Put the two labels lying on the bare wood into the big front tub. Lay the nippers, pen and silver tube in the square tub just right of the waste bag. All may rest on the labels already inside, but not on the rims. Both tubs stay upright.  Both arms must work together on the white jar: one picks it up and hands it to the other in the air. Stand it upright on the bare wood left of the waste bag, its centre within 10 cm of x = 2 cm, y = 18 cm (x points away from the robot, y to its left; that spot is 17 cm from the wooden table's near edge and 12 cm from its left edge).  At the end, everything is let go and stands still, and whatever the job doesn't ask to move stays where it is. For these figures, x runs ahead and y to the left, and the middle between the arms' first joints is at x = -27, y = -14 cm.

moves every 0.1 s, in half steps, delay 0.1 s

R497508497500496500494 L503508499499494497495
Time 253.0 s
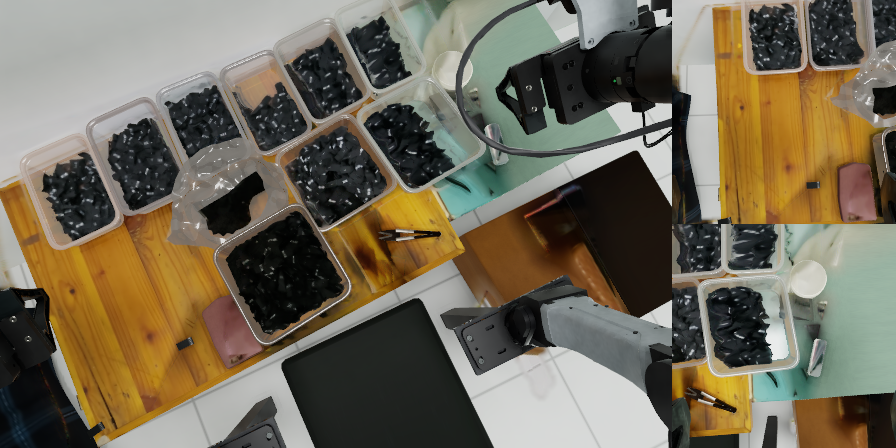C580 R555610316479587544590499543098 L417609253479586546592501540098

R494516492499492497494 L505516498499490496495
R488530485498484495491 L511534493497476490492
R481536476500476494494 L516544491498464489495
R474542470500468494491 L518548489499454489492
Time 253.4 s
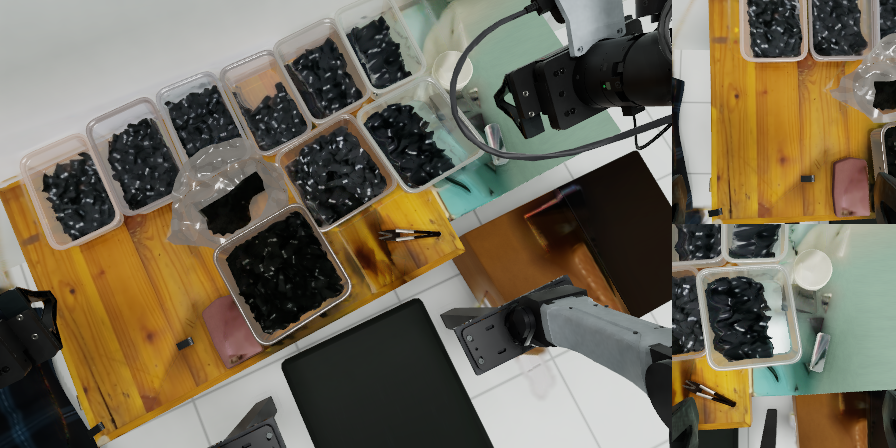C580 R555615315480589540589500546089 L418614252481589542589498545090

R473544468502464494493 L515546486501448490494
R469548466502460494500 L513548487501442490492
R467552468502458494500 L512548489501440490494
R463554466502456494494 L511550491501438490492
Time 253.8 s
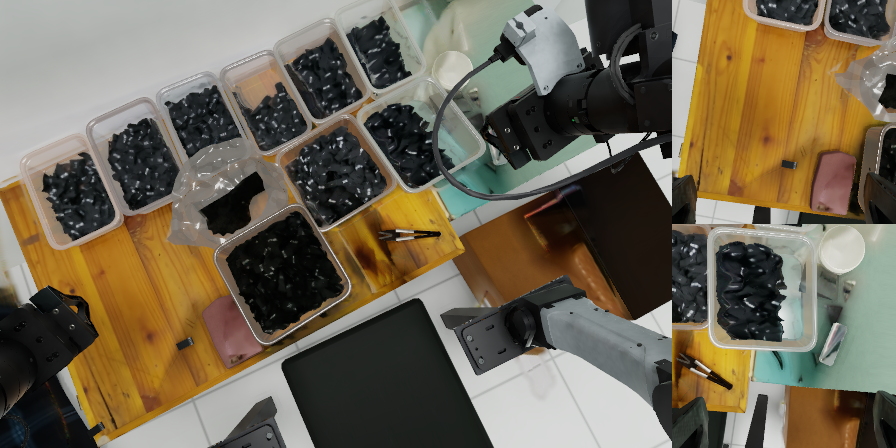C580 R551626309479593531579497562081 L423626249481593531575493566079

R463554466503454497494 L510552489501438490494
R463554466501454496491 L510552489501438490492
R463554466501454496494 L513552487501438490494
R461554466501456496491 L513552487501438490492
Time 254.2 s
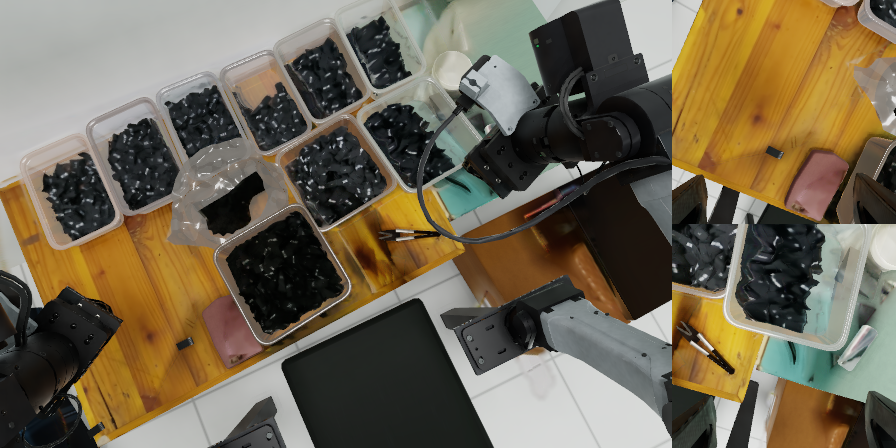C580 R546637303478595524564496577070 L426637247481596521553492584069

R464556464501456498493 L515554488501438490494
R465556465501456498500 L515554486500438487492
R465556465499456497500 L515556488500440487494
R464556464499456497494 L517558489498440487492
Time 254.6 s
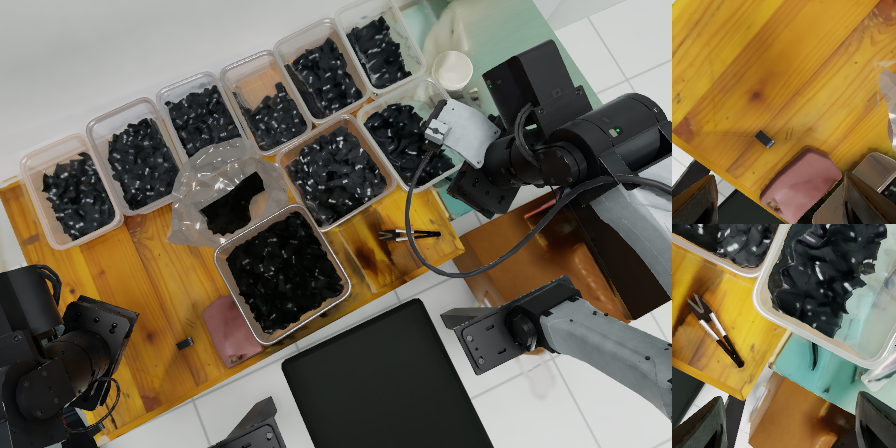C580 R542647298478596517548496588064 L429646245483598514531491595060

R464558464497456497494 L518562489496442486494
R465562465497458497491 L523566489494442485492
R465566465495458496494 L525568489493442483494
R467566466494460494494 L527566490496444482492
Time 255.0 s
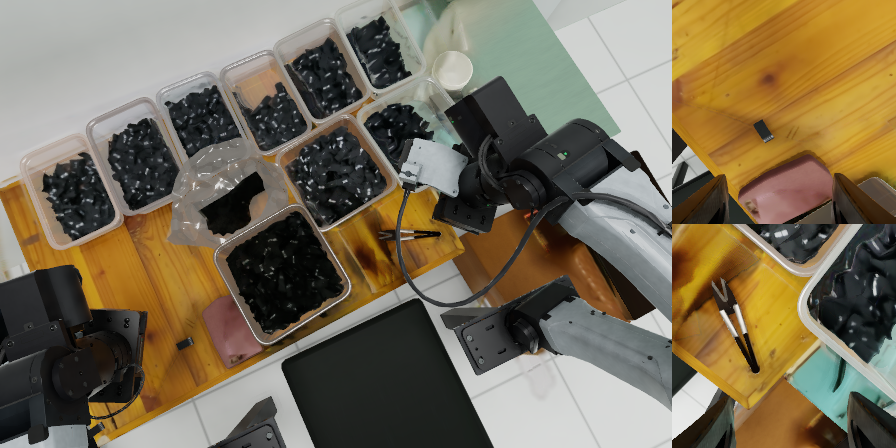C580 R537658292479597510526496596053 L432657242487599506499494600048

R470558469493464496500 L526560492496450482494
R476544477495472496500 L523548493497458484500
R484536480496476499500 L523540495496464486500
R487530483496480499500 L521536494498470487500
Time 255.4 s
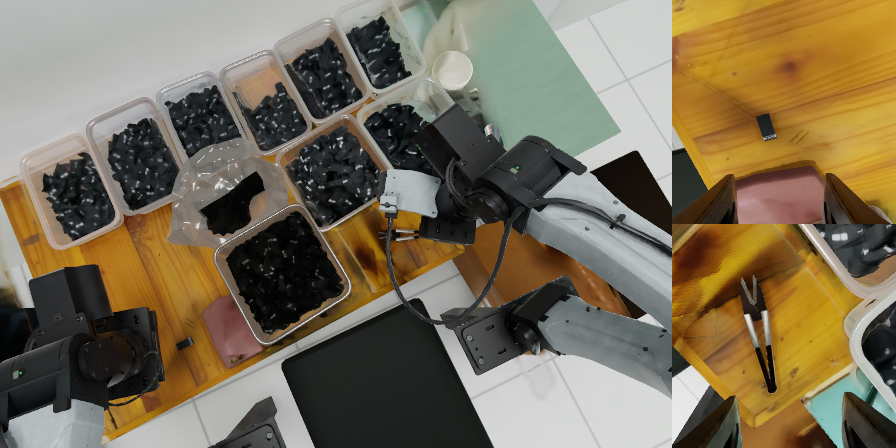C580 R533666288481598505511497599050 L434665242492600503477496597043

R490528480494482498500 L522532493496474488500
R491526482495484496500 L520528492496478488500
R494524481495486496500 L518524491495482490500
R498518482494490498500 L516518491494486492500
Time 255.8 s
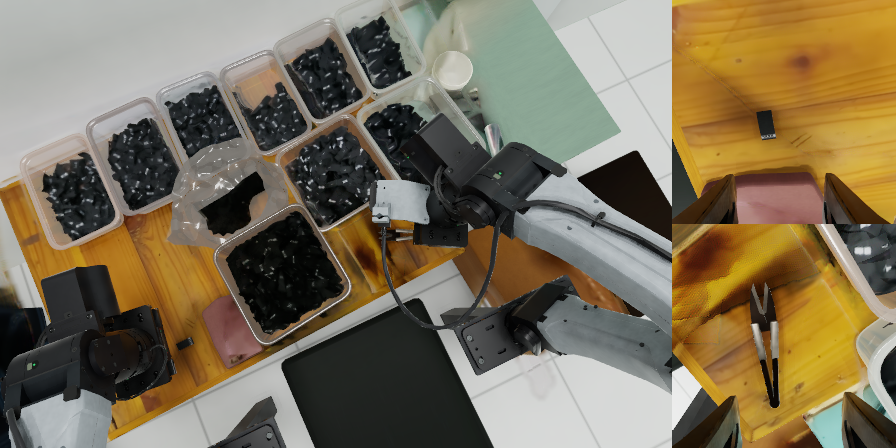C580 R531669287482598503504497600050 L435669242496600502466496594043

R499518483494490498500 L516518491494488492500
R499520483493490496500 L517518489495488490500
R496524480493488496500 L517522487493488489500
R500520481493490496500 L517516487492490491500
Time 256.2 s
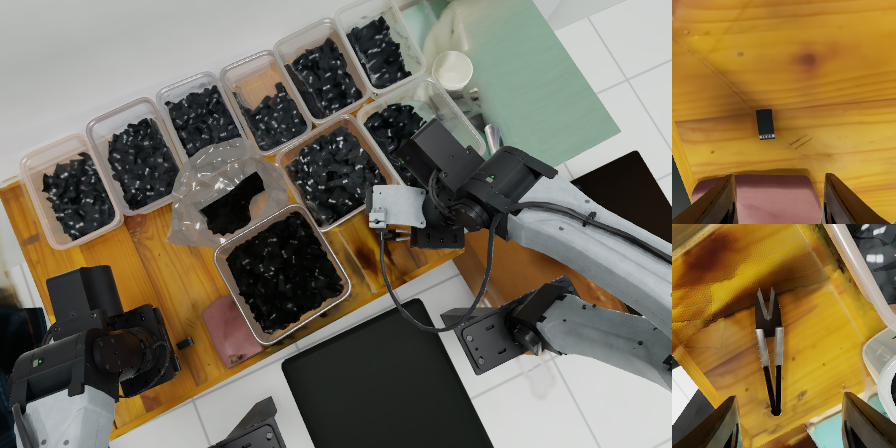C580 R530670286482598502501498600050 L436671242497600502461497592043

R503514484494492498500 L515512488494494494500
R505508487494494498500 L512508489494496494500
R505508487494496498500 L513506487494498494500
R505508487494496498500 L513506487494498494500
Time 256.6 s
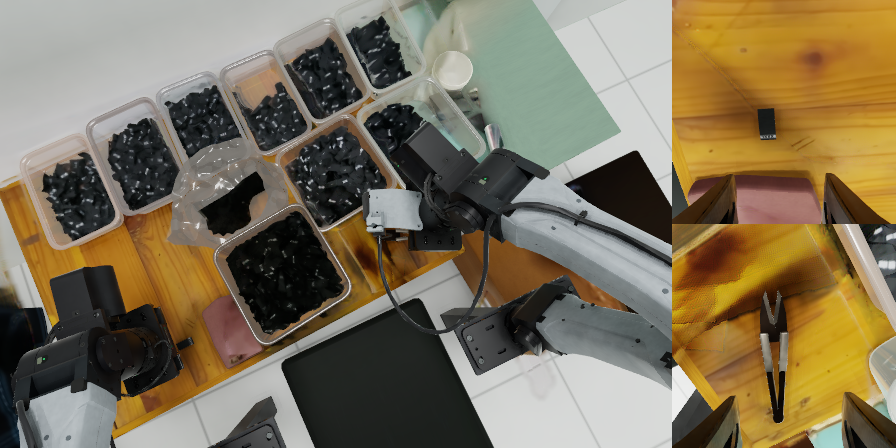C580 R530671286482598502499498600050 L436672242498600502459497591043

R505508487494496498500 L513506487494498494500
R505506487494498498500 L511506487493498496500
R502504488494498498500 L509504486493500496500
R501504492 L508502490495500496500
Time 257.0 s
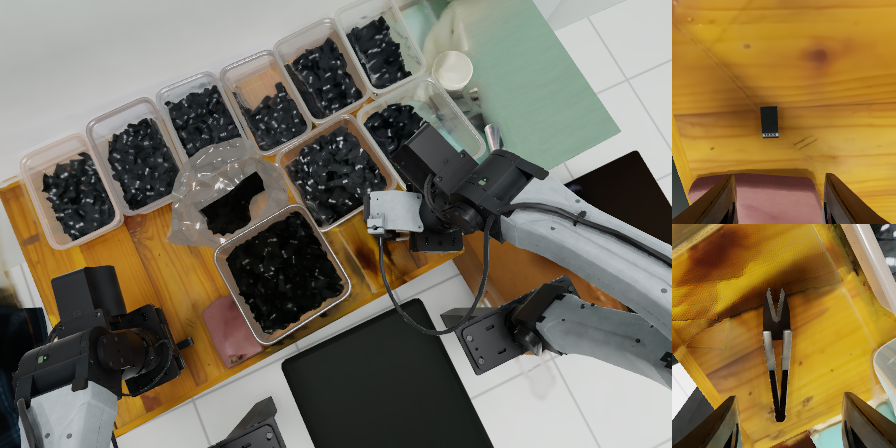C580 R530672286483598501498498600050 L437672242499600501458498591043

R500502494 L506500489
R501500496 L504500489
L503500491
L503500492
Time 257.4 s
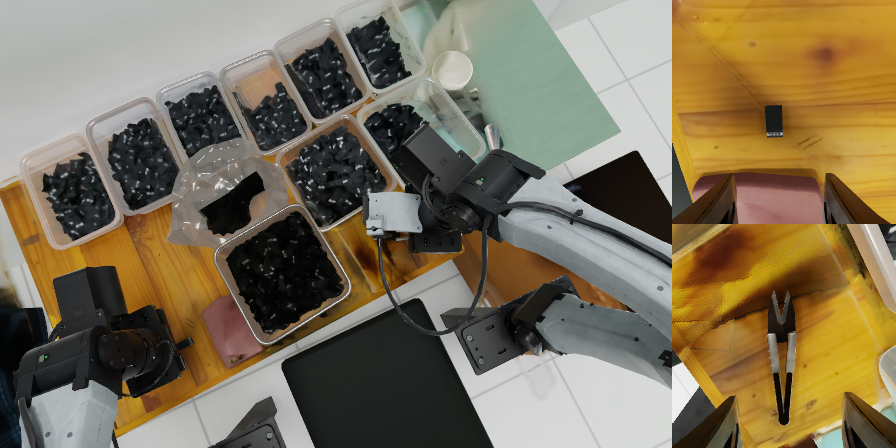C580 R530672285483598500497500600050 L437672241500600500458500591043

L501500496
hold
hold
hold
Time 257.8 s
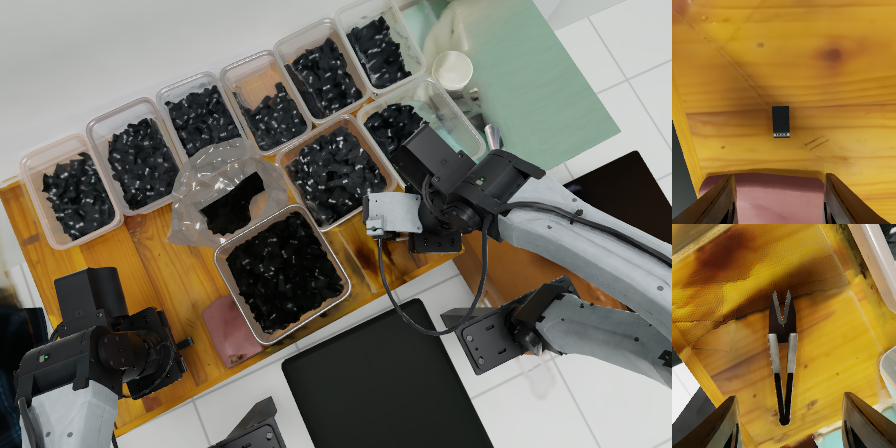C580 R530672285483599500497500600050 L438673240500600499458501591043

hold
hold
hold
hold
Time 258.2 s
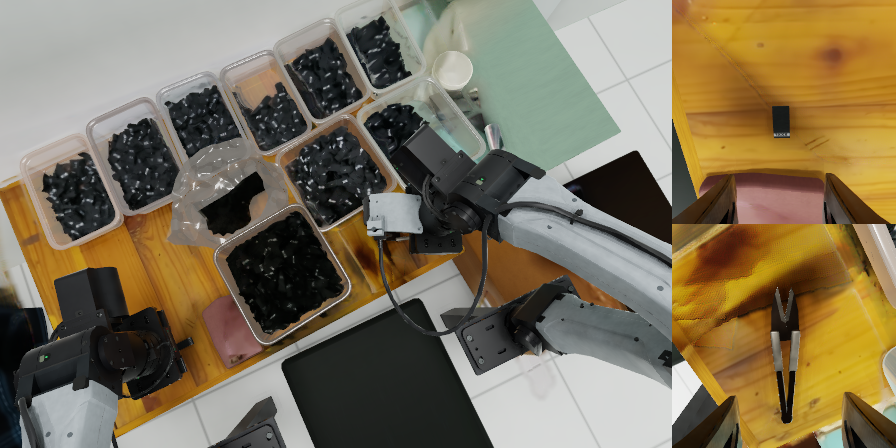C580 R531672284483599499497500600050 L438673240500600499458501591043

hold
R499520502 L498522506
R499540504 L497544509500498500500
R499560504 L496562518502496501500
R495570509 L492568531508494503500
R487560514506500506500 L489558539513494506500
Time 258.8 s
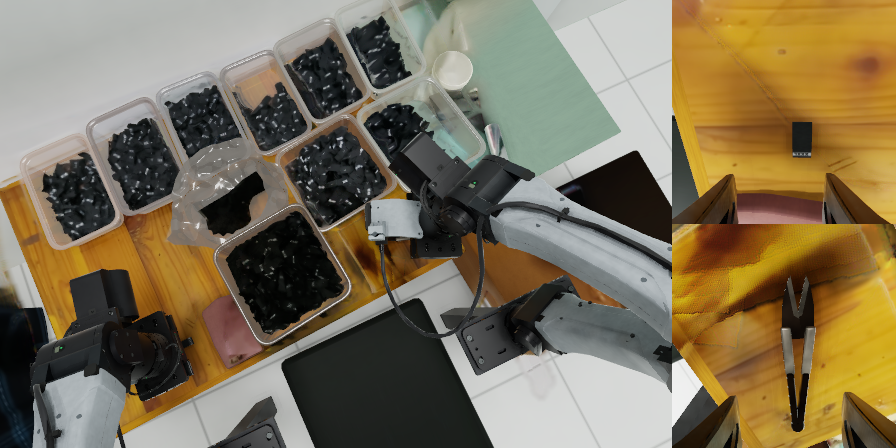C580 R533680282487599496497504600050 L439681237503600493457508590043

R481548519508500507500 L486548540515494507500
R478534520510500508500 L487536538515496505500
R479528518508500507500 L488530534515498505500
R485522514506502506500 L490520530513498505500
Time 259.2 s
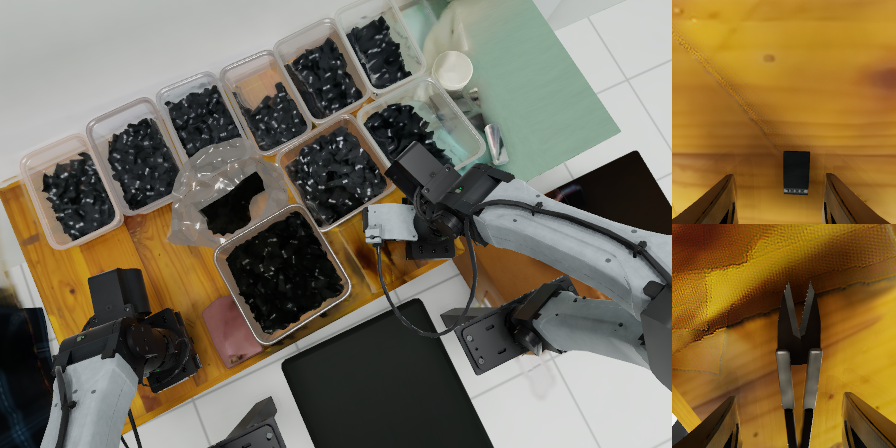C580 R531686284486599497497503600050 L439687239502600494456507590043

R488518511505502504500 L491516527511498504500
R490512509505502504500 L491512527511498504500
R491510508 L492512525511498504500
R494508506 L492512523509498503500
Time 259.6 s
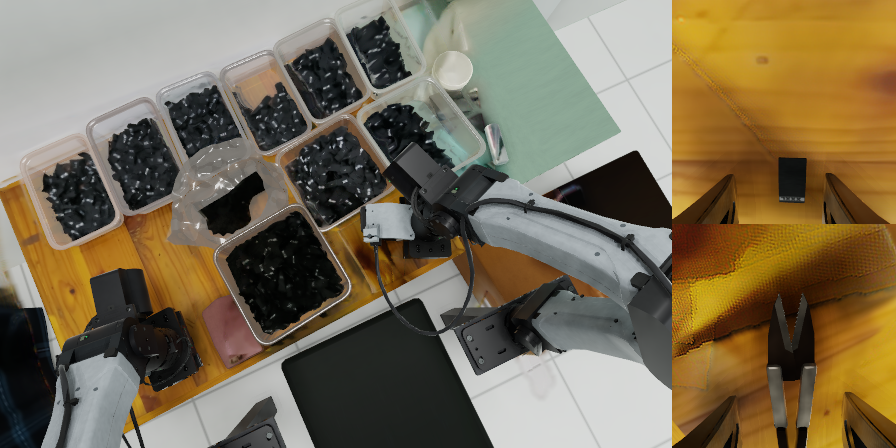C580 R531687284485599498497502600050 L439688239502600494456506590043

R495508502 L492512525509498503500
R497508503501502503460 L492512525509498503464
R497508503502502501460 L492512525509498503464
R497506503502500501475 L495510515506500502484
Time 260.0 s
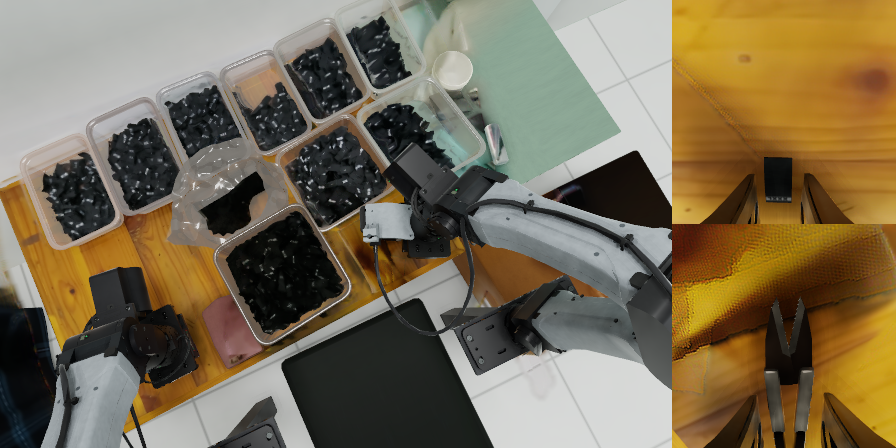C580 R530688285484599498497501600022 L438688241501600497455503589017

R497504503502500501493 L497510509
R497504503502500501494 L497510509
R497504503502500501494 L497510509
R497504503 L497510509
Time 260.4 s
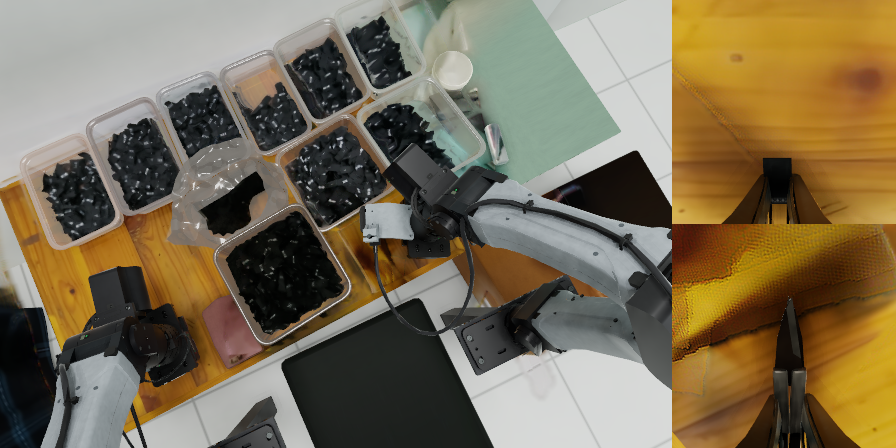C580 R530688285484599498497501600013 L438688241501600497455503589011

R497488503 L497494509
R497470503 L497476509
R497432503 L497438509
R496394505 L495400509
R496384505 L494390511506500502490
R504396499 L497402503
R517438487495502496490 L504442489
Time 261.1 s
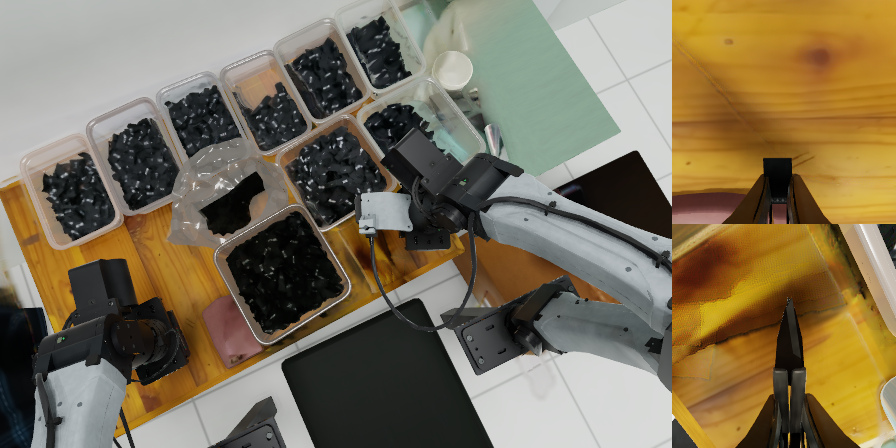C580 R527677287481598501496498600013 L437678244500600501455499590011

R521464482494502494490 L505466487
R517472487 L500474494
R511470493 L497476501
R507470498 L496476507
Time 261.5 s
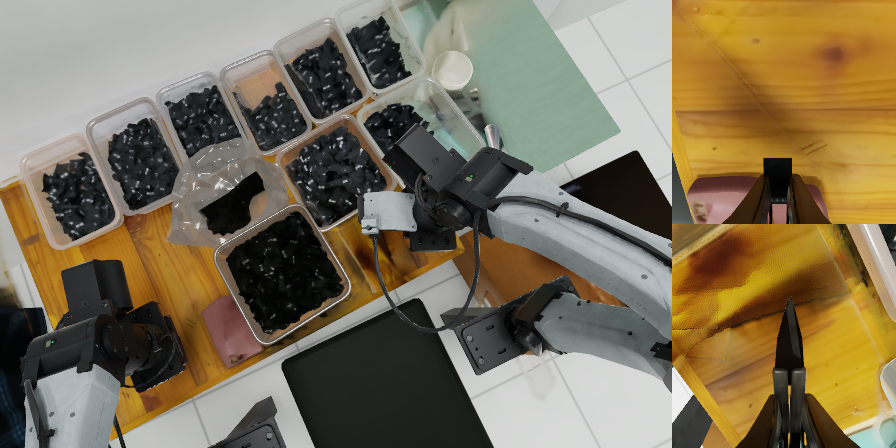C580 R529674285484599499496501600013 L438675241502600497455504589011

R504470499 L495476509506500502490
R502474501 L497478509506500502490
R502482501 L498484506
R503494499 L497494501
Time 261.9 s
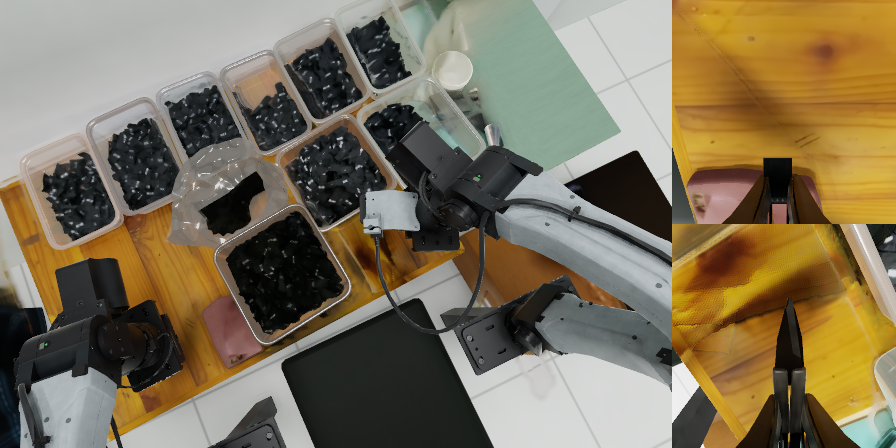C580 R529671285483598500496500600013 L437672243501600499455501590011

hold
hold
hold
hold
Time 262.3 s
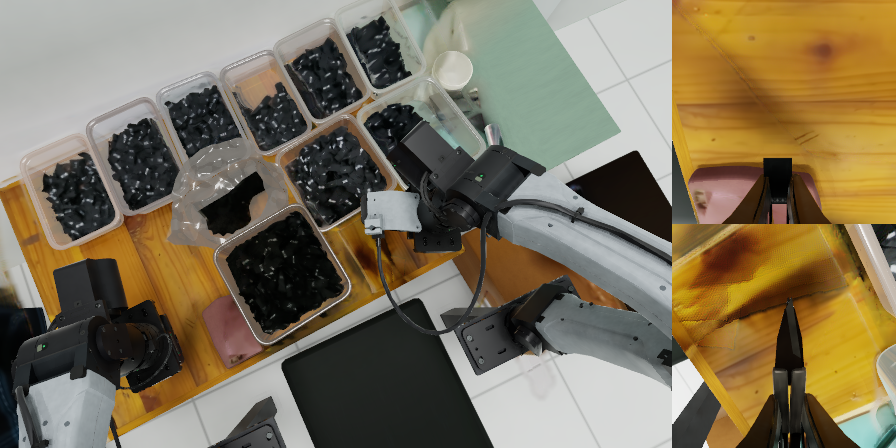C580 R530670285483599499497501600013 L438672242501600499455502590011

R491492508502506501490 L508492507501504503490
R483486511502510501490 L516482514501508503490
R464468524500522500490 L537460527501516504490
R453460533499532497490 L555444538499522508490
R445468536498538495490 L566450542497524509490
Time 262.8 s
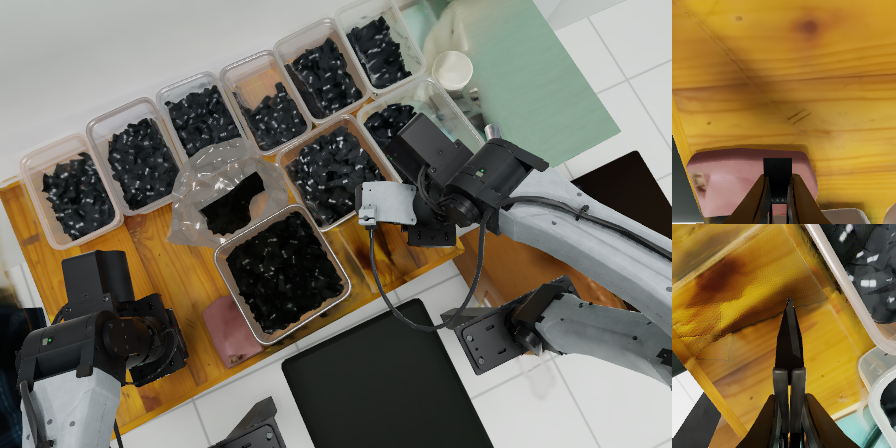C580 R526665288480598502503499600013 L441667246500600501462499593011

R450482534496542492490 L564466536492522510490
R461496527495540490490 L550486526487516513490
R460504531495540490490 L550500528487516514490
R456508536497538490490 L552506534490516516490
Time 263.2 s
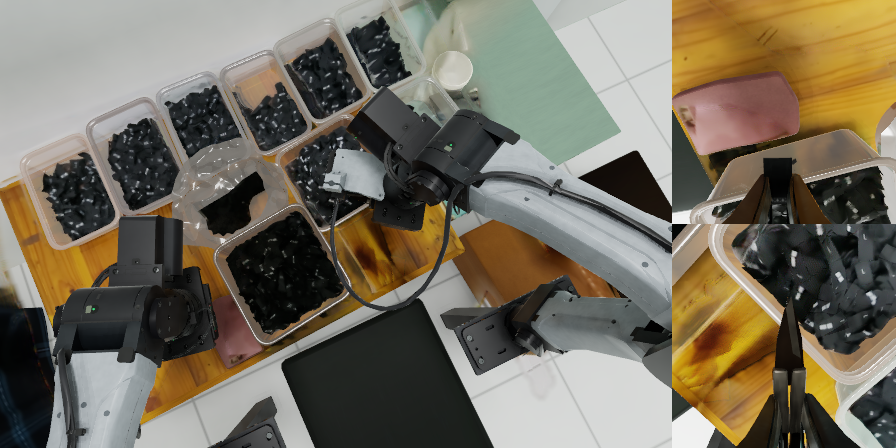C580 R516659293479598504521500598013 L454660254499600503477497597011

R453512539498538493490 L554510540493518515490
R446516541498540493490 L553522543492520516490
R440518545498544493490 L552532545494522517490
R449520540501538492490 L538534536494518517490
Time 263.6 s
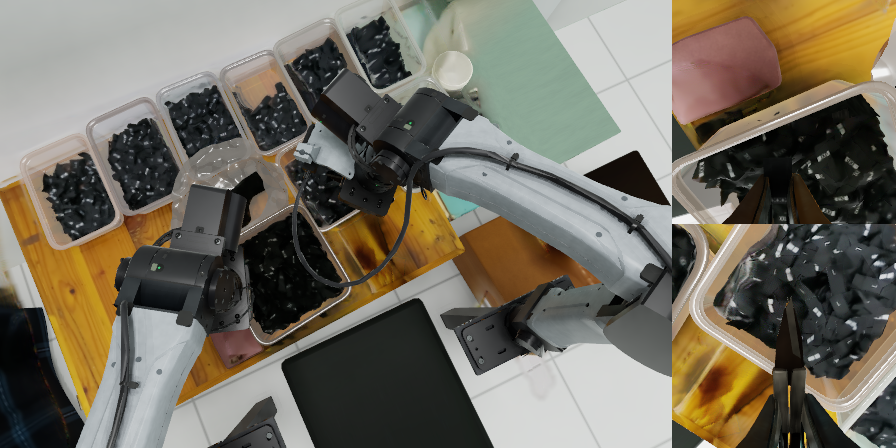C580 R505658300481598506541502591013 L466661262495600500493500600011

R458536536501540492490 L526556530497518516490
R464550532501542492490 L515572530501520515490
R471550528501536492490 L511572531504518514490
R472568526502538494490 L507580523504520514490
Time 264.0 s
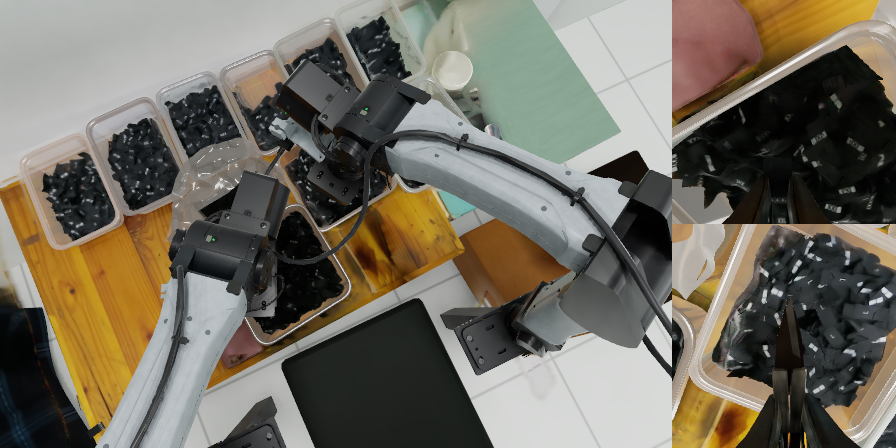C580 R499661303484598507555503584013 L471666264492600498500502600011

R471580528505542498490 L502580520504518512490
R476570528507534498490 L497566516504514512490
R482582521505532498490 L495552515503510510490
R492592516504530495490 L494540513503508510490
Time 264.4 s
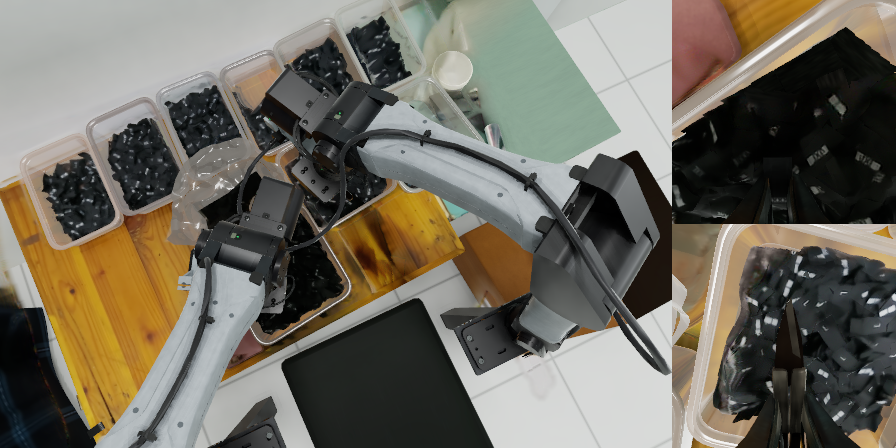C580 R495669306486599510570503571013 L473674266490599499506502600011

R495590513504524495490 L493534508503508510518
R496584511504518493490 L490534503501506509518
R499562510506512496520 L491532501499506508515
R499548510506508496520 L491530501499506508500
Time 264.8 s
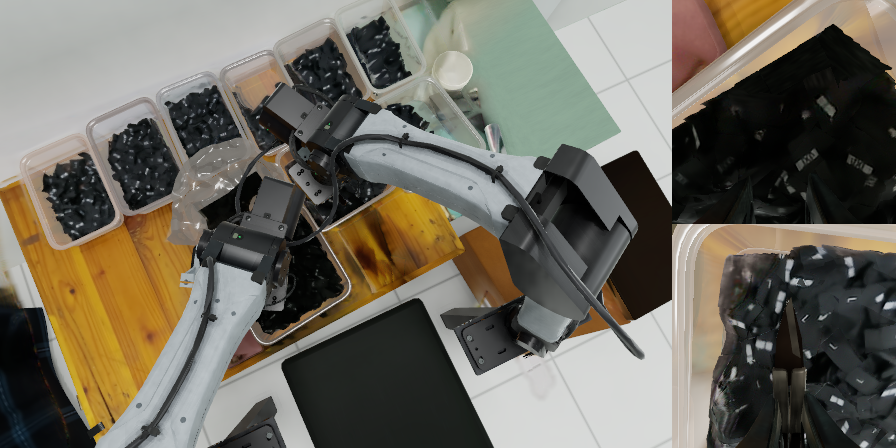C580 R494676306488599510576503564014 L473675266490600500507500600027

R504542508506504496515 L491512501499504508500
R506540506504502493500 L491496501499504508500
R509536503503500492500 L487466495499498508500
R512530502503500492500 L482438490500494506500
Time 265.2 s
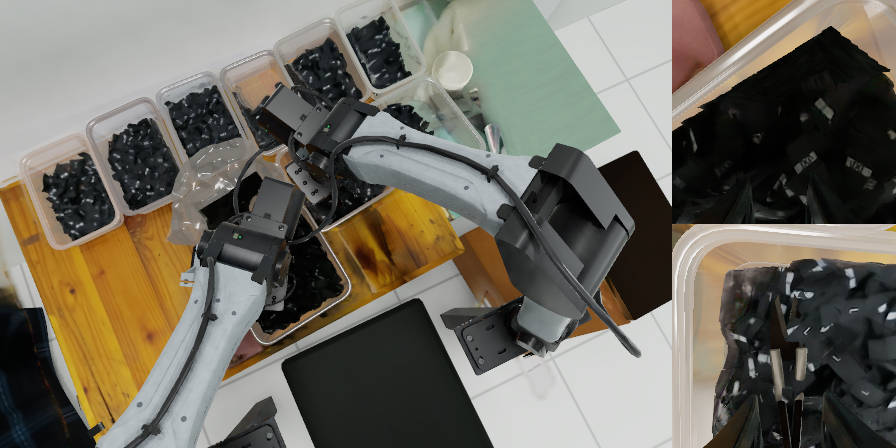C580 R493677307486598512578504563031 L472675267490599500507500600028

R512528502503500492500 L480424489501490504500
R518512502504500493500 L460426469501484503500
R525496500506498496500 L443434451499478502500
R527490501506498496500 L438450445497476501500
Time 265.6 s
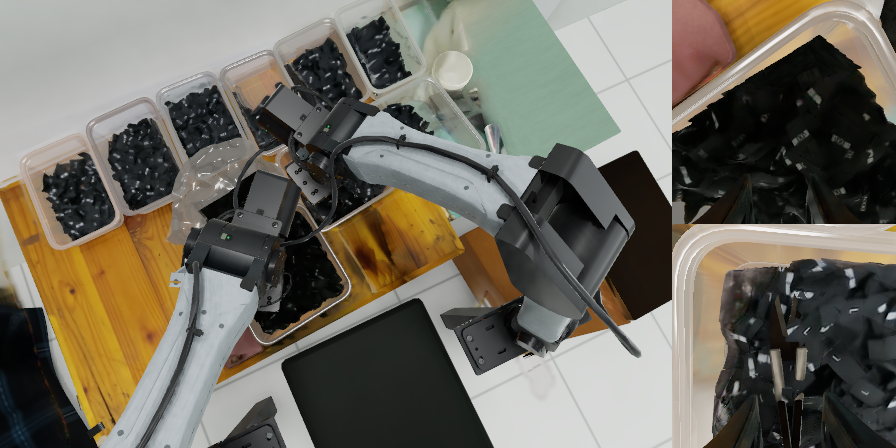C580 R494677307486598512578503563031 L470664266490599503504498600028

R540474499509496499500 L433474435495476502500
R549462500512494502500 L433494424491478501500
R562458498512492502500 L426504420492476499500
R551470505511492499500 L445500439494482498500
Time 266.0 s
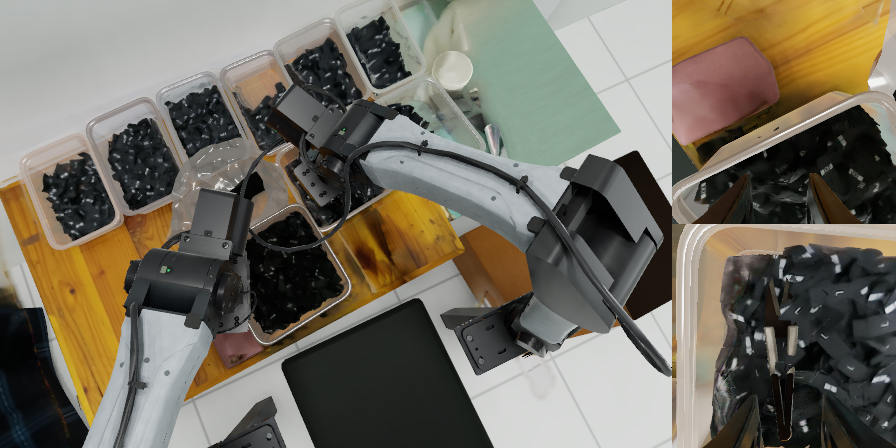C580 R497672306483598514577504563031 L460661258490599501493498600028

R558482503513490500500 L450498443497486497500
R568492498513488500500 L449502440497488497500
R582490494514488503500 L438504428496486494500
R555486506515490507500 L454502444498490495500
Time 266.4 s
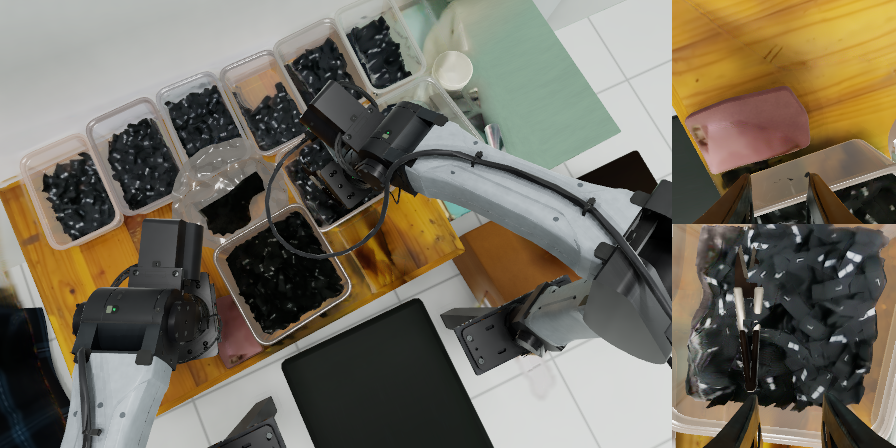C580 R509666304482597517576503565031 L449661249490600500480498598028

R550488509516488510500 L457502445498492495500
R554500508516486510500 L453504440496492494500
R571508501515484511500 L442506429496488492500
R549504504515486511500 L458504443496492494500
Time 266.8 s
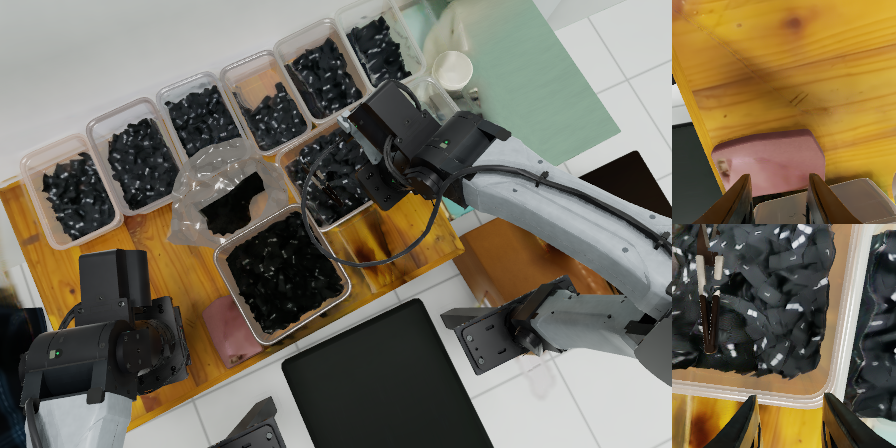C580 R520664304478595522575502566031 L439660241491600500470497595028

R545502505517482512500 L464504445496496494505
R547504505518482515500 L461506442496494492505
R565510501516482514500 L445506431496488492500
R546506503515484511500 L464504445498494493500
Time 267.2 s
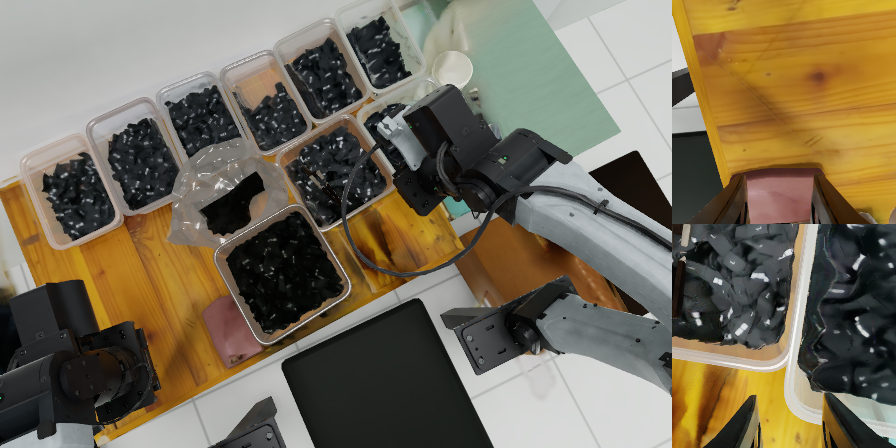C580 R529664303473593526573503568031 L431660235492600500463497593032

R539506503517480512500 L467506449498498493500
R544510502517480512500 L464508445499496491500
R564514499519480513500 L449508434499490491500
R542508500518480510500 L468506451499496491500
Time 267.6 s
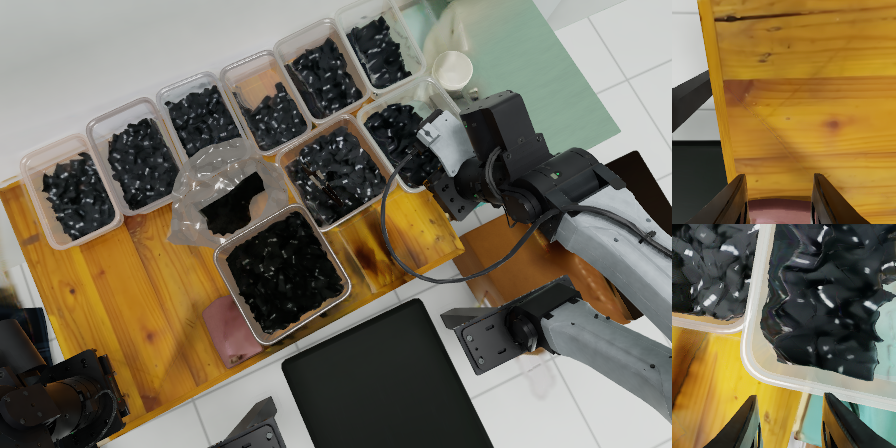C580 R541664303467589530572503570031 L421660225494600499453498588032

R536518500517476512500 L471516456501500492500
R539532496517476512500 L466528457501498492500
R553542495516478514500 L454536450501490492500
R541540497521476513500 L456550462503492492500
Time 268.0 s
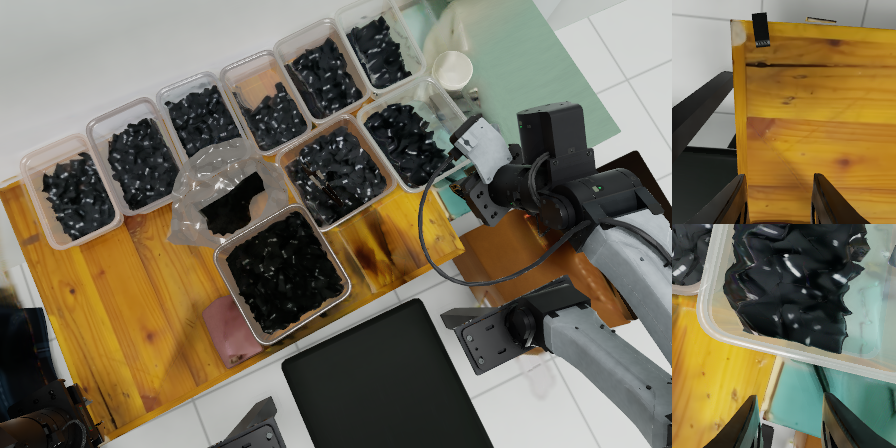C580 R549667302462587533570504571031 L416661217497600498448500585032

R525534502523474514500 L459552478505494498500
R511532504521474512500 L465550486506496500500
R509528505520476509500 L467542493506498502500
R504526506518478508500 L468536495506498502500
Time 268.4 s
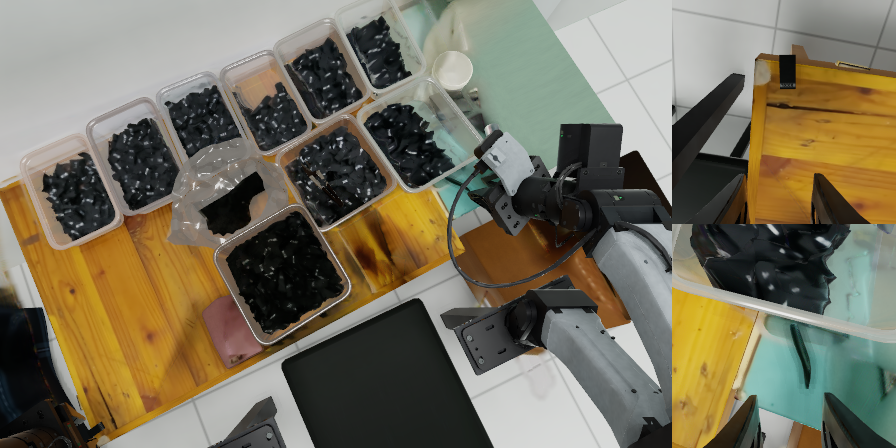C580 R557672301456582535566503575031 L410668211501600496442504582032

R503524503515482507500 L473530497506498502500
R502524501513484506500 L480528497506498502500
R500522500511486506500 L484526499506498502500
R500524500509488505500 L485526499506498502500
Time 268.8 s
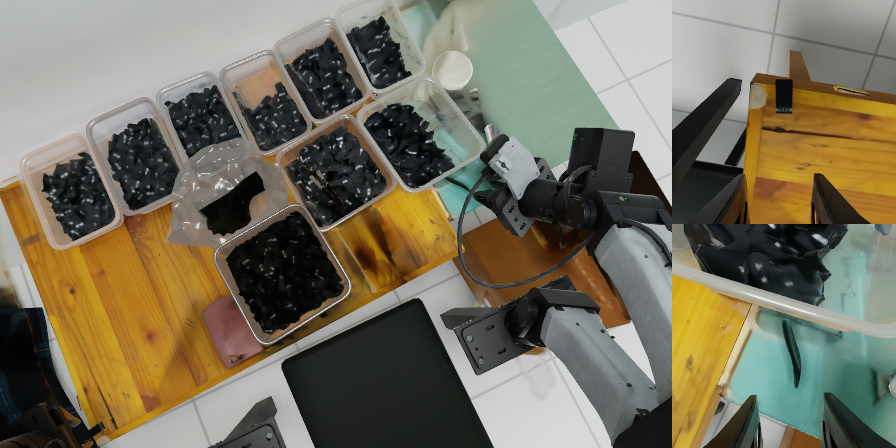C580 R558674301453580537563502577031 L408671210501600497441503581032

R501524498508490507500 L484526497506496500500
R503524499508490507500 L484526497504496499500
R501522498507490504500 L487524500
R496518499507490504500 L490520503
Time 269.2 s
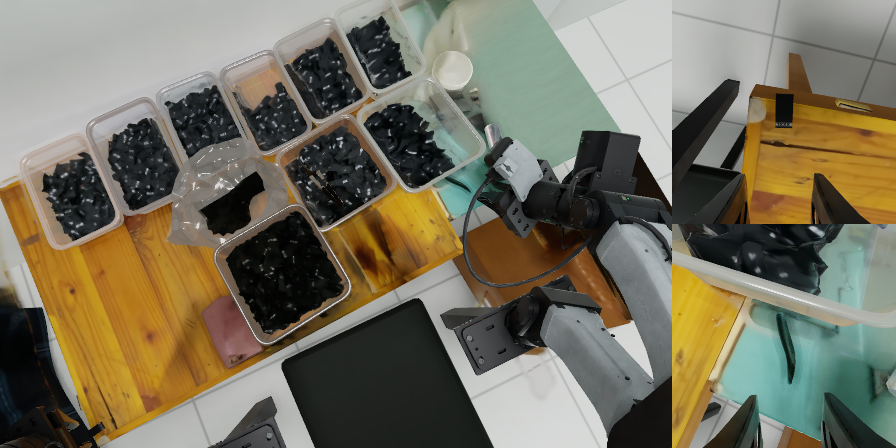C580 R560676301451579537562502578031 L406673209501600497439503579032

R492514497505490504500 L495514502
R493514496505492504500 L495512502
R493514496503494503500 L497512501
R493514496503494503500 L497512501
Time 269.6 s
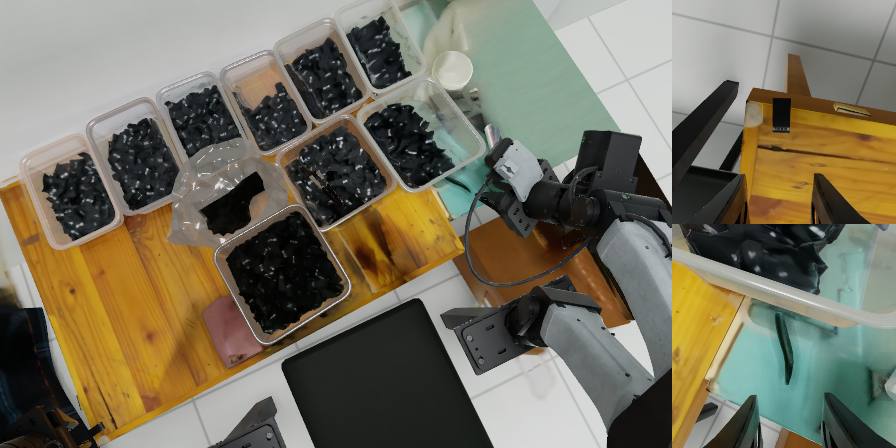C580 R560676301450578537561500580031 L405674209501600498439502579032

R495512496 L497510501
R498506499 L497508503
L497504503
hold
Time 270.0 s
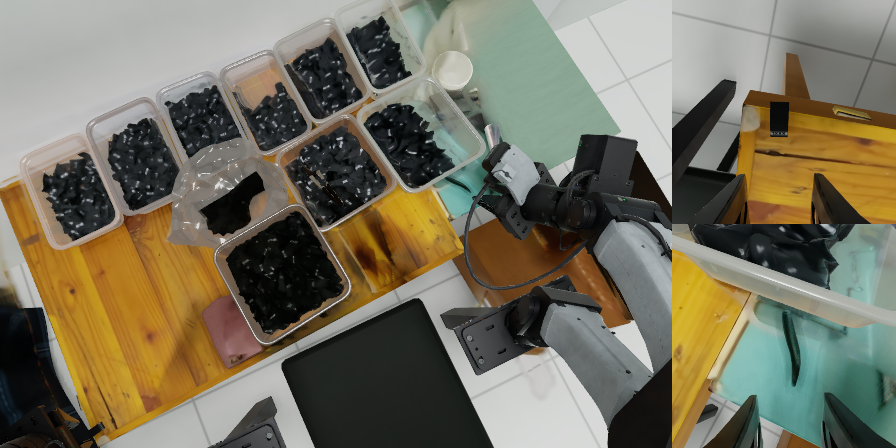C580 R560677301449577537559500581031 L405675209501600499439502579032

hold
hold
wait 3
R491514508 L501518498500502500500
R482526517 L498536499
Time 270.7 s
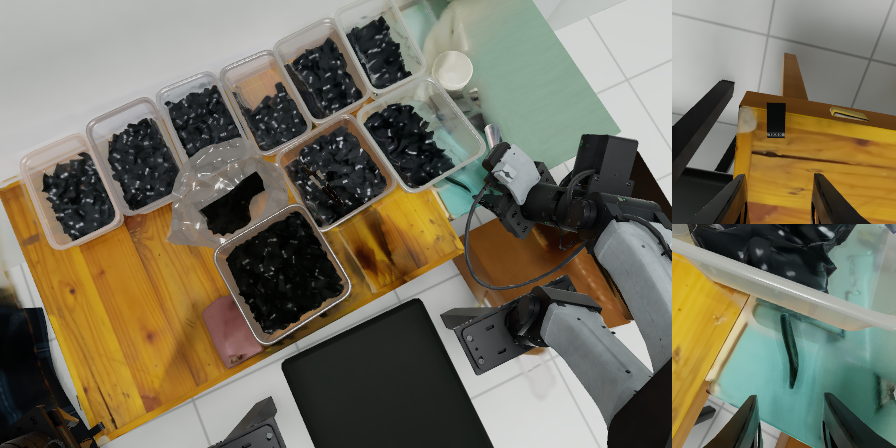C580 R559678301449577537559500581031 L405676209501600499439501580032

R476536526500500500500 L496552499500506500500
R475536536503500499500 L489554501501506503500
R485530539505504498500 L484546503502506507500
R488524540508506496500 L482538504504504508500
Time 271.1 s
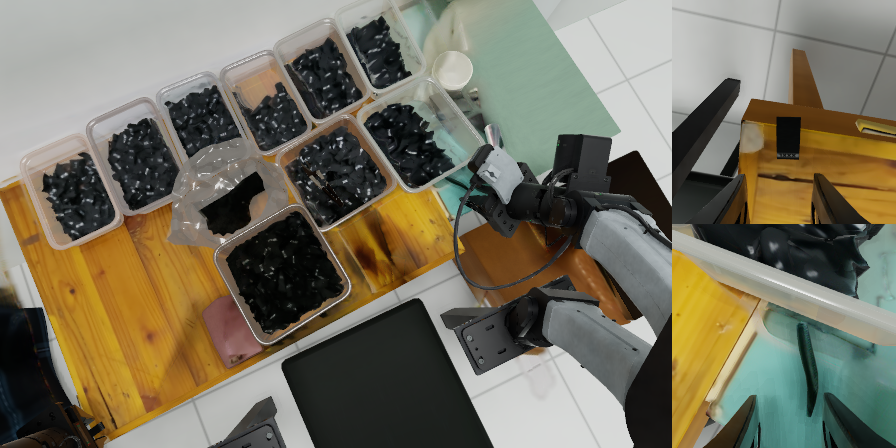C580 R554685303445577532555504583031 L407685208505600498441504581032

R493516533508508496500 L481526506504502508500
R494512530506508496500 L482520504502500507500
R498508525504506495500 L486514504502500507500
R500506519504506495500 L490512503
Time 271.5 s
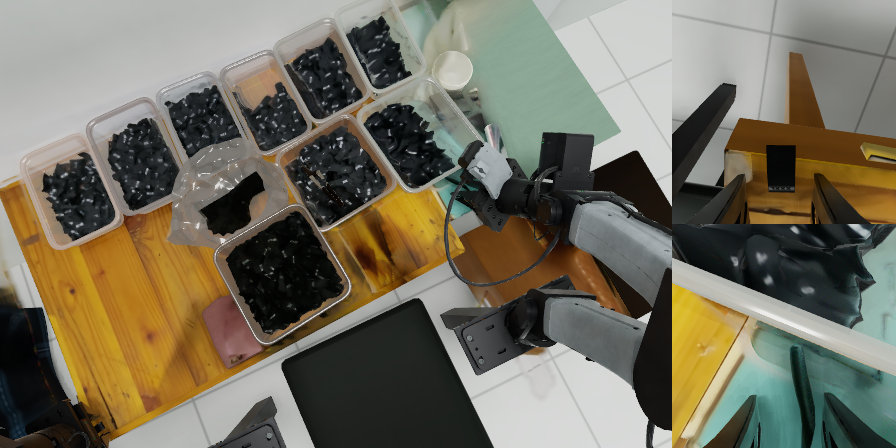C580 R553687306445576534556503583031 L406688208503600499442503581032

R503504516502506494500 L490512503
R504504512502506494500 L491512501
R504504508500506494500 L490512503
R504504508499506496500 L491512501
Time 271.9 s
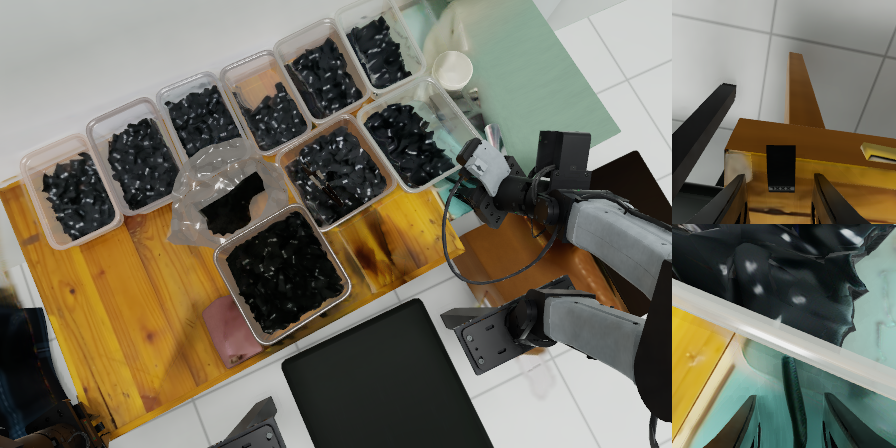C580 R552687307446576536556501583031 L406688208503600499442503581032

R504504506499504496468 L490512503501500504474
R505504504499504496468 L491512501501500504474
R504504501499504496488 L497510497497500501488
R504504501499502497492 L504508495
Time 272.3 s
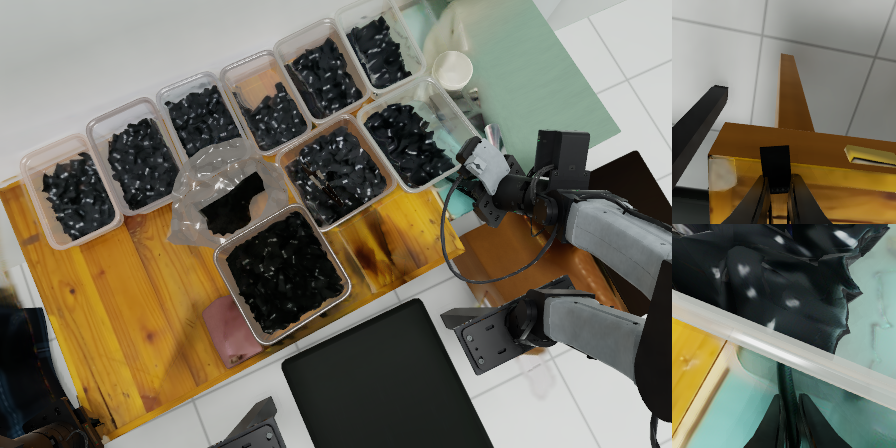C580 R552687308447576537557501582008 L405688209501600501442500581011

R504504499499502497492 L504508495
R504502499499502497492 L504508495
R506498496 L504492495
R504492493 L504476495
R506484487 L502446494
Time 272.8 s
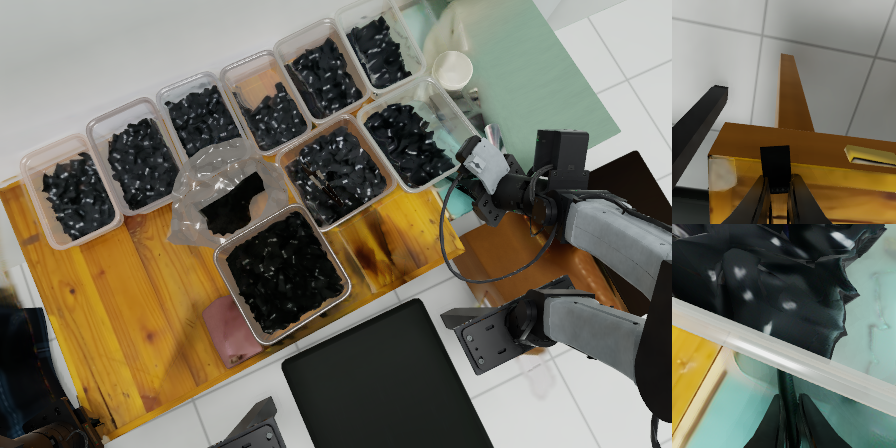C580 R553687308447577537558500582008 L405688209501600501442500581011

R509478480 L501416496
R505476479 L497402497
R505468472 L499404496
R508464469 L513420492
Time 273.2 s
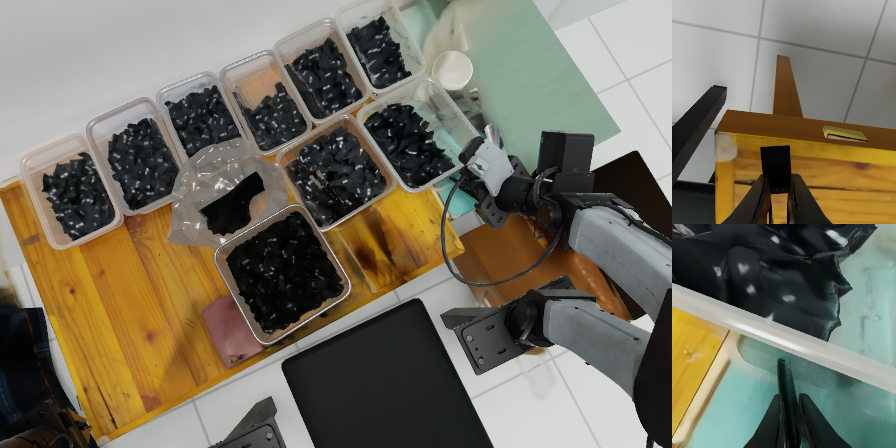C580 R554685306450578538559499580008 L402679210499600502442498581011

R505450472499494504492 L518444489496500494490
R501446479499494504492 L516458491495500496490
R496442488501492504492 L511468491
R496444494502492505492 L506470494
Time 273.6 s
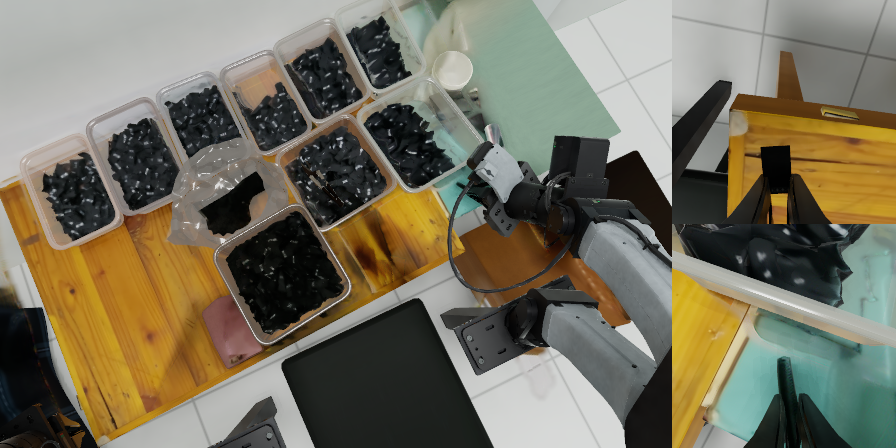C580 R556680302451579537560500580008 L404675210502600501442501581011

R495450496502494505492 L502470494
R493454496502494507492 L501470496
R492456499504494506492 L499474496
R492454504506494506492 L502484494
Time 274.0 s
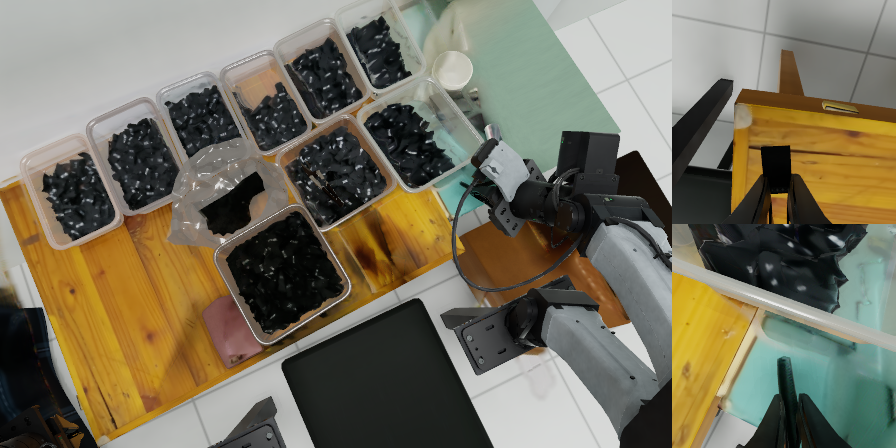C580 R556676301451580535560501580008 L404672210501600501442499581011

R492452504506494506492 L504494495
R494452506506494506492 L501500496
R494456506508494507492
R492464506508494507492
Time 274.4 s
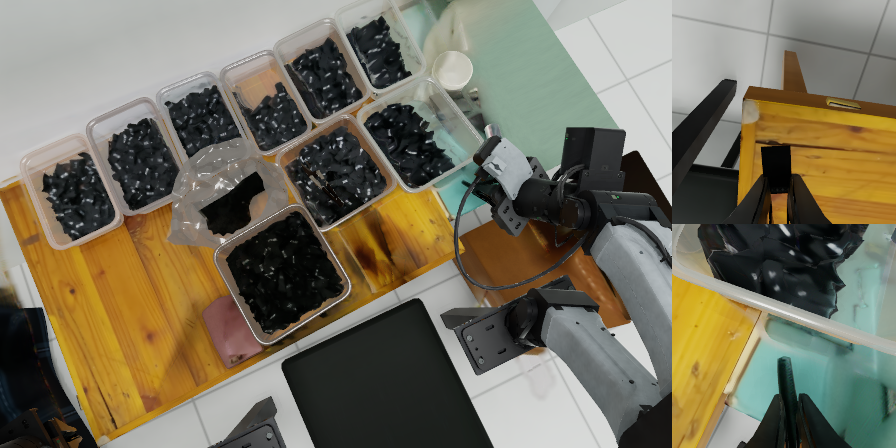C580 R556674301451580535560502580008 L405672209502600500442501581011

R492468504508494507492
R492468506508494507492
R492468506509494505492
R491468508511494506492
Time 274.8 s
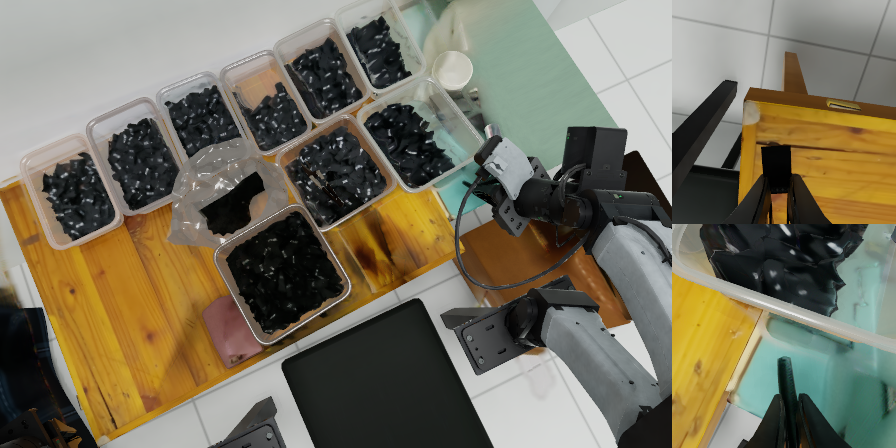C580 R556673301451580535560502580008 L405672209501600499442501581011

R491472508508494507492
R492482504504494506492
R494492500
R496498499
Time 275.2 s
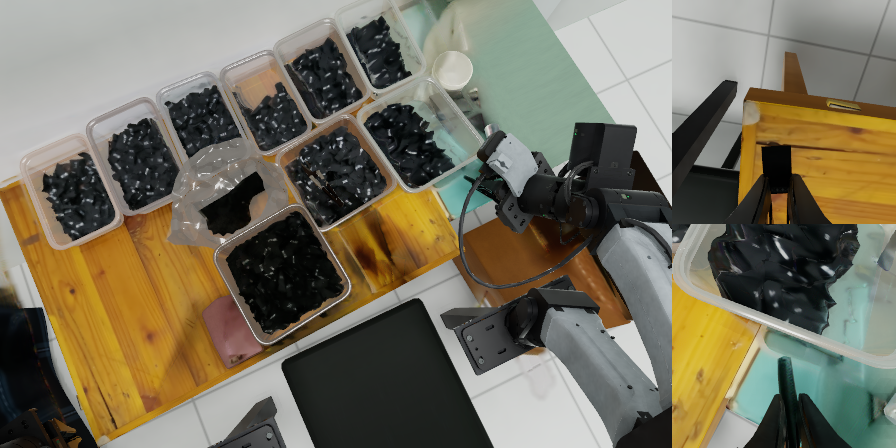C580 R555670302448577537558500582008 L405672209501600499442501581011

hold
hold
hold
hold
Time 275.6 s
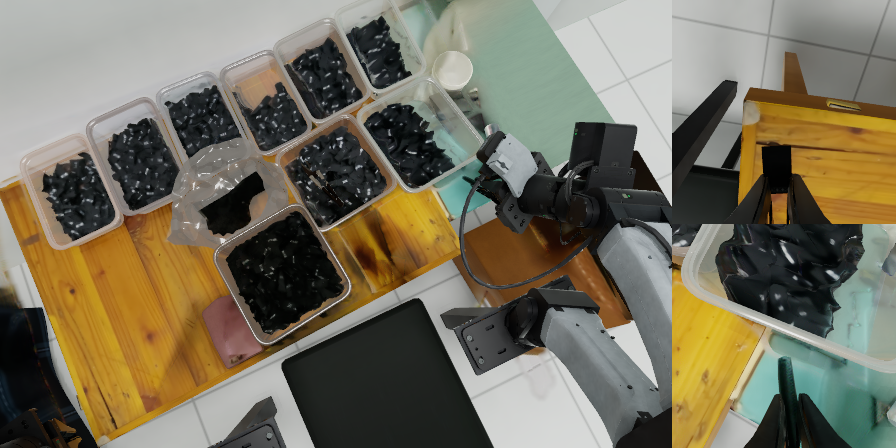C580 R555669302448577536557500582008 L405672209501600499442501581011

hold
hold
hold
hold
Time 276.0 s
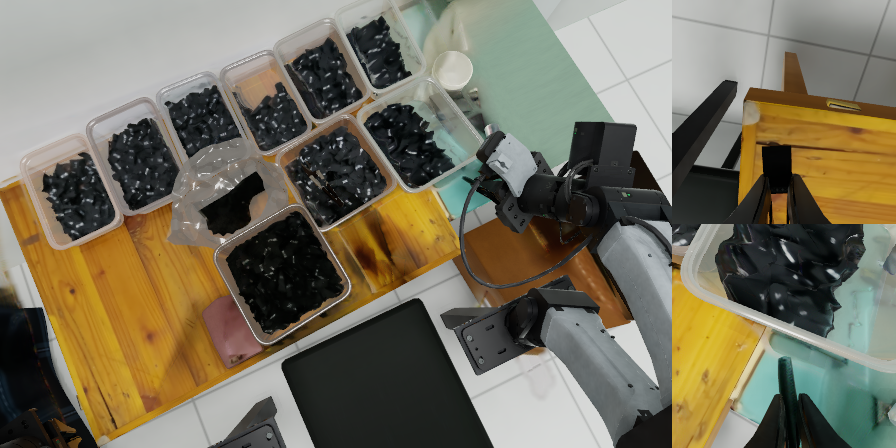C580 R555670302448577536557501582008 L405671209501600499442501581011

R495492502501504498492 L506492506502506501490
R489482502499506497492 L514482513501510503490
R466472505498510495492 L533464526502522505490
R448468510496516494492 L551446536502532507490
R454476510494518494492 L555448529501530503490
R454486518494528492492 L565458526498530499490
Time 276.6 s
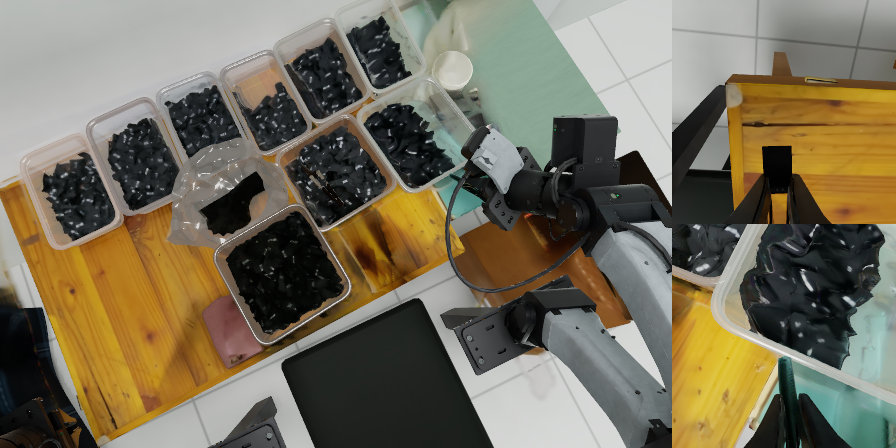C580 R546665301447578532555502584008 L408665215494600503453495588011

R449492527497532490492 L574472525495532496490
R438494532499532491492 L578476526494534498490
R435494541501534492492 L580484527496532501490
R433492547503538492492 L581492528494528500490
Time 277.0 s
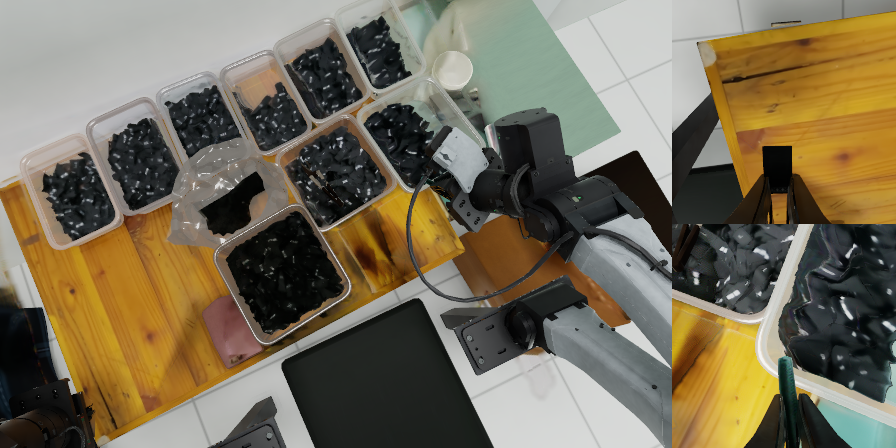C580 R537666300452583530559504581008 L415661221493600504470494595011

R431488548504536493492 L580500525494526500490
R426488549506536496492 L581508521492526499490
R424486548508538496492 L580510519491524501490
R425488546508536496492 L576514518491524501490
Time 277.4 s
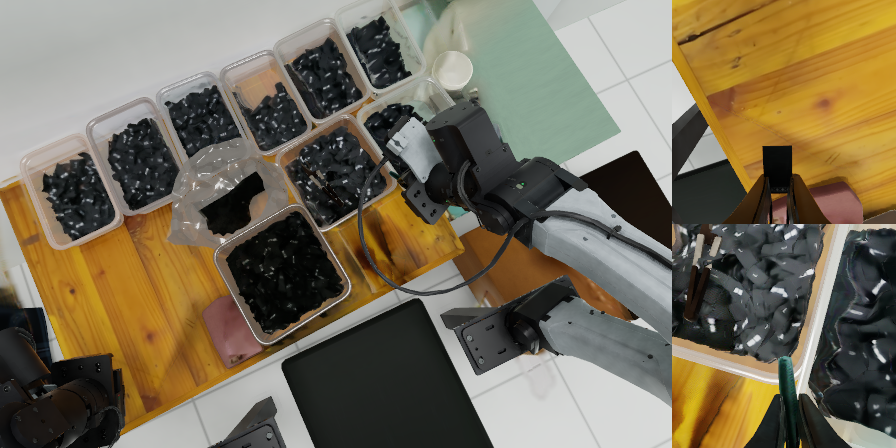C580 R524666303459586530565505576008 L426659230491599507490492599011

R426494544508534496492 L576514518490524503490
R426502543508534496492 L574514519492524506490
R435506537508532496492 L566514518492522506490
R447520533508532496492 L562514523492522506490
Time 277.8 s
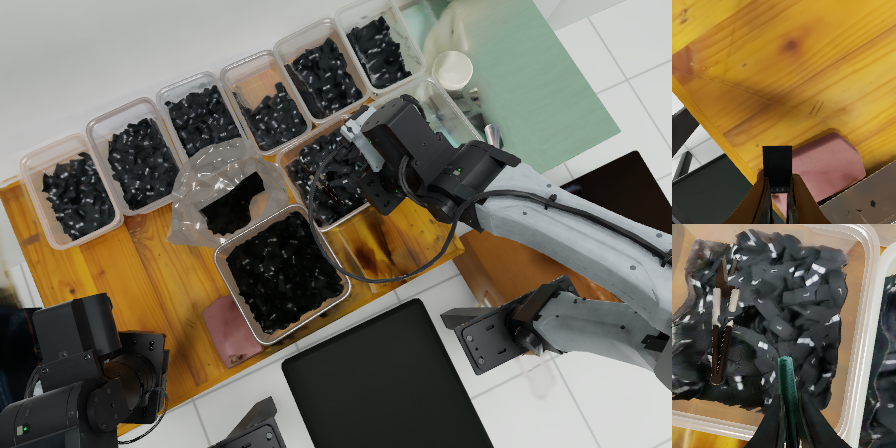C580 R511667306465589531572504569008 L439659237490599509510492599011

R456532531508532496492 L559512533493524508490
R464538530508528496492 L557506538497524509490
R471542528508524496492 L555500548503526510490
R478540526511522499492 L558500553505526510490
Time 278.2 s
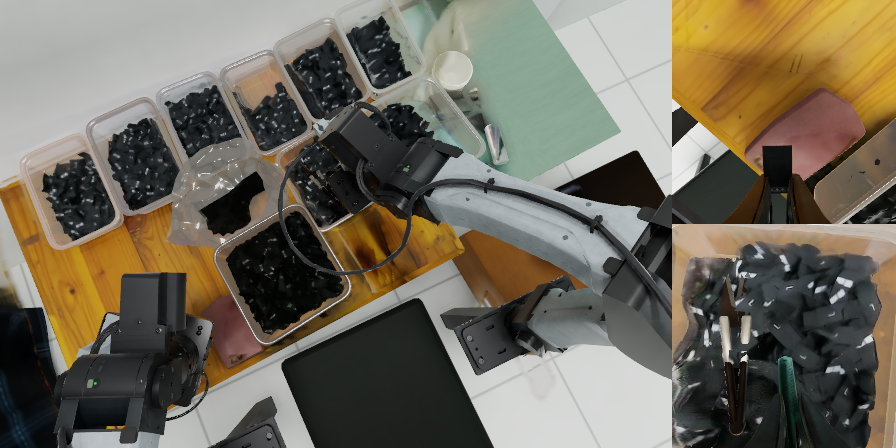C580 R504674308473591531579503562008 L451660243488599507529497596011

R481536525513520500492 L555500550505526510490
R484528522512516502492 L558502553505528510490
R489522520513514500492 L558500553505528510490
R494518517513512500492 L556500553503528510490
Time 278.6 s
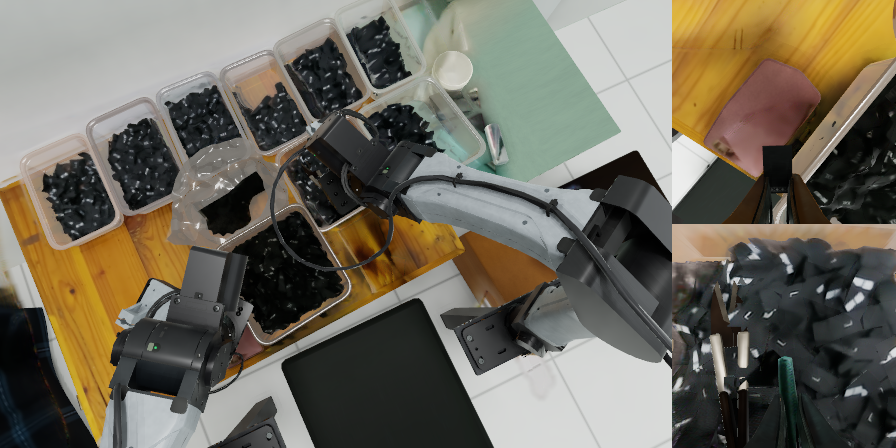C580 R501680309474591532582503558008 L462661251486599510545497589011

R497514516511510499518 L558510553505532510490
R500512513511508499518 L558520552505538510490
R502512511510508497515 L544522538503534510490
R503512510510508497500 L533542532503536510490
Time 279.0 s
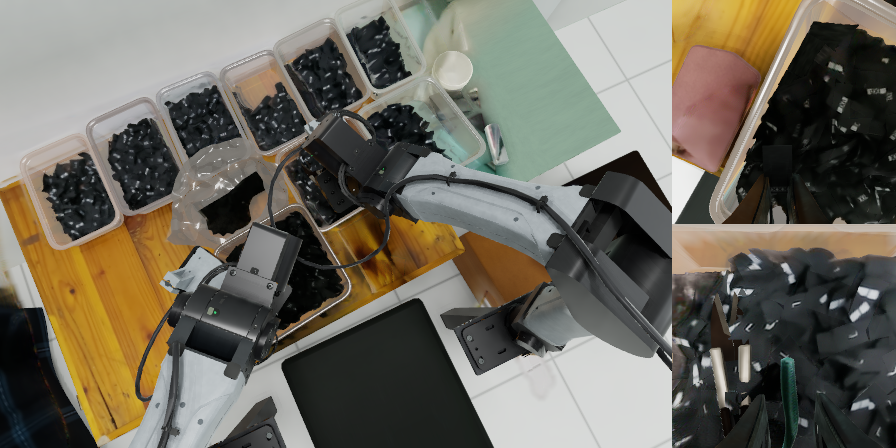C580 R500680310474591533582503557025 L471662257485598513557498582011

R506512508510508497500 L524560529505540510490
R506510508510508497500 L518560521503536510490
R506504508508510496500 L511572510499532510490
R508500509505514498500 L508574509501530509490
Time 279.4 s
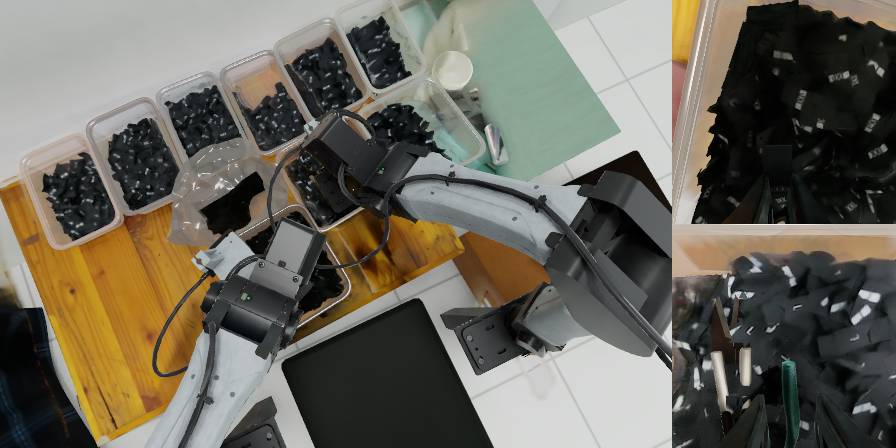C580 R500680310474590534583503556025 L475670262485597516570499571011

R508486507501520498500 L505562504502524507490
R510472508496526499500 L502548501500518506490
R514450509490536499500 L502528501501512504518
R518438508487542502500 L499520497501508504518
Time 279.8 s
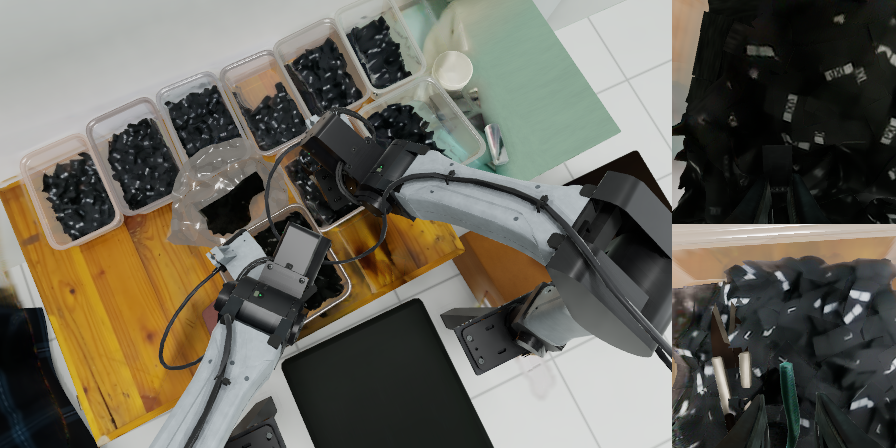C580 R500677311475591533587506549025 L476676263485597519575499566013

R529438508481546500509 L496520492498506506515
R542442508478550501509 L494520487496506507500
R556454517477552500511 L494514487499510508500
R561464521474552502506 L494510485502514507500
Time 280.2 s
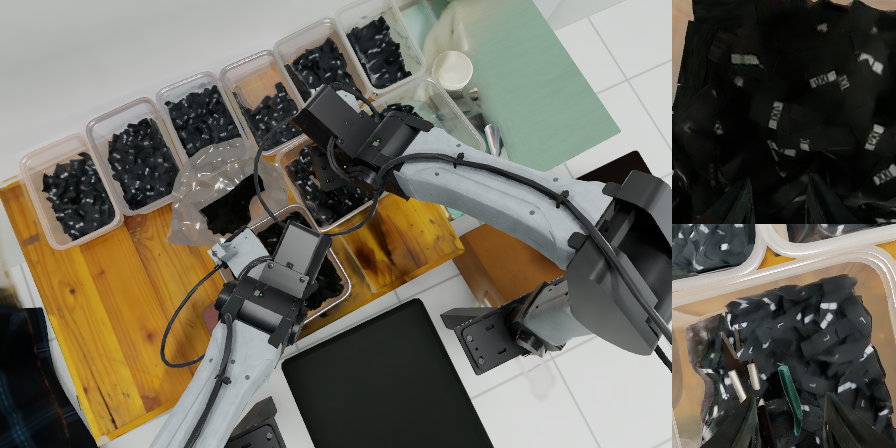C580 R501669314480593530595511529036 L476676264485597520576498565028

R565476526473550504509 L495492490513524506500
R566486531472548503506 L497472497523532506500
R566496531472546503510 L499452504535538503500
R564504530470546502507 L503442510541542503500
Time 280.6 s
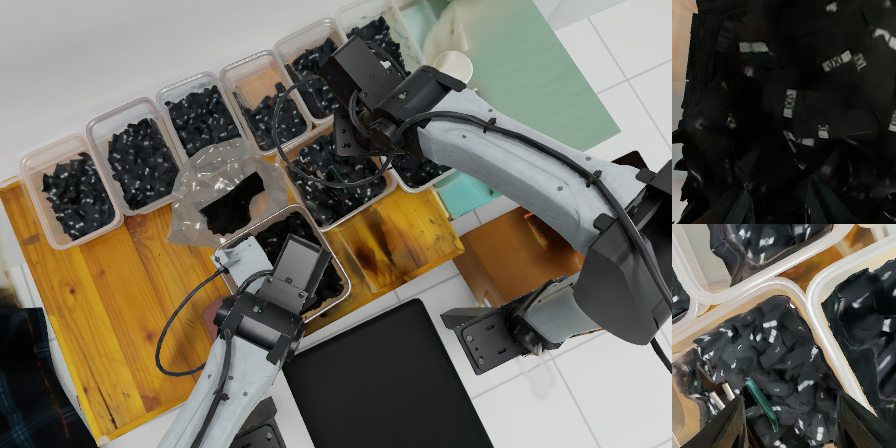C580 R509664321482595526598517506046 L475676261485596525582498558028

R562510528470546502500 L502444511540544505500
R562508528468544502500 L502446511540546505500
R560506529469544504506 L506448515542546506508
R560504529469544504506 L507448515542546506508
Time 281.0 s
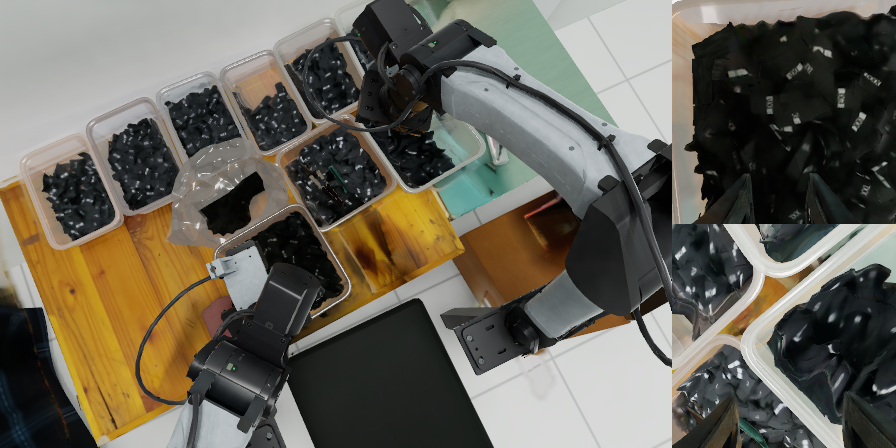C580 R519664329484597519596520482052 L475668261492589545592489539030

R559506524467544504510 L512456521544546507516
R559506524467544504507 L515462524545546505512
R558506522467544504509 L521470526546546503518
R559506520465546503506 L526470528546548501512
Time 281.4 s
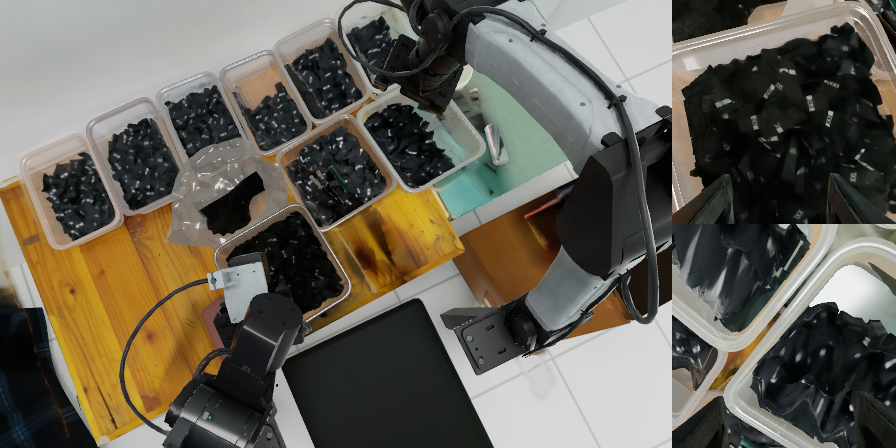C580 R529663339482598511587521456065 L475664261501578562598488514052

R559506520465546503510 L531466532547550497518
R559506518463546504507 L535460533550550496512
R558508516463544504509 L539456534550552496518
R557510513463544504506 L542454533553554495512
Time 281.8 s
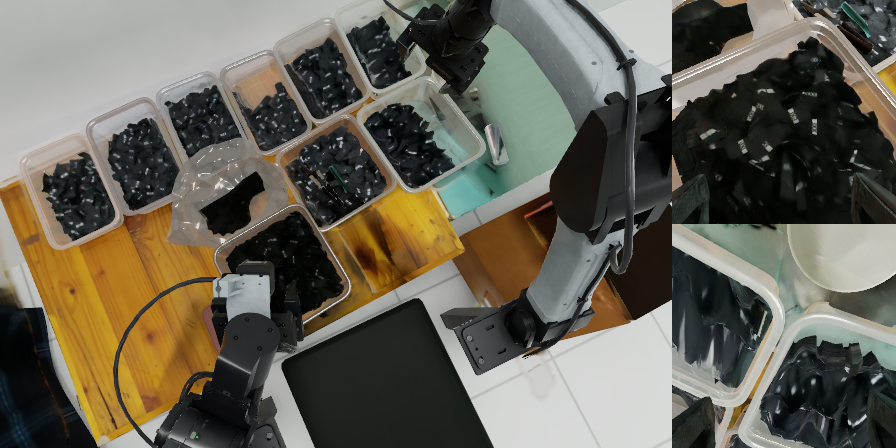C580 R538663348480598504574518435077 L476664264513568572599490492075

R552518507463544504510 L542450531553554495517
R547524499463540504507 L542448527553552495512
R537524489465534503500 L540444524547544493506
R530524487469528504500 L539444522544540494506
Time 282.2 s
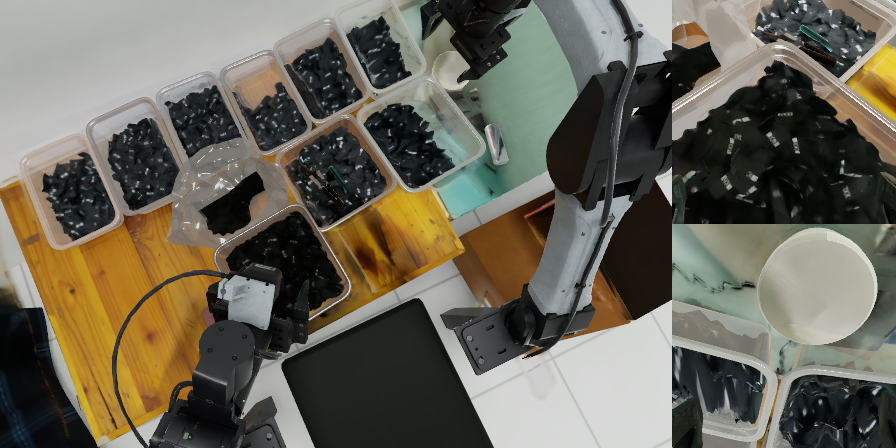C580 R545664354477597499561514422086 L478664266525558577596492475092

R522522484472524503500 L537450517540536495506
R520522486474522502500 L532460513534532495500
R518522485477518500500 L527466509529528495500
R517520482477516500500 L523466508527524494500
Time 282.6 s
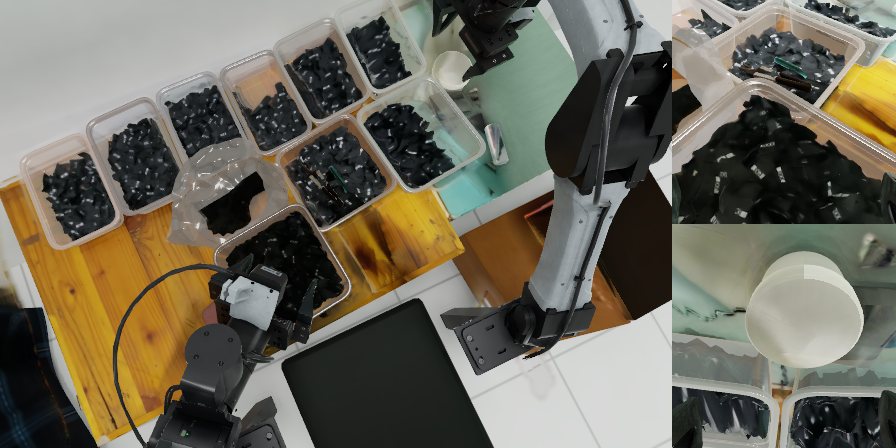C580 R548667356474597495551509414086 L481661268536548580592495461098

R513516481479514499500 L521468505525520496500
R513516481481514500500 L520470505523520495500
R515518482480514502500 L520472505523520495500
R517518482478514501500 L518474504521520494500
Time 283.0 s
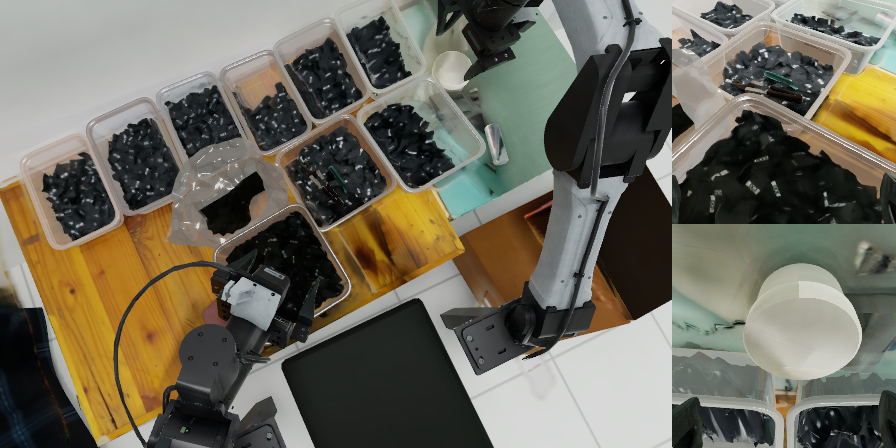C580 R549668357473596494547507412086 L482660269540544580590497457098

R515518482481510500500 L516474501518518496500
R510516478482508498500 L515472501518514496500
R505510474484506499500 L515474499516512495500
R503510473484504499500 L513476498515510494500
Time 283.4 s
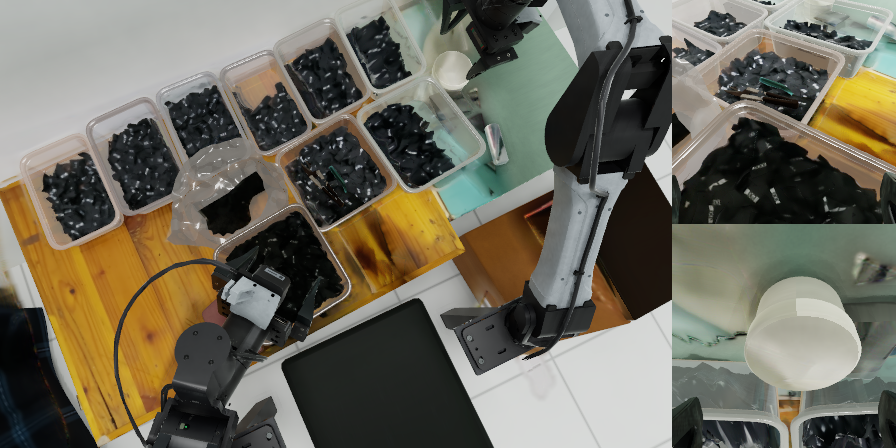C580 R551669358472596493544506410086 L482659269543542580588498453098

R502510475484504499500 L513478498514510496500
R502510475484504499500 L511480499512508496500
R503510480485504499500 L506480502510506497500
R501506484490502499500 L504486501507502498500
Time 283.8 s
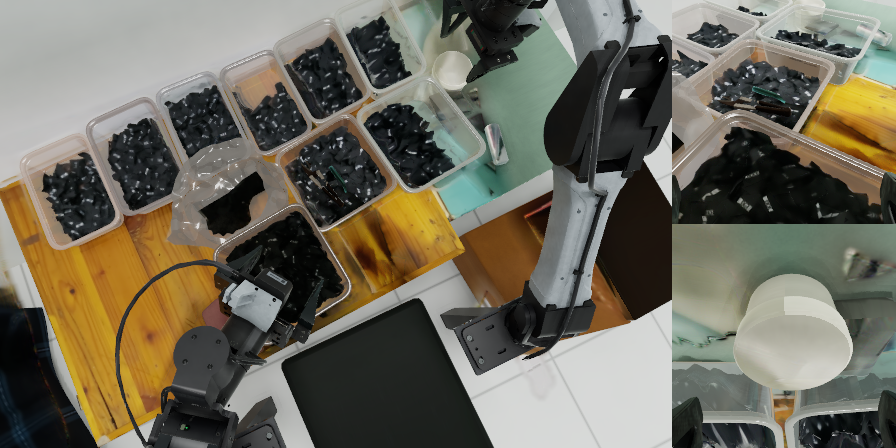C580 R551670356473596489543502410086 L484658269547538580586499450098

R501502490 L502492501
L500496500
hold
hold
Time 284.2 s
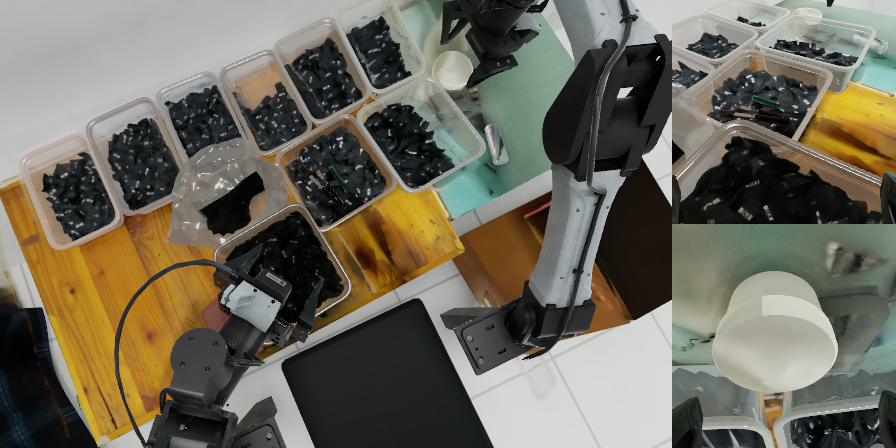C580 R551670354473595486542499409086 L484657269547536580586499450098

hold
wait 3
R502512507
R505522510
R506530513
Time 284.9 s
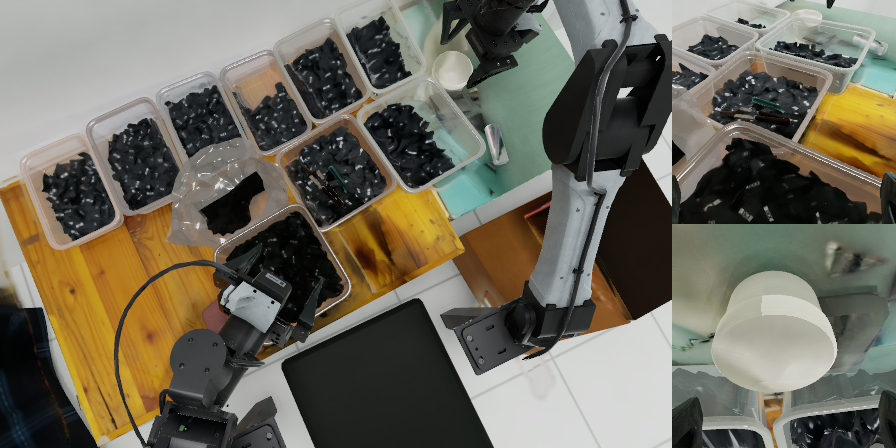C580 R551671354473595486542499409086 L484656269547536580586499450098

R506528513
R504528514
R504526514
R502530513
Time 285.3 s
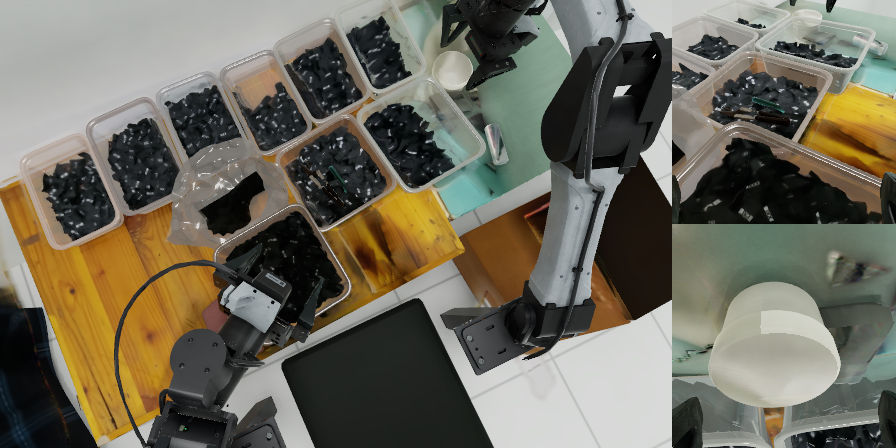C580 R552673355473595485542498409086 L484656269547536580586499450098

R502534511
R501532509
R501532504
R501532503
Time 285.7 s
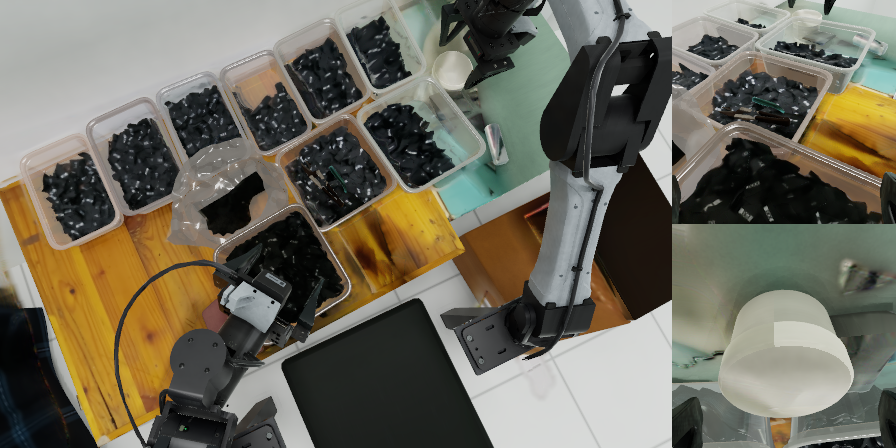C580 R552674356473595487542499409086 L484656269547536580586499450098

R501528503
R501524504
R501518504
R501518504
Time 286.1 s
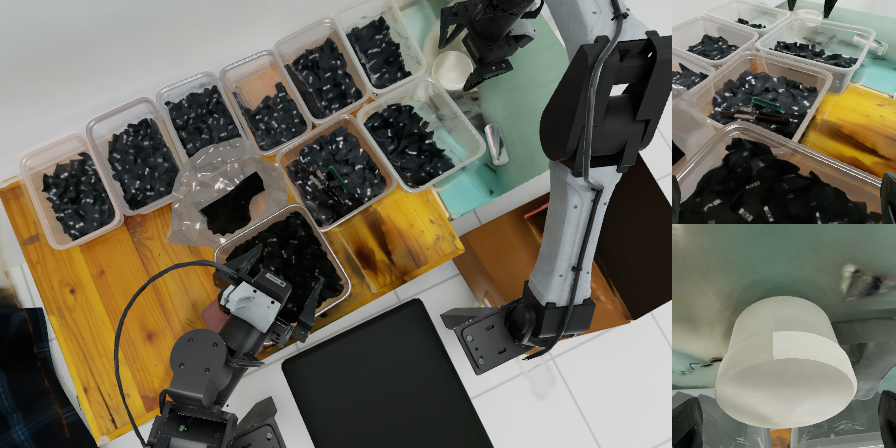C580 R552676356473595486542499409086 L484656269547536580586499450098

R501518503
R501518503
R499518502
R499512502
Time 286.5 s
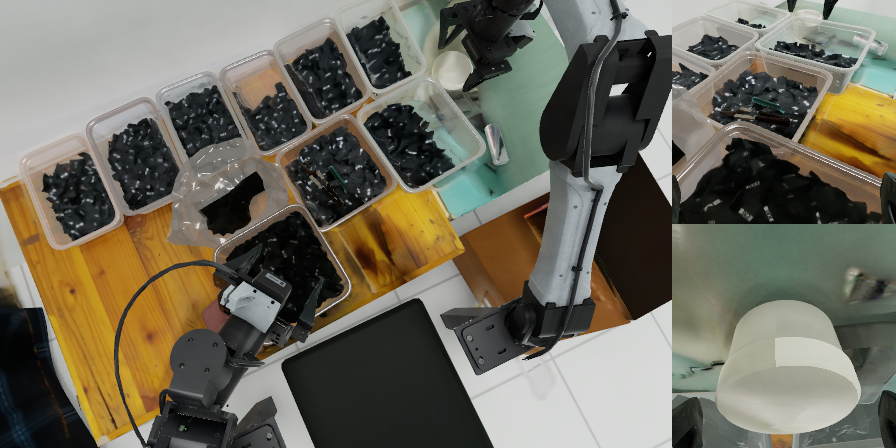C580 R552677356473595487542499409086 L484656269547536580586499450098

R499506502
hold
hold
hold
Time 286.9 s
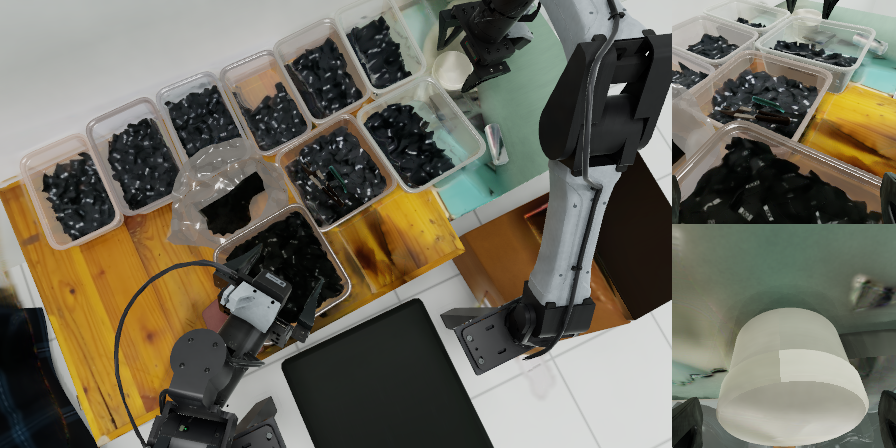C580 R551678356473595487542499409086 L484657269547536580586499450098

hold
R501500498500500500469
R501500498500500500469
R501500498500500500483
R501500498500500500489
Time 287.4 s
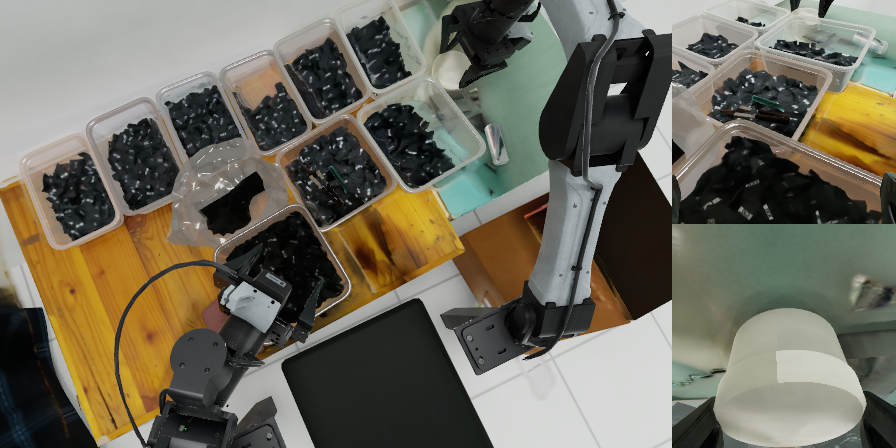C580 R551678356473595487542499409067 L484657269547536580586499450098

R501500498500500500489
R501500498500500500489
R502496501
R503492503
R504476506
R506460508
R509430505504500501490
R510406497508500501490
R510416491
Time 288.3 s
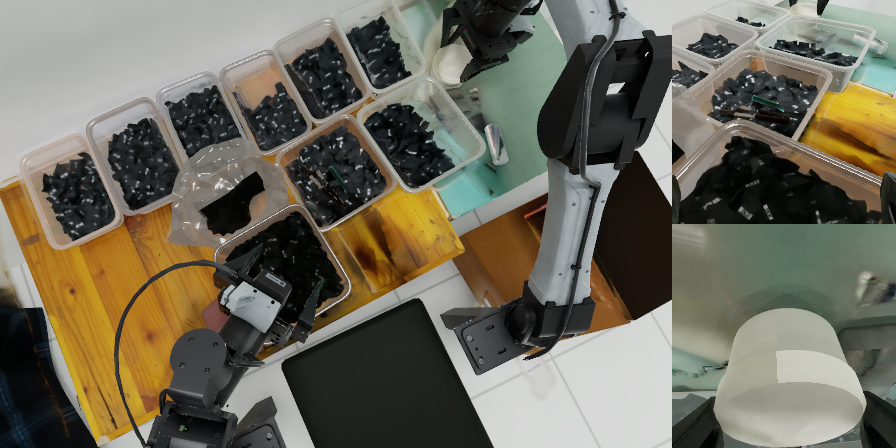C580 R552676358473595488542500409067 L484657269547536580586499450098

R506396481512498502490
R503370480520496503490
R501362477525496502490
R485372457520490503490
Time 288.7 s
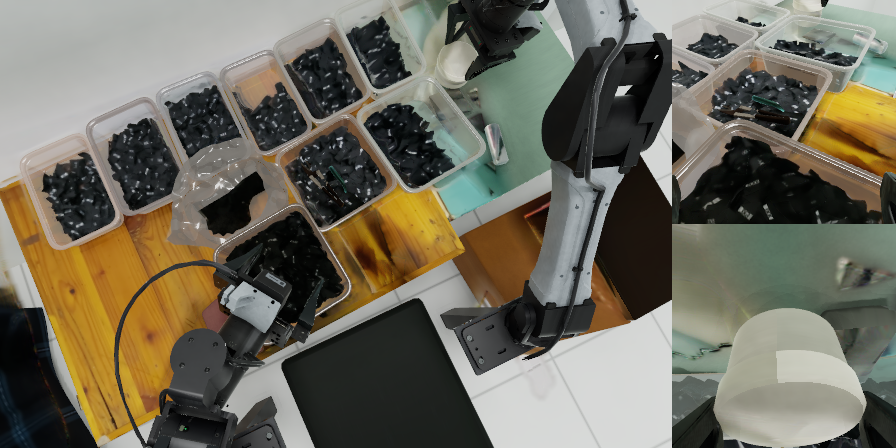C580 R552667356472596491542503409067 L484657269547536580586499450098

R466396438512486502490
R462424438504484499490
R447440433500480500490
R441448431500478500490
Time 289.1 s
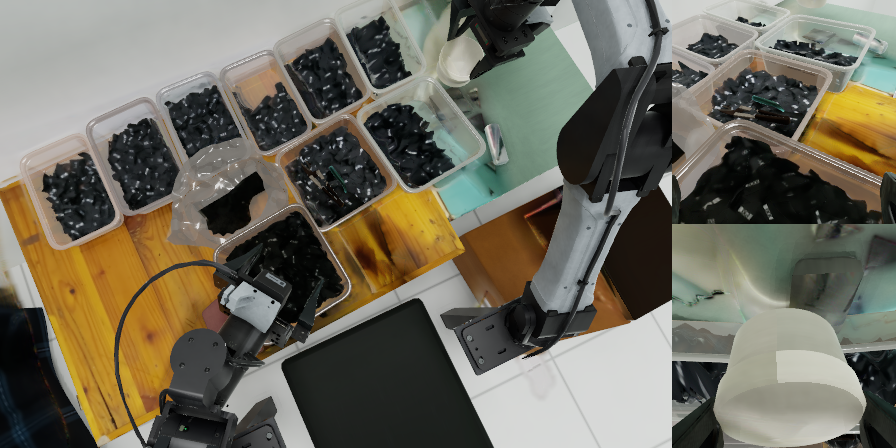C580 R548659349473596491547505412067 L484657269547536580586499450098

R440450422498478499490
R456446443502484501490
R456444443504484501490
R454446438504484501490
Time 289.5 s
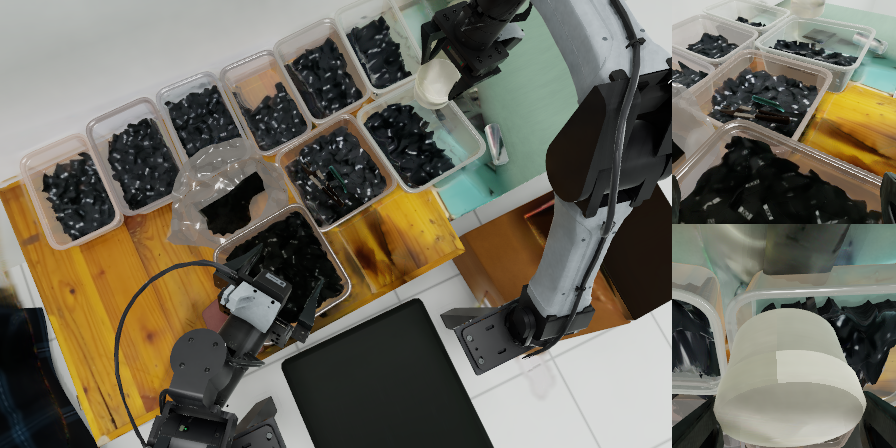C580 R539659340475595484556501417067 L484657269547536580586499450098

R447448427502482501490
R455448445504486501490
R454450444504486501490
R455452440504486501490
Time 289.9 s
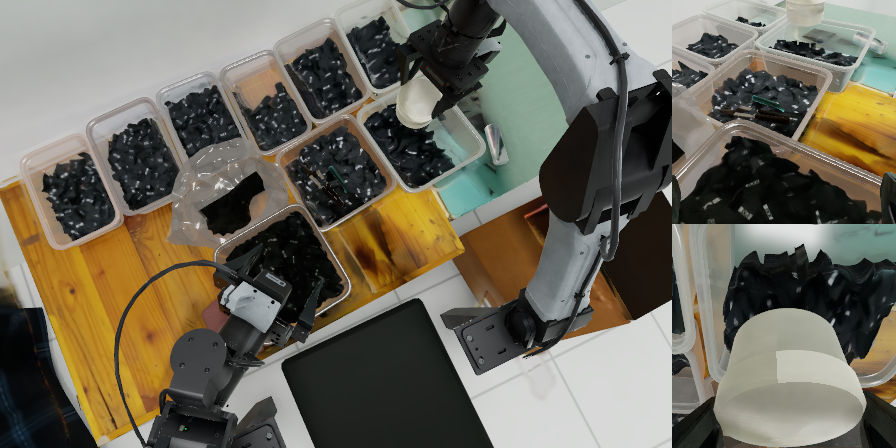C580 R531658331477595479565499424067 L484657269547536580586499450098

R449452428502486501490
R457450445504490501490
R455450445506490502490 L503500503
R454452442505490504490 L506500508
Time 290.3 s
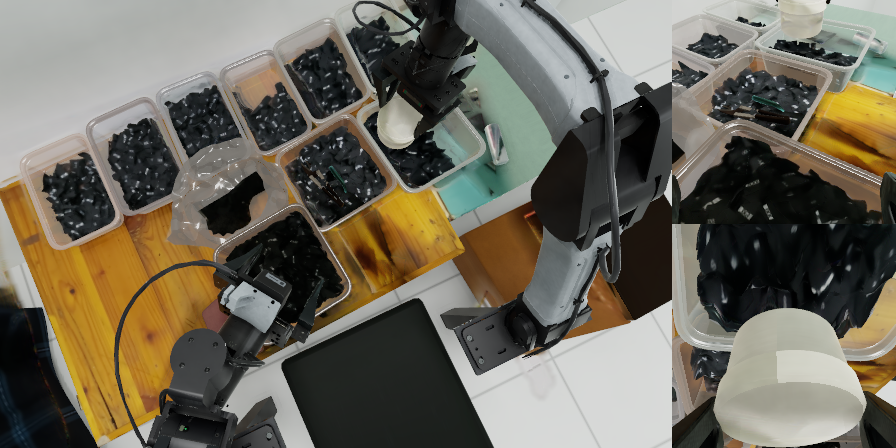C580 R524657323480595476571497430067 L484657269547536580586499450098

R447454431505486504490 L506500513
R457454447507490504490 L506500513
R453454446509490505490 L514492522
R451454445508490507490 L519484532507500498500
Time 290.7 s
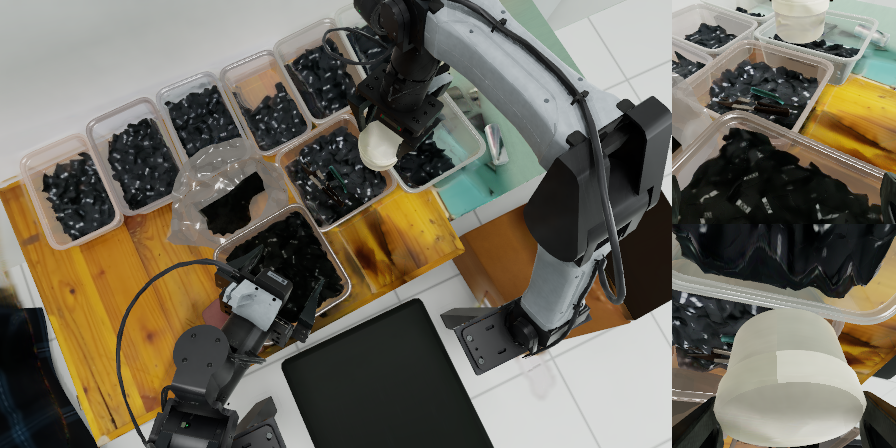C580 R516657313484595473578495437067 L484659269547539579586498450098

R443454438508488507490 L524478542507500498500
R452454454508492507490 L517466542512500496500
R451456452508492509490 L522456554516500495500
R450456449508492509490 L528458560515498494500
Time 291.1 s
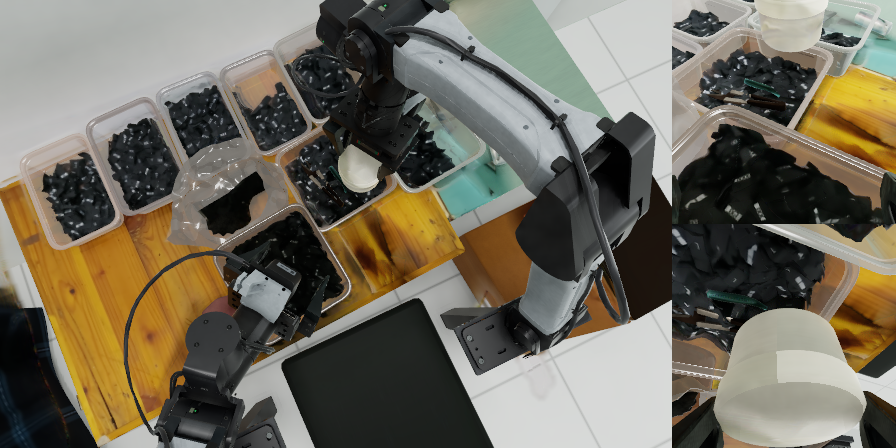C580 R509656306487595472582494443067 L486662271547542578586498449098

R448456447508490509490 L533462564512498496500
R448456447508490509490 L538460574515498494500
R456454455507492511490 L540462581515498494500
R472454478507500511490 L532466568515498494500
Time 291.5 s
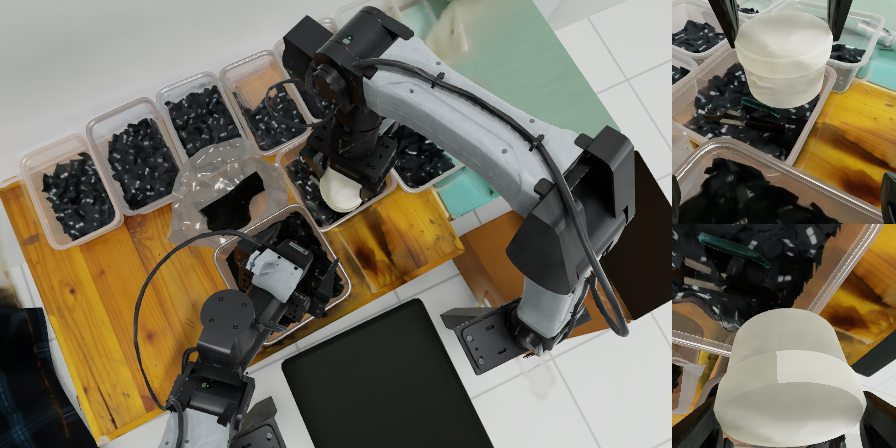C580 R501656297490595471587494451067 L491661280547542577586498448098

R482454492507502511490 L531464563515498494500
R488454498507504511490 L531464559513498494500
R487454500507504511490 L534466562512498496500
R489454501506504513490 L526470549510498495500
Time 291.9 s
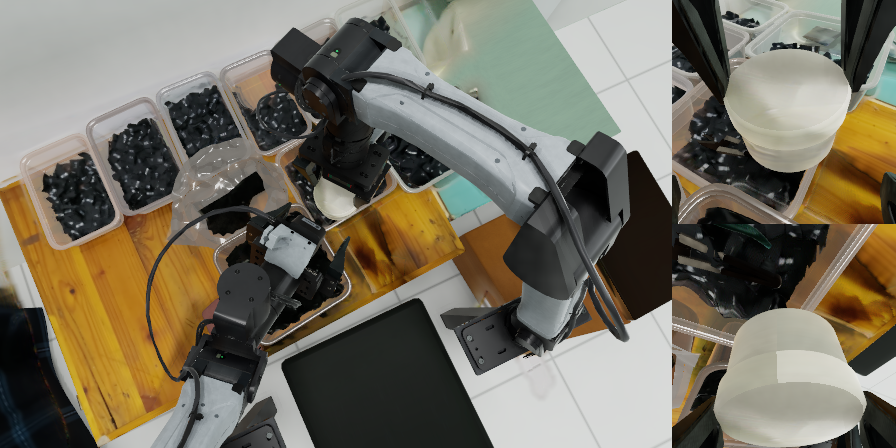C580 R501656295491595471587494451067 L495660287548541578586499448098

R489454501506504513490 L522474541510498495500
R489456501507504511490 L521478539510498495500
R492464499505502510490 L523478539510498495500
R497480497 L523474539510498495500
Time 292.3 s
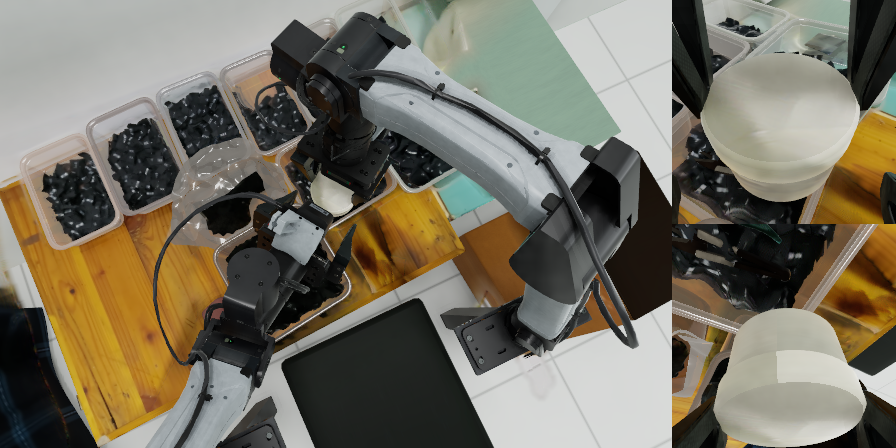C580 R499652296486596474587499450067 L496660290547541578586499449098

R502496494 L519472536510498495500
R502506494 L519474536510498495500
R503506497 L520478534508498496500
R503506497 L521480532508498496500
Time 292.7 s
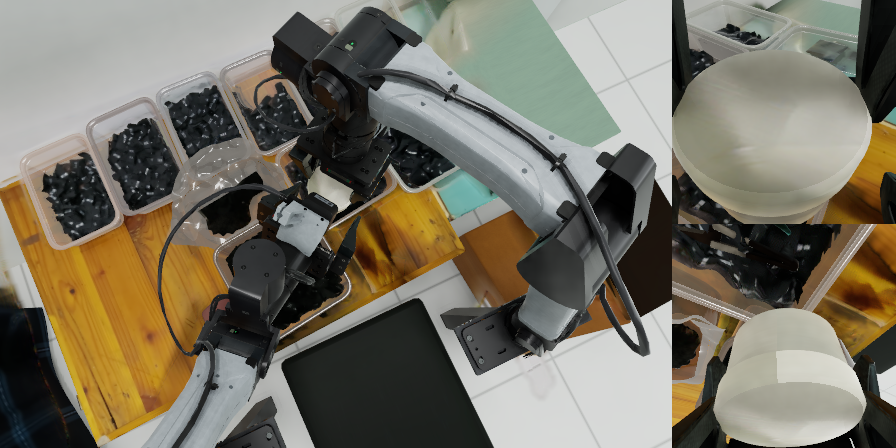C580 R499650296483595475586502449067 L498660293547540579586499449098

R503506497 L518480529508500496500
R503506499 L513484523506500496500
R503506499 L511486518506500496500
R502506501 L511486518506500496500
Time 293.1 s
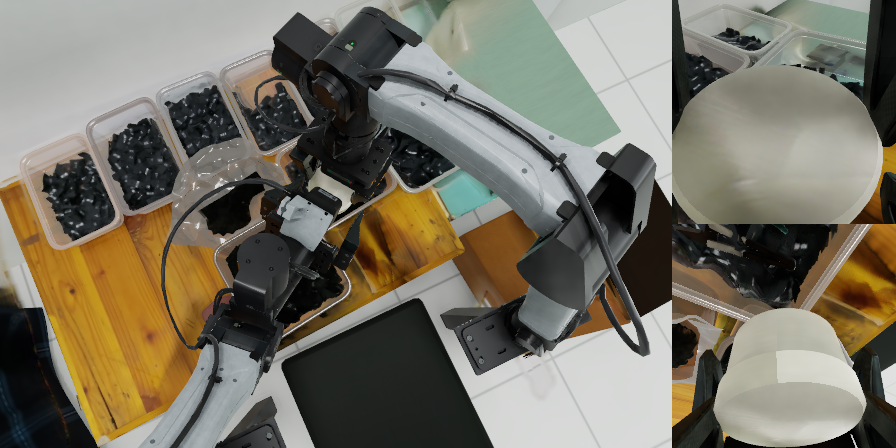C580 R499650296484595474586501449067 L499659294547539579586500449098

R500506500 L511486518506500496500
R500506500 L511486518506500496500
R500506500 L509484516506500496500
R500506500 L509484511506500496500
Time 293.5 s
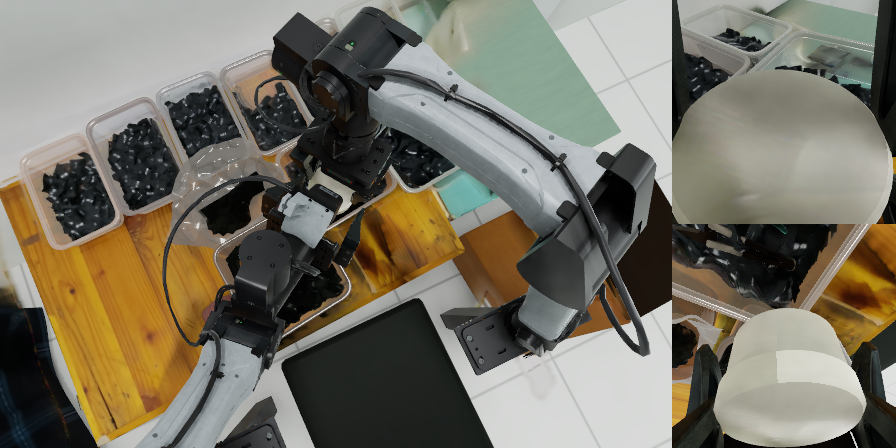C580 R499650296484595474586501449067 L499659295547539579586499449098

R500506500 L506488506
R500506500 L504494501
R500506500
R500506500
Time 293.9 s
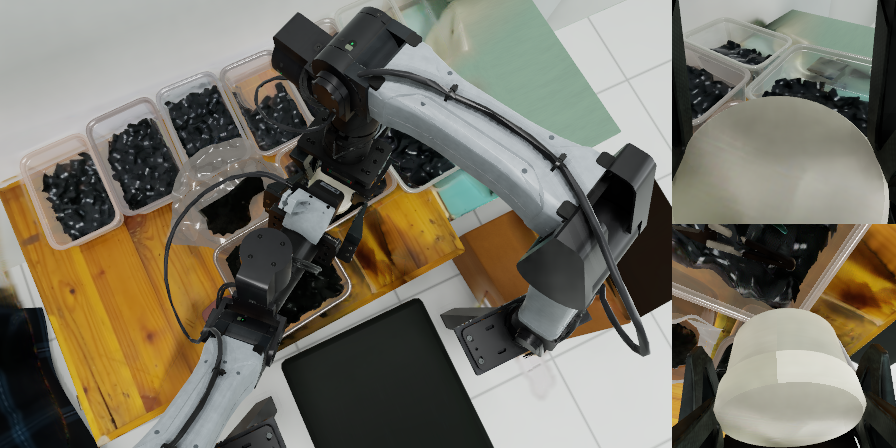C580 R499650296484595474586501449067 L500657297548536580586499449098

R500506500
R500506500 L500502500499500502460
R500506500 L500502500499500502460
R502504501 L500502500499500502474
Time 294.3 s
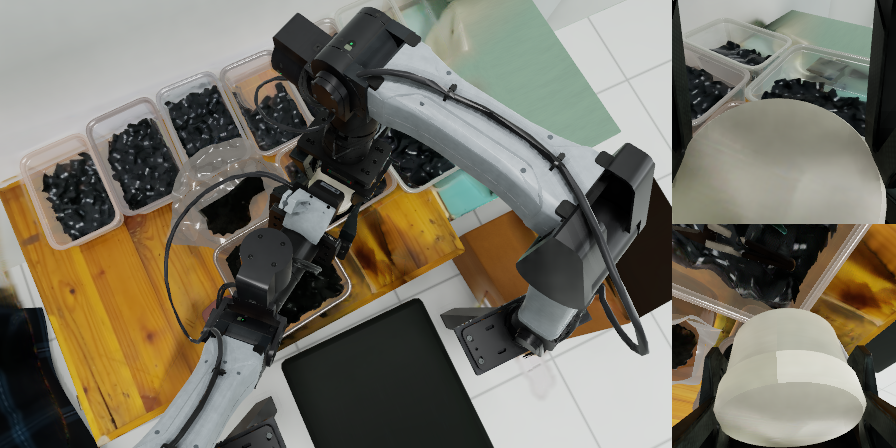C580 R499650296484595474586501449067 L500657297548536580586499449066

L498502499499500502488
L500502500499500502488
L498502499499498502488
R501504498501500498519
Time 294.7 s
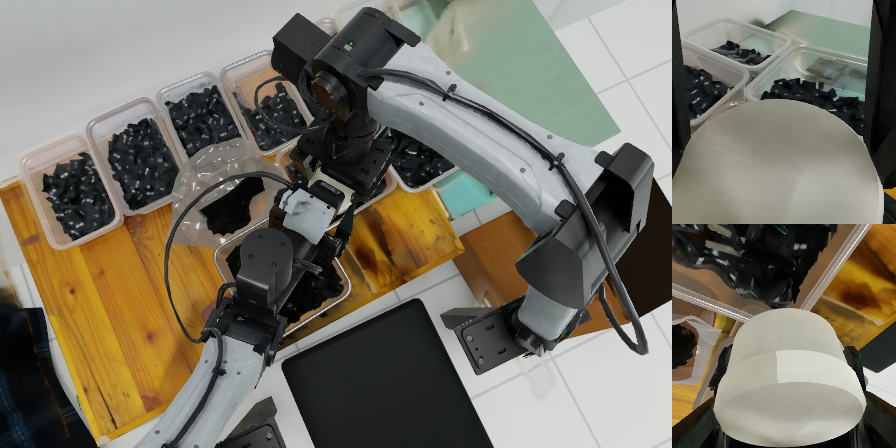C580 R499650296484595474586501450067 L500657297548536580586499449066

R501502498501500498519
R502502501501500498514
hold
hold
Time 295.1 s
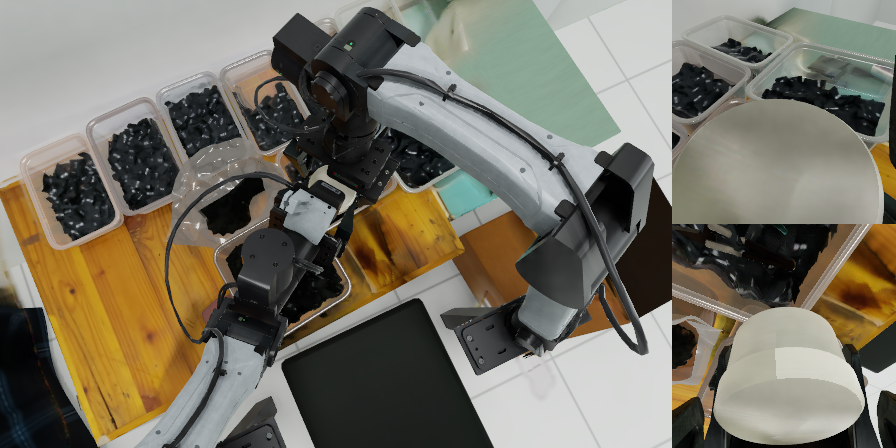C580 R499650296484595474586501450085 L500657296547537580586499450066

hold
R508502509 L489498490
R514502520 L478498478503498499490
R526504530503498499494 L454498461503494499490
R536502538504496501494 L434494446503492499490
R541500539506494502500 L426480451507490498490
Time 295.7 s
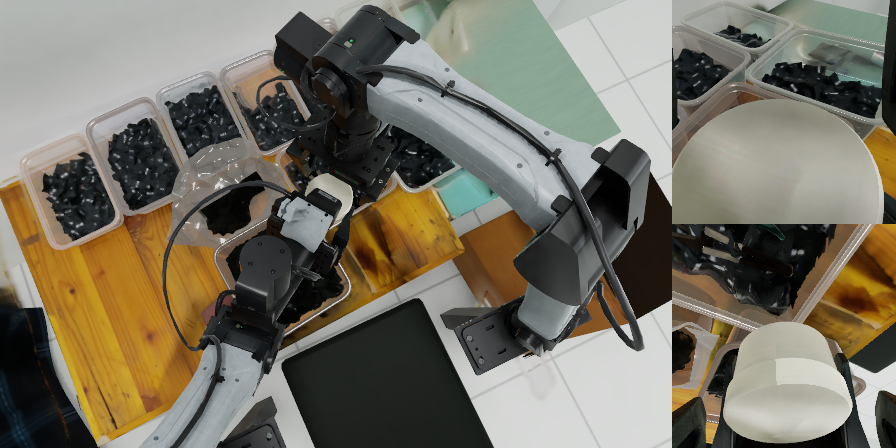C580 R501651298484595474586500449080 L496660292545540580588499452066

R549502536506490500500 L421476458507490498490
R552500533510486501500 L421488458504494499490
R559498533512484502500 L419500453502496501490
R546492526514488503500 L446506460
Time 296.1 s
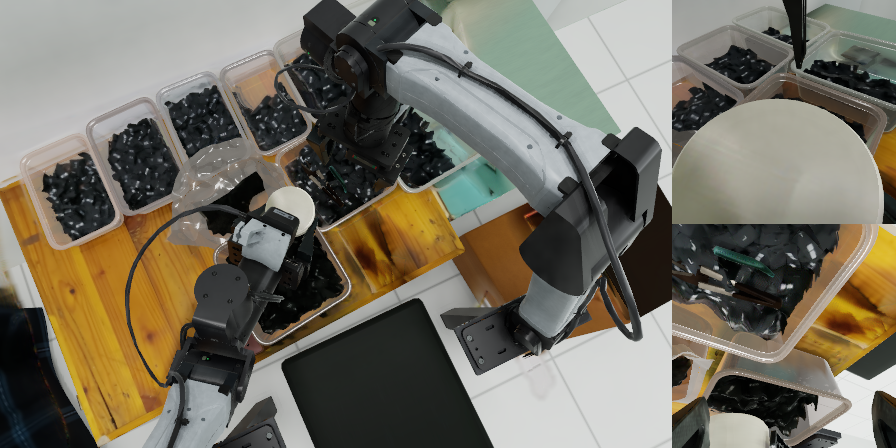C580 R508654302486595472588498452080 L481657287536536586592500461066

R548484527519484506494 L453506459500504500490
R552480526524482510494 L447504457500504500490
R563478532528480512500 L430504451500500500490
R548476533528484512500 L451502458
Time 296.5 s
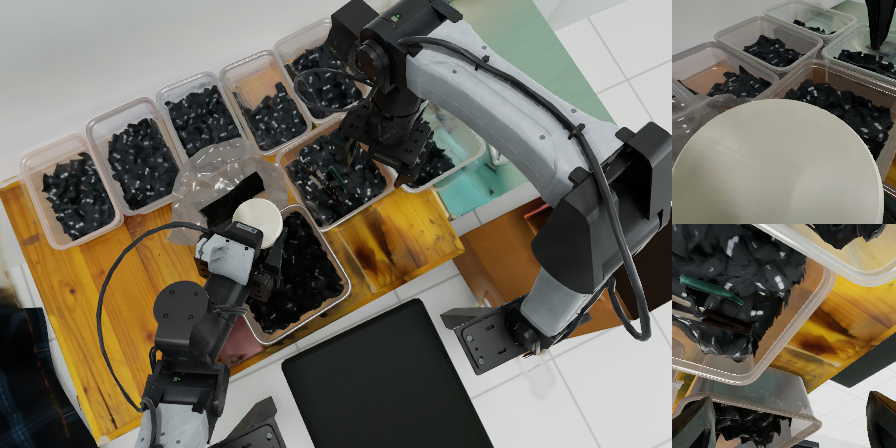C580 R517656303488595472590498457074 L469657283531536588594500467066

R547480535530480510493 L457506458500506500490
R550486534530478510493 L452512454498506499490
R562488536530476510500 L435514448498504499490
R547482537528482510500 L460510457499506497490
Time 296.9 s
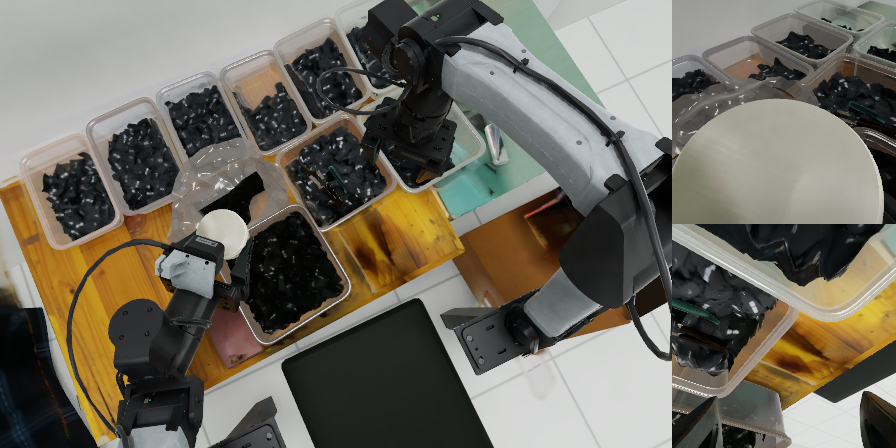C580 R524657305488596475593502462068 L459656280527536589596500471066

R547482537530480510494 L466510457499508497490
R549486536533478509494 L463512454499510497490
R564490535533476509500 L443514449499506497490
R549484536531480508500 L466512457499508497490
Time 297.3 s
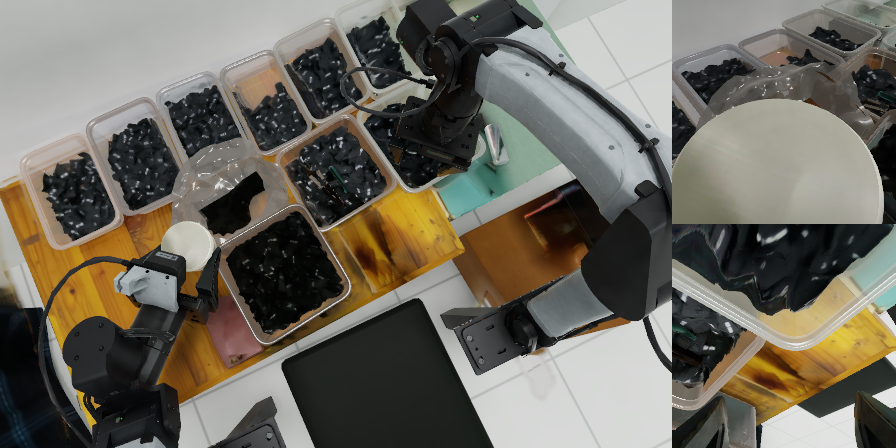C580 R534659307487597480595506470062 L445656275521536591597500477066

R548484540531480508500 L474512457499510497490
R550486538533478507500 L471508456501510498490
R563490538533476507500 L448504453501506496490
R549486536532480507500 L468500464503508497490
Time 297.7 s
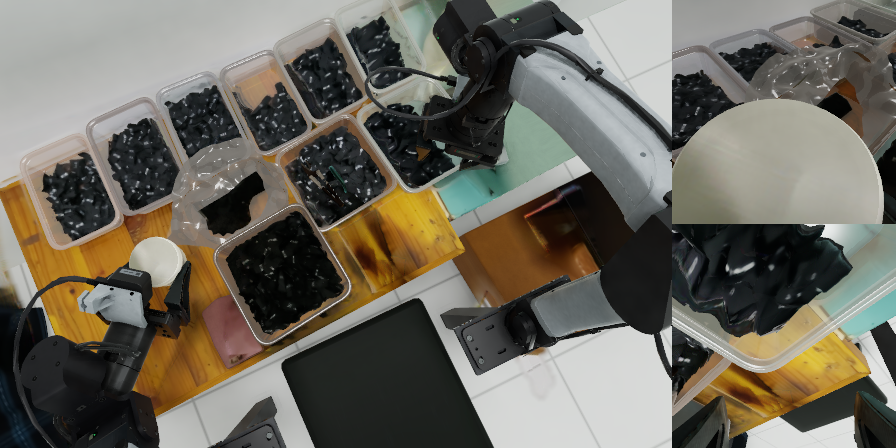C580 R541660308486598484597510476062 L437658271518537591598499481066

R550484540532478505494 L472506469503512497490
R556488540534476505494 L467514472503512497490
R567490540534476505500 L452522469503506497490
R571494541537474504493 L453532471505504498490
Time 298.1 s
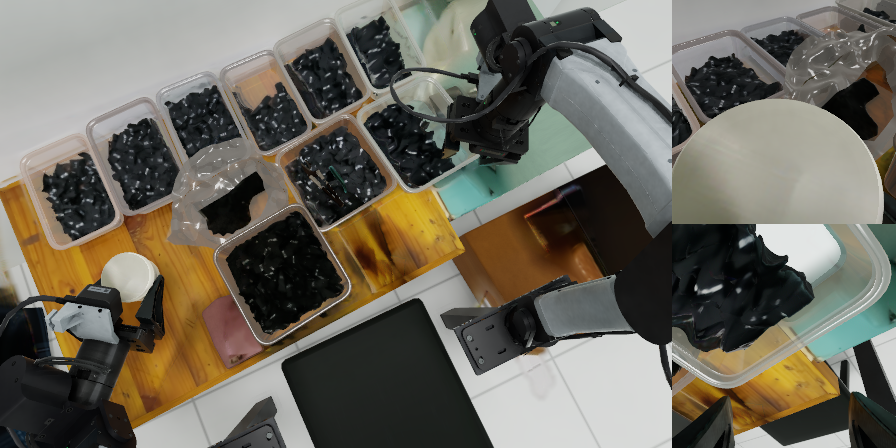C580 R551661311484598489598515484057 L425662265513539591599499486066

R564496543537472504493 L462540474507506498490
R564500543537470502500 L463544479509506499490
R543492540533476503500 L476520490513510505490
R541498541535476501500 L480520495516510508490
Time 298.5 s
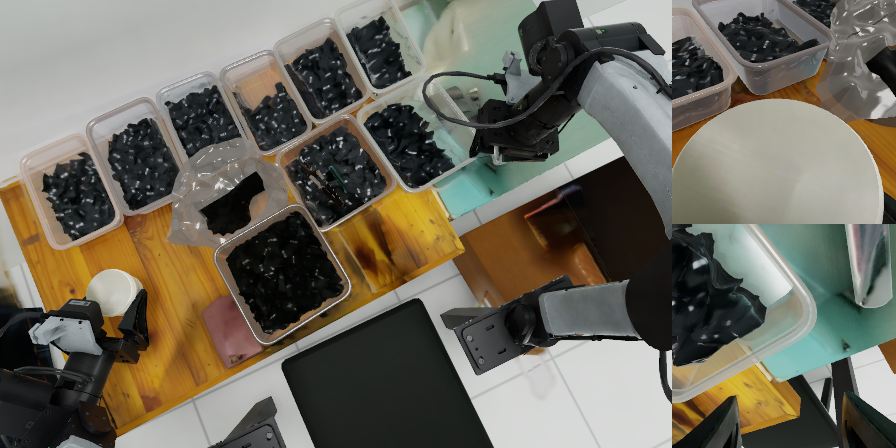C580 R560664312482598494598517493051 L418671261511542590599494491066

R539502541535476501500 L484524499518510508490
R544508538535478501500 L482536496515508505490
R535500539534482501500 L491524497515508505490
R529498544534482501500 L498512499516510508490
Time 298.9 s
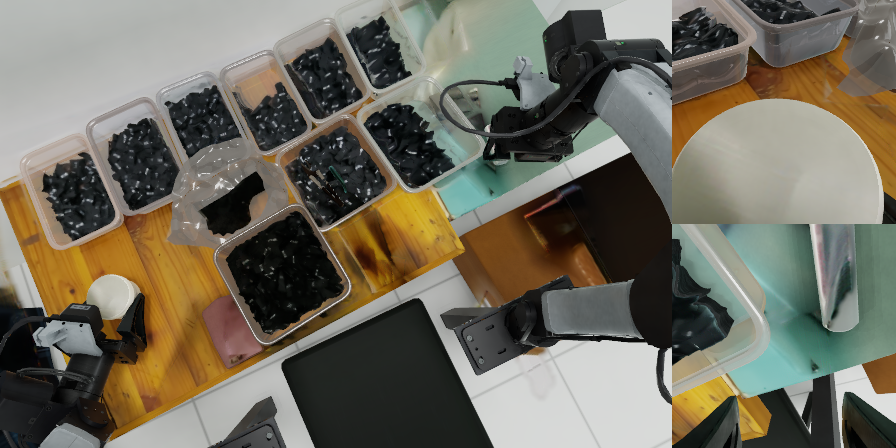C580 R567669313482598498598519502051 L413681260510542590599494492066

R525498544533482503500 L504508501516510508490
R524500542531484502500 L508512501515510505490
R521498539528486503500 L511510498514510503490
R514496539528486503500 L512506496512510502490
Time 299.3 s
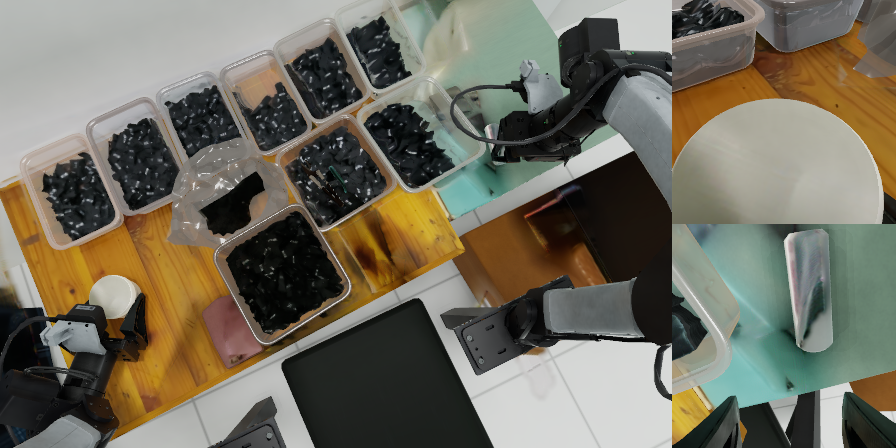C580 R570672315481598502598519509051 L412685261509540591600498491066

R513496536526488505500 L515500494511508499490
R511496535524490504500 L515502494508508496490
R511496535524490504500 L515504493506506496490
R512498534522492503500 L518506491506506496490
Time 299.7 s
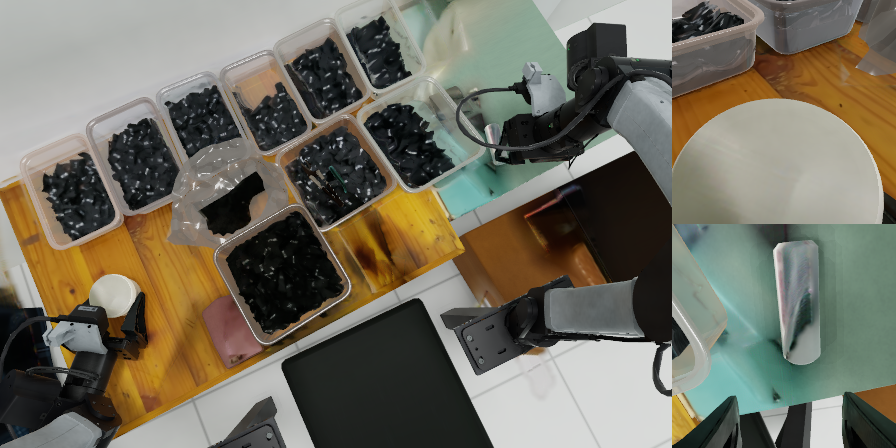C580 R572674316480598505597519514051 L412685261510538592599501489066

R509496530520494503500 L518506491504506493490
R507492530518494502500 L518506489503506492490
R502490530518496502500 L518506489503504492490
R503490528516496501500 L518506489501504492490
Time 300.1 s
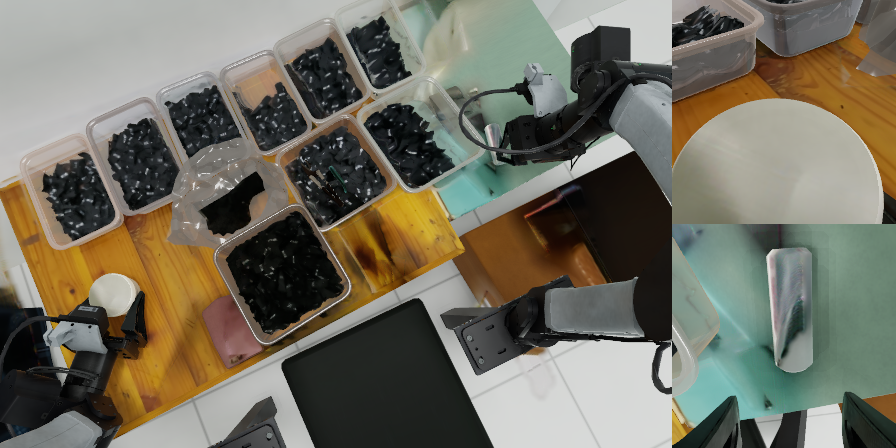C580 R573675316480598507597519516051 L411685261510537593599502489066

R502490526516498501500 L518506489501504492490
R502488526514498503500 L518506489501504492490
R503488522512498502500 L518506489501504492490
R502488518510498501500 L520506492501504492490
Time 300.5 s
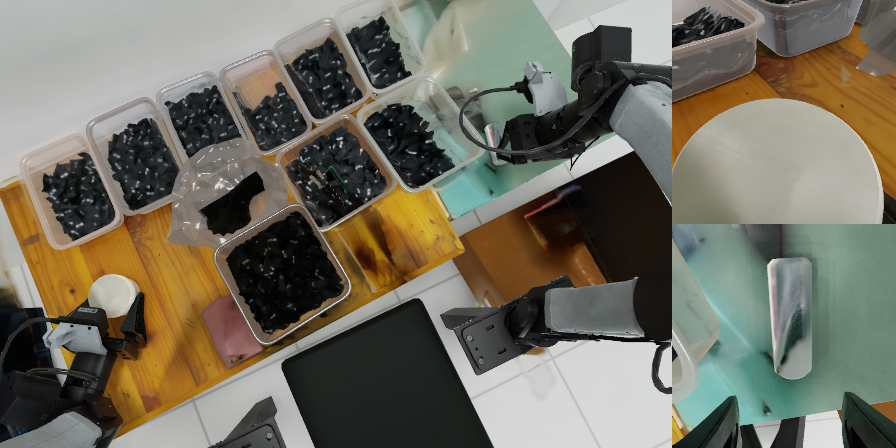C580 R573675318479597509597519517051 L412685261510536593599501488066

R502490513508498501500 L516504495500504494490
R499490510506500500500 L512504496
R500492506 L507504498
R501492504 L505504498
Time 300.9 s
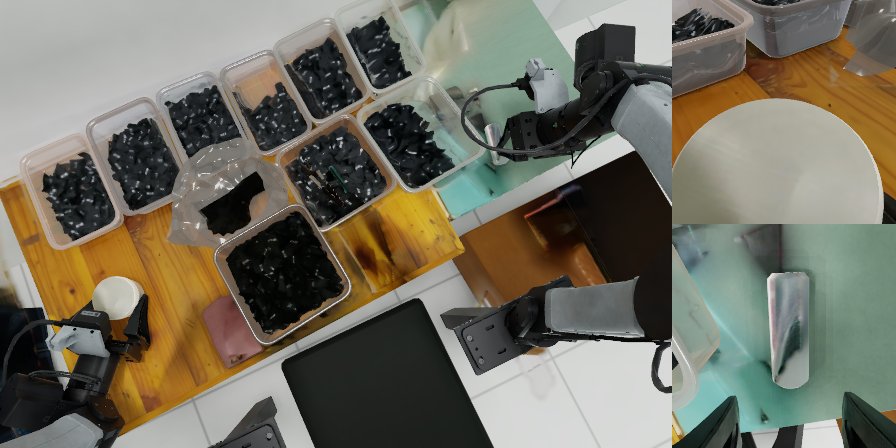C580 R573675319478597511596519518051 L413685260512535593599500487066

R501492503 L503504499
R499494502 L503504499
R499496502 L503504499
L503504499
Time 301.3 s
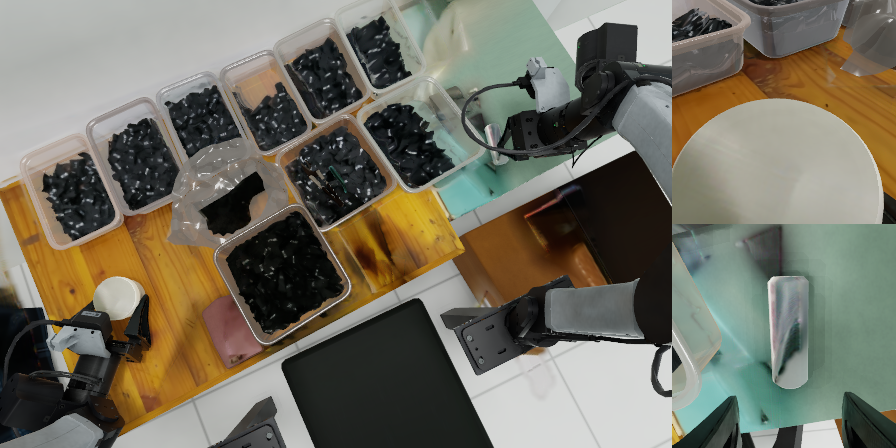C580 R573674319478597513596519519051 L413685260513535593599500486066

L501504498
L501504498
hold
R496516505500500500493 L500502500498498499533
R492534512500500500493 L500502500498498499533
R490552516 L497500501500498500522
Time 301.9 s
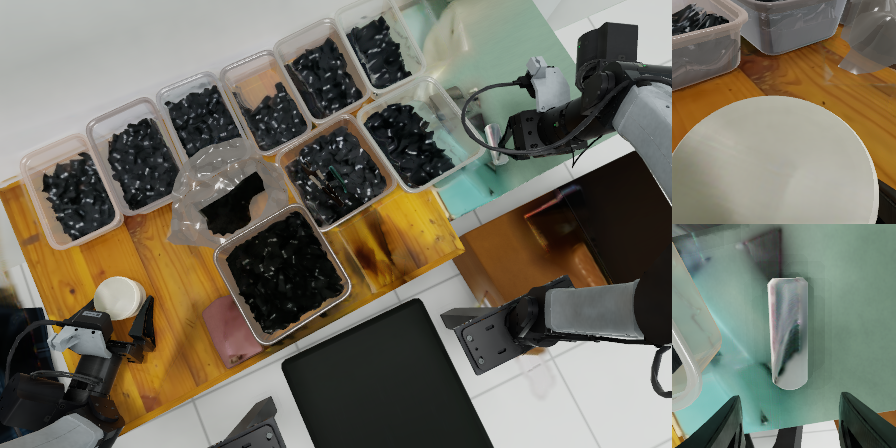C580 R573674320479597514596519519046 L414685260514535593599498486087

R487572513 L492496504
R485580501491500501500 L490496503
R485572499492500499500 L490494503
R490556499494502500500 L491480501
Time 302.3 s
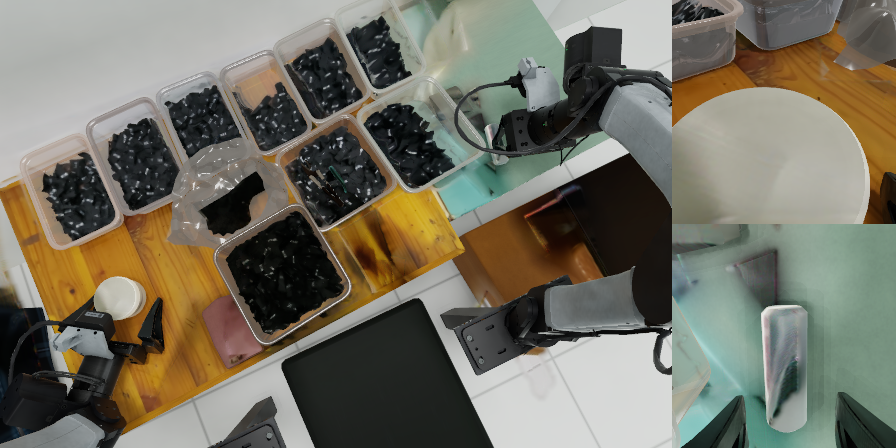C580 R572681323478596515596519519044 L415686260514536592599496486098

R491548497 L490468499
R494544492494502500500 L490438492
R494542487492500499500 L489414488
R494538485490500499500 L494418485
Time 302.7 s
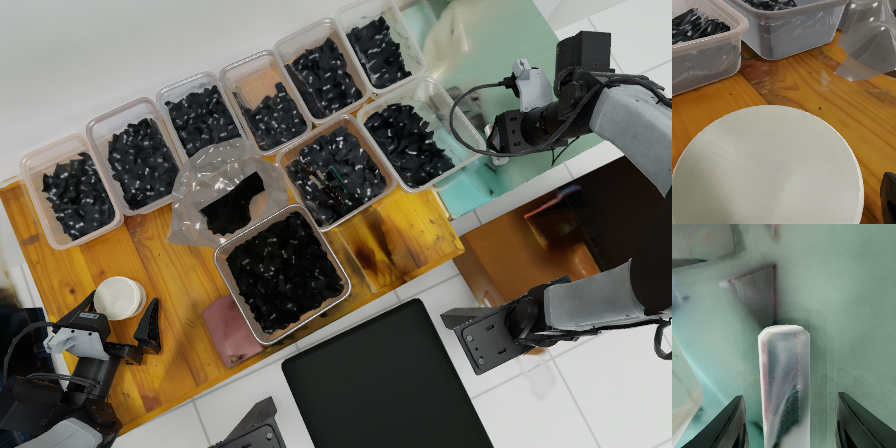C580 R571683325478596517596518519044 L413679259512535593599499488098

R495534484490500499500 L499422485
R496532482489500501500 L506424481496504492500
R496530482490500499500 L508428484498504493500
R496532480489500501500 L509432486499506496500
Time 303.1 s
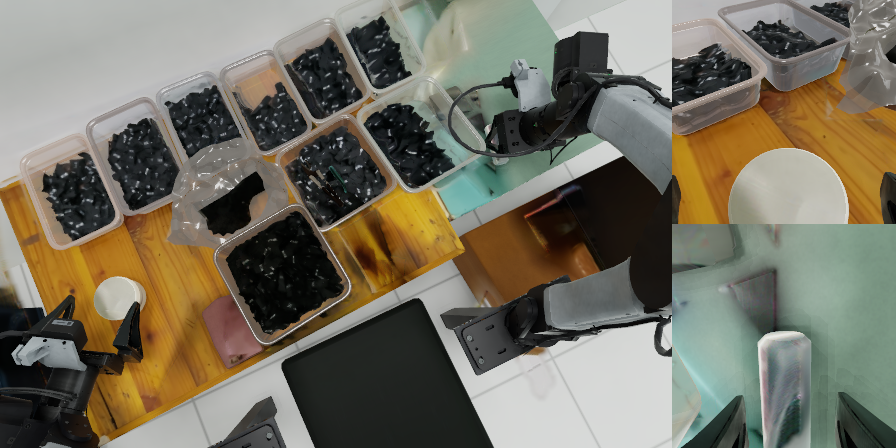C580 R571684325478596517596518519044 L411667257509536593599501490098

R496526482490500499500 L513448487500506494500
R499516489494502500471 L512464489500506494500
R499506496498500499471 L510470495503506497500
R499504496498500499484 L507474498504506499500
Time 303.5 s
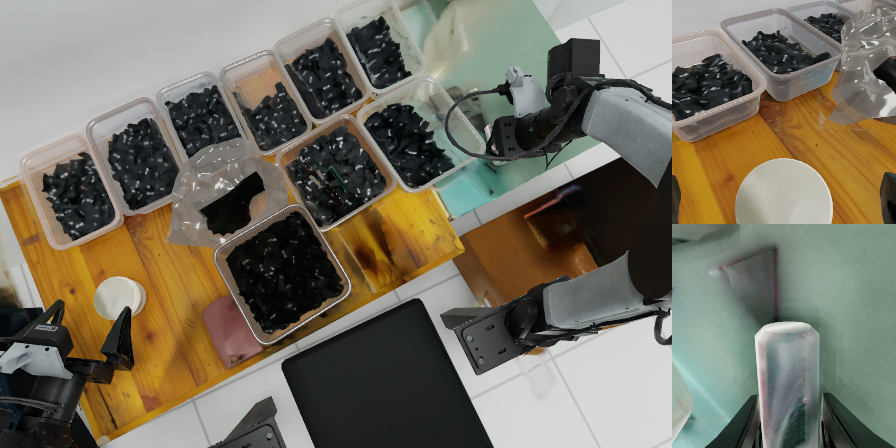C580 R570687323478597514596519518021 L412664255511538592599496489098

R501504496498500499494 L504474501506506502500
R501504496498500499494 L499472502507504504500
R501504496498500499494 L497470503508504507500
R499488496498500499504 L499474504508504507500
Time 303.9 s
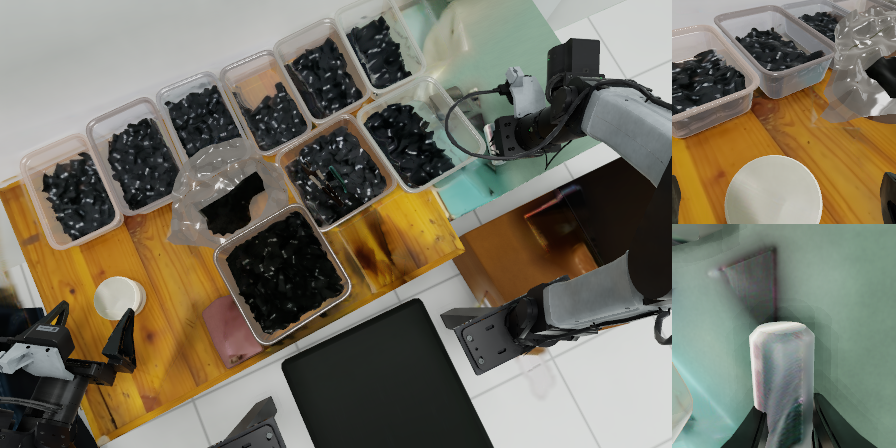C580 R570687323478597514596519518021 L413663255512538592599496488098

R501470496 L499482502504504506500
R501450496 L500492500
R501432498
R501420503
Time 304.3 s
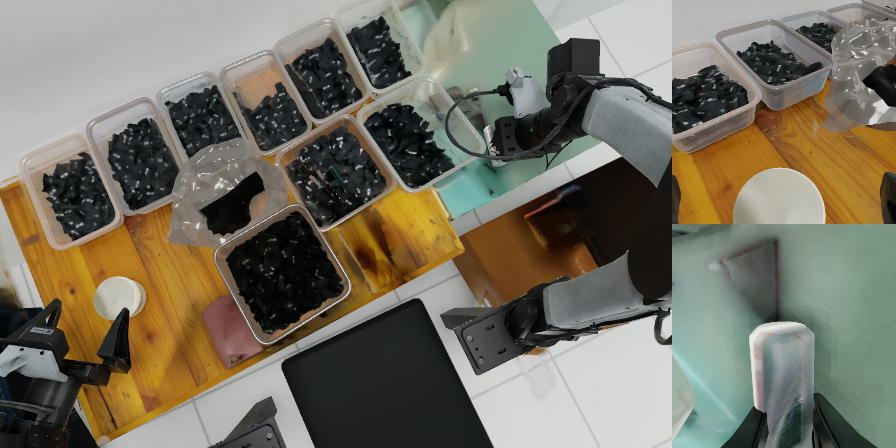C580 R570686322478597511596520517021 L413660255513536592599498487098

R502418507
R501426504
R502442501
R503448499
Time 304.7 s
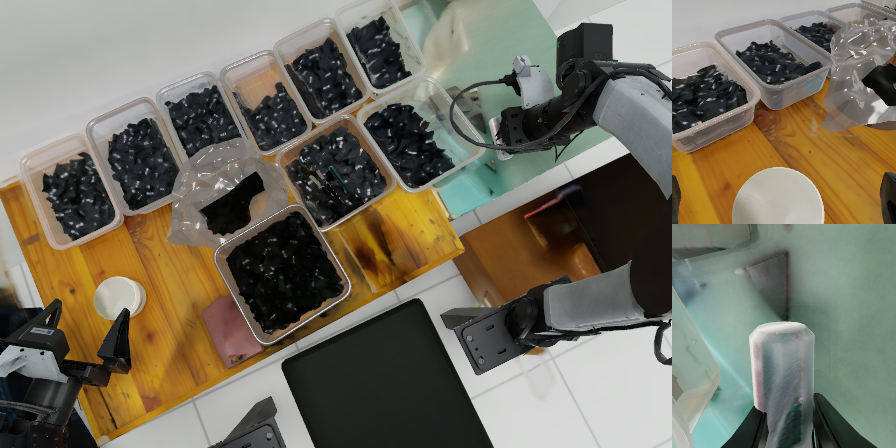C580 R570679323478597512596520518021 L413661255513536592599498486098

R502448501
R502444505505500498500
R502442507507500498500
R502442507507500498500
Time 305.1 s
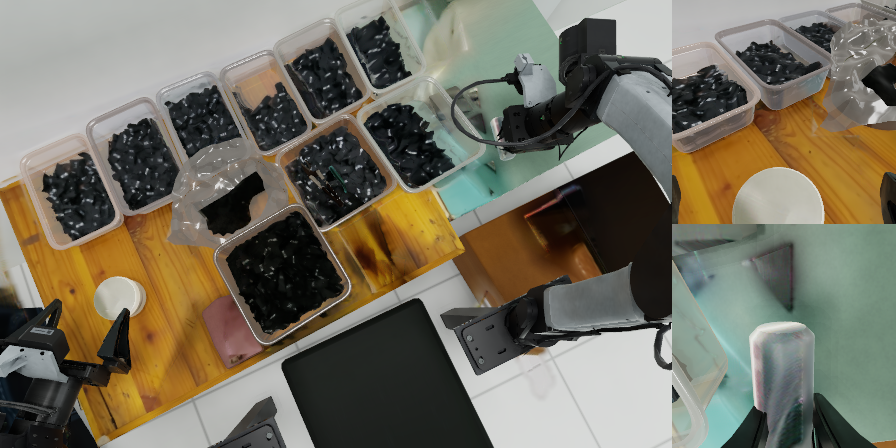C580 R570677322478597510596520517021 L413661255513536592599498486098

R502446505507500498500
R502452505507500498500
R502458505507500498500
R502460505507500498500
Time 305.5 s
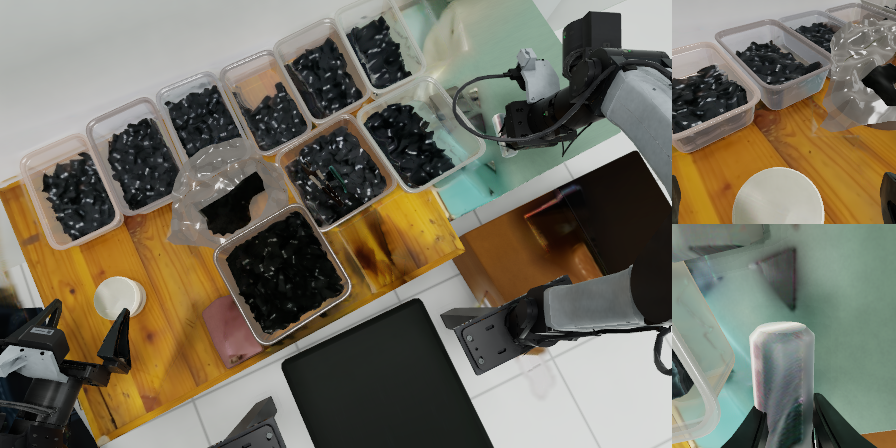C580 R570675322478597510596520517021 L413661255513536592599498486098

R504462508509500499500
R504466508507500498500
R503480503
R503494499
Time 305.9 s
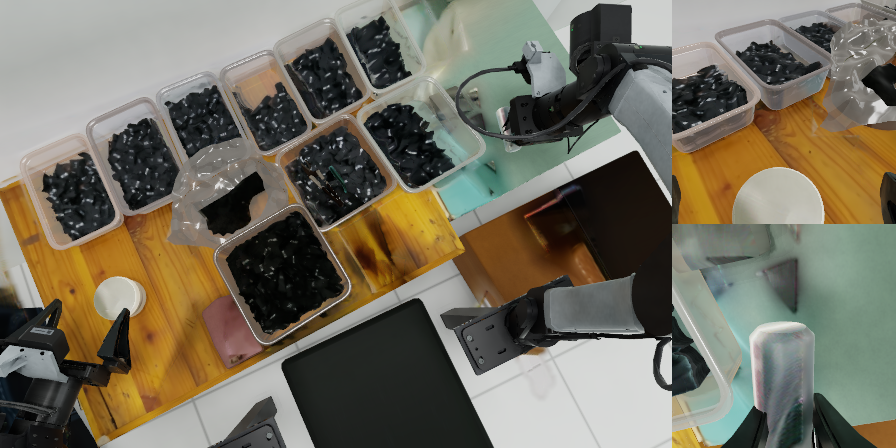C580 R570670324478597513596519518021 L413661255513536592599498486098

R503502497
R503504499
hold
hold
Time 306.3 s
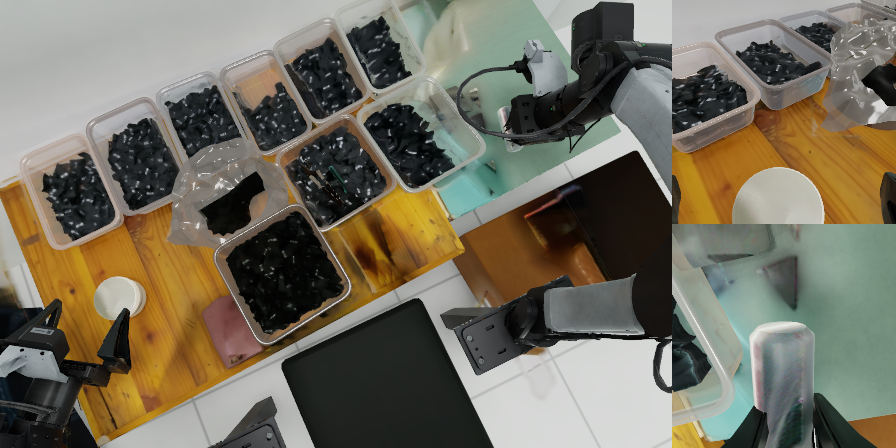C580 R570669323479597513597519518021 L413661255513536592599498486098

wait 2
R489494501503498499500
R477486499
R448468493503492497500
R422448486504490495500
R410448484504490493500
R413458483503494492500
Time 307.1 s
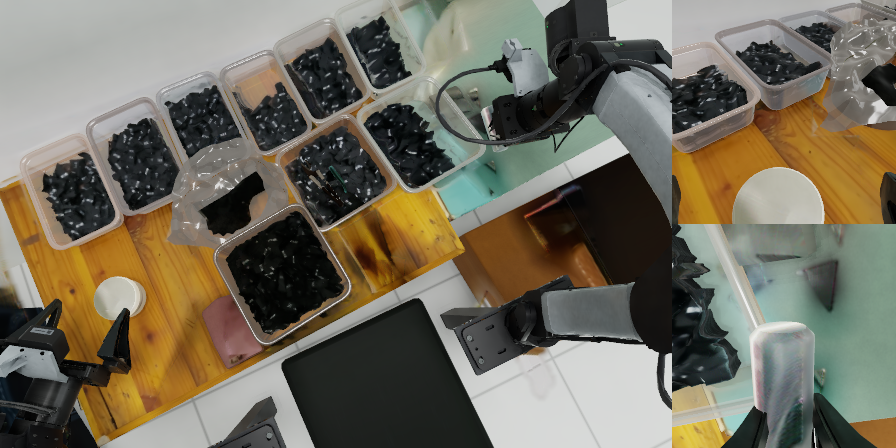C580 R561665322479597513595517525021 L413661255513536592599498486098

R425474483500500494500
R430488482498502493500
R427492486501502492500
R424496489503500492500
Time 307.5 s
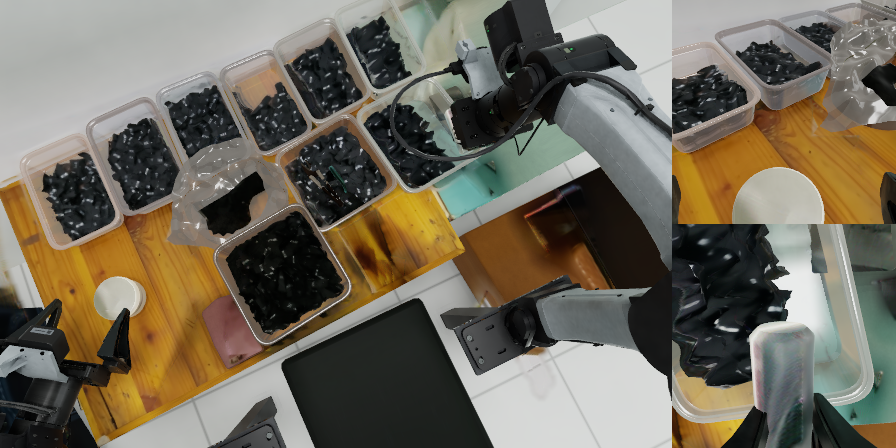C580 R545661318482597513594513533021 L413661255513536592599498486098

R421500490503500492500
R422504493501500492500
R420510494499500491500
R419512496499500491500
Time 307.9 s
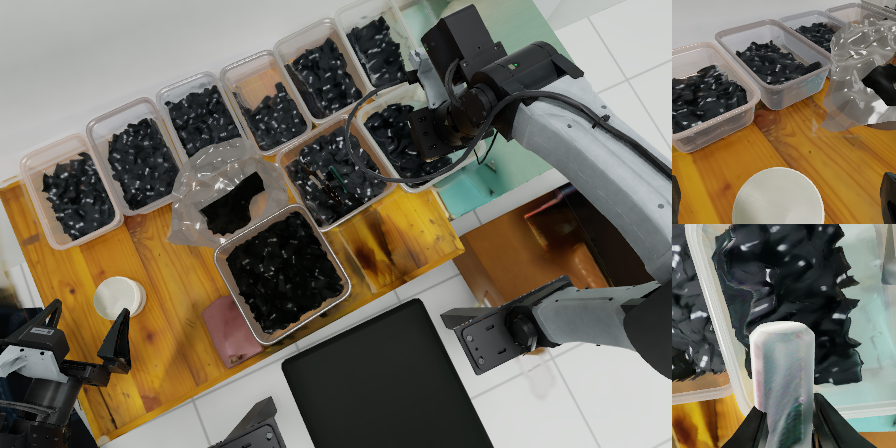C580 R530659316483598514592511538021 L413661255513536592599498486098

R420514494499500489500
R422514493499500489500
R427530492501500490500
R431546491502498488500
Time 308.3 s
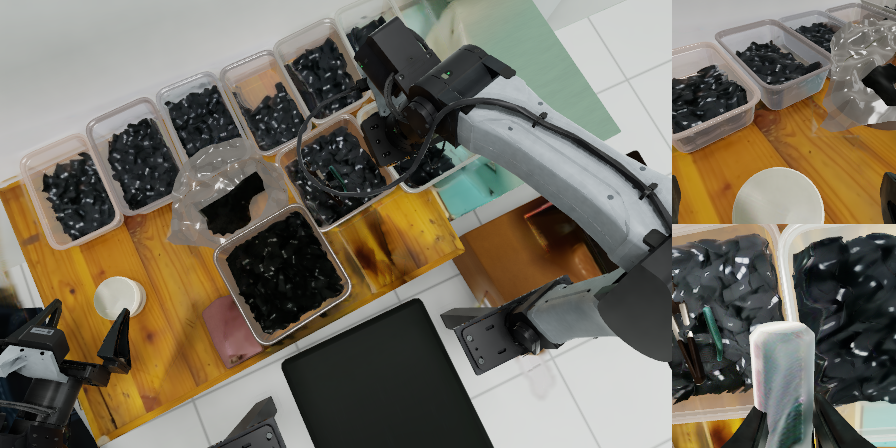C580 R516659313485598514590508543021 L413661255513536592599498486098

R450548498501500490500
R462562506503498491500
R470574515506498494500
R473578516506498494500
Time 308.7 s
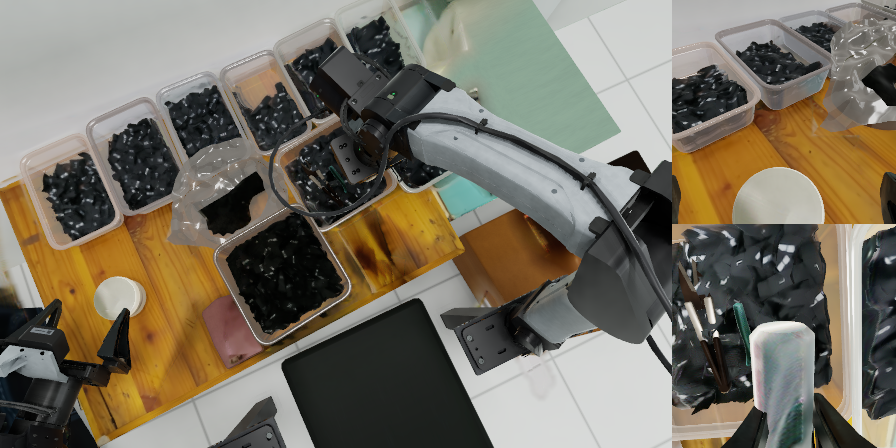C580 R509666311489599512589504546021 L413661255513536592599498486098

R482588511504496493500
R488592504504496493500
R494576506504498495500
R496558507
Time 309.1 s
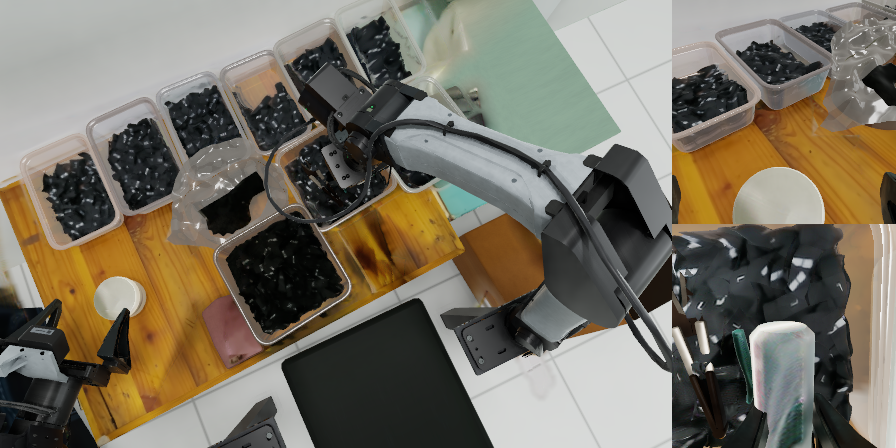C580 R507675311491599513588502548021 L413661255513536592599498487098

R495540509503500499514
R498532506503500497514
R504532501501500496510
R507532498
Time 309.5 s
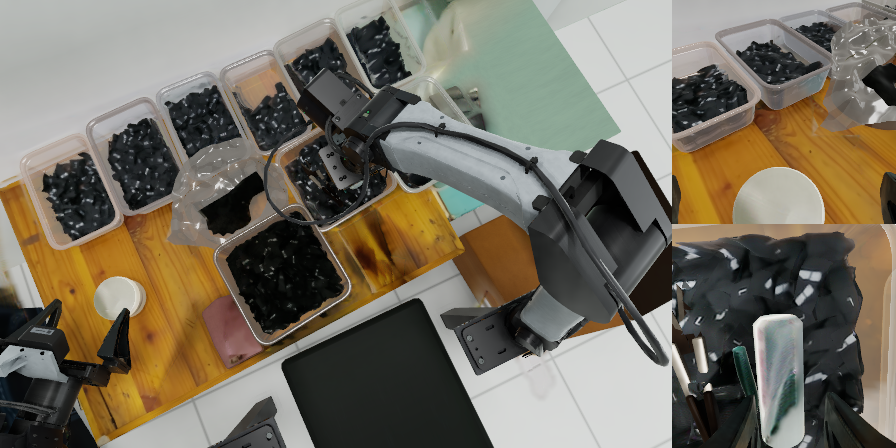C580 R506677312490598515588502548034 L413661255513536592599498487098

R508534496498500493500
R508532496498500493500
R505528498
R505518498
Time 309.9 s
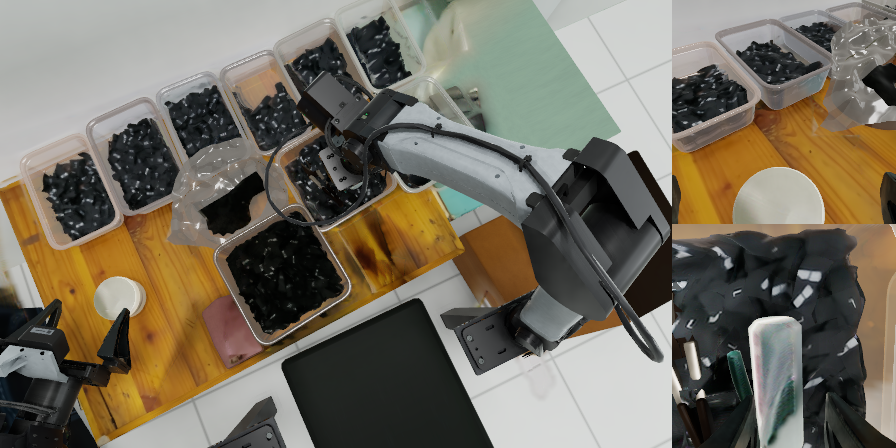C580 R507680312492599514588501548034 L413661255513536592599498487098

R500496500
R500478500
R500446500
R497416501
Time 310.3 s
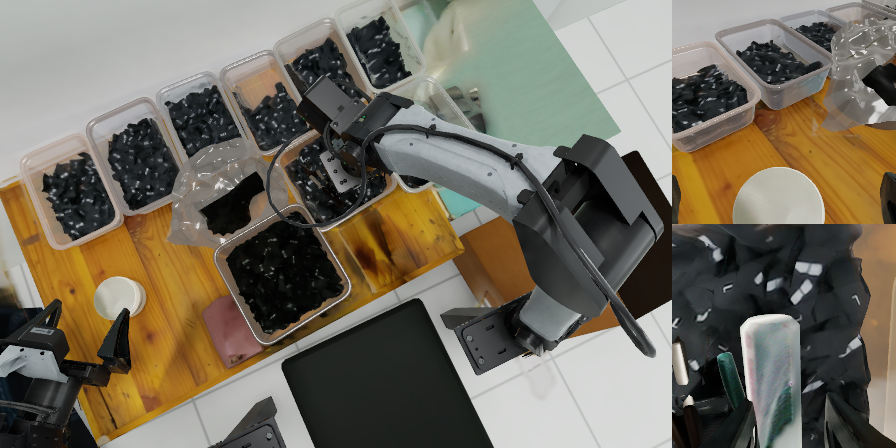C580 R507681312493599514588500548034 L413661255513536592599498487098

R497386503
R499370502
R506384494
R512404489
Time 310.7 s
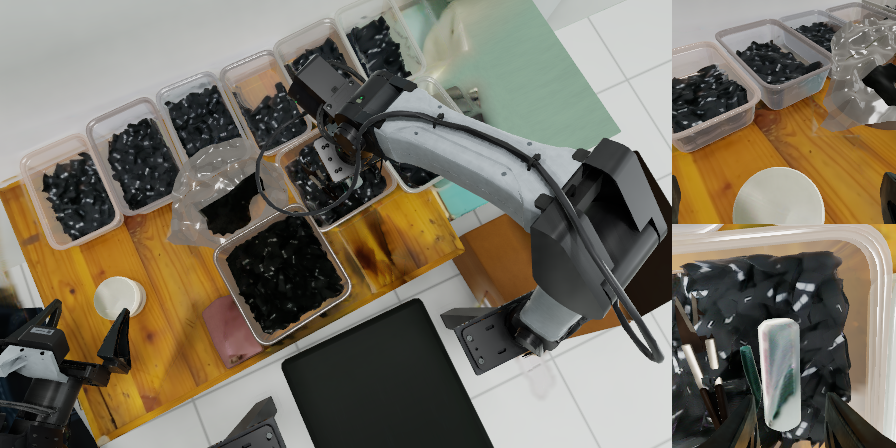C580 R504668314492598515588500548034 L413661255513536592599498487098

R515434486
R513452487
R510458491
R506458494
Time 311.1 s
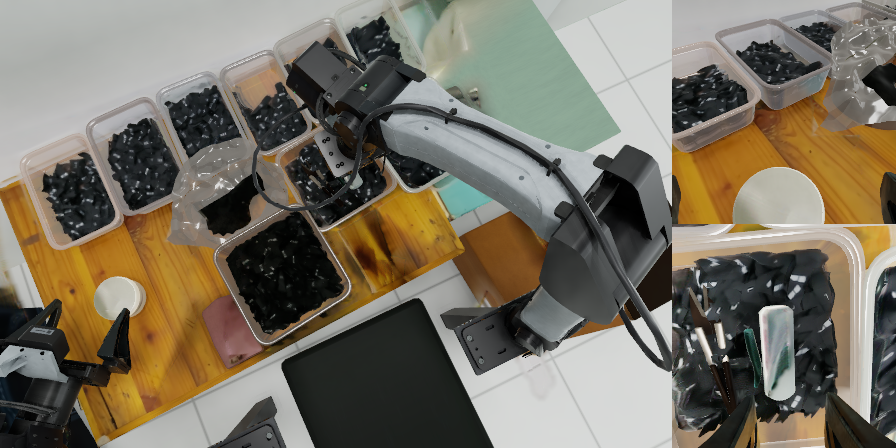C580 R506666313494599513588499548034 L413661255513536592599498487098

R503458497504500506500
R501460498504500506500
R500472500
R500488500
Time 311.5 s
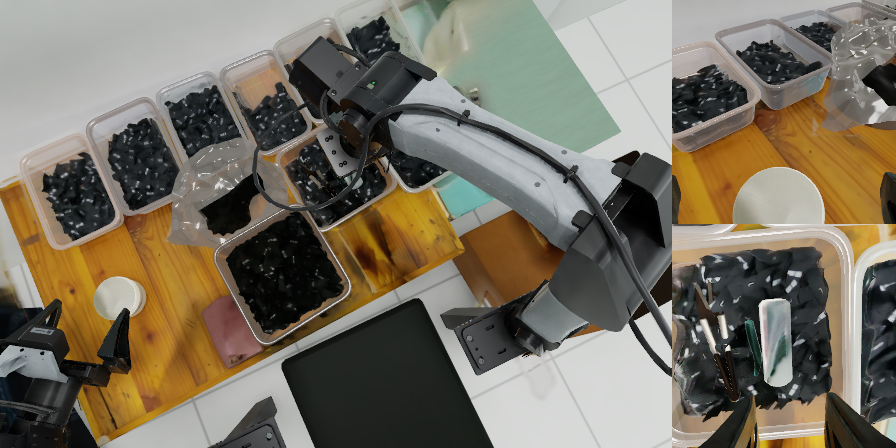C580 R506661312492599515588500548034 L413661255513536592599498487098

hold
R501506498
R500506500
R500506500
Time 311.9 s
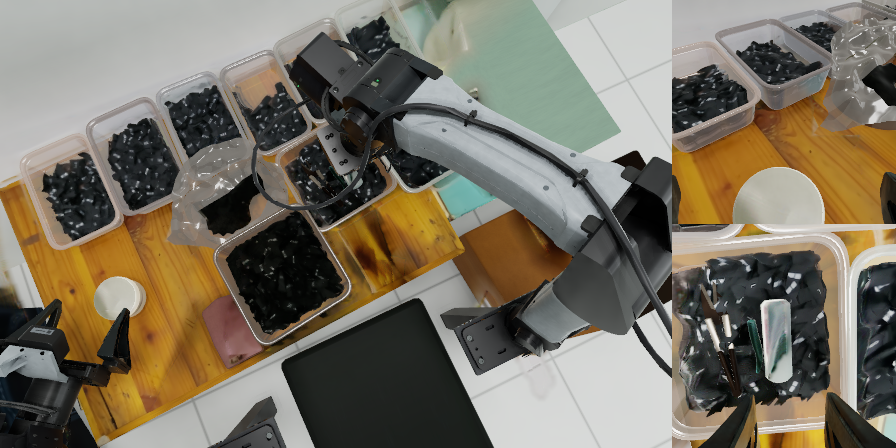C580 R506659312492598515588500548034 L413661255513536592599498487098

R500506500
R500506500
R500506500
R500506500
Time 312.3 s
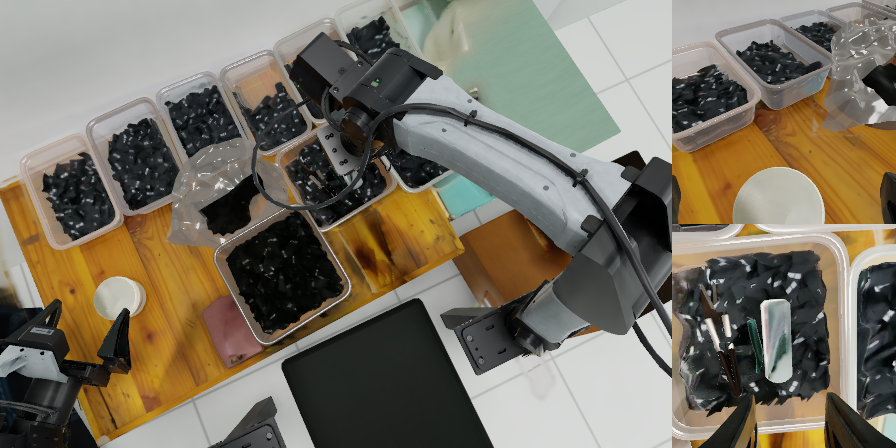C580 R506659312492598515588500548034 L413661255513536592599498487098

R500506500
R500506500
R500506500
R500506500
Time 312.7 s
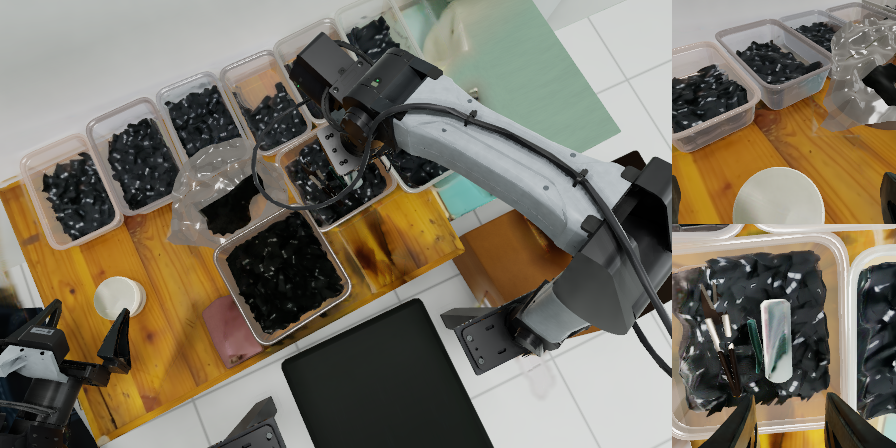C580 R506659312492598515588500548034 L413661255513536592599498487098

R500506500
R501506498
R501506498
R501506498
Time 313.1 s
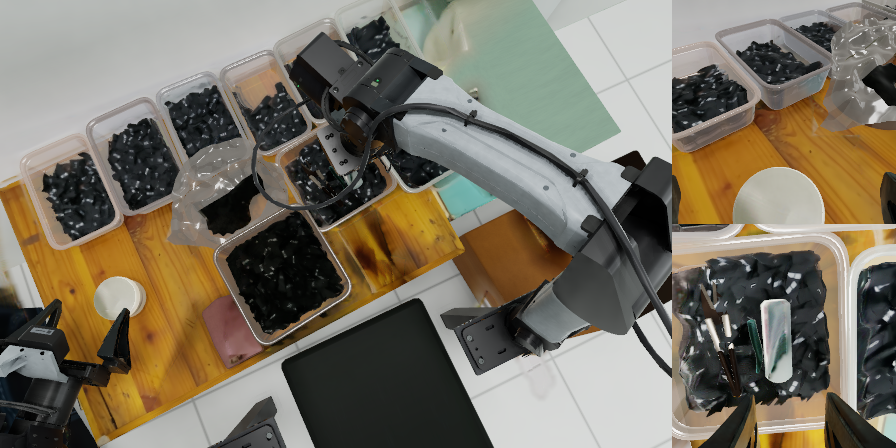C580 R506659312492598515588500548034 L413661255513536592599498487098

R501506498
R501504498
R501504498
done
